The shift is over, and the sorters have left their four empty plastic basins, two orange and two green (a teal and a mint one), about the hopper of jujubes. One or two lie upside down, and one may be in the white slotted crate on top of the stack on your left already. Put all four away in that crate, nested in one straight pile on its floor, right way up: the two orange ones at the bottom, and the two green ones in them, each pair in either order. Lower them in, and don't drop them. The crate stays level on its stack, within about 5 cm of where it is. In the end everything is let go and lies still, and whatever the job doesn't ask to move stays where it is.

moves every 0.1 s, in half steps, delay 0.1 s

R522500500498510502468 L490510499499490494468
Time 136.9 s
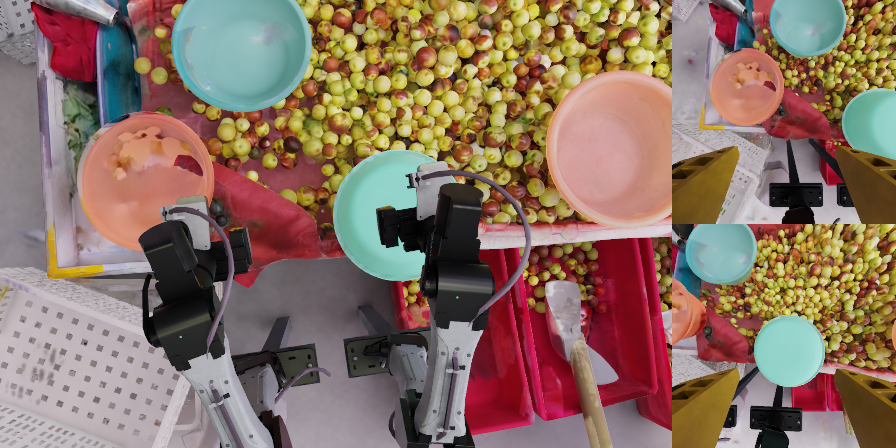C587 R547751265489588546598503518094 L460752250493589546599499515094

R542502502494522505468 L478518496497480490468
R574502502489538509485 L462532495496466482484
R594496508491550511500 L454540496496456476500
R612488510495560514500 L448548495497448470500
R618484508497566516500 L446550495497442466500
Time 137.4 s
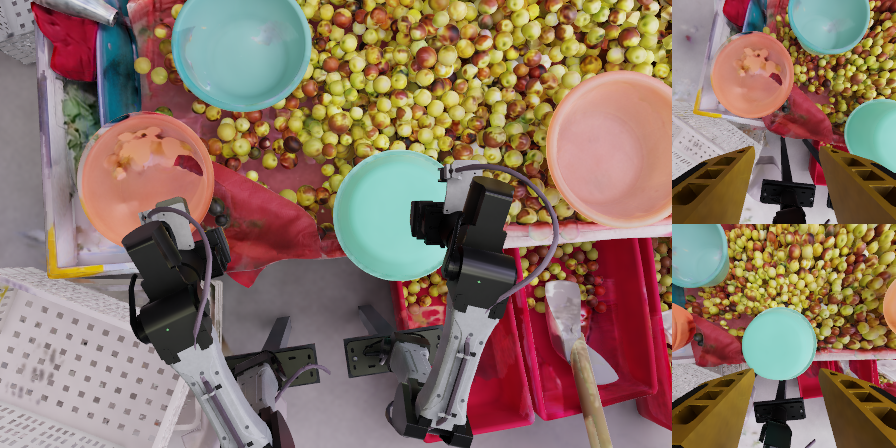C587 R563754264496592539599507493062 L452759249493591540593492536062

R626486507498570518500 L444552495499438464500
R628488507498570518500 L444554495499438462500
R632492505502572518500 L446556493499436462500
R634492506505572516500 L446556493499436462500
R636494504507574515500 L446556493501436462500
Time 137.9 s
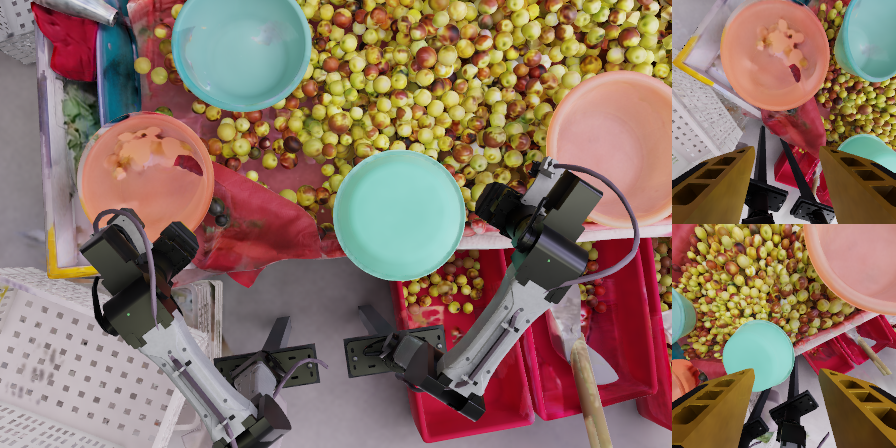C587 R588755264504594534586514451062 L440770246496594535570478568062

R638494504509574515500 L444558495501436464500
R641498500511576513500 L444562495501436464500
R645500499515576511500 L446564495501434462500
R645504495517576510500 L452566494501438464500
R645508495519578508500 L456566496503442466500
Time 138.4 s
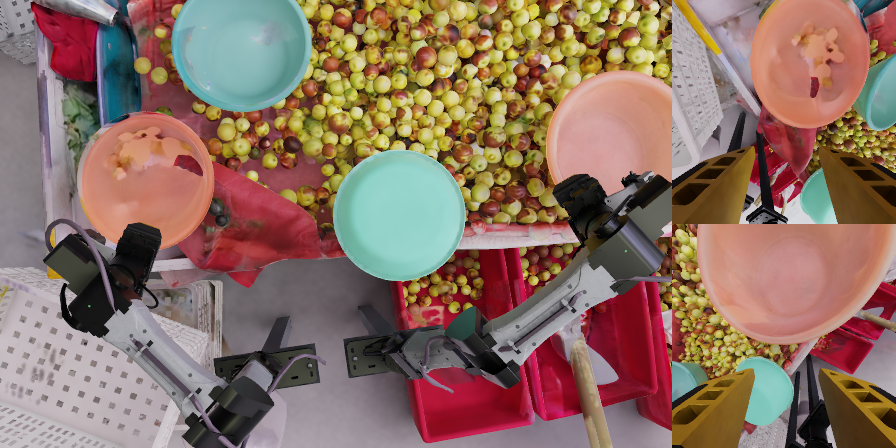C587 R621757264514593533548522415062 L427785244503595533525468591062

R635514494520572506500 L468564499502452472500
R627520495520568506500 L476560502502458476500
R609524497518558502500 L486552503502468480500
R593528498516550501500 L490544503503474484500
R562528497512538501500 L494526501503484488500
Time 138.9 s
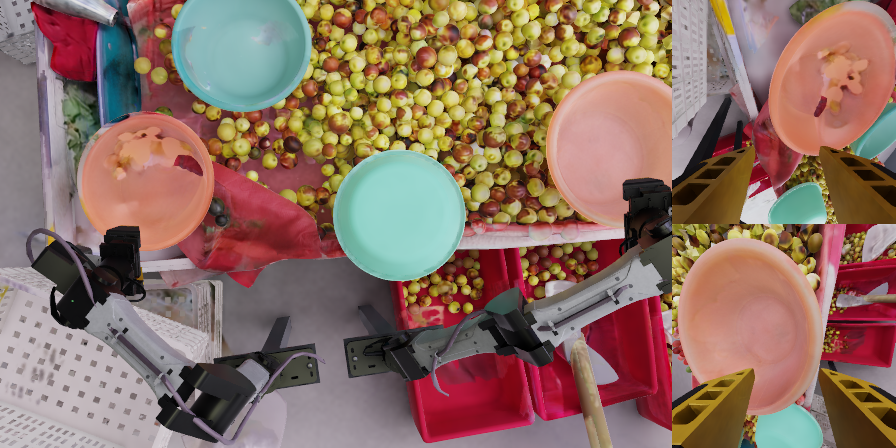C587 R644763265524591535512533406062 L421797244506594534498466594062

R547530496508528503500 L498512500503490492500
R527522494504518504500 L498502502502494496500
R515504491502514500500 L498500502502496496500
R515502493502510498500
R513502493502508500500
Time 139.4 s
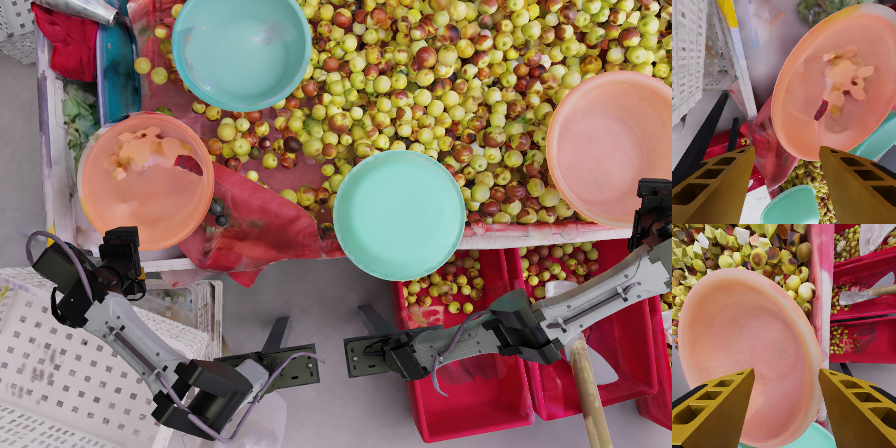C587 R649768265526590535503535406062 L421798244507594534494467594062

R509494493502506498500
R509492493502506498500
R508494495
R506494497
R504494498
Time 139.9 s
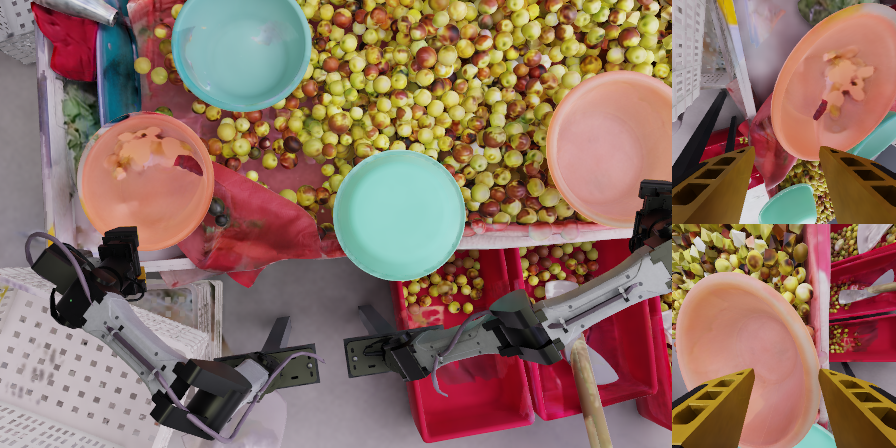C587 R649768264526590534500536407062 L421799244508593535492466594062

R504494500
R504494500
R504494500
R502496500
hold
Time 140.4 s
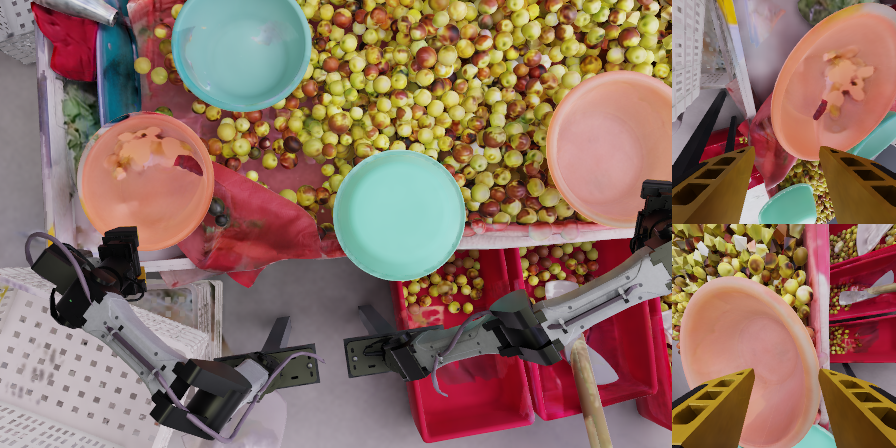C587 R650767264527590535500536407062 L421799244509593535492466594062

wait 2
R479496492498508502500 L502522504504500500500
R455490482498516504500 L505546506506500501500
R422484469496526504500 L520580502506498497500
R401462461500534498500 L534602497503498490500
R406474472503534492500 L536594501501500488500
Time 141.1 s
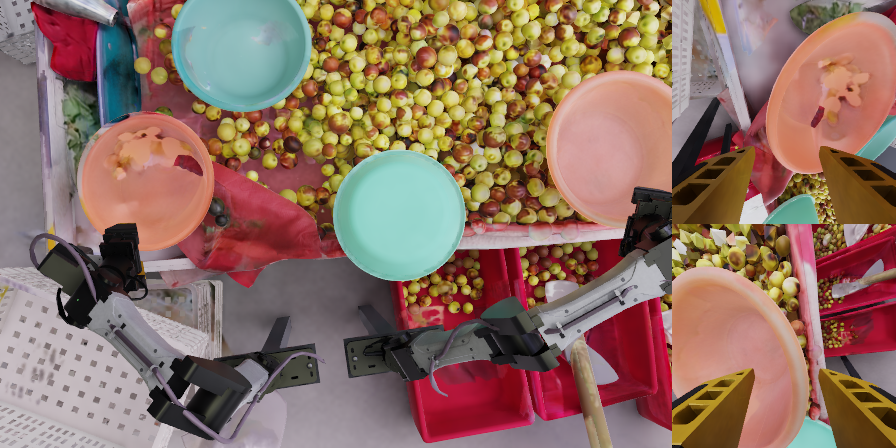C587 R643769260528592528488532406062 L420808246504591540493460591062

R424504479503534490500 L534580507499500488500
R461540489500526496500 L529558511499500492500
R486560497496516504500 L529546511499502494500
R500552502496508504500 L530532507497504494500
R500540504 L528522502497504494500
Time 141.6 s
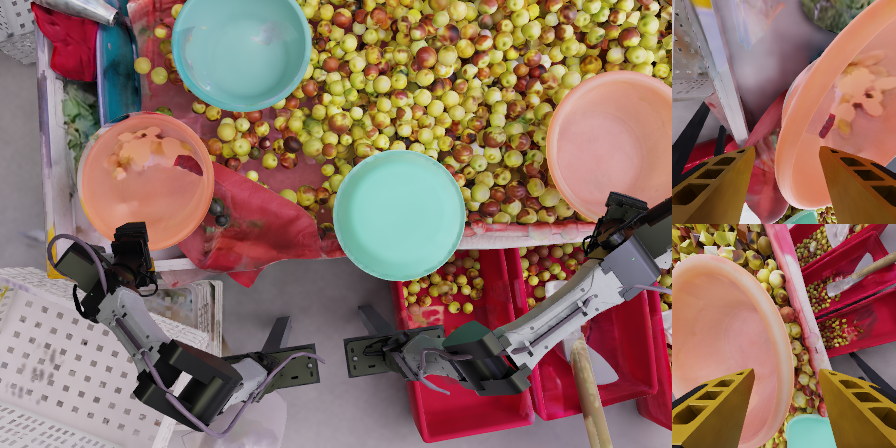C587 R636773259537589526477536410062 L421818248505591541491459591062

R494532503 L526516500497502494500
R490526501 L524512500496504496500
R490522501 L524512500498504496500
R490520501 L524512500498504496500
R490520501 L520510500
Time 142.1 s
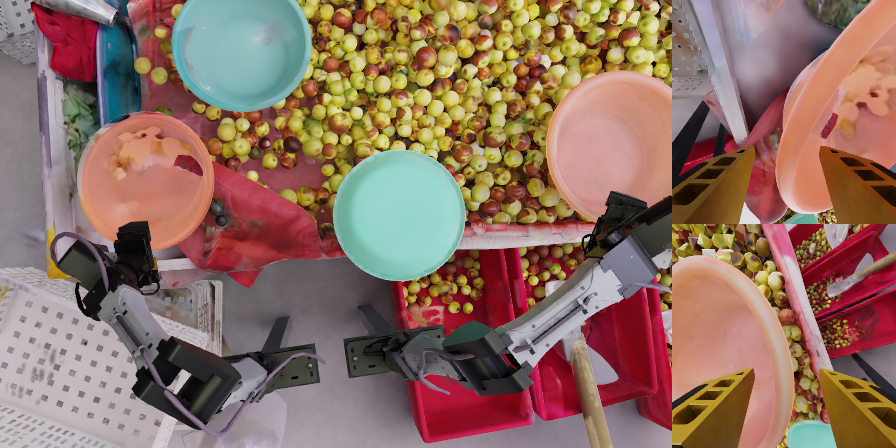C587 R637775259537589525476536410062 L422819248507591541490460591062

R490516503 L510504501
R494510503 L504500500
R496506504
hold
hold
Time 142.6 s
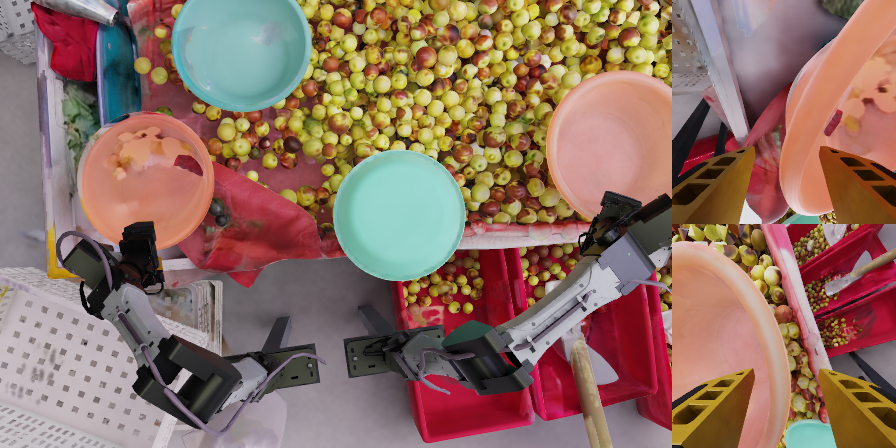C587 R636776259536590524476534409062 L424820248508591540491461591062

hold
hold
R500500500500500500460 L500498500500500500460
R500500500500500500460 L500498500500500500460
R500500500500500500460 L500498500500500500460
R500500498500500500476 L500498500500500500477
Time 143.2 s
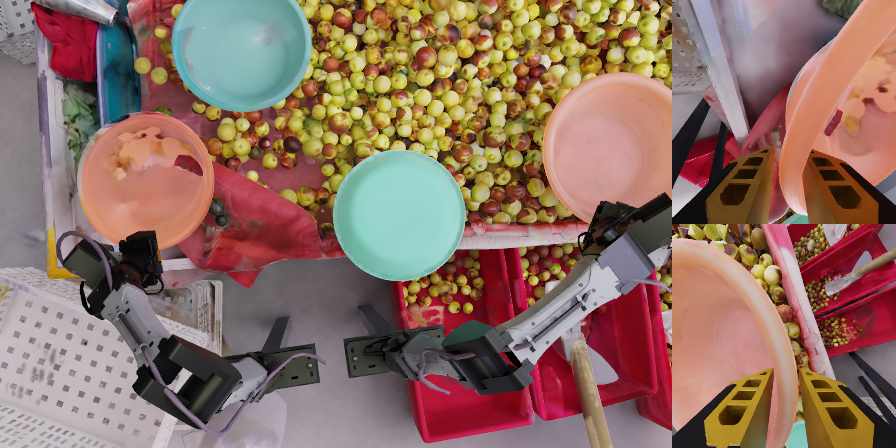C587 R636776259536590524476534409022 L424820248508591540490460591019

R500500498500500500480 L500498500500500500485
R500502496500500500481 L498498500500500500485
R500502498500500500481 L500498500500500500485
hold
hold
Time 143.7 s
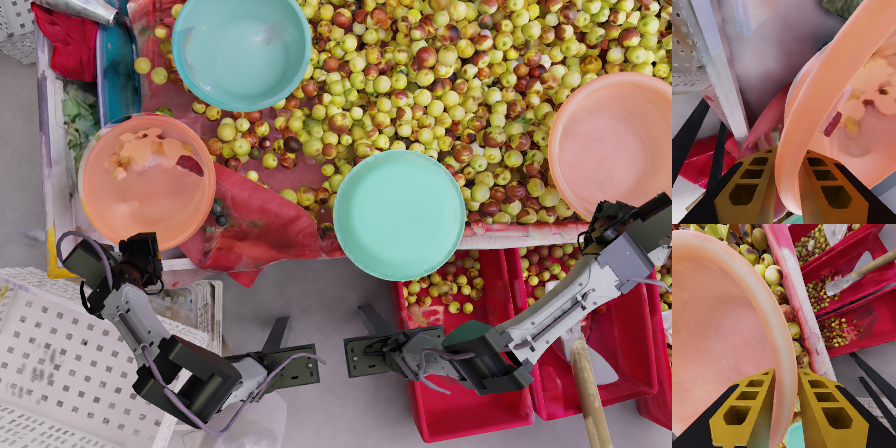C587 R636777259536590525476534409019 L424820248508591540490461591015

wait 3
R498474498 L498472500
R498446498 L498444500
R500408502 L492398505
R507380513505498494490 L479360516507502511490
R468374527511484489490 L466330519512500519490
R422382537513470487490 L456316518514498525490
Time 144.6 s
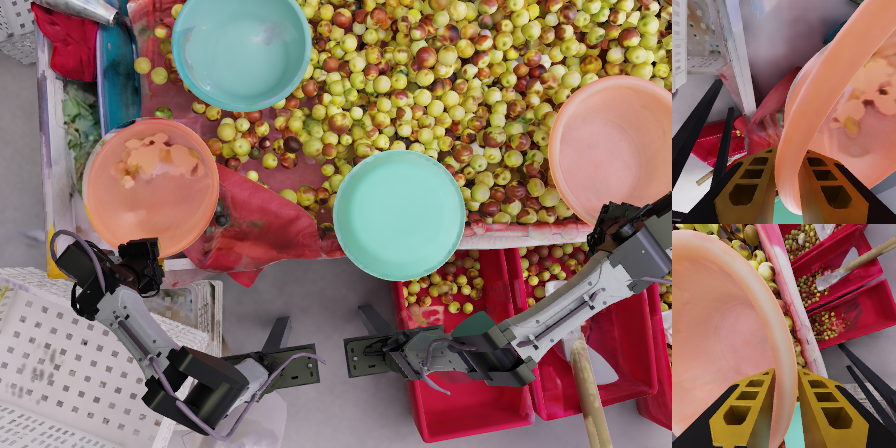C587 R633766258531593520475528407019 L427805245514593534487467594015

R370414543511456493490 L438344473509482533490
R344418545515448493490 L416378428504464541490
R334428536519446492490 L410422382499444530490
R331446531516444495490 L410448356498432520490
R333464532516444497490 L421472347499428510490
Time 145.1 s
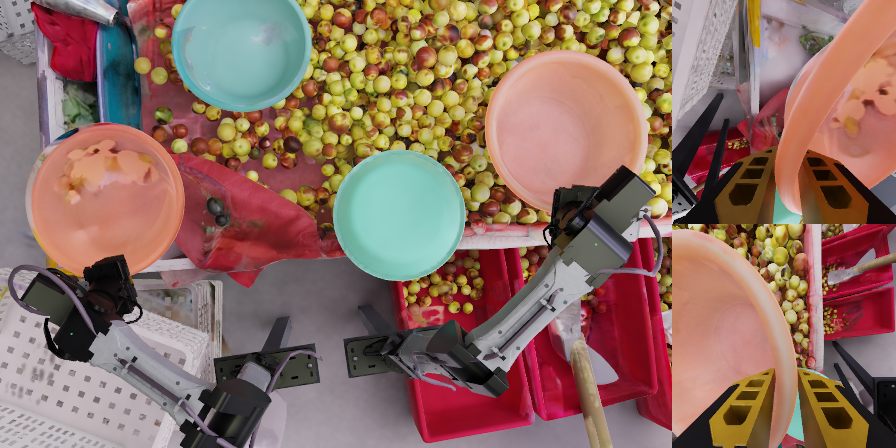C587 R607760264523594526501526404019 L417784233494593537476463590015

R336472536518444498490 L435490346502430502490
R334476536520444500490 L445506347502430498490
R334474534522444500490 L447510349504430496490
R335476532524446502490 L447516351502430498490
R335480530524446504490 L441520350500430500490
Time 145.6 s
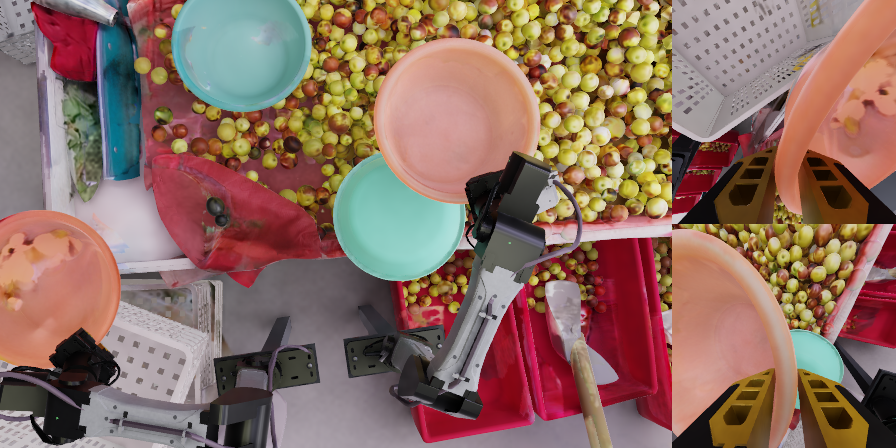C587 R570762272510592537542530414019 L403784198476593528432463564015

R337486528522448506490 L444532359496436498490
R337490526521450508490 L449542367495440494490
R340500520519452508490 L456536388492450495490
R342510514517454510490 L460526402492456497490
R361520504511458507490 L465512421492466501490
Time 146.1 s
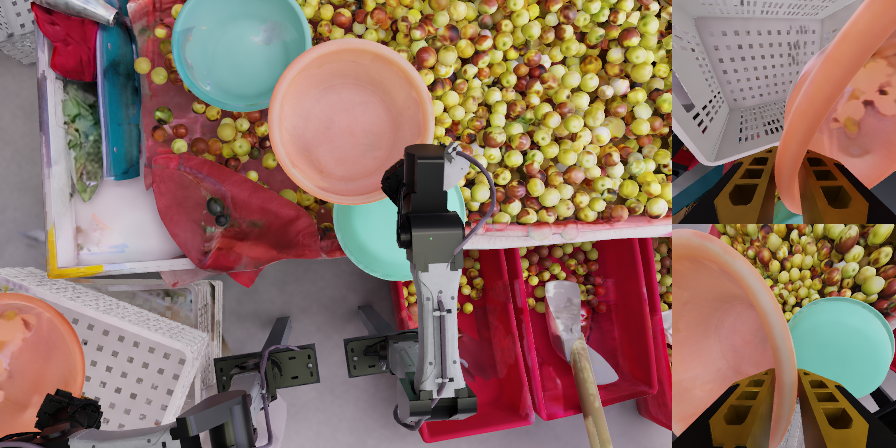C587 R540768278495590543569534436019 L396791177472595516413468538015

R378528497508464505490 L466502433492472505490
R404528496504472502490 L468492453493482507490
R420528497502476500490 L471484467495488510490
R444522501500484500490 L474482476495492510490
R456516502502488500490 L474482476495494510490
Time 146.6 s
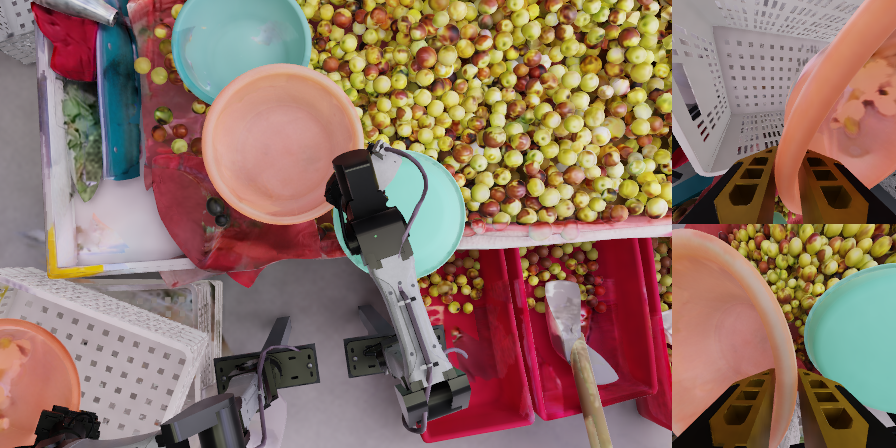C587 R518778276485591540582534454019 L395795170473596511408471528015

R473498506504492502490 L474482476495494510490
R483484509506496505490 L476482478495494508490
R489478511508498505490 L481484482495496506490
R489478511508498505490 L489492489
R489478511508498505490 L495498494
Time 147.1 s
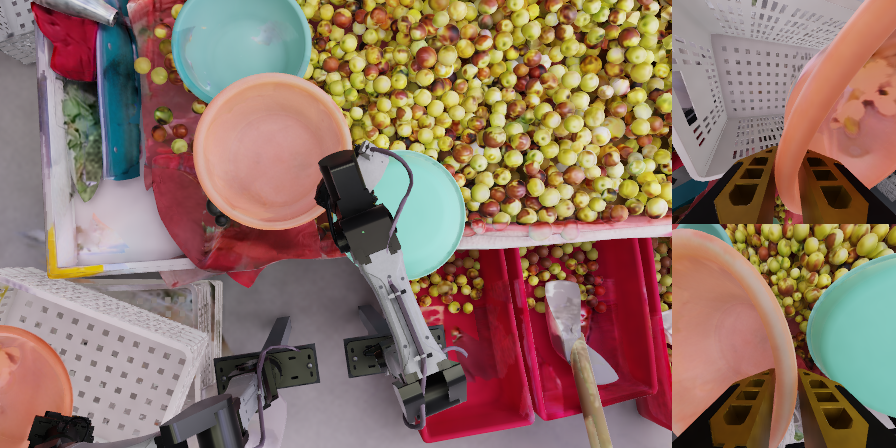C587 R515782275485592537584531457019 L392793168470595509409468526015

R489478511508498505490 L498500496
R489478509508498505490
R491480507506498505490
R493480507506498505490
R493482507506500505490
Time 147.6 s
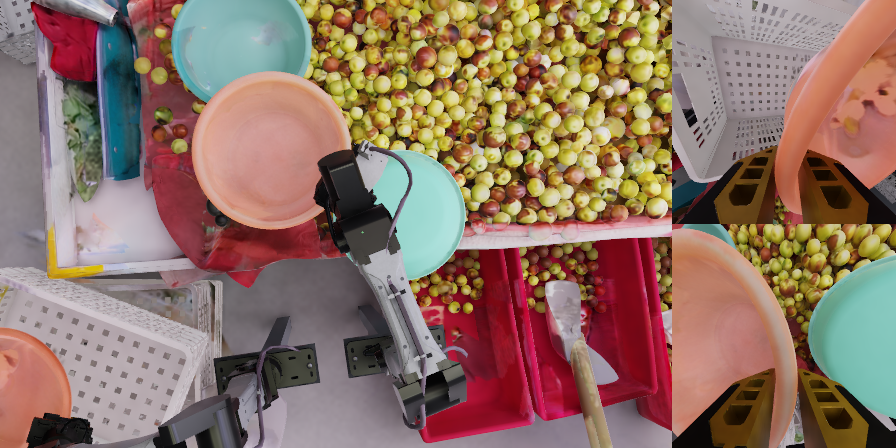C587 R515781276484591538584532457019 L391793167470595508409469526015

R495486506
R498492502
R500494500
R500496500
R500496500
R500496500
R500496500
R500496500
R500496500
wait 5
L501528506502496498490
L503554512502490496490
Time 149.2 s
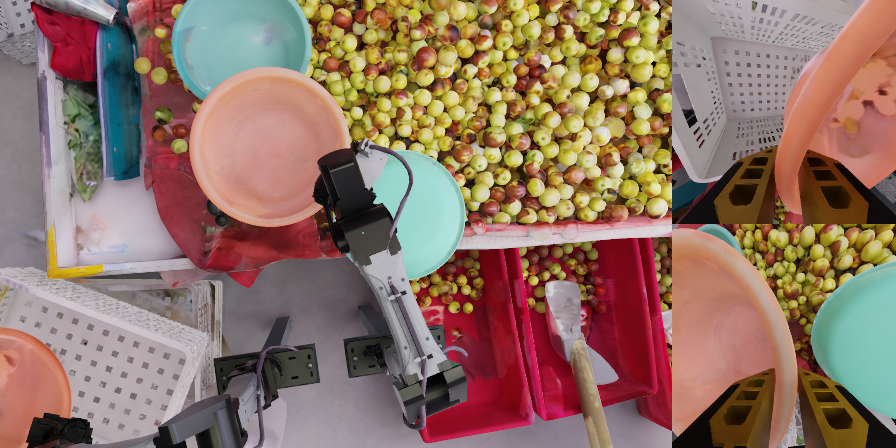C587 R514780277484590540584534458019 L391792167468595508409467526015

L514598521503484490490
L535640531506478478490
L539664536506480478490
L537670531504484480490
L536670523504490482490
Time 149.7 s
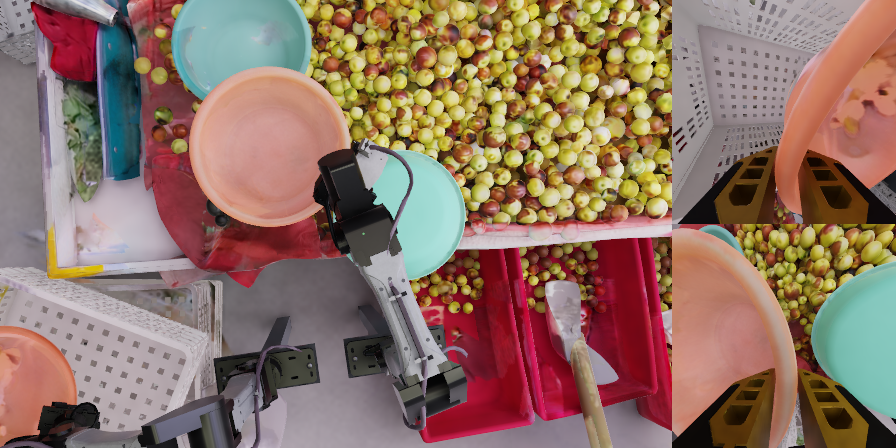C587 R514779277483590540584534458019 L389814169466594505408466517015

L539668517504494482490
L541668518503496484490
L543666518501498484490
L545650518501498484490
L546634520501498484490
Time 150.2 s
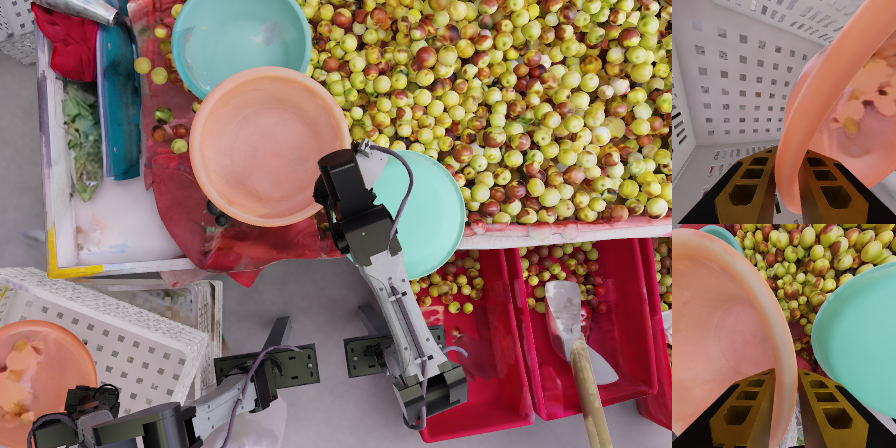C587 R514779277483590540584534458019 L388845169467594505407467515015

L544606520503500486490
L540588520503500486490
L540566520501500488490
L536554519501500490490
L531534517501500492490
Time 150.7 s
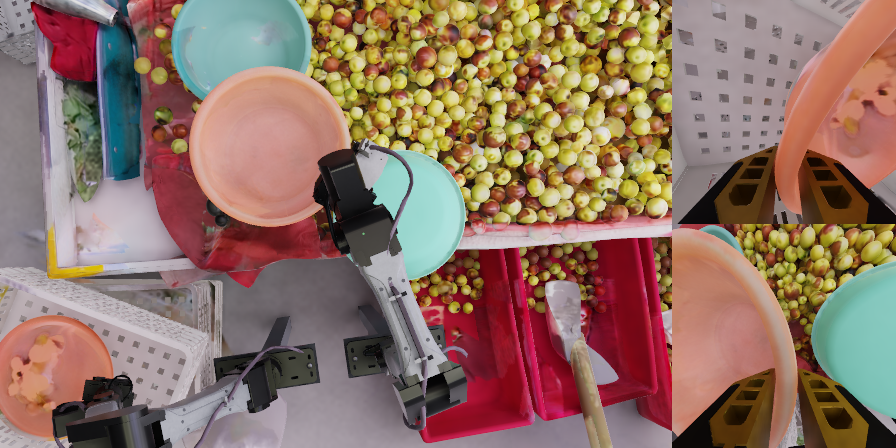C587 R514779277483590540584534458019 L390860169470595505406469514015

L533524517501500490490
L532518519501500490490
L531516517501500492490
L531516517501500492490
L531516517501500492490
L531514515501500492490
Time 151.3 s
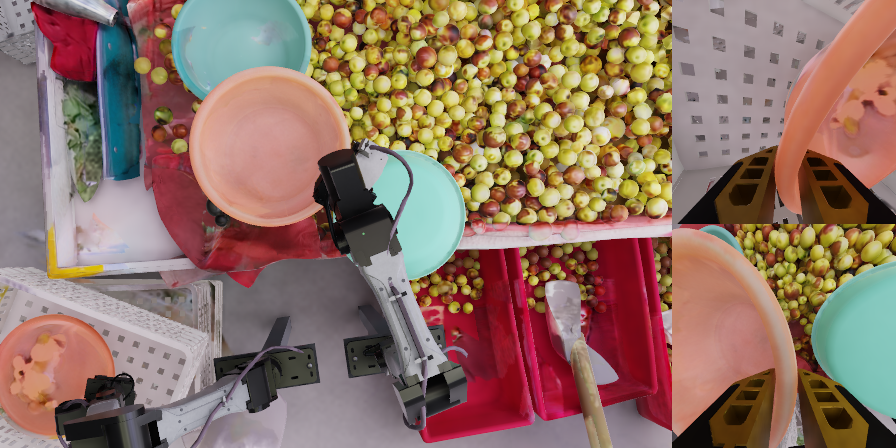C587 R514779277483590540584534458019 L391862170470595505406470514015

L523510510501500492490
L512504503
hold
hold
hold
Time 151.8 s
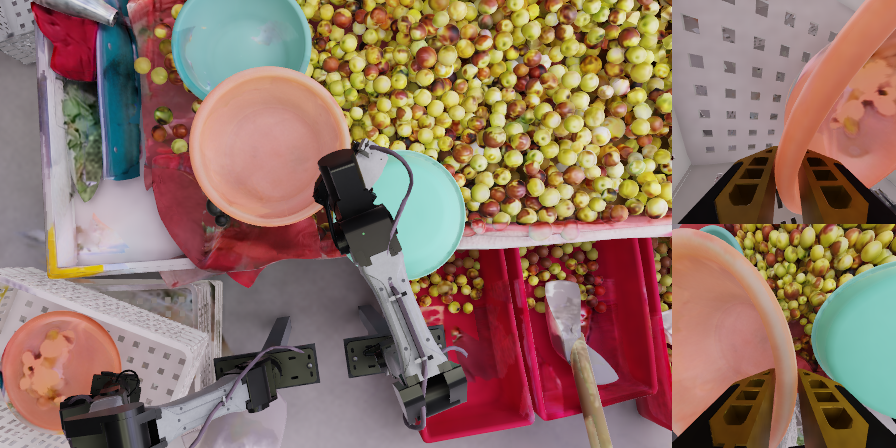C587 R514779277483590540584534458019 L394863171473596505405473514015

hold
hold
hold
hold
L498500500500500502540
L498498500500500502540
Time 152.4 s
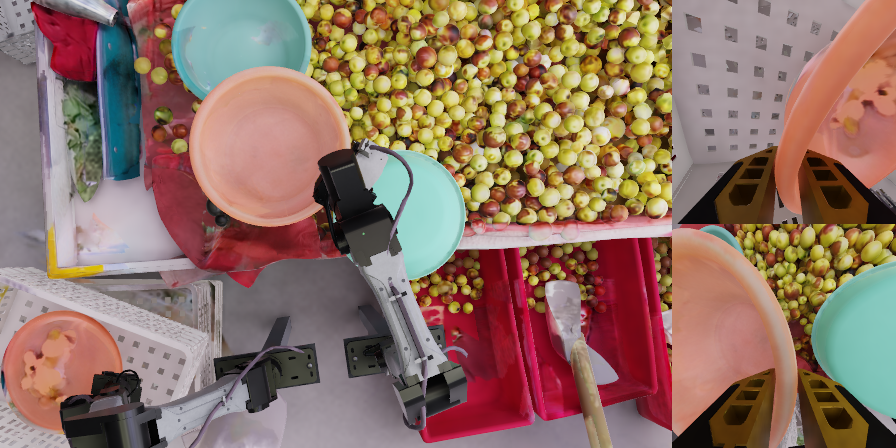C587 R514779277483590540584534458019 L394863171474596505405473514026

L500498500500500500535
L500498500500500500509
L504472500
L508446499
L508400499
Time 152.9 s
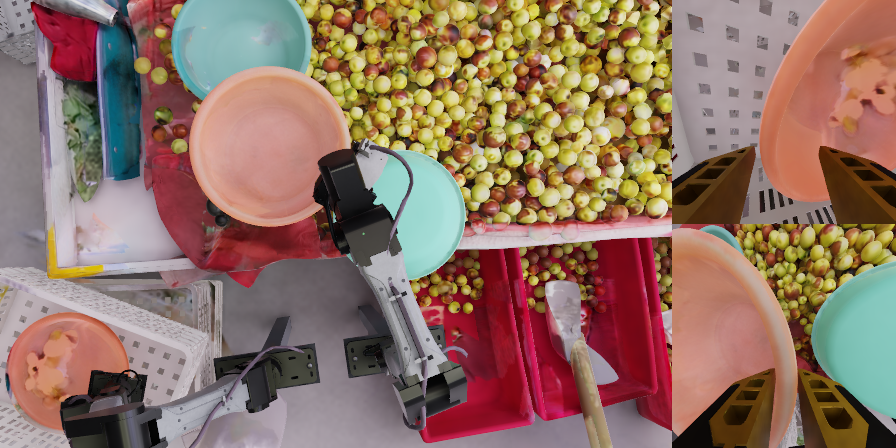C587 R514779277483590540584534458019 L395862171475597506404475514061

L496366498499502508500
L508352521497514508500
L524356544496526504500
L548372574494540501500
L561386588494548499500
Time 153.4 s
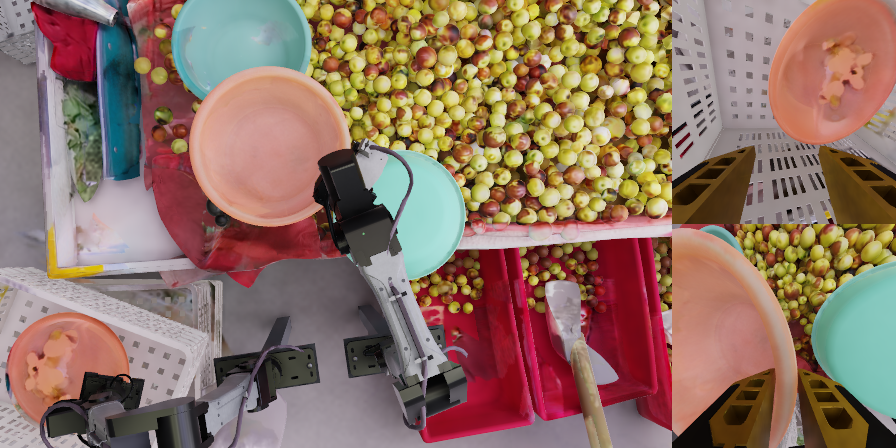C587 R514779277483590540584534458019 L402834178479597508405478524061

L572398593494552499500
L574404591494554499500
L578410591494556501500
L578410593496556502500
L576408593500556504500
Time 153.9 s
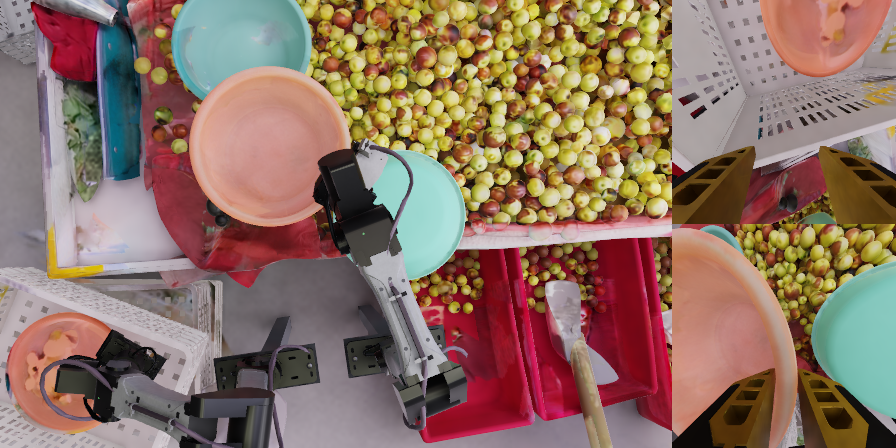C587 R514779277483590540584534458019 L419816198487598512418482555061

L570404594501556506500
L562394598507556513500
L564392600511556513500
L572392601513556511500
L577394603515554507500
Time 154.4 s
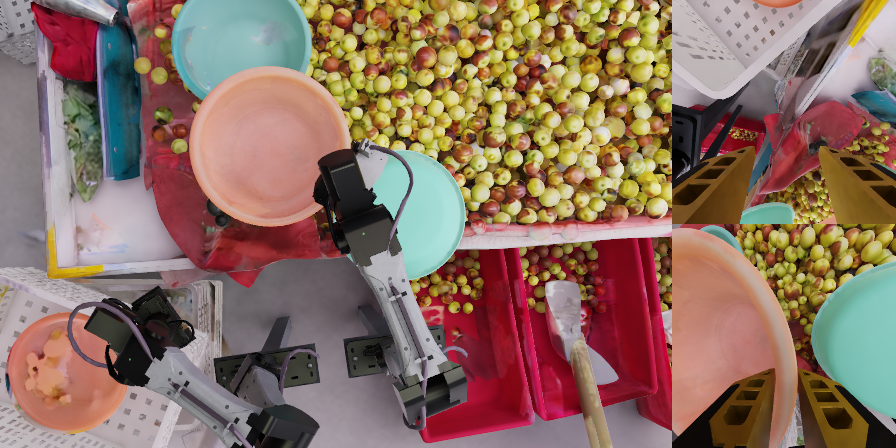C587 R514779277483590540584534458019 L438798217495599516449484585061

L581394603517552508500
L585394602520552506500
L588394600519550508500
L590398600520550506500
L586408594516546505500
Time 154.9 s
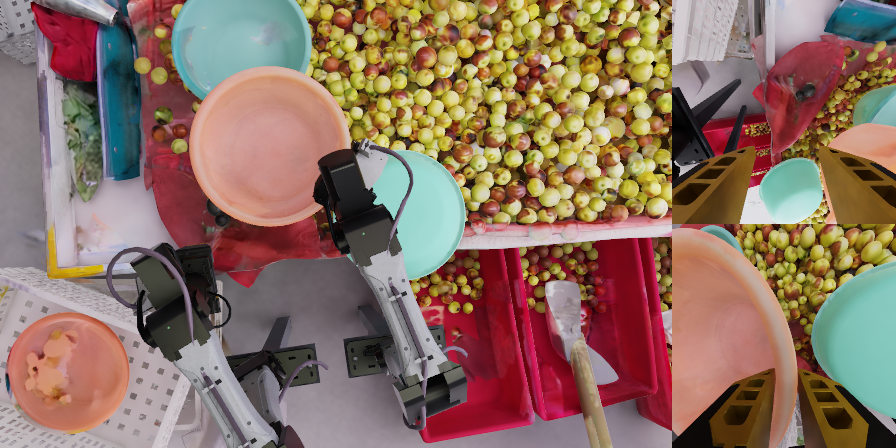C587 R514779277483590540584534458019 L460777239500596526494474596061

L581418585513542507500
L568430570513534507500
L555440559513526507500
L537452541509518507500
L525462532507514507500
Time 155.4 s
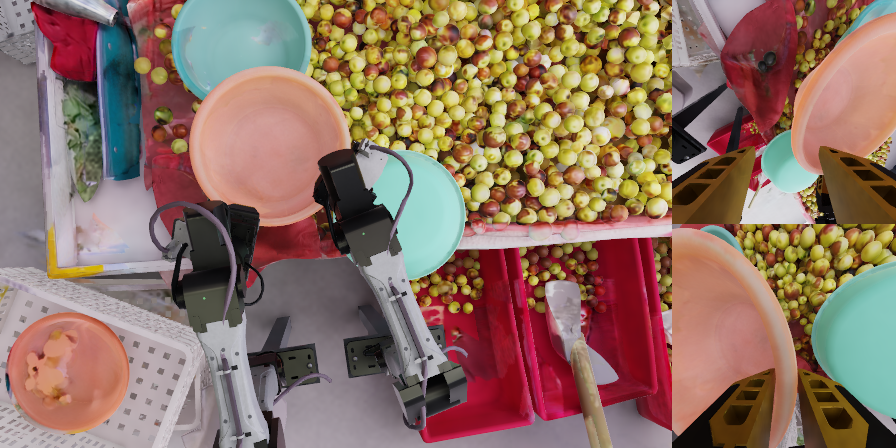C587 R514779277483590540584534458019 L476765254506594533521467592061

L510474521505506506500
L501480512504502504500
L495484506
L495484506
L495486506
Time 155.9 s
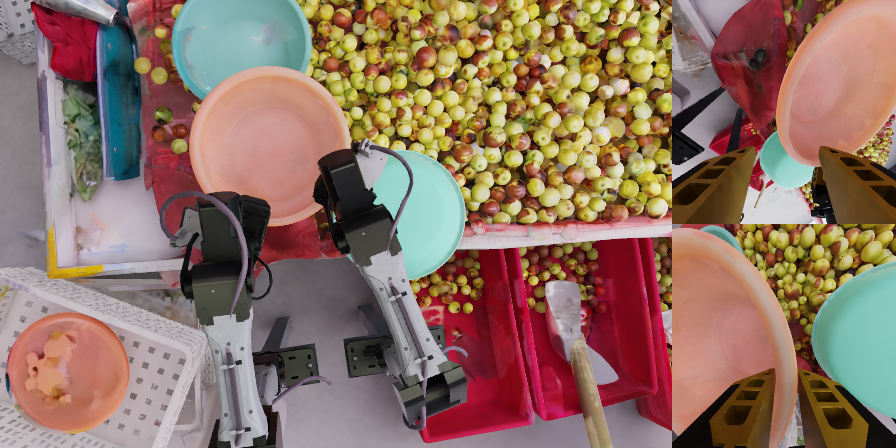C587 R514779277483590540584534458019 L478763255506594533524466591061

L495486506
L496490504
L498494502
hold
hold
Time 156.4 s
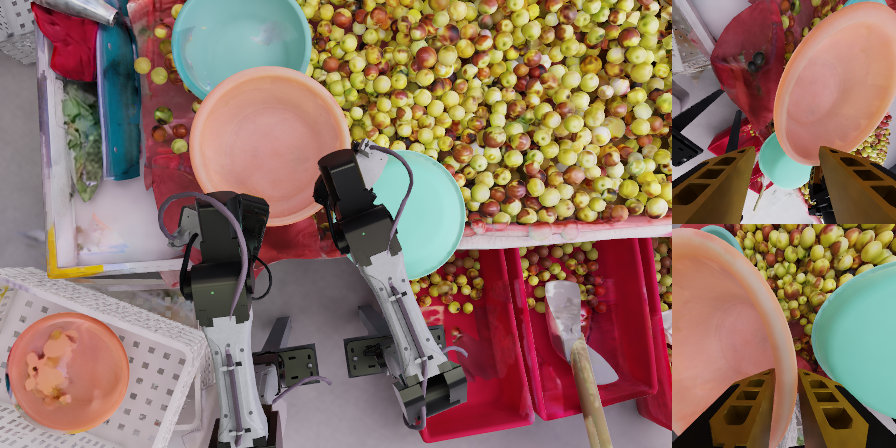C587 R514779277483590540584534458019 L477762256505594535524465591061

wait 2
L500518504
L501538508
L501566508496500496500
L504588500493500493500
L506580501493500493500
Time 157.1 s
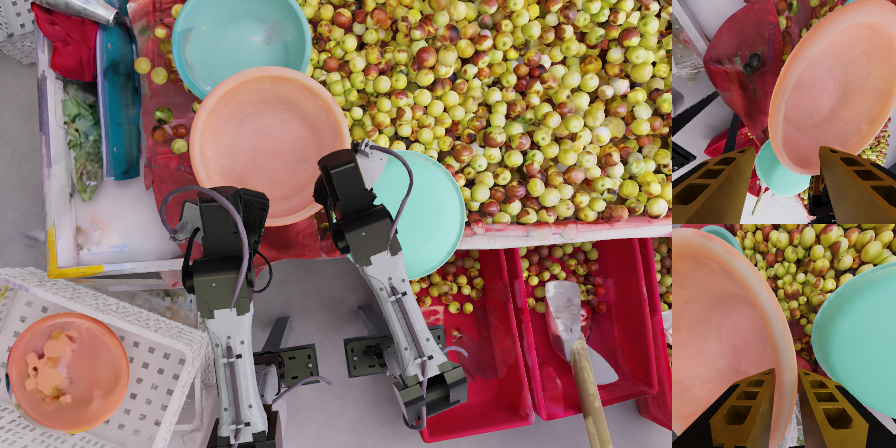C587 R514779277483590540584534458019 L477767259505593536524464590061

L508566501494500495500
L508550501
L508544497
L509534493496500496500
L507524491496500496500
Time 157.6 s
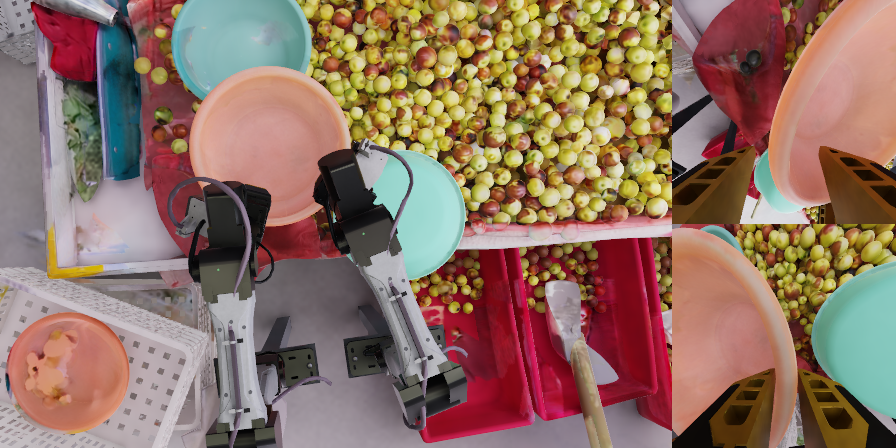C587 R514779277483590540584534458019 L477777261505594535524465591061

L507520491
L507518491
L507518491
L507516491
L505510492
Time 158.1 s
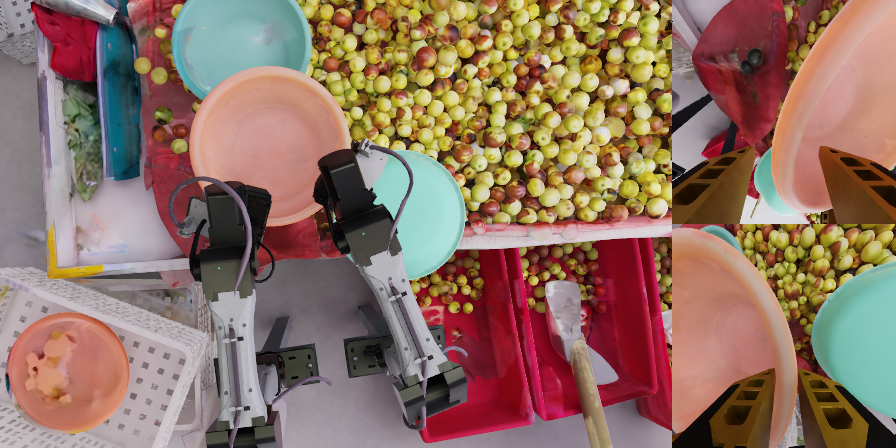C587 R514779277483590540584534458019 L477779261505594533523466591061

L504504496
hold
hold
hold
L500498500500500500460
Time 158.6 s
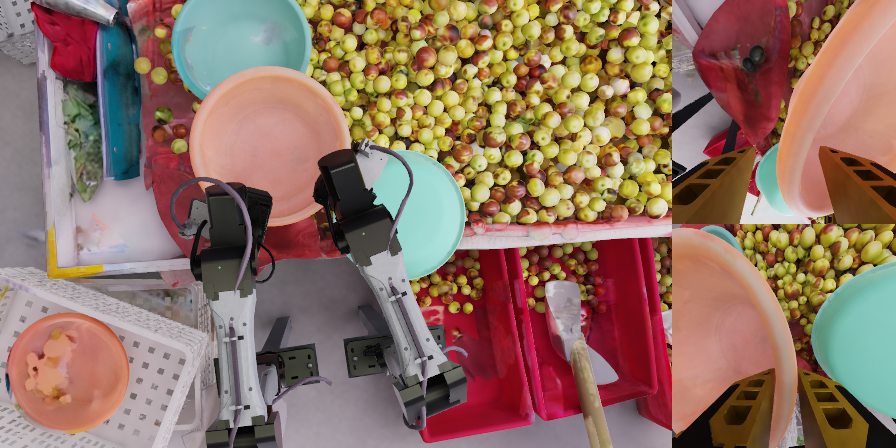C587 R514779277483590540584534458019 L477779260506594533523466591061

L500500500500500500460
L500500500500500500460
L500500498500500500477
L498500496498502500481
L498502496498502500481
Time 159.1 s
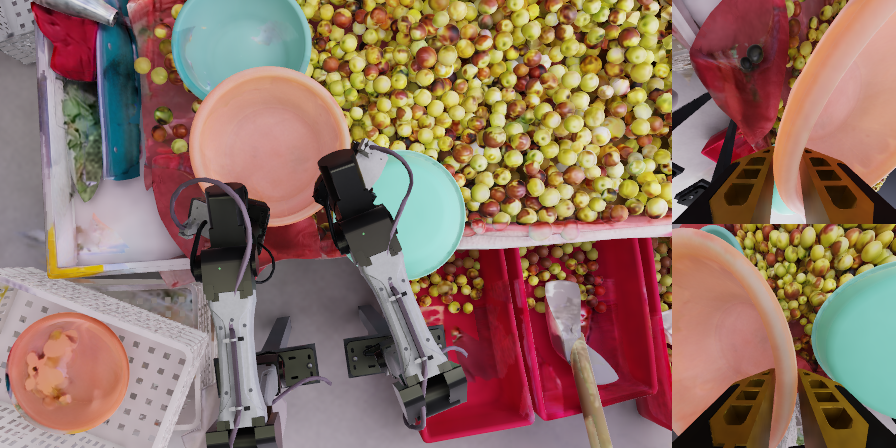C587 R514779277483590540584534458019 L478779261506594534522465591019

L498500498498502500481
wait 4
R500500498500500500527
R500498498500500500527 L500500500
R500498498500500498520 L498498500
L497496510
R503476494 L497496508
R505452488 L497496506
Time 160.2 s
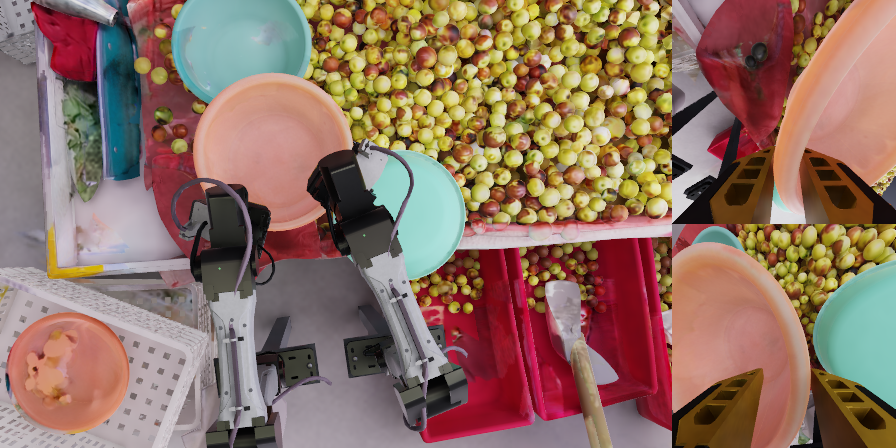C587 R514778276482590540583536458045 L478780259507595531525468592019

R509412485498498500500 L479496488504490498490
R514392481 L460496470504480498490
R550424460491494515500 L431496436502466498490
R585474441479490528500 L415494412502458496490
R611530419471486536500 L401496393502450496490
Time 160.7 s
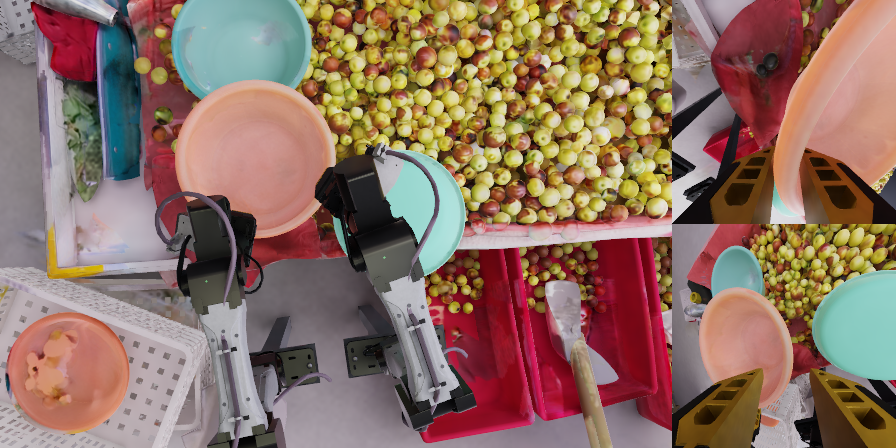C587 R520759271478589540580540456045 L470780253504595532514468594019

R601554406476478542500 L397500387500446496490
R587576399482474545500 L396506383500442498490
R579584402490474547500 L398510383500442498490
R572584408500476544500 L398512383502440500490
R568582416512480543500 L400512383502440500490
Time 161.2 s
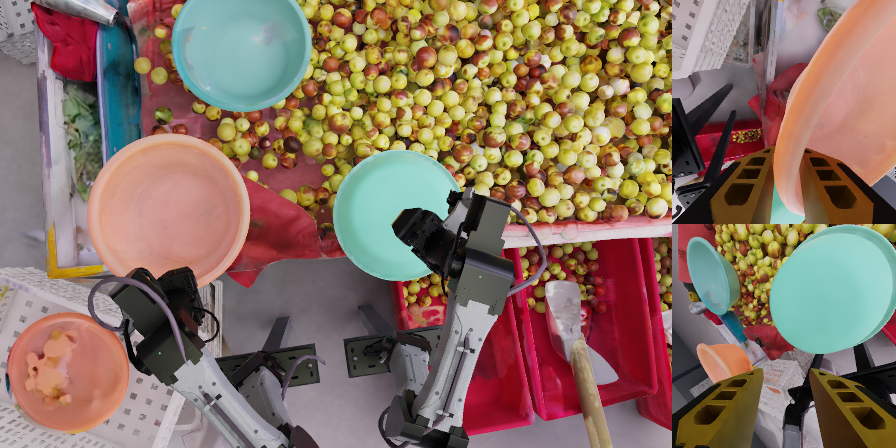C587 R547768252458586529565551444045 L446780228490595530472468591019

R559582419527484538500 L402514385504440500490
R555586422537488535500 L399516389506440501490
R544590428545492532500 L397522391508440499490
R538594431550496530500 L397526391510440497490
R528594430558502531500 L397530393510444497490
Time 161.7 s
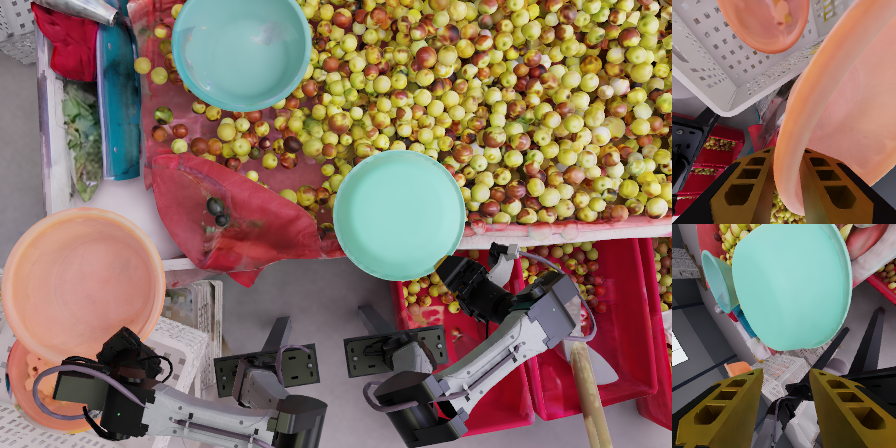C587 R564786235442570543547571447045 L422783202476594523434466567019

R524594428563508532500 L395528394508446499490
R516588437564512526500 L398524403504452500490
R507580446563514518500 L400516409500454502490
R491562465555512513500 L414510422498460504490
R480552478547510512500 L426508429496462504490
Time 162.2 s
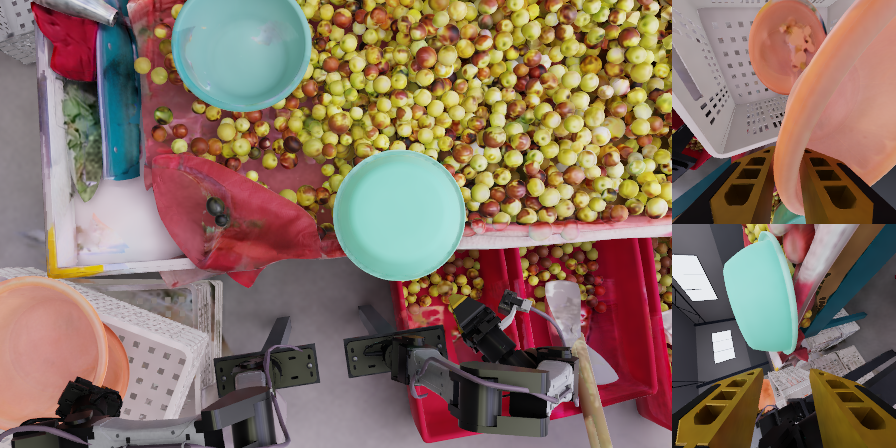C587 R572805221441539570522592467045 L403793181473595516415468541019

R468536497535506509500 L443502443496468504490
R461526513529506511500 L452498454496474504490
R465510515521504510500 L467492469498480504490
R473500512515504511500 L476488480497486506490
R481494508511502509500 L481484486499490506490
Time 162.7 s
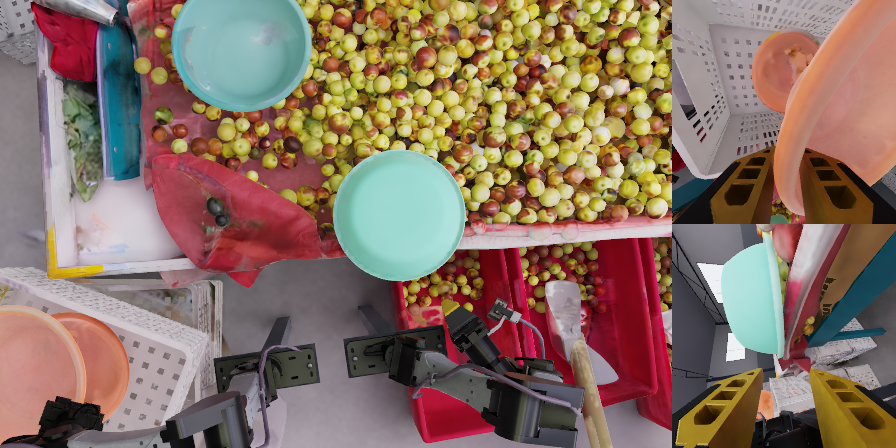C587 R570813220443526578519596482045 L395797173472595510409470530019

R481494506509502509500 L481484488499490506490
R479494506509502511500 L483484488499490506490
R479494506509502511500 L483484488499492506490
R484494505507502509500 L487486491500492504490
R492494503504502504500 L491492493
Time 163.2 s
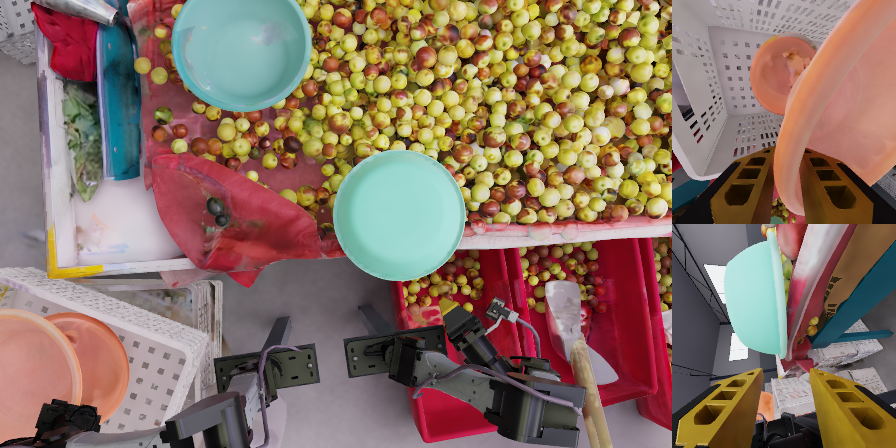C587 R568813220443522579516598485045 L393795172470595509409468527019

R496496502 L496498498
R498496500
R498498500
hold
hold
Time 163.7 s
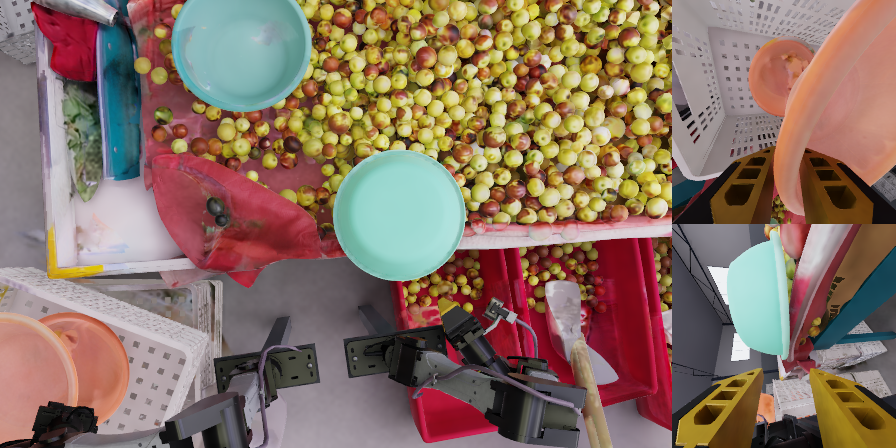C587 R568812221444521580516598486045 L393795171469595509409468526019

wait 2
L505524494
L509548489500498498490
L526590482503496490490
L548628484508494481490
L547650490508496481490
L542652500508498483490
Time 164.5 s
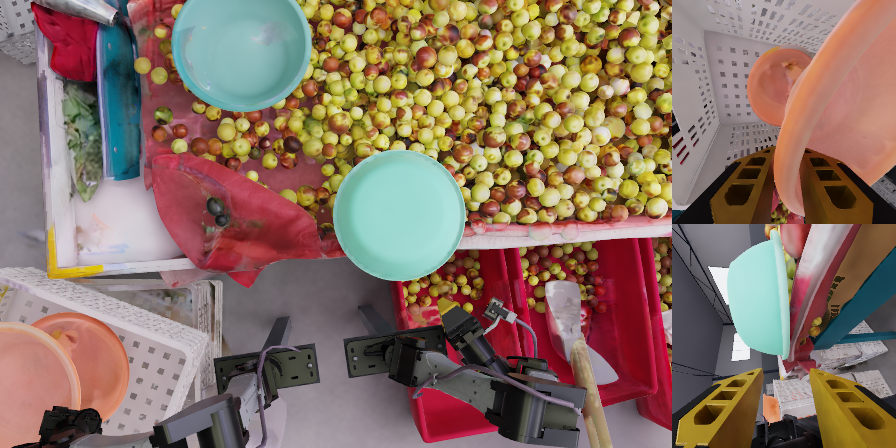C587 R568812221444521580515598486045 L392809166467594507408466521019

L537652509507502487490
L537652513507504487490
L539652517507504487490
L542652520507504487490
L544636522507504487490
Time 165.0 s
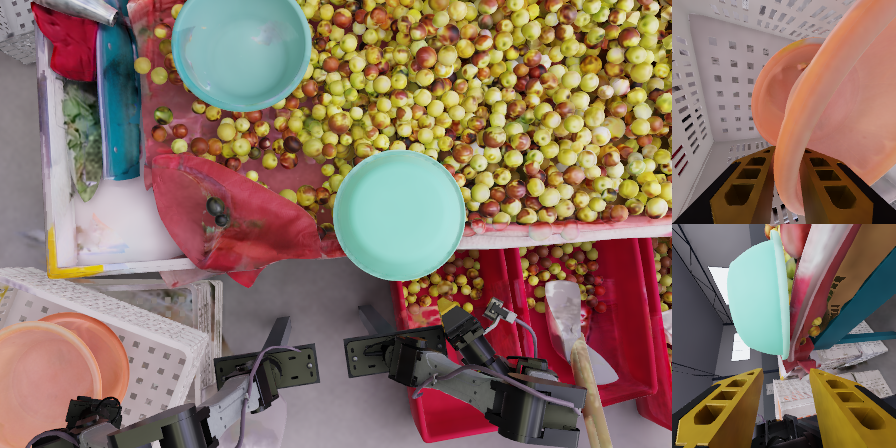C587 R568812221444521580515598486045 L392835165468594506408467520019

L544620524507504487490
L540594522507504489490
L538578521505504490490
L538560519505504490490
L540550520505504490490
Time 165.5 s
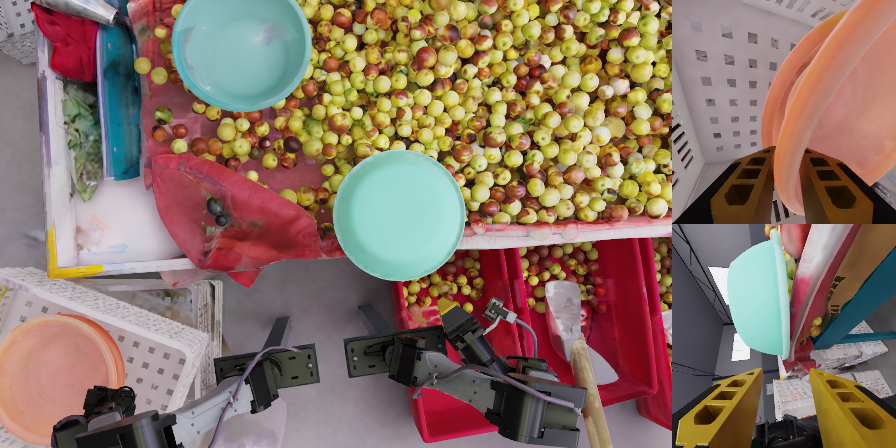C587 R568812221444521580515598486045 L393855165469595507407468520019

L538534519505502490490
L534522519505502490490
L534516519505502490490
L533516517505502492490
L533516517505502492490
L532516519505502492490
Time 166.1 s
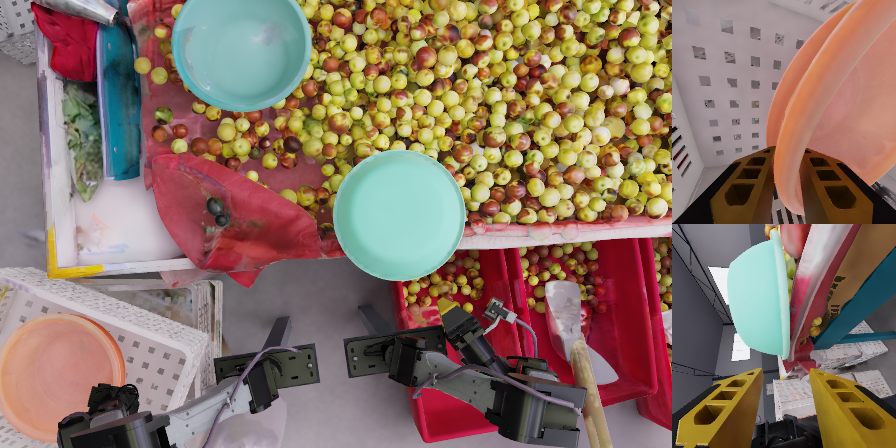C587 R568812221444521580515598486045 L394858166470595508407469520019

L529514517505502492490
L519508512503502494490
L513506507
L511504507
L510504505
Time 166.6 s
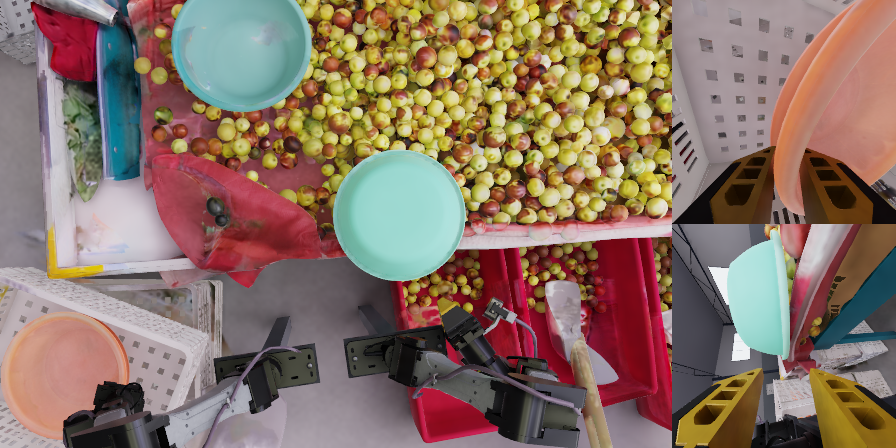C587 R568812221444521580515598486045 L396859167471595509407470520019

L508504505
L508504505
L508504505
L508504505
L506502503
L506502503
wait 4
L502500500500502500540
L502500500500502500540
L498498500500500500532
L484492495498498504505
L487464491
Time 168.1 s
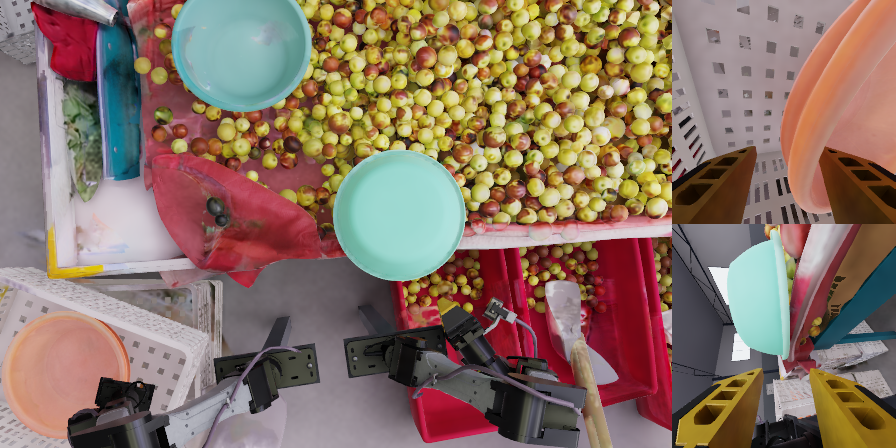C587 R568812221444521580515598486045 L400860168475596510406473521059

L491438489
L487392489497498508500
L481356488495500514500
L492346521493510511500
L501350554491520507500
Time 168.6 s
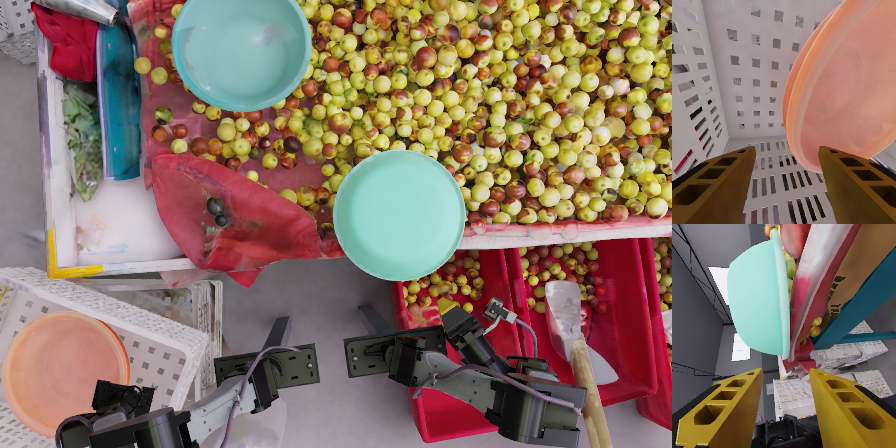C587 R568812221444521580515598486045 L403846169479597512405477522060

L512368589490530503500
L513380604488534503500
L513390610488532505500
L512394613489530507500
L518404620493528507500
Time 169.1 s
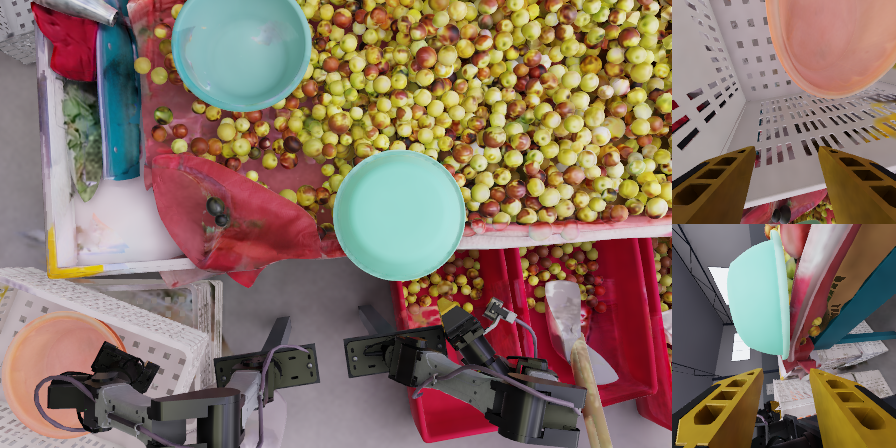C587 R568812221444521580515598486045 L414822195492599513415486551060

L521412624497526508500
L527422631499526508500
L530426635501524508500
L534430639505524508500
L536434642507522509500
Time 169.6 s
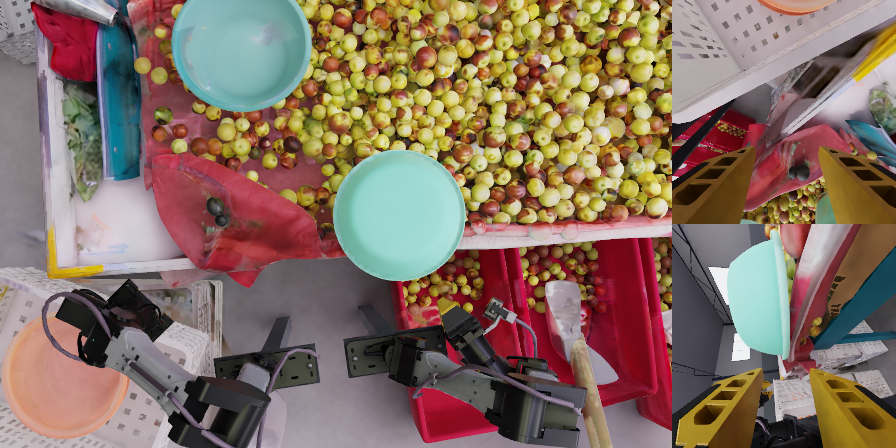C587 R568812221444521580515598486045 L426810224500599513433490574060

L542440644507520509500
L547448647506520505500
L551452647506520505500
L549454649507518507500
L551454649509518509500
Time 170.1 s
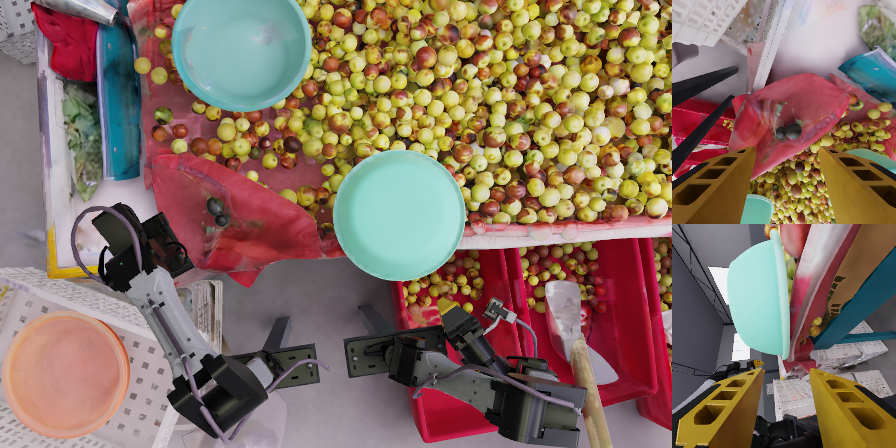C587 R568812221444521580515598486045 L440802255503599516454487588060

L553456649509518511500
L555458647511518513500
L557458648511518513500
L557462648513518515500
L557464650517518518500
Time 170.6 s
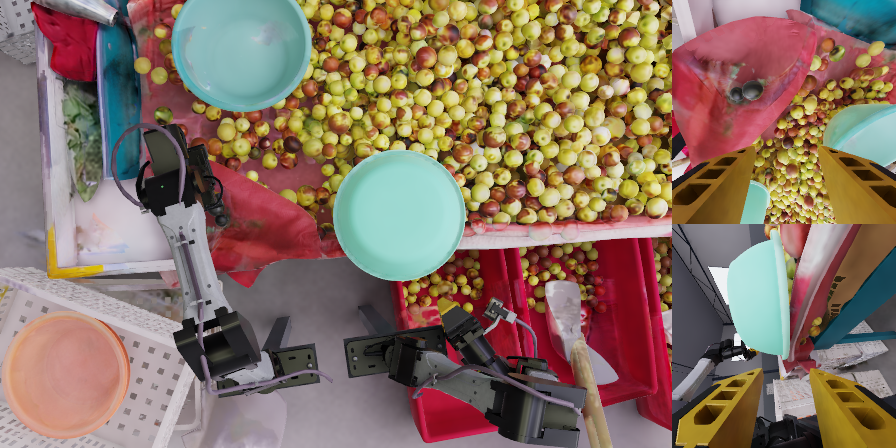C587 R568812221444521580515598486045 L456796286503598520474481595060

L554474639517516518500
L549482629517514518500
L533498603515510515500
L523512584513506515500
L507516561511502513500
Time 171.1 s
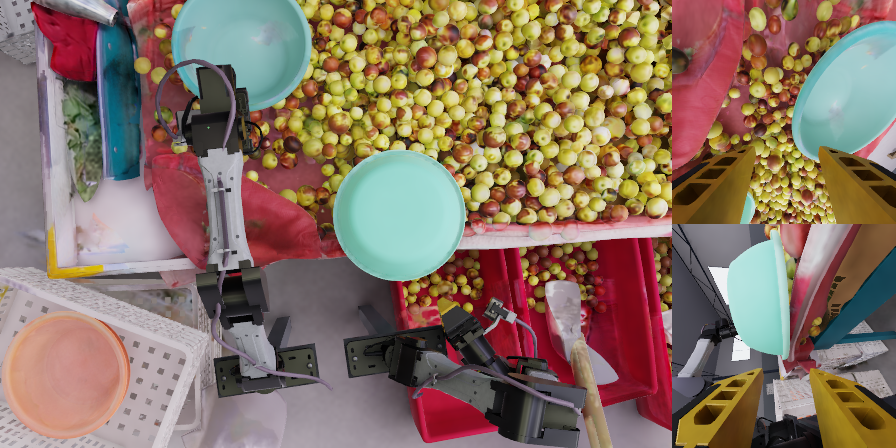C587 R568812221444521580515598486045 L469797308500596526490474596060

L498514548511500511500
L491500531509496509500
L488488523509496507500
L486482519510496505500
L488482517508496505500
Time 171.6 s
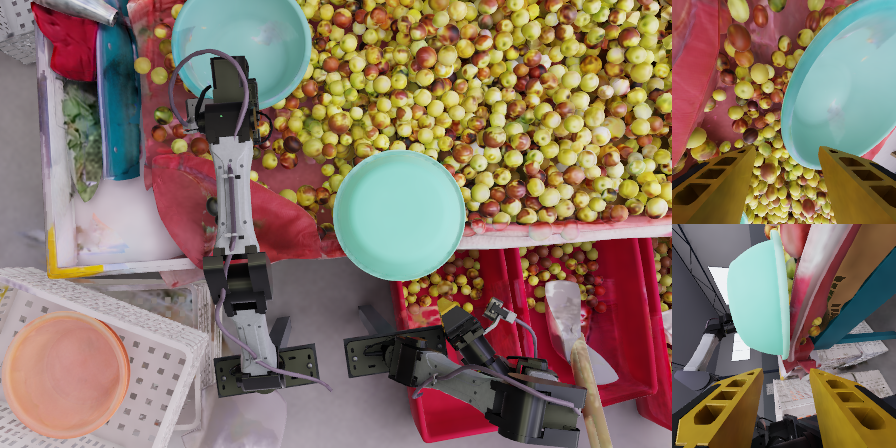C587 R568812221444521580515598486045 L471802313498596528493472596060

L489482515508496505500
L489482515508496505500
L489486511506496505500
L491490509504496502500
L494494505
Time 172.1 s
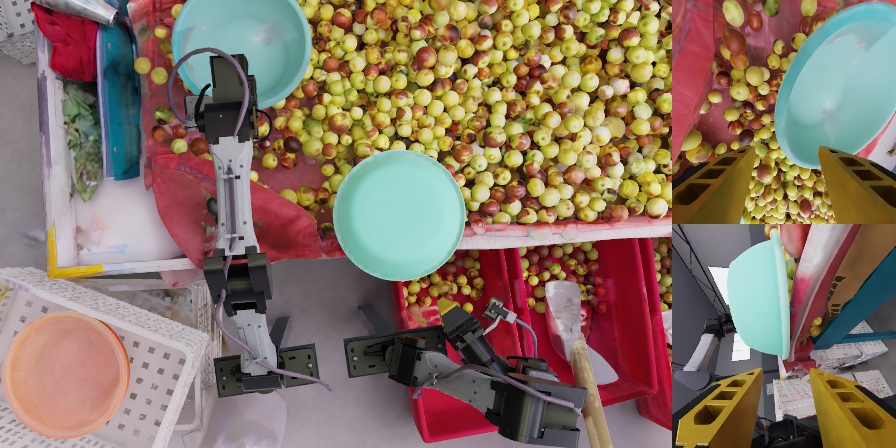C587 R568812221444521580515598486045 L470800315496595531493469595060

hold
L498504500
L498504498
hold
hold
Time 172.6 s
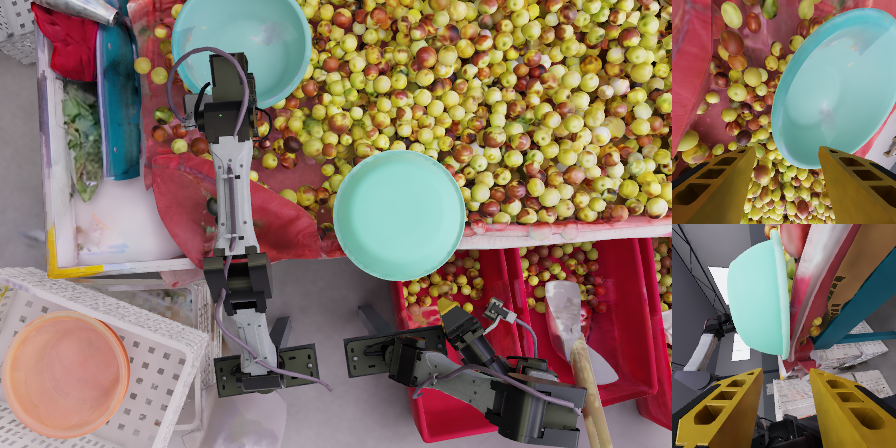C587 R568812221444521580515598486045 L470800315495595531491469595060

hold
R500504520 L504528500
R501508540502500498500 L510556501
R502512566504500496500 L510582497494500497500
R507514583506506497500 L513590489488502497500
R501510578506510501500 L512576495492502497500
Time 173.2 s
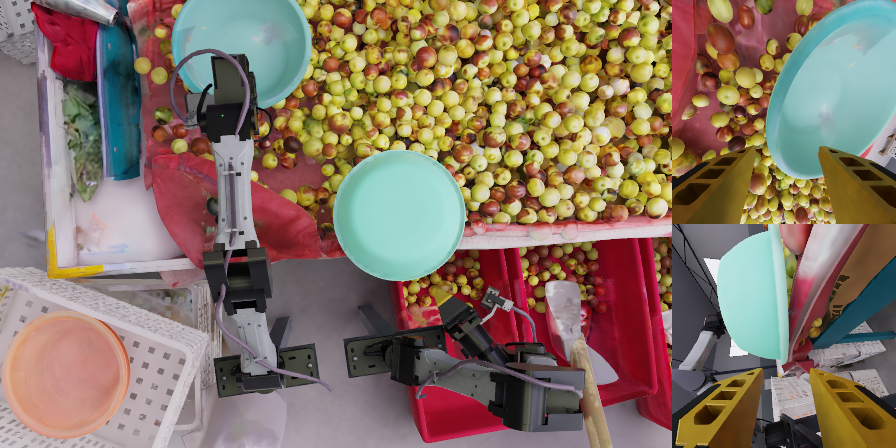C587 R566815228439522576520597487045 L469807318495594534491465593060

R496504568504514504500 L512568495492502497500
R496500550503514506500 L513548489492502497500
R499496540504514504500 L513532487492502497500
R506494527504512502500 L513524485492502497500
R508492519504510500500 L513522487492502497500
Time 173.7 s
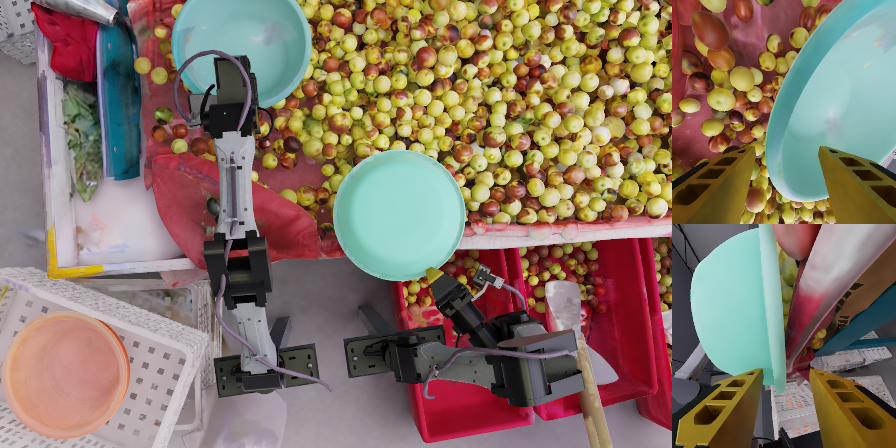C587 R563817236440520578516598487045 L469813319495594534490466594060

R513494513504508496500 L513522487492502497500
R511494511505506494500 L513520487494504497500
R509496509505506494500 L513516489494504497500
R509496509505504494500 L511512491
R507496507503504494500 L506504495
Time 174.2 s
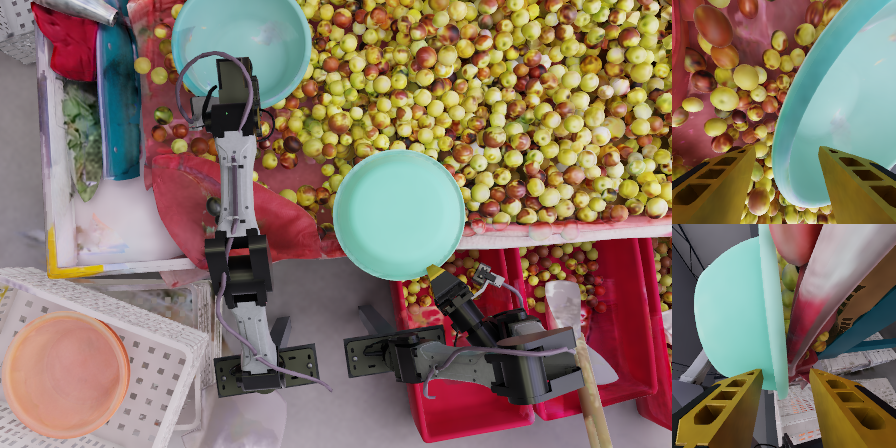C587 R563817237442519579514598487045 L470815318496595531491469594060

R508496505503502494500 L504504496
R506496503 L502504496
hold
hold
hold
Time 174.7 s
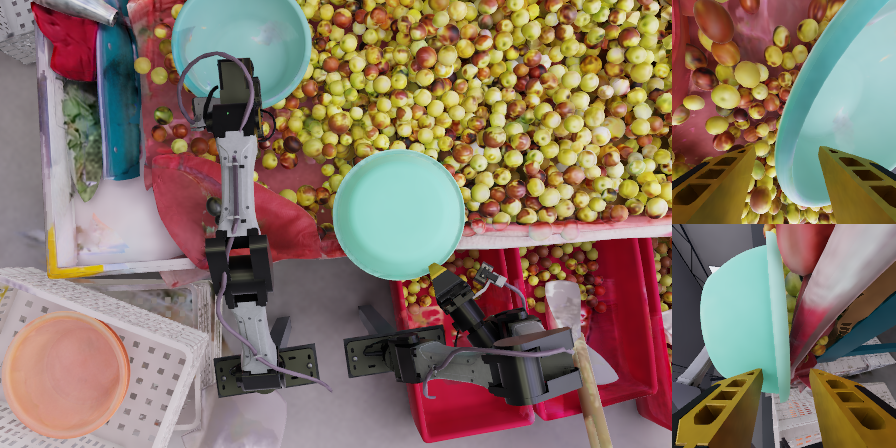C587 R564816238444520580516598488045 L471816318497595531491469595060

hold
R500500500500500500460 L500500500500500500460
R500500500500500500460 L500500500500500500460
R500500500500500500478 L500500500500500500460
R500500500500500500489 L500500500500500500478
R500500500500500500489 L500500500502500500484
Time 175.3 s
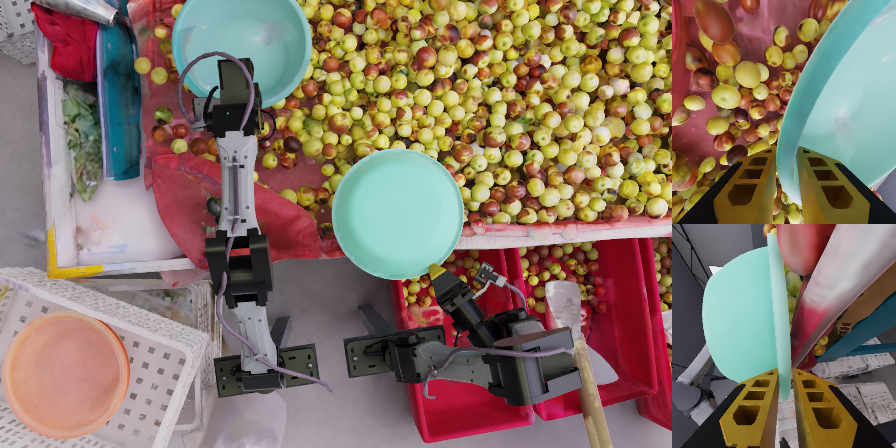C587 R564816238444520580517598488011 L471816318497595530491469595016

R500500500500500500489 L500498500502500500484
L500498500500500500484
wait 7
L498496502
L498496502
L498496502
L498496502
L498498502
hold
R500472500 L498468502
R500444500 L500440502
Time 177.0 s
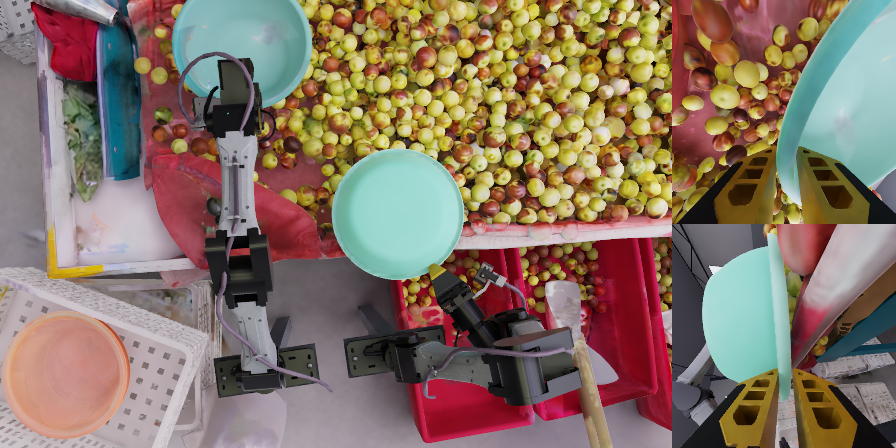C587 R564816238444520580516598488011 L471816318497595530491470595016

R497406508505498490490 L481406510506496503490
R494388518512496481490 L464384525512492503490
R487394535527492466490 L412392522519476508490
R486406549538490455490 L363418508519460512490
R483418555548488452490 L329446459509442515490
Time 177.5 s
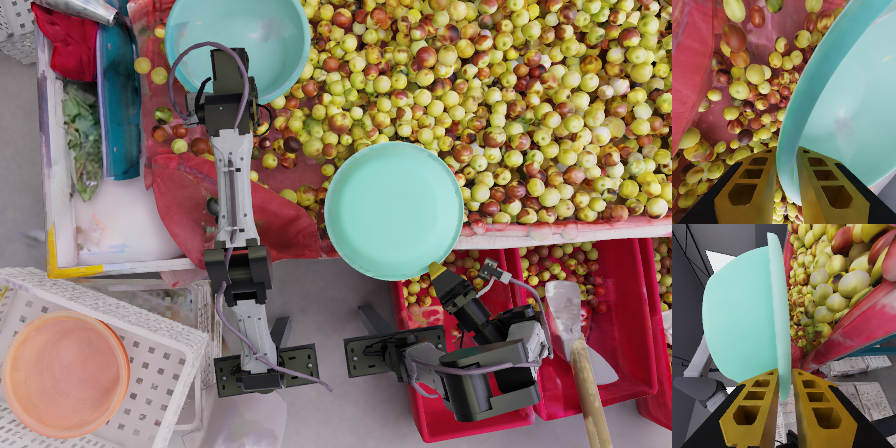C587 R560796241440522577531595497011 L466802315496596527487473595016

R483420557554488453490 L322440428506432521490
R485424557558488457490 L351428395509438517490
R487426557562488457490 L376412381513446513490
R487426555564488461490 L397402371520456506490
R485424553561486465490 L403402365522462504490
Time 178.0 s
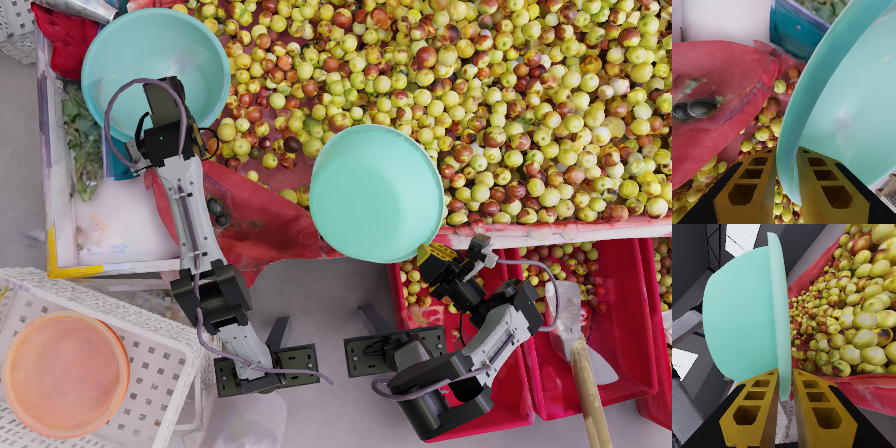C587 R554786251435520573561571535011 L438797294482597518457475587016

R484424549559484473490 L414416358520468502490
R480424542554482479490 L424428355520472500490
R479428538554480481490 L432444356518476500490
R477430534552478478490 L438452354516476501490
R473436530550476478490 L441462352516476501490
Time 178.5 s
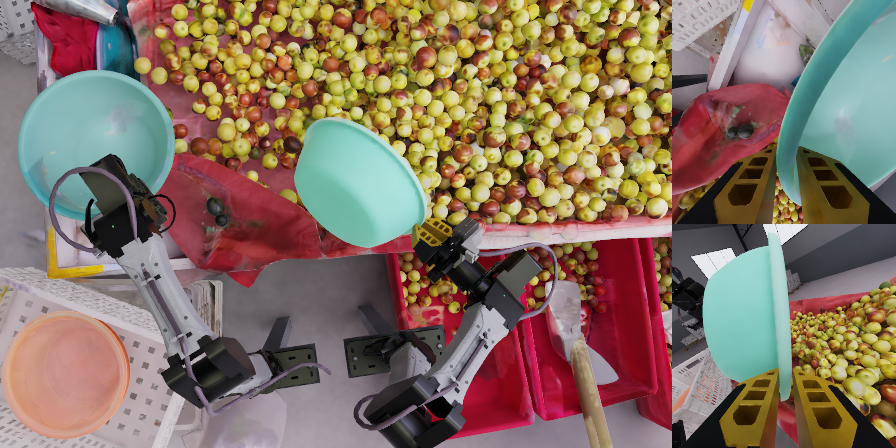C587 R550777260429514569570529565011 L423787261479596519438472573016

R471444528550476474490 L443468352516476503490
R471450528553478468490 L445474351516474505490
R468456523551478468490 L447478351515474507490
R464474519543480472490 L449484351513474507490
R462490519541484469490 L449488351513474507490
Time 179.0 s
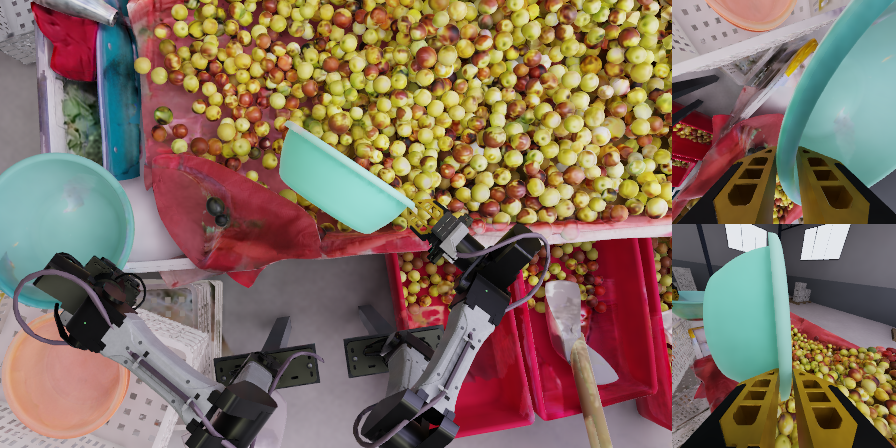C587 R545769268423511563561480577011 L412786227476595518422470556016

R464498521543488466490 L451496353513474509490
R464504521541492463490 L451500353511474509490
R466508523543494464490 L454506355507478509490
R468510527548498460490 L454512355503480508490
R467512529550500460490 L457520366501486508490
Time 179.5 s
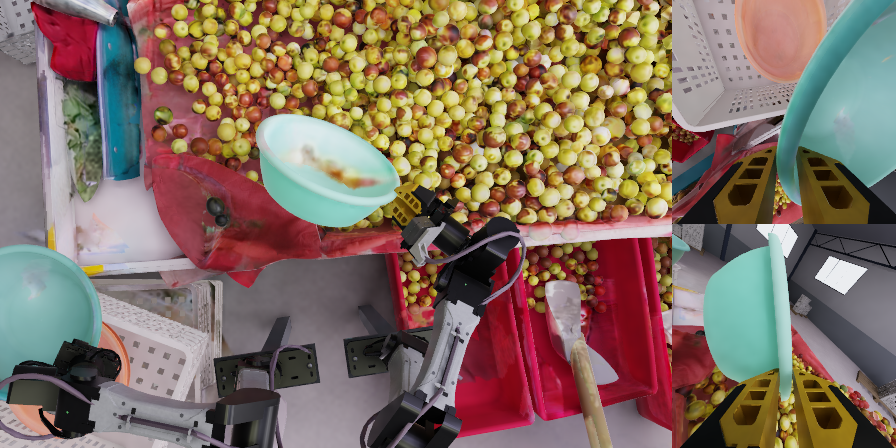C587 R538767272421510560544442568011 L403788196472595514412469536016

R469516531552502460490 L459530374500488504490
R471520536552506460490 L465528397500494504490
R473526538552510460490 L467520415500496504490
R472526540554512461490 L469506437499498508490
R474524542556514459490 L466494451499498512490
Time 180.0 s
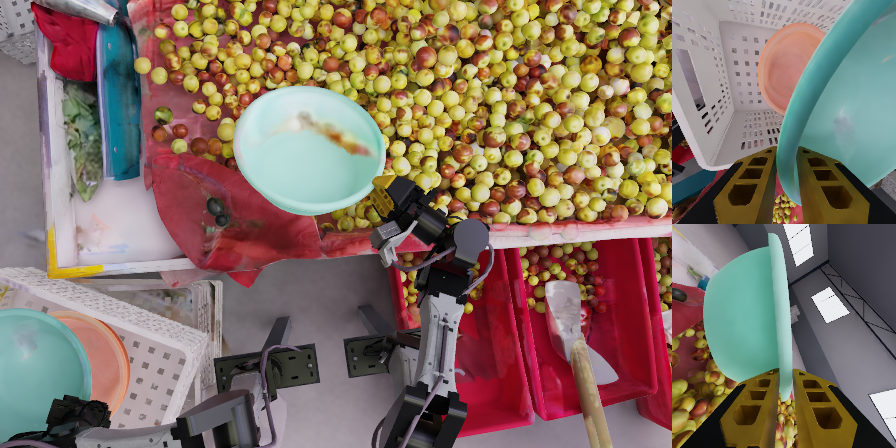C587 R528767277421506561520408534011 L399797172475597509407474527016

R478524542553516462490 L467482467501498514490
R480522540551518464490 L470476481501500514490
R487522537543520470490 L471472487501500514490
R491520533536520473490 L471472489503498516490
R498516528528518478490 L471472489503498514490
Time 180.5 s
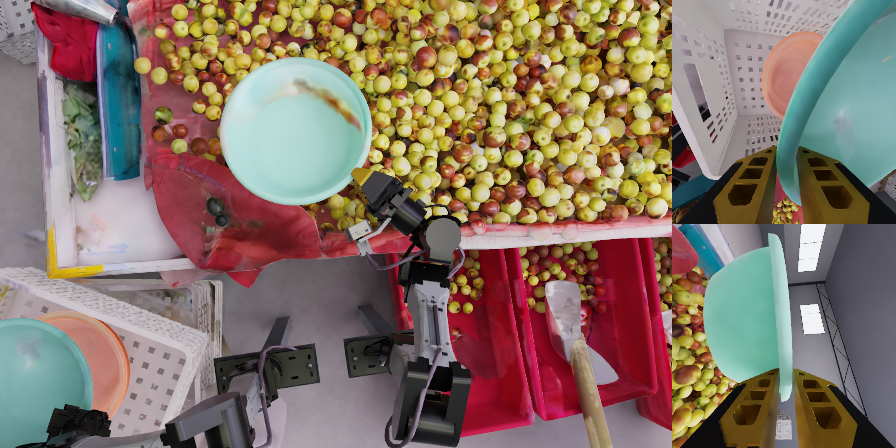C587 R521768281423501564502400504011 L399798169475597508407474528016

R502514526522518482490 L473472492503498514490
R506510521515514487490 L476478494501498512490
R509508517511512493490 L486488497501498508490
R511506513506510497490 L494494499
R509508513502510498490 L498494498
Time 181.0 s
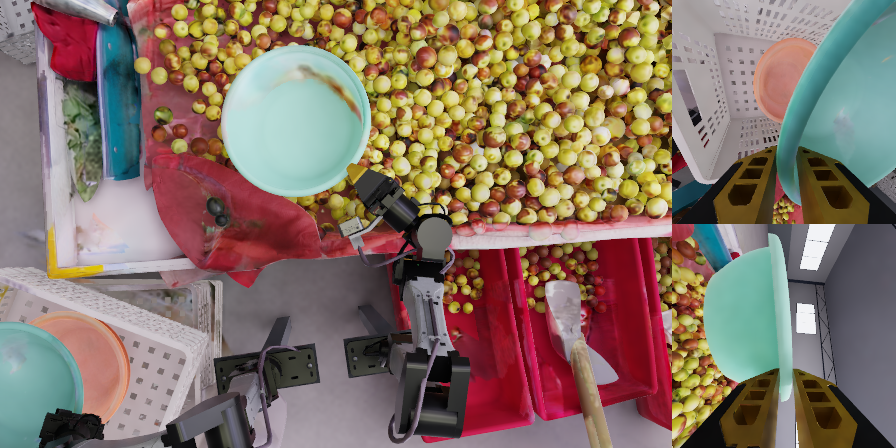C587 R520769283426500567493401492011 L395796168470595508409469527016

R509508511500508498490 L498494500
R509508511502508498490 L498496498
R507506509502506498490 L498496500
R505504506
R504500504
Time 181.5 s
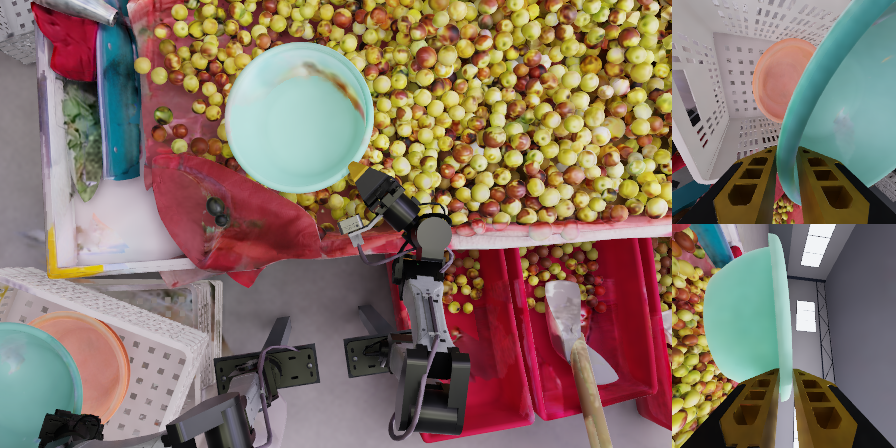C587 R521770284428500569492401492011 L395796168469595509409468527016

hold
hold
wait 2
L506524497
L512550495500500498490
L531598495501500492490
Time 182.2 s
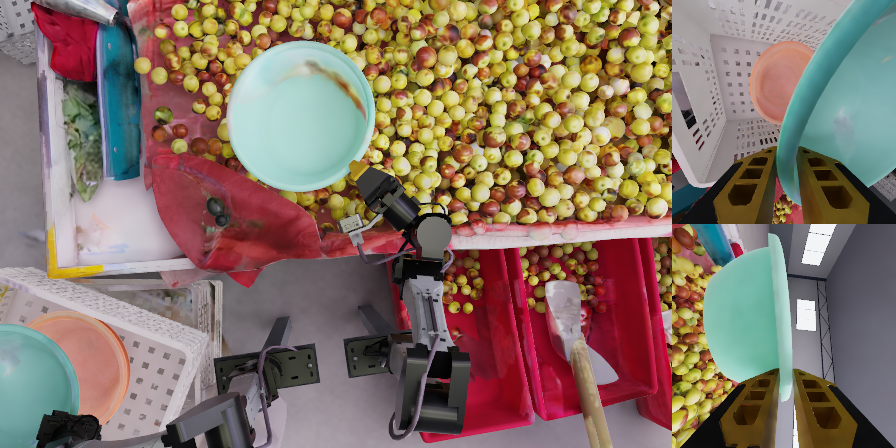C587 R521771284428500570492401492011 L393795167466594508410465526016

L554638499504498482490
L554660501504500480490
L548674504504502480490
L545684508506502480490
L549686512506502478490
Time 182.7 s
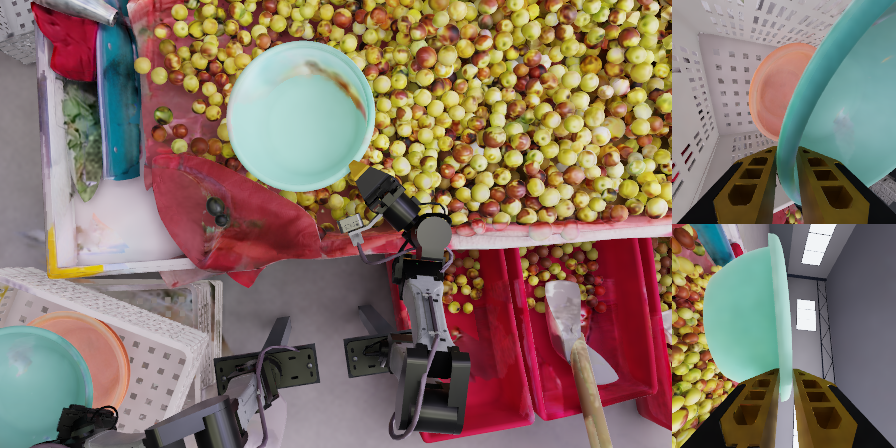C587 R521771284428500570492401492011 L393818165463593506411463525016

L551668514506502478490
L553650515506502480490
L553622515506502482490
L551604514506502482490
L551582514504502482490
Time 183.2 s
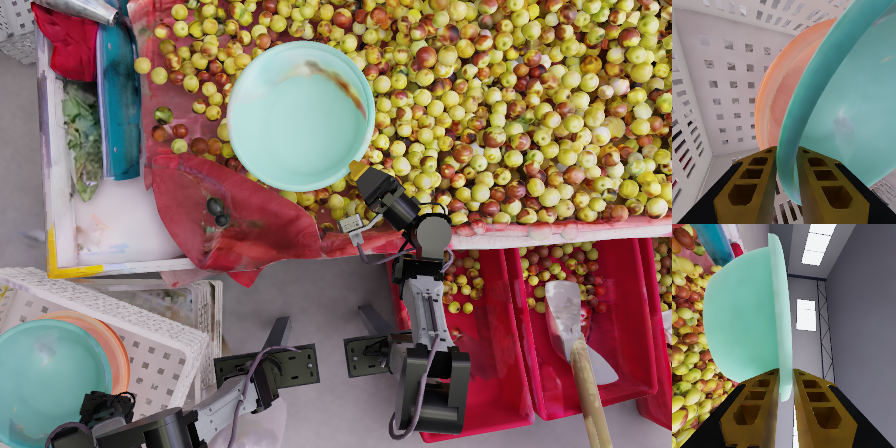C587 R521771284428500570492401492011 L394845165465593506410464525016

L549570514503502484490
L549554514503502484490
L551544514503502484490
L551538512503502484490
L549536512503502484490
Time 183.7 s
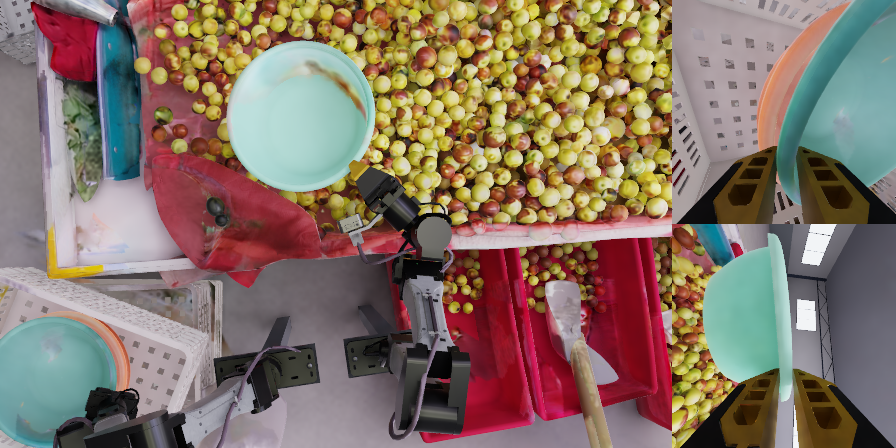C587 R521771284428500570492401492011 L394849165465593507410464525016

L549536512503502484490
L549536512503502484490
L541530510503502486490
L524516506501502492490
L516508503
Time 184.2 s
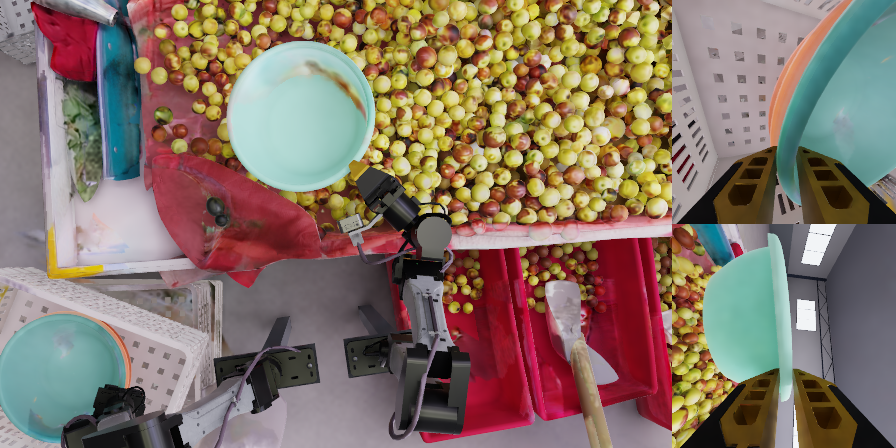C587 R521771284428500570492401492011 L398853166469595508408468525016

L516508503
L512506503
L510504503
L506504501
L506504501
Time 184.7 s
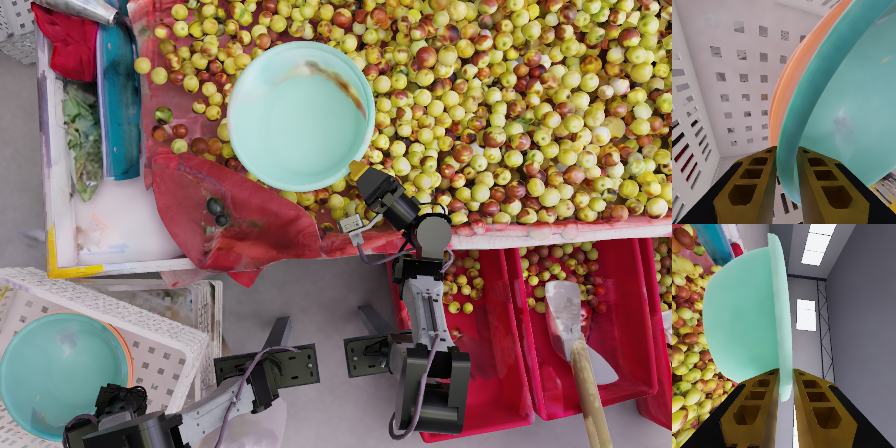C587 R521771284428500570492401492011 L399853166470595509408469526016

L506504501
L506504501
L504502500
L504502502
hold
L502500502500498500540
L502500502500498500540
L500498500500498500534
L490494499500500502508
L490466495
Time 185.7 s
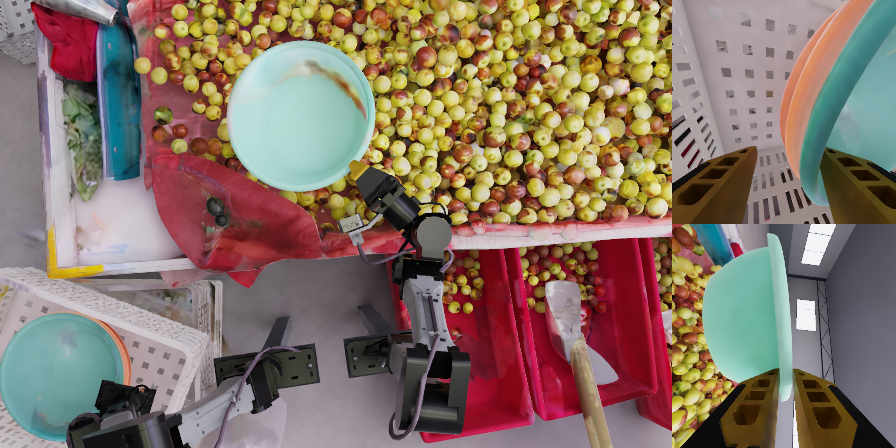C587 R521770284428500570492401491011 L402854167473596509408471525060

L495440494
L487394493497500510500
L481360490495500514500
L493350515495512512500
L501350540493524509500
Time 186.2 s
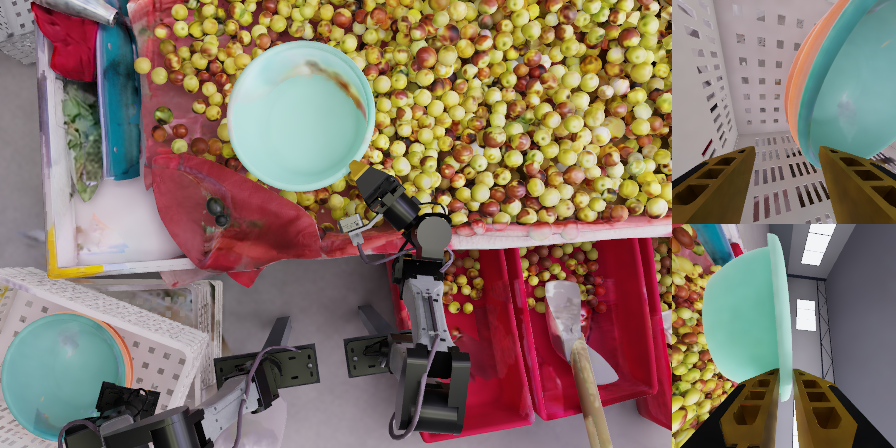C587 R521770284428500570492401491011 L408839169480597512406478525061

L510364569493536509500
L518378592493546509500
L531392601493550507500
L537400606495550508500
L539402608499552508500
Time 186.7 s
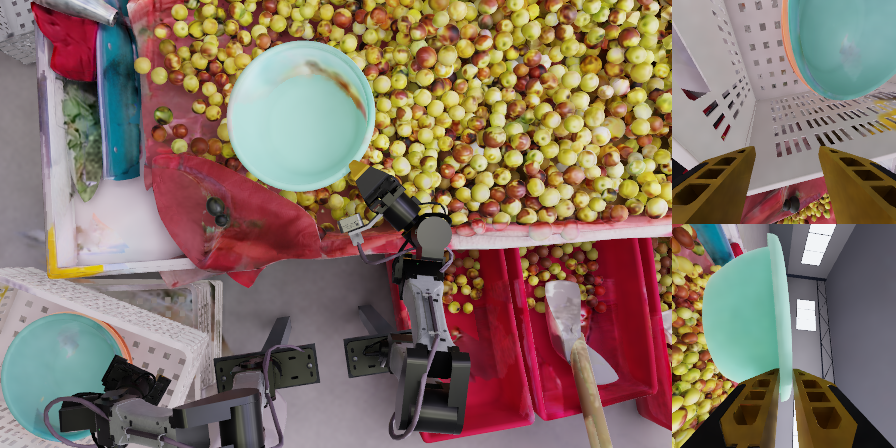C587 R521770284428500570492401491011 L420820187491598516414484549061

L541404610501550508500
L544406612505550508500
L550408617509548507500
L556408619514546505500
L560408622518546506500
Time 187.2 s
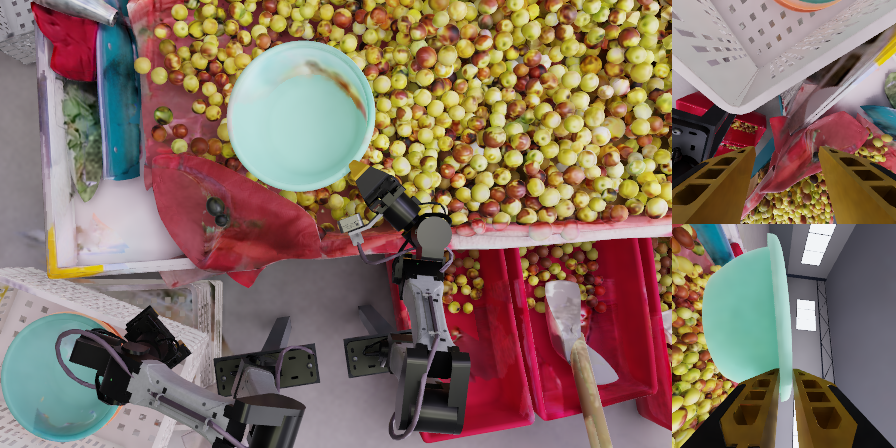C587 R521770284428500570492401491011 L437804211505598517443489581061

L565406624522544504500
L569406626522544502500
L575406627524542500500
L581410628524542498500
L588414624522540496500
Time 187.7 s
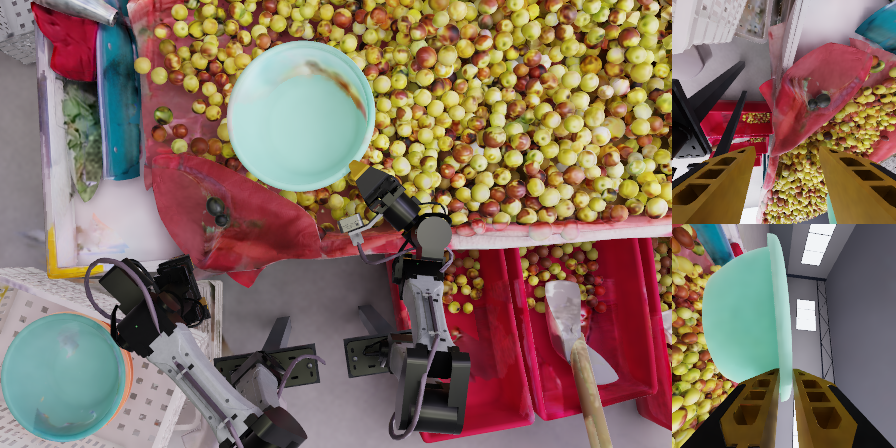C587 R521770284428500570492401491011 L454788235515596522476482595061

L592414622520540496500
L594414621522540498500
L596414619522538498500
L591420608522534500500
L585424602522532500500
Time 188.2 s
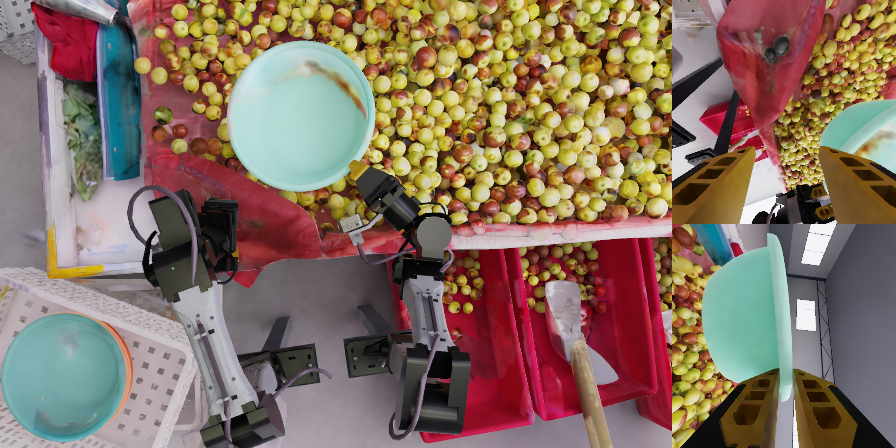C587 R521770284428500570492401491011 L471776257523594525504473596061

L573434583520526500500
L564442570518522500500
L550450553516516501500
L541456542514512501500
L526466526512506499500
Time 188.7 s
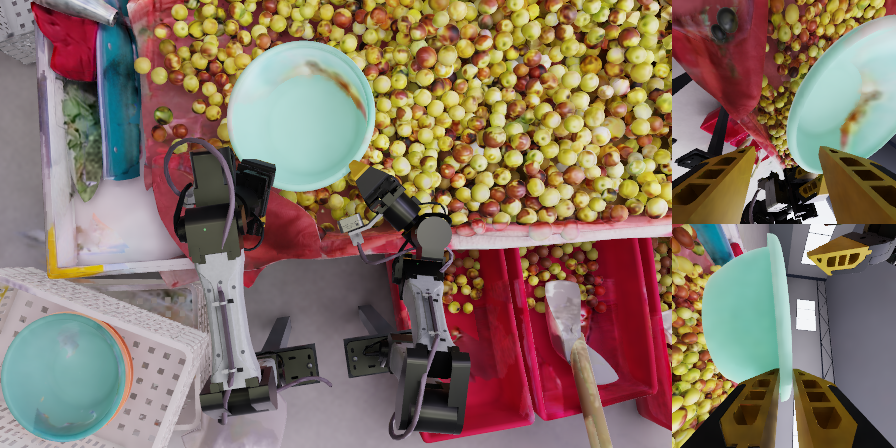C587 R521770284428500570492401491011 L484768271527592528522466591061

L515472517510502499500
L507476511508500499500
L507476511508500499500
L507476511508502499500
L509474511508502499500
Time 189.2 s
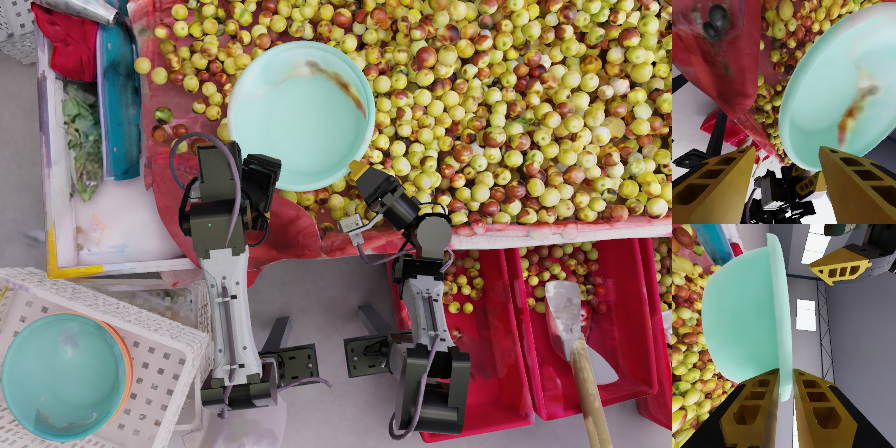C587 R521770284428500570492401491011 L485767272528592528523465591061

L507480507508502499500
L508490503
L504494500
L502494500
L502494500
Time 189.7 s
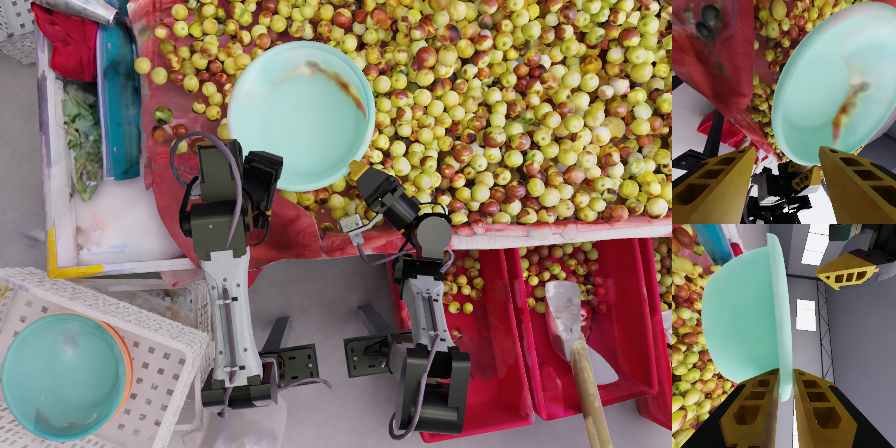C587 R521770284428500570492401491011 L486765273528591530523463590061

L500496500
L500496500
L500496500
hold
hold
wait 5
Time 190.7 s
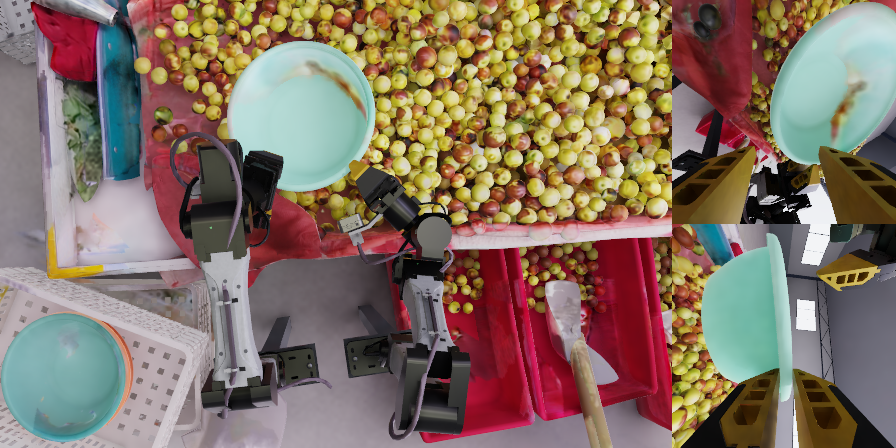C587 R521770284428500570492401491011 L486765274528591531523462589061

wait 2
L504520500
L506540501
L512568497496498498500
L514586495494498495500
L516582495492498495500
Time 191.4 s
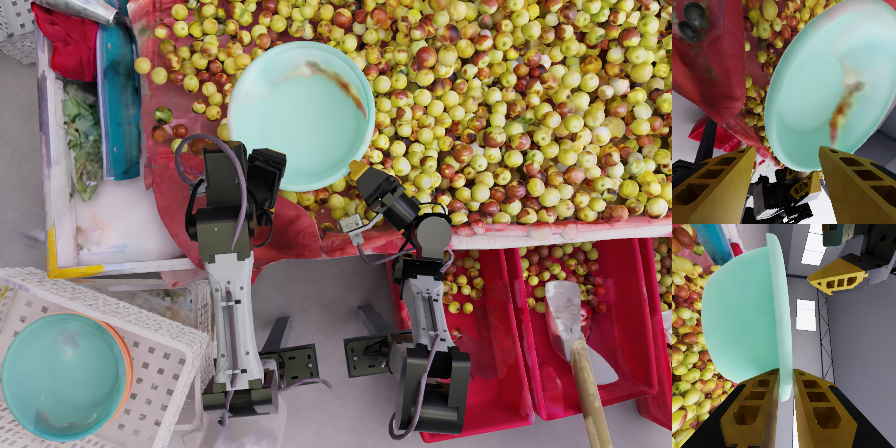C587 R521770284428500570492401491011 L488771276529589536523457587061

L516570495490498497500
L514550497492498497500
L510542499492498499500
L505534494492498499500
L501528492492498499500
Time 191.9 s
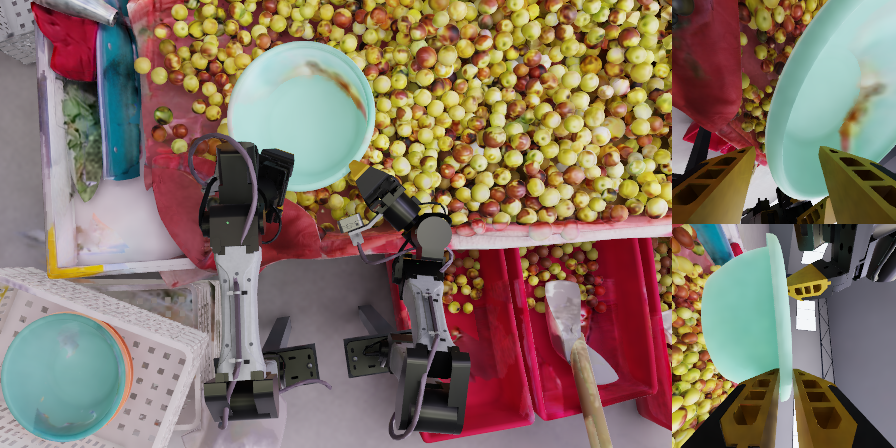C587 R521770284428500570492401491011 L490778277530588536522457587061

L499526492492498501500
L499522492492500501500
L499522492492500501500
L497522492492500501500
L497520494492500501500
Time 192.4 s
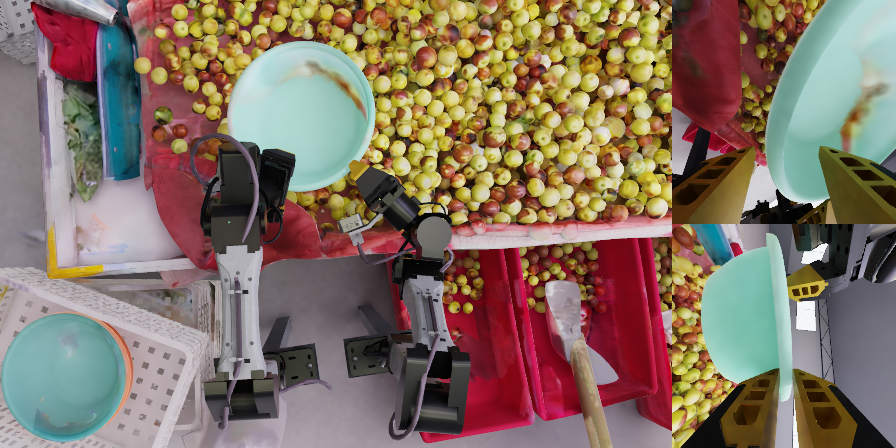C587 R521770284428500570492401491011 L491780277530589535522458588061

L496516496494500501500
L496514498
L498514498
L498510498
L498506500
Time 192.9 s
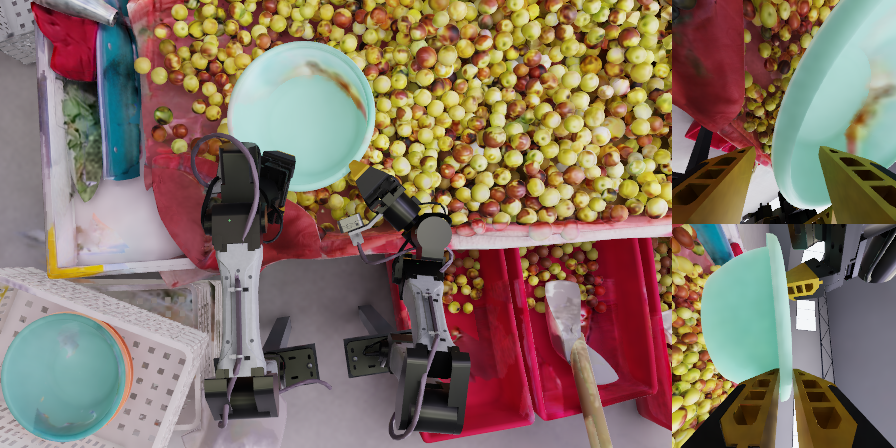C587 R521770284428500570492401491011 L491781276530589533522460589061

hold
L500500500500500500460
L500498500500500500460
L500498500500500500460
L500498500502500500477
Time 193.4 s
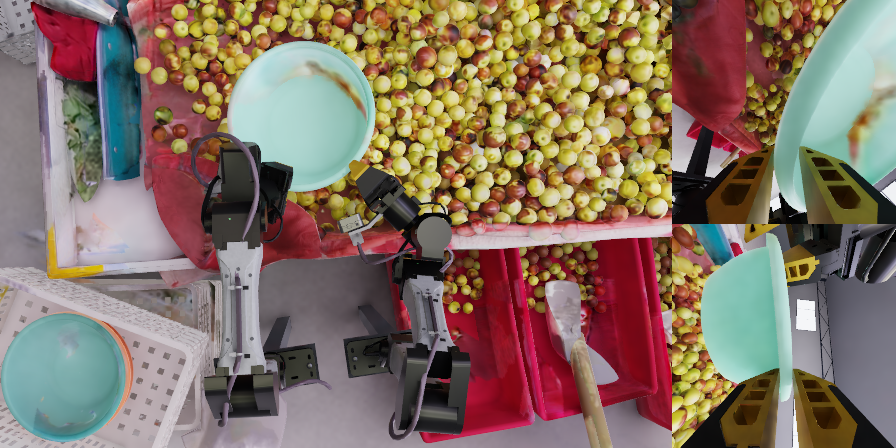C587 R521770284428500570492401491011 L491782276530590532521461590017

L500498502502502500484
L500498502502504500484
L500498502502504500484
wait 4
R500500498500500500534
R500500498500500500534 L498498500
R502502498498500500522
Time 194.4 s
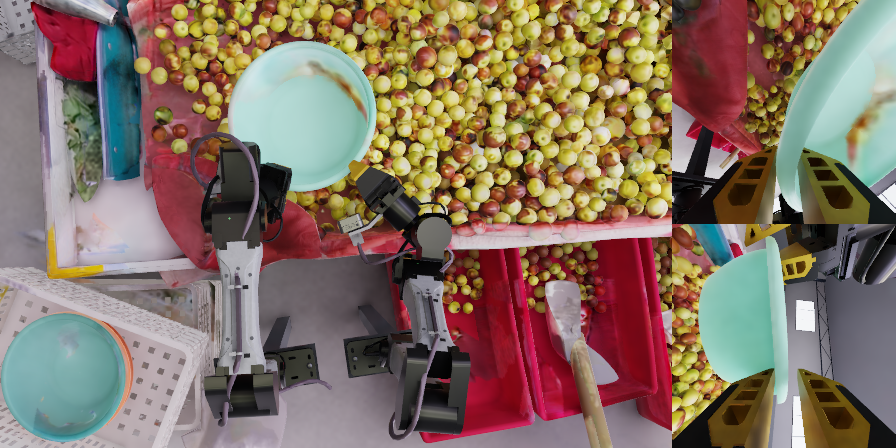C587 R521770284428499569492401491031 L490782276528590532522461590016

R502504498 L506490497
R520504482 L508488497503498494490
R535504463 L508490495503498494490
R569508444498506502500 L490490479500490498490
R589520425494506501500 L467492461498482504490
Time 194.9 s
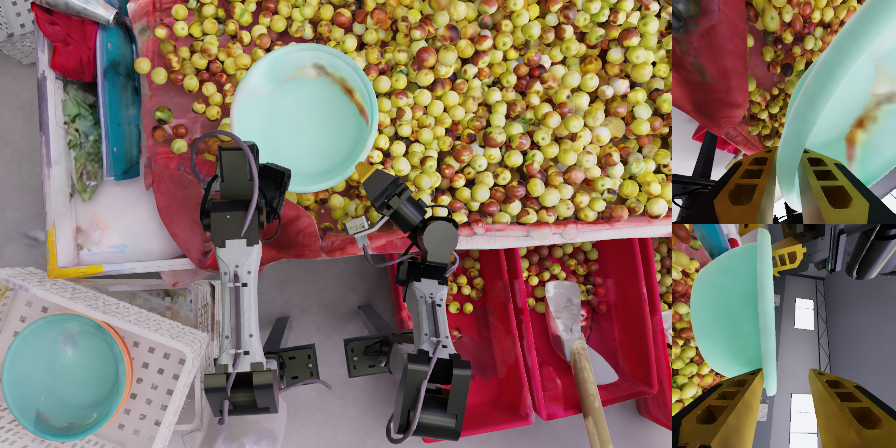C587 R525768282430498571491401489043 L490783276529590531526461589016

R614524438492516503500 L435490434497472512490
R623526452490524505500 L409484418501464516490
R631532471487532509500 L390484402502454518490
R634532480487538509500 L383488391500450520490
R637534490487542511500 L382496385499446516490
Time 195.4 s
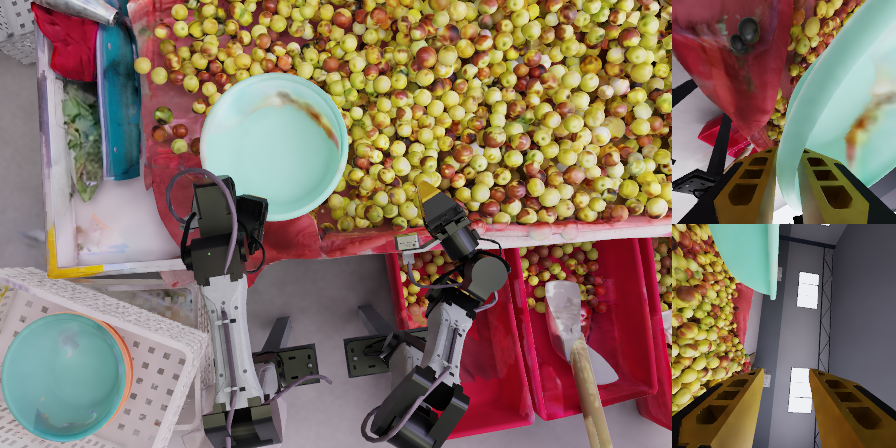C587 R557769275451498587489401492043 L475784257517594531513466593015

R643532498487544511500 L382500385499444514490
R638524504491542509500 L386504384499442512490
R634516506494540505500 L390504382497440512490
R614518504496536504500 L392506380497438510490
R600514503496532502500 L394508380499436510490
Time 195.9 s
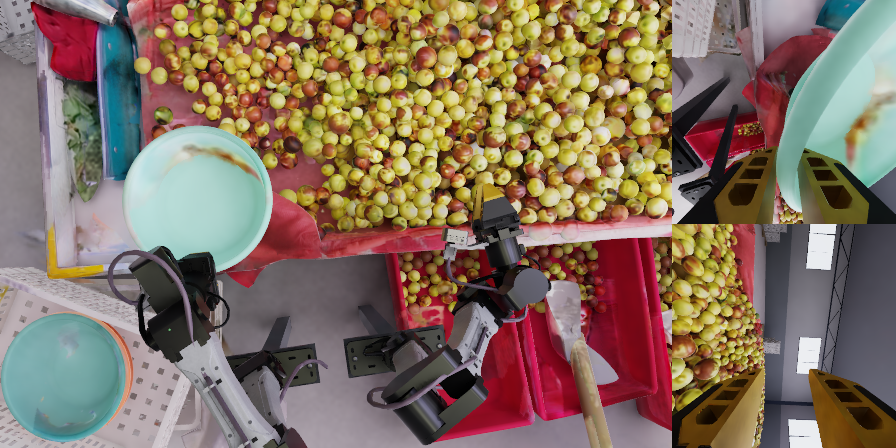C587 R584772275477501597493400500043 L451785233498595532480469593015

R576516501496526502500 L396510379499434508490
R562514501498522502500 L398512379499434506490
R540516499496514502500 L400512379501434506490
R526516498496510502500 L400514381504434504490
R516510497498506500500 L402518385506436503490
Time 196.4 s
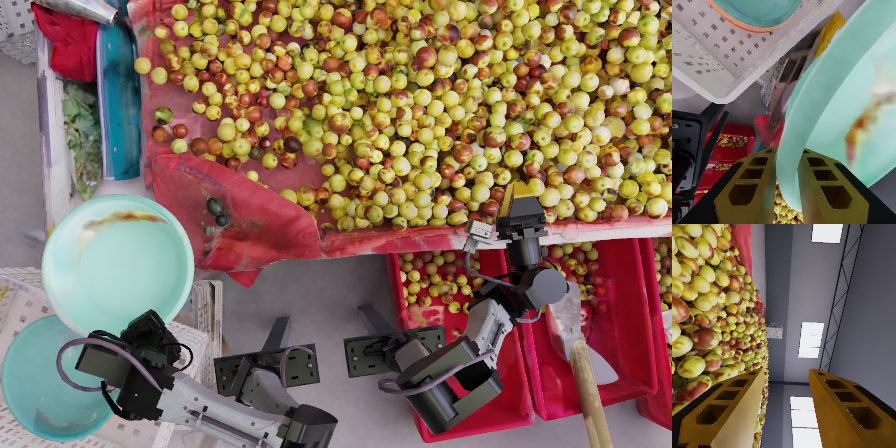C587 R594773276487502599494400501043 L431787209481595526445468577015

R510512497 L404522385508436501490
R510512497 L401524387506440501490
R510512497 L399524389504442500490
R508512499 L401518397502448502490
R504508498 L400510401499450506490
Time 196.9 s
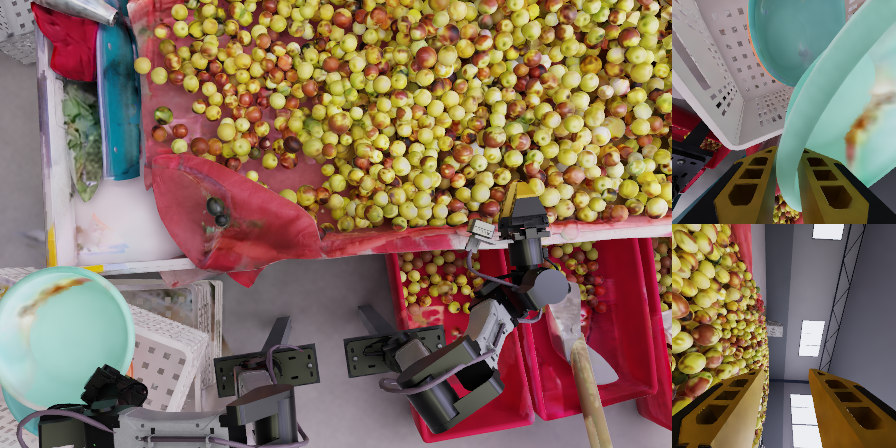C587 R595773276489502599494400502043 L412796185476595518420470551015

R502506498 L413502412499454508490
L425500421497456508490
L441494439497462506490
L448490449499466508490
L461484462499472508490
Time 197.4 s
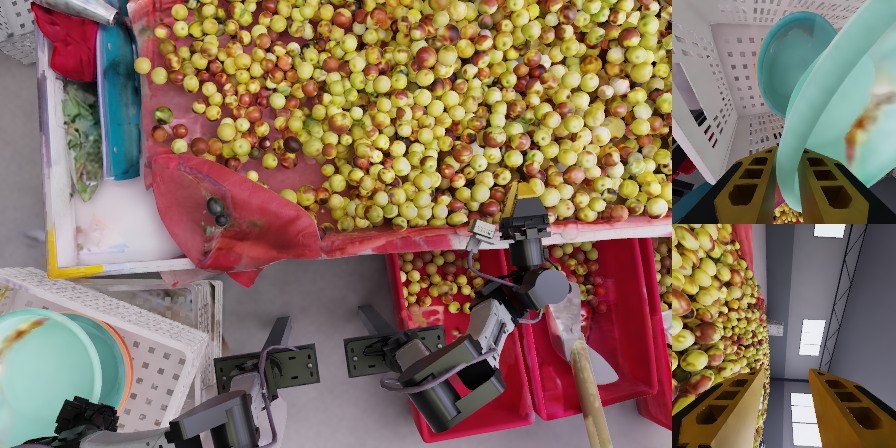C587 R596774276490503599494400502043 L399802171473596512411471535015

L470480473499478508490
L476476480499480508490
L475476482499482508490
L477476482499482508490
L477476482499482508490
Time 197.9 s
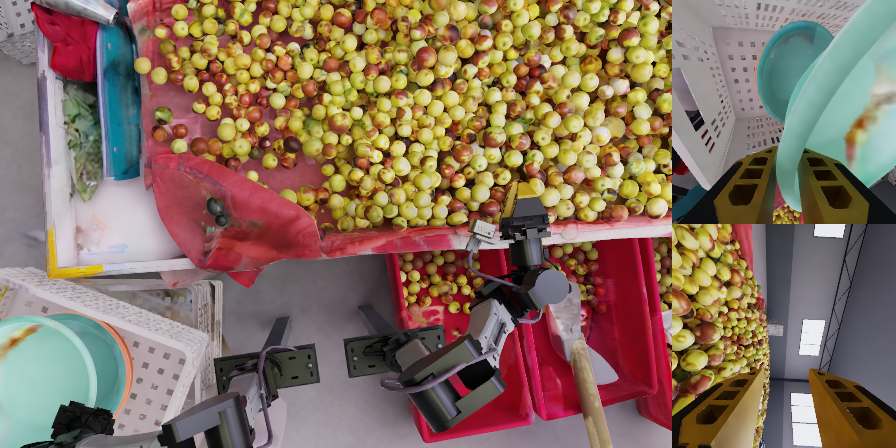C587 R596774276490503599494400502043 L398802169472596511410470533015

L483482484499484506490
L489488491500488504490
L494494495500492502490
L498496498
hold
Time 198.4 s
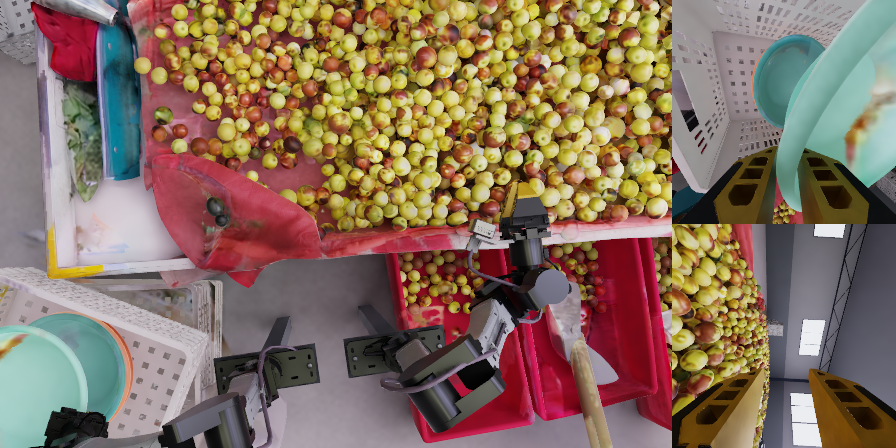C587 R596774276490503599494400502043 L396800167470595508409468526015

hold
hold
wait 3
L502520498
L504544496
L516584495
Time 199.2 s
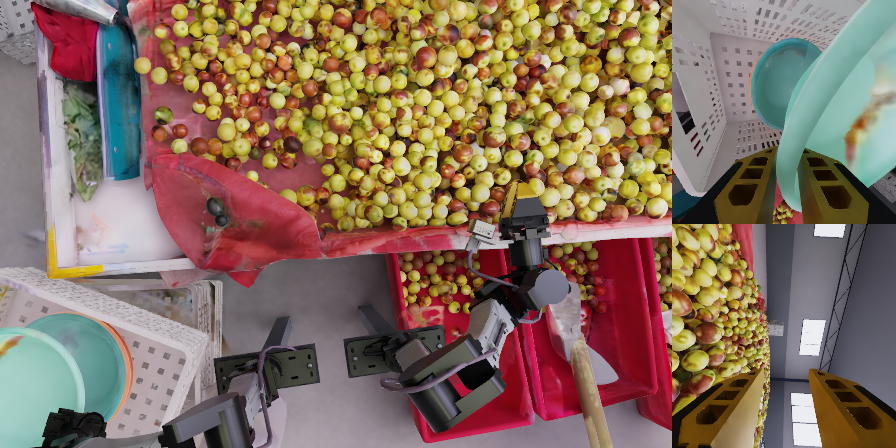C587 R596774276490503599494400502043 L392800166464593507411463526015

L540622499503504488490
L544646504503504484490
L541654508505504484490
L541656514505504484490
L543654514506504482490
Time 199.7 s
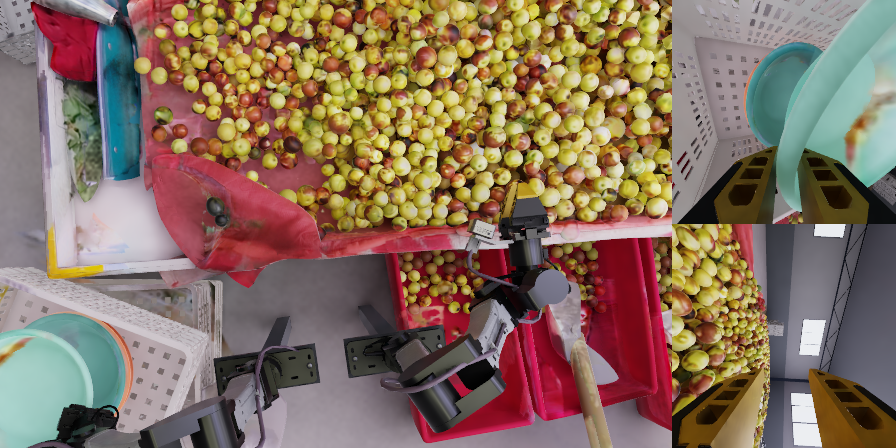C587 R596774276490503599494400502043 L392822164461592505412461527015

L545640518506504482490
L546626520506502482490
L546602522505502484490
L544588522505502486490
L542570520505502486490
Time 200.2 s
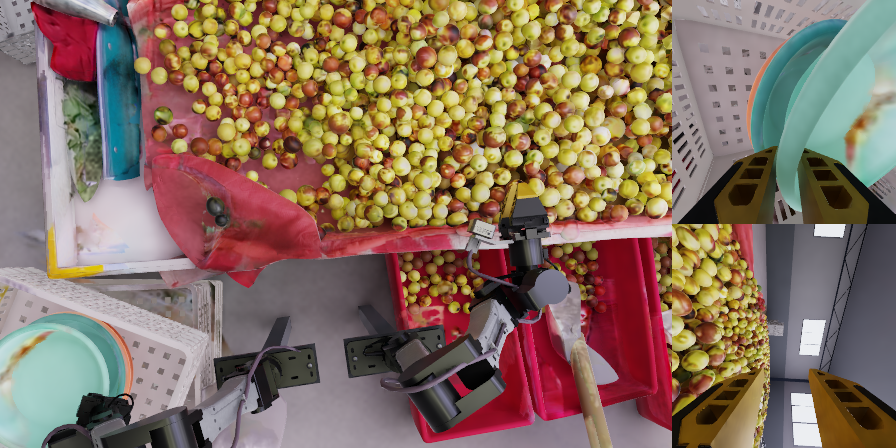C587 R596774276490503599494400502043 L393840164463593505411463527015

L542560520505502486490
L542546520505502486490
L542536520505502486490
L542532520505502486490
L540530520505502486490
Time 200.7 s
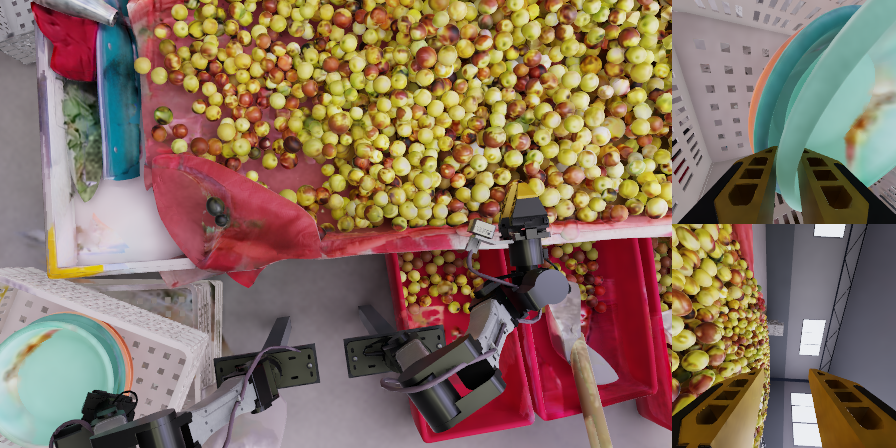C587 R596774276490503599494400502043 L393845164463593506411463527015

L540530520505502486490
L540530520505502488490
L535524517505502490490
L523516512503502492490
L513508507
L506504505
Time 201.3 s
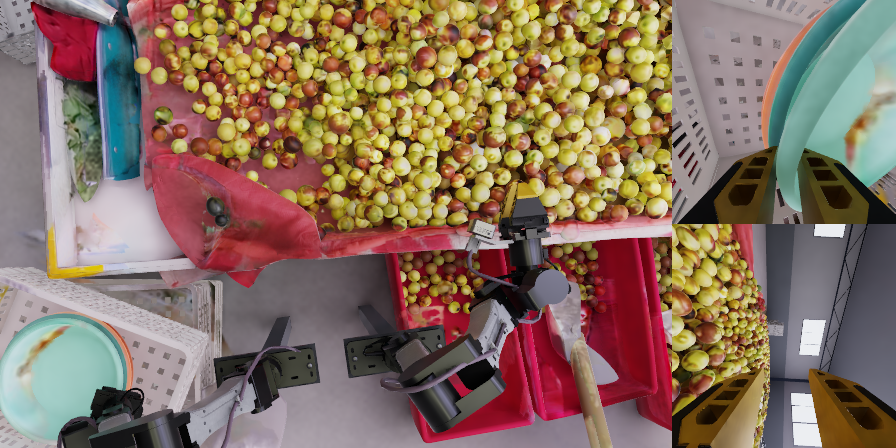C587 R596774276490503599494400502043 L398849166467594507410467527015

L506502505
L504502504
L504502504
L504502504
L504502504
L502502502
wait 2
L502500502500500500540
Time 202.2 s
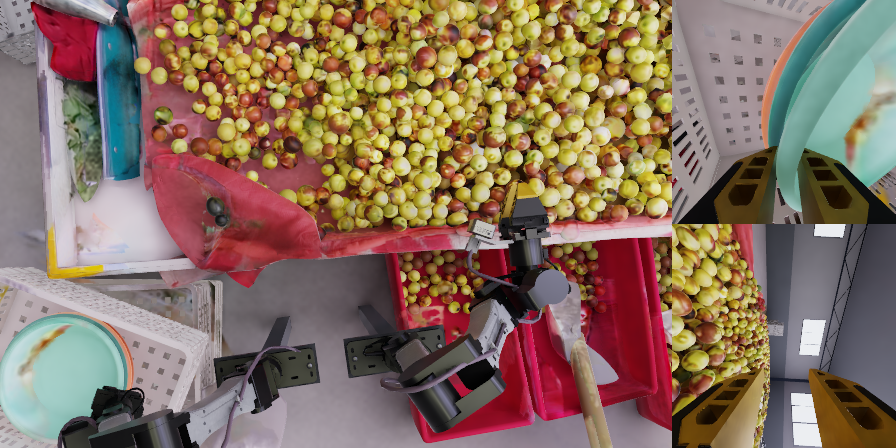C587 R596774276490503599494400502043 L398849166468594507409467527015

L502500502500500500540
L502498500500500500540
L498496498500498500516
L500474496500498502509
L503452492
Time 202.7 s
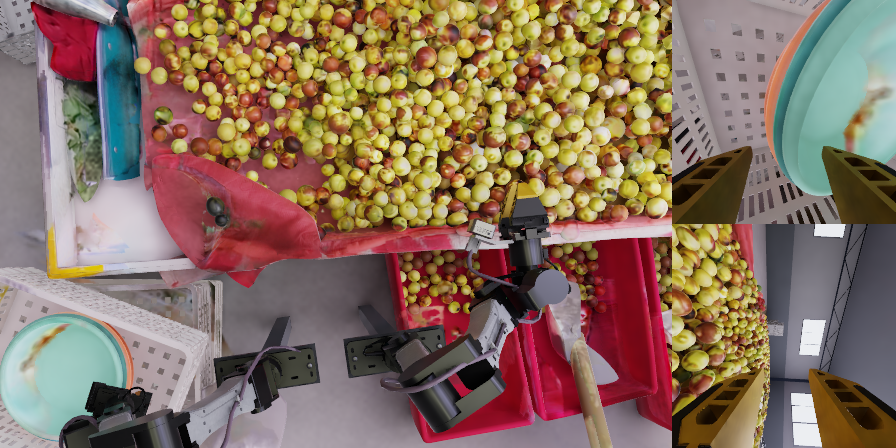C587 R596774276490503599494400502043 L400849167470595509409469527068

L497410490497498506500
L485376483495498512500
L474352480493498515500
L460338476492498519500
L450340474492498523500
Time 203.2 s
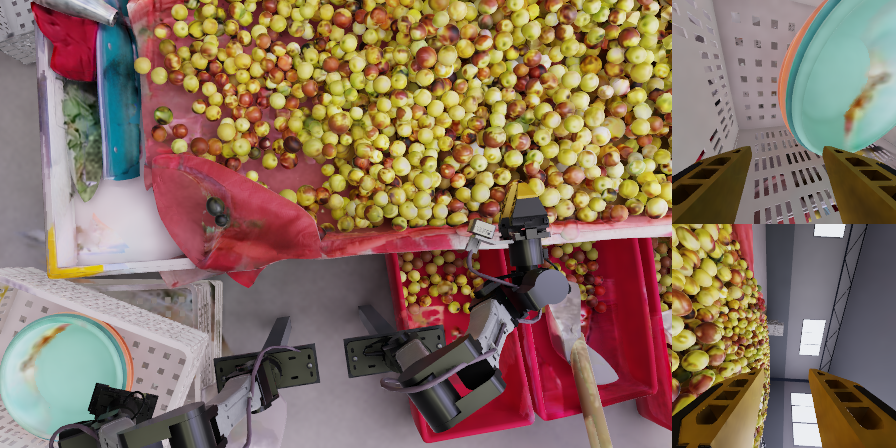C587 R596774276490503599494400502043 L406831169478597512407475527068

L452348474492496523500
L460370476492496519500
L466386479494496518500
L468406479494496518500
L470418479494496518500
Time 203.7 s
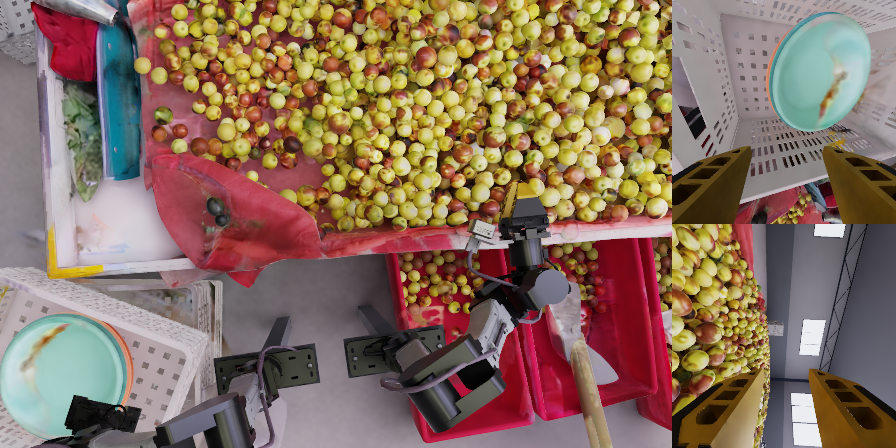C587 R596774276490503599494400502043 L403811168475596511408473528068

L472436479493496515500
L474450480493496515500
L476458480493496515500
L478460480495496514500
L478460480495496514500
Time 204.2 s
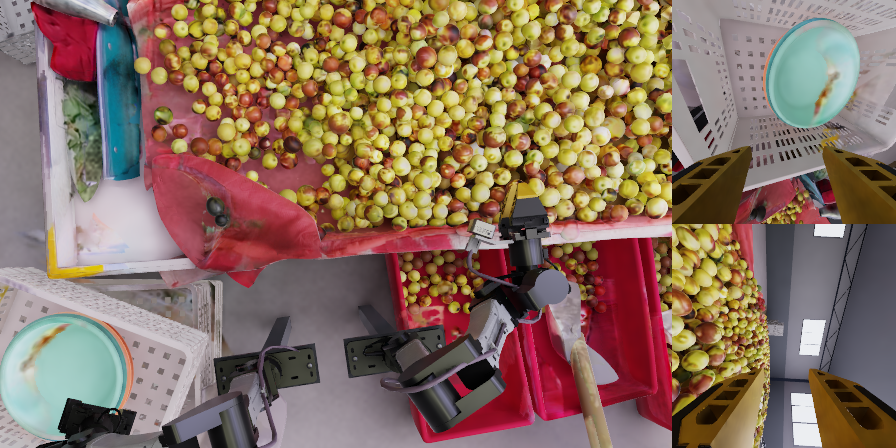C587 R596774276490503599494400502043 L403808168474596511408472528069

L478460480493496513500
L481466482495496514500
L491480487495496508500
L495492492
L496498496
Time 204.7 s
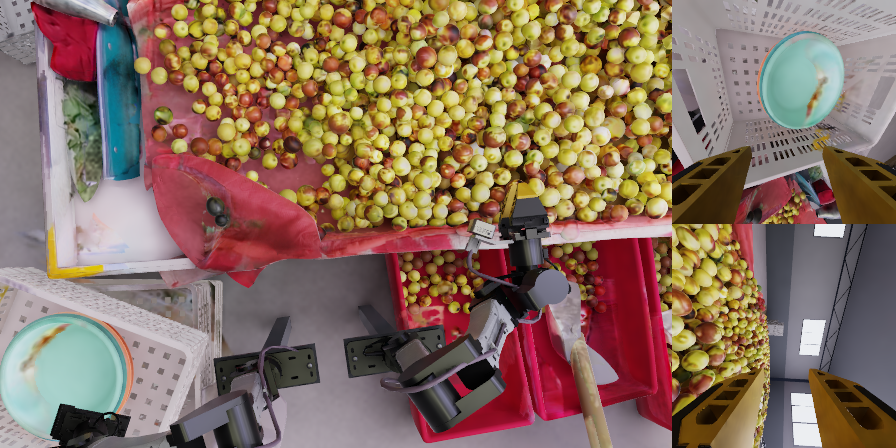C587 R596774276490503599494400502043 L400804167469595509410468528069

L496498496
hold
hold
hold
hold
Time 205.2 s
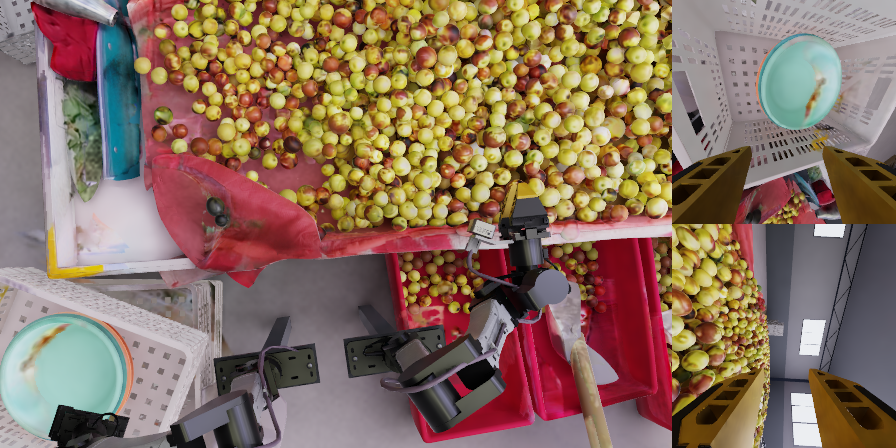C587 R596774276490503599494400502043 L400803166468594509410467528069

hold
hold
hold
hold
hold
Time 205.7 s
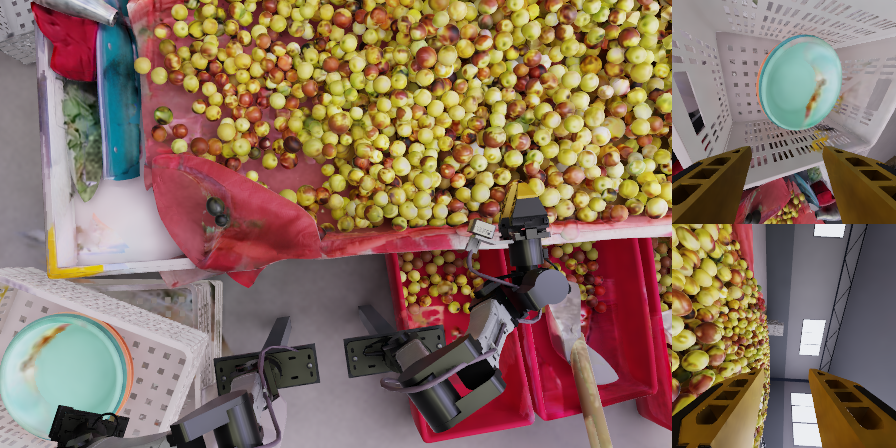C587 R596774276490503599494400502043 L400803166468594508410467527069

hold
hold
hold
hold
hold
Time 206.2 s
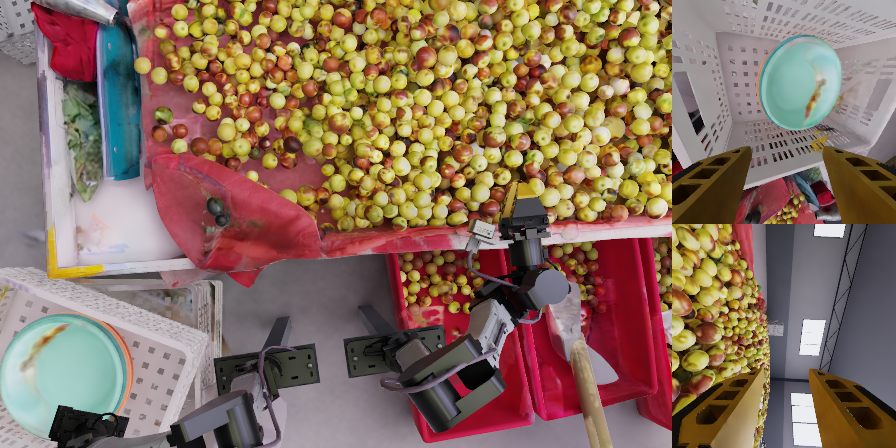C587 R596774276490503599494400502043 L400803166468594508410467527069

done
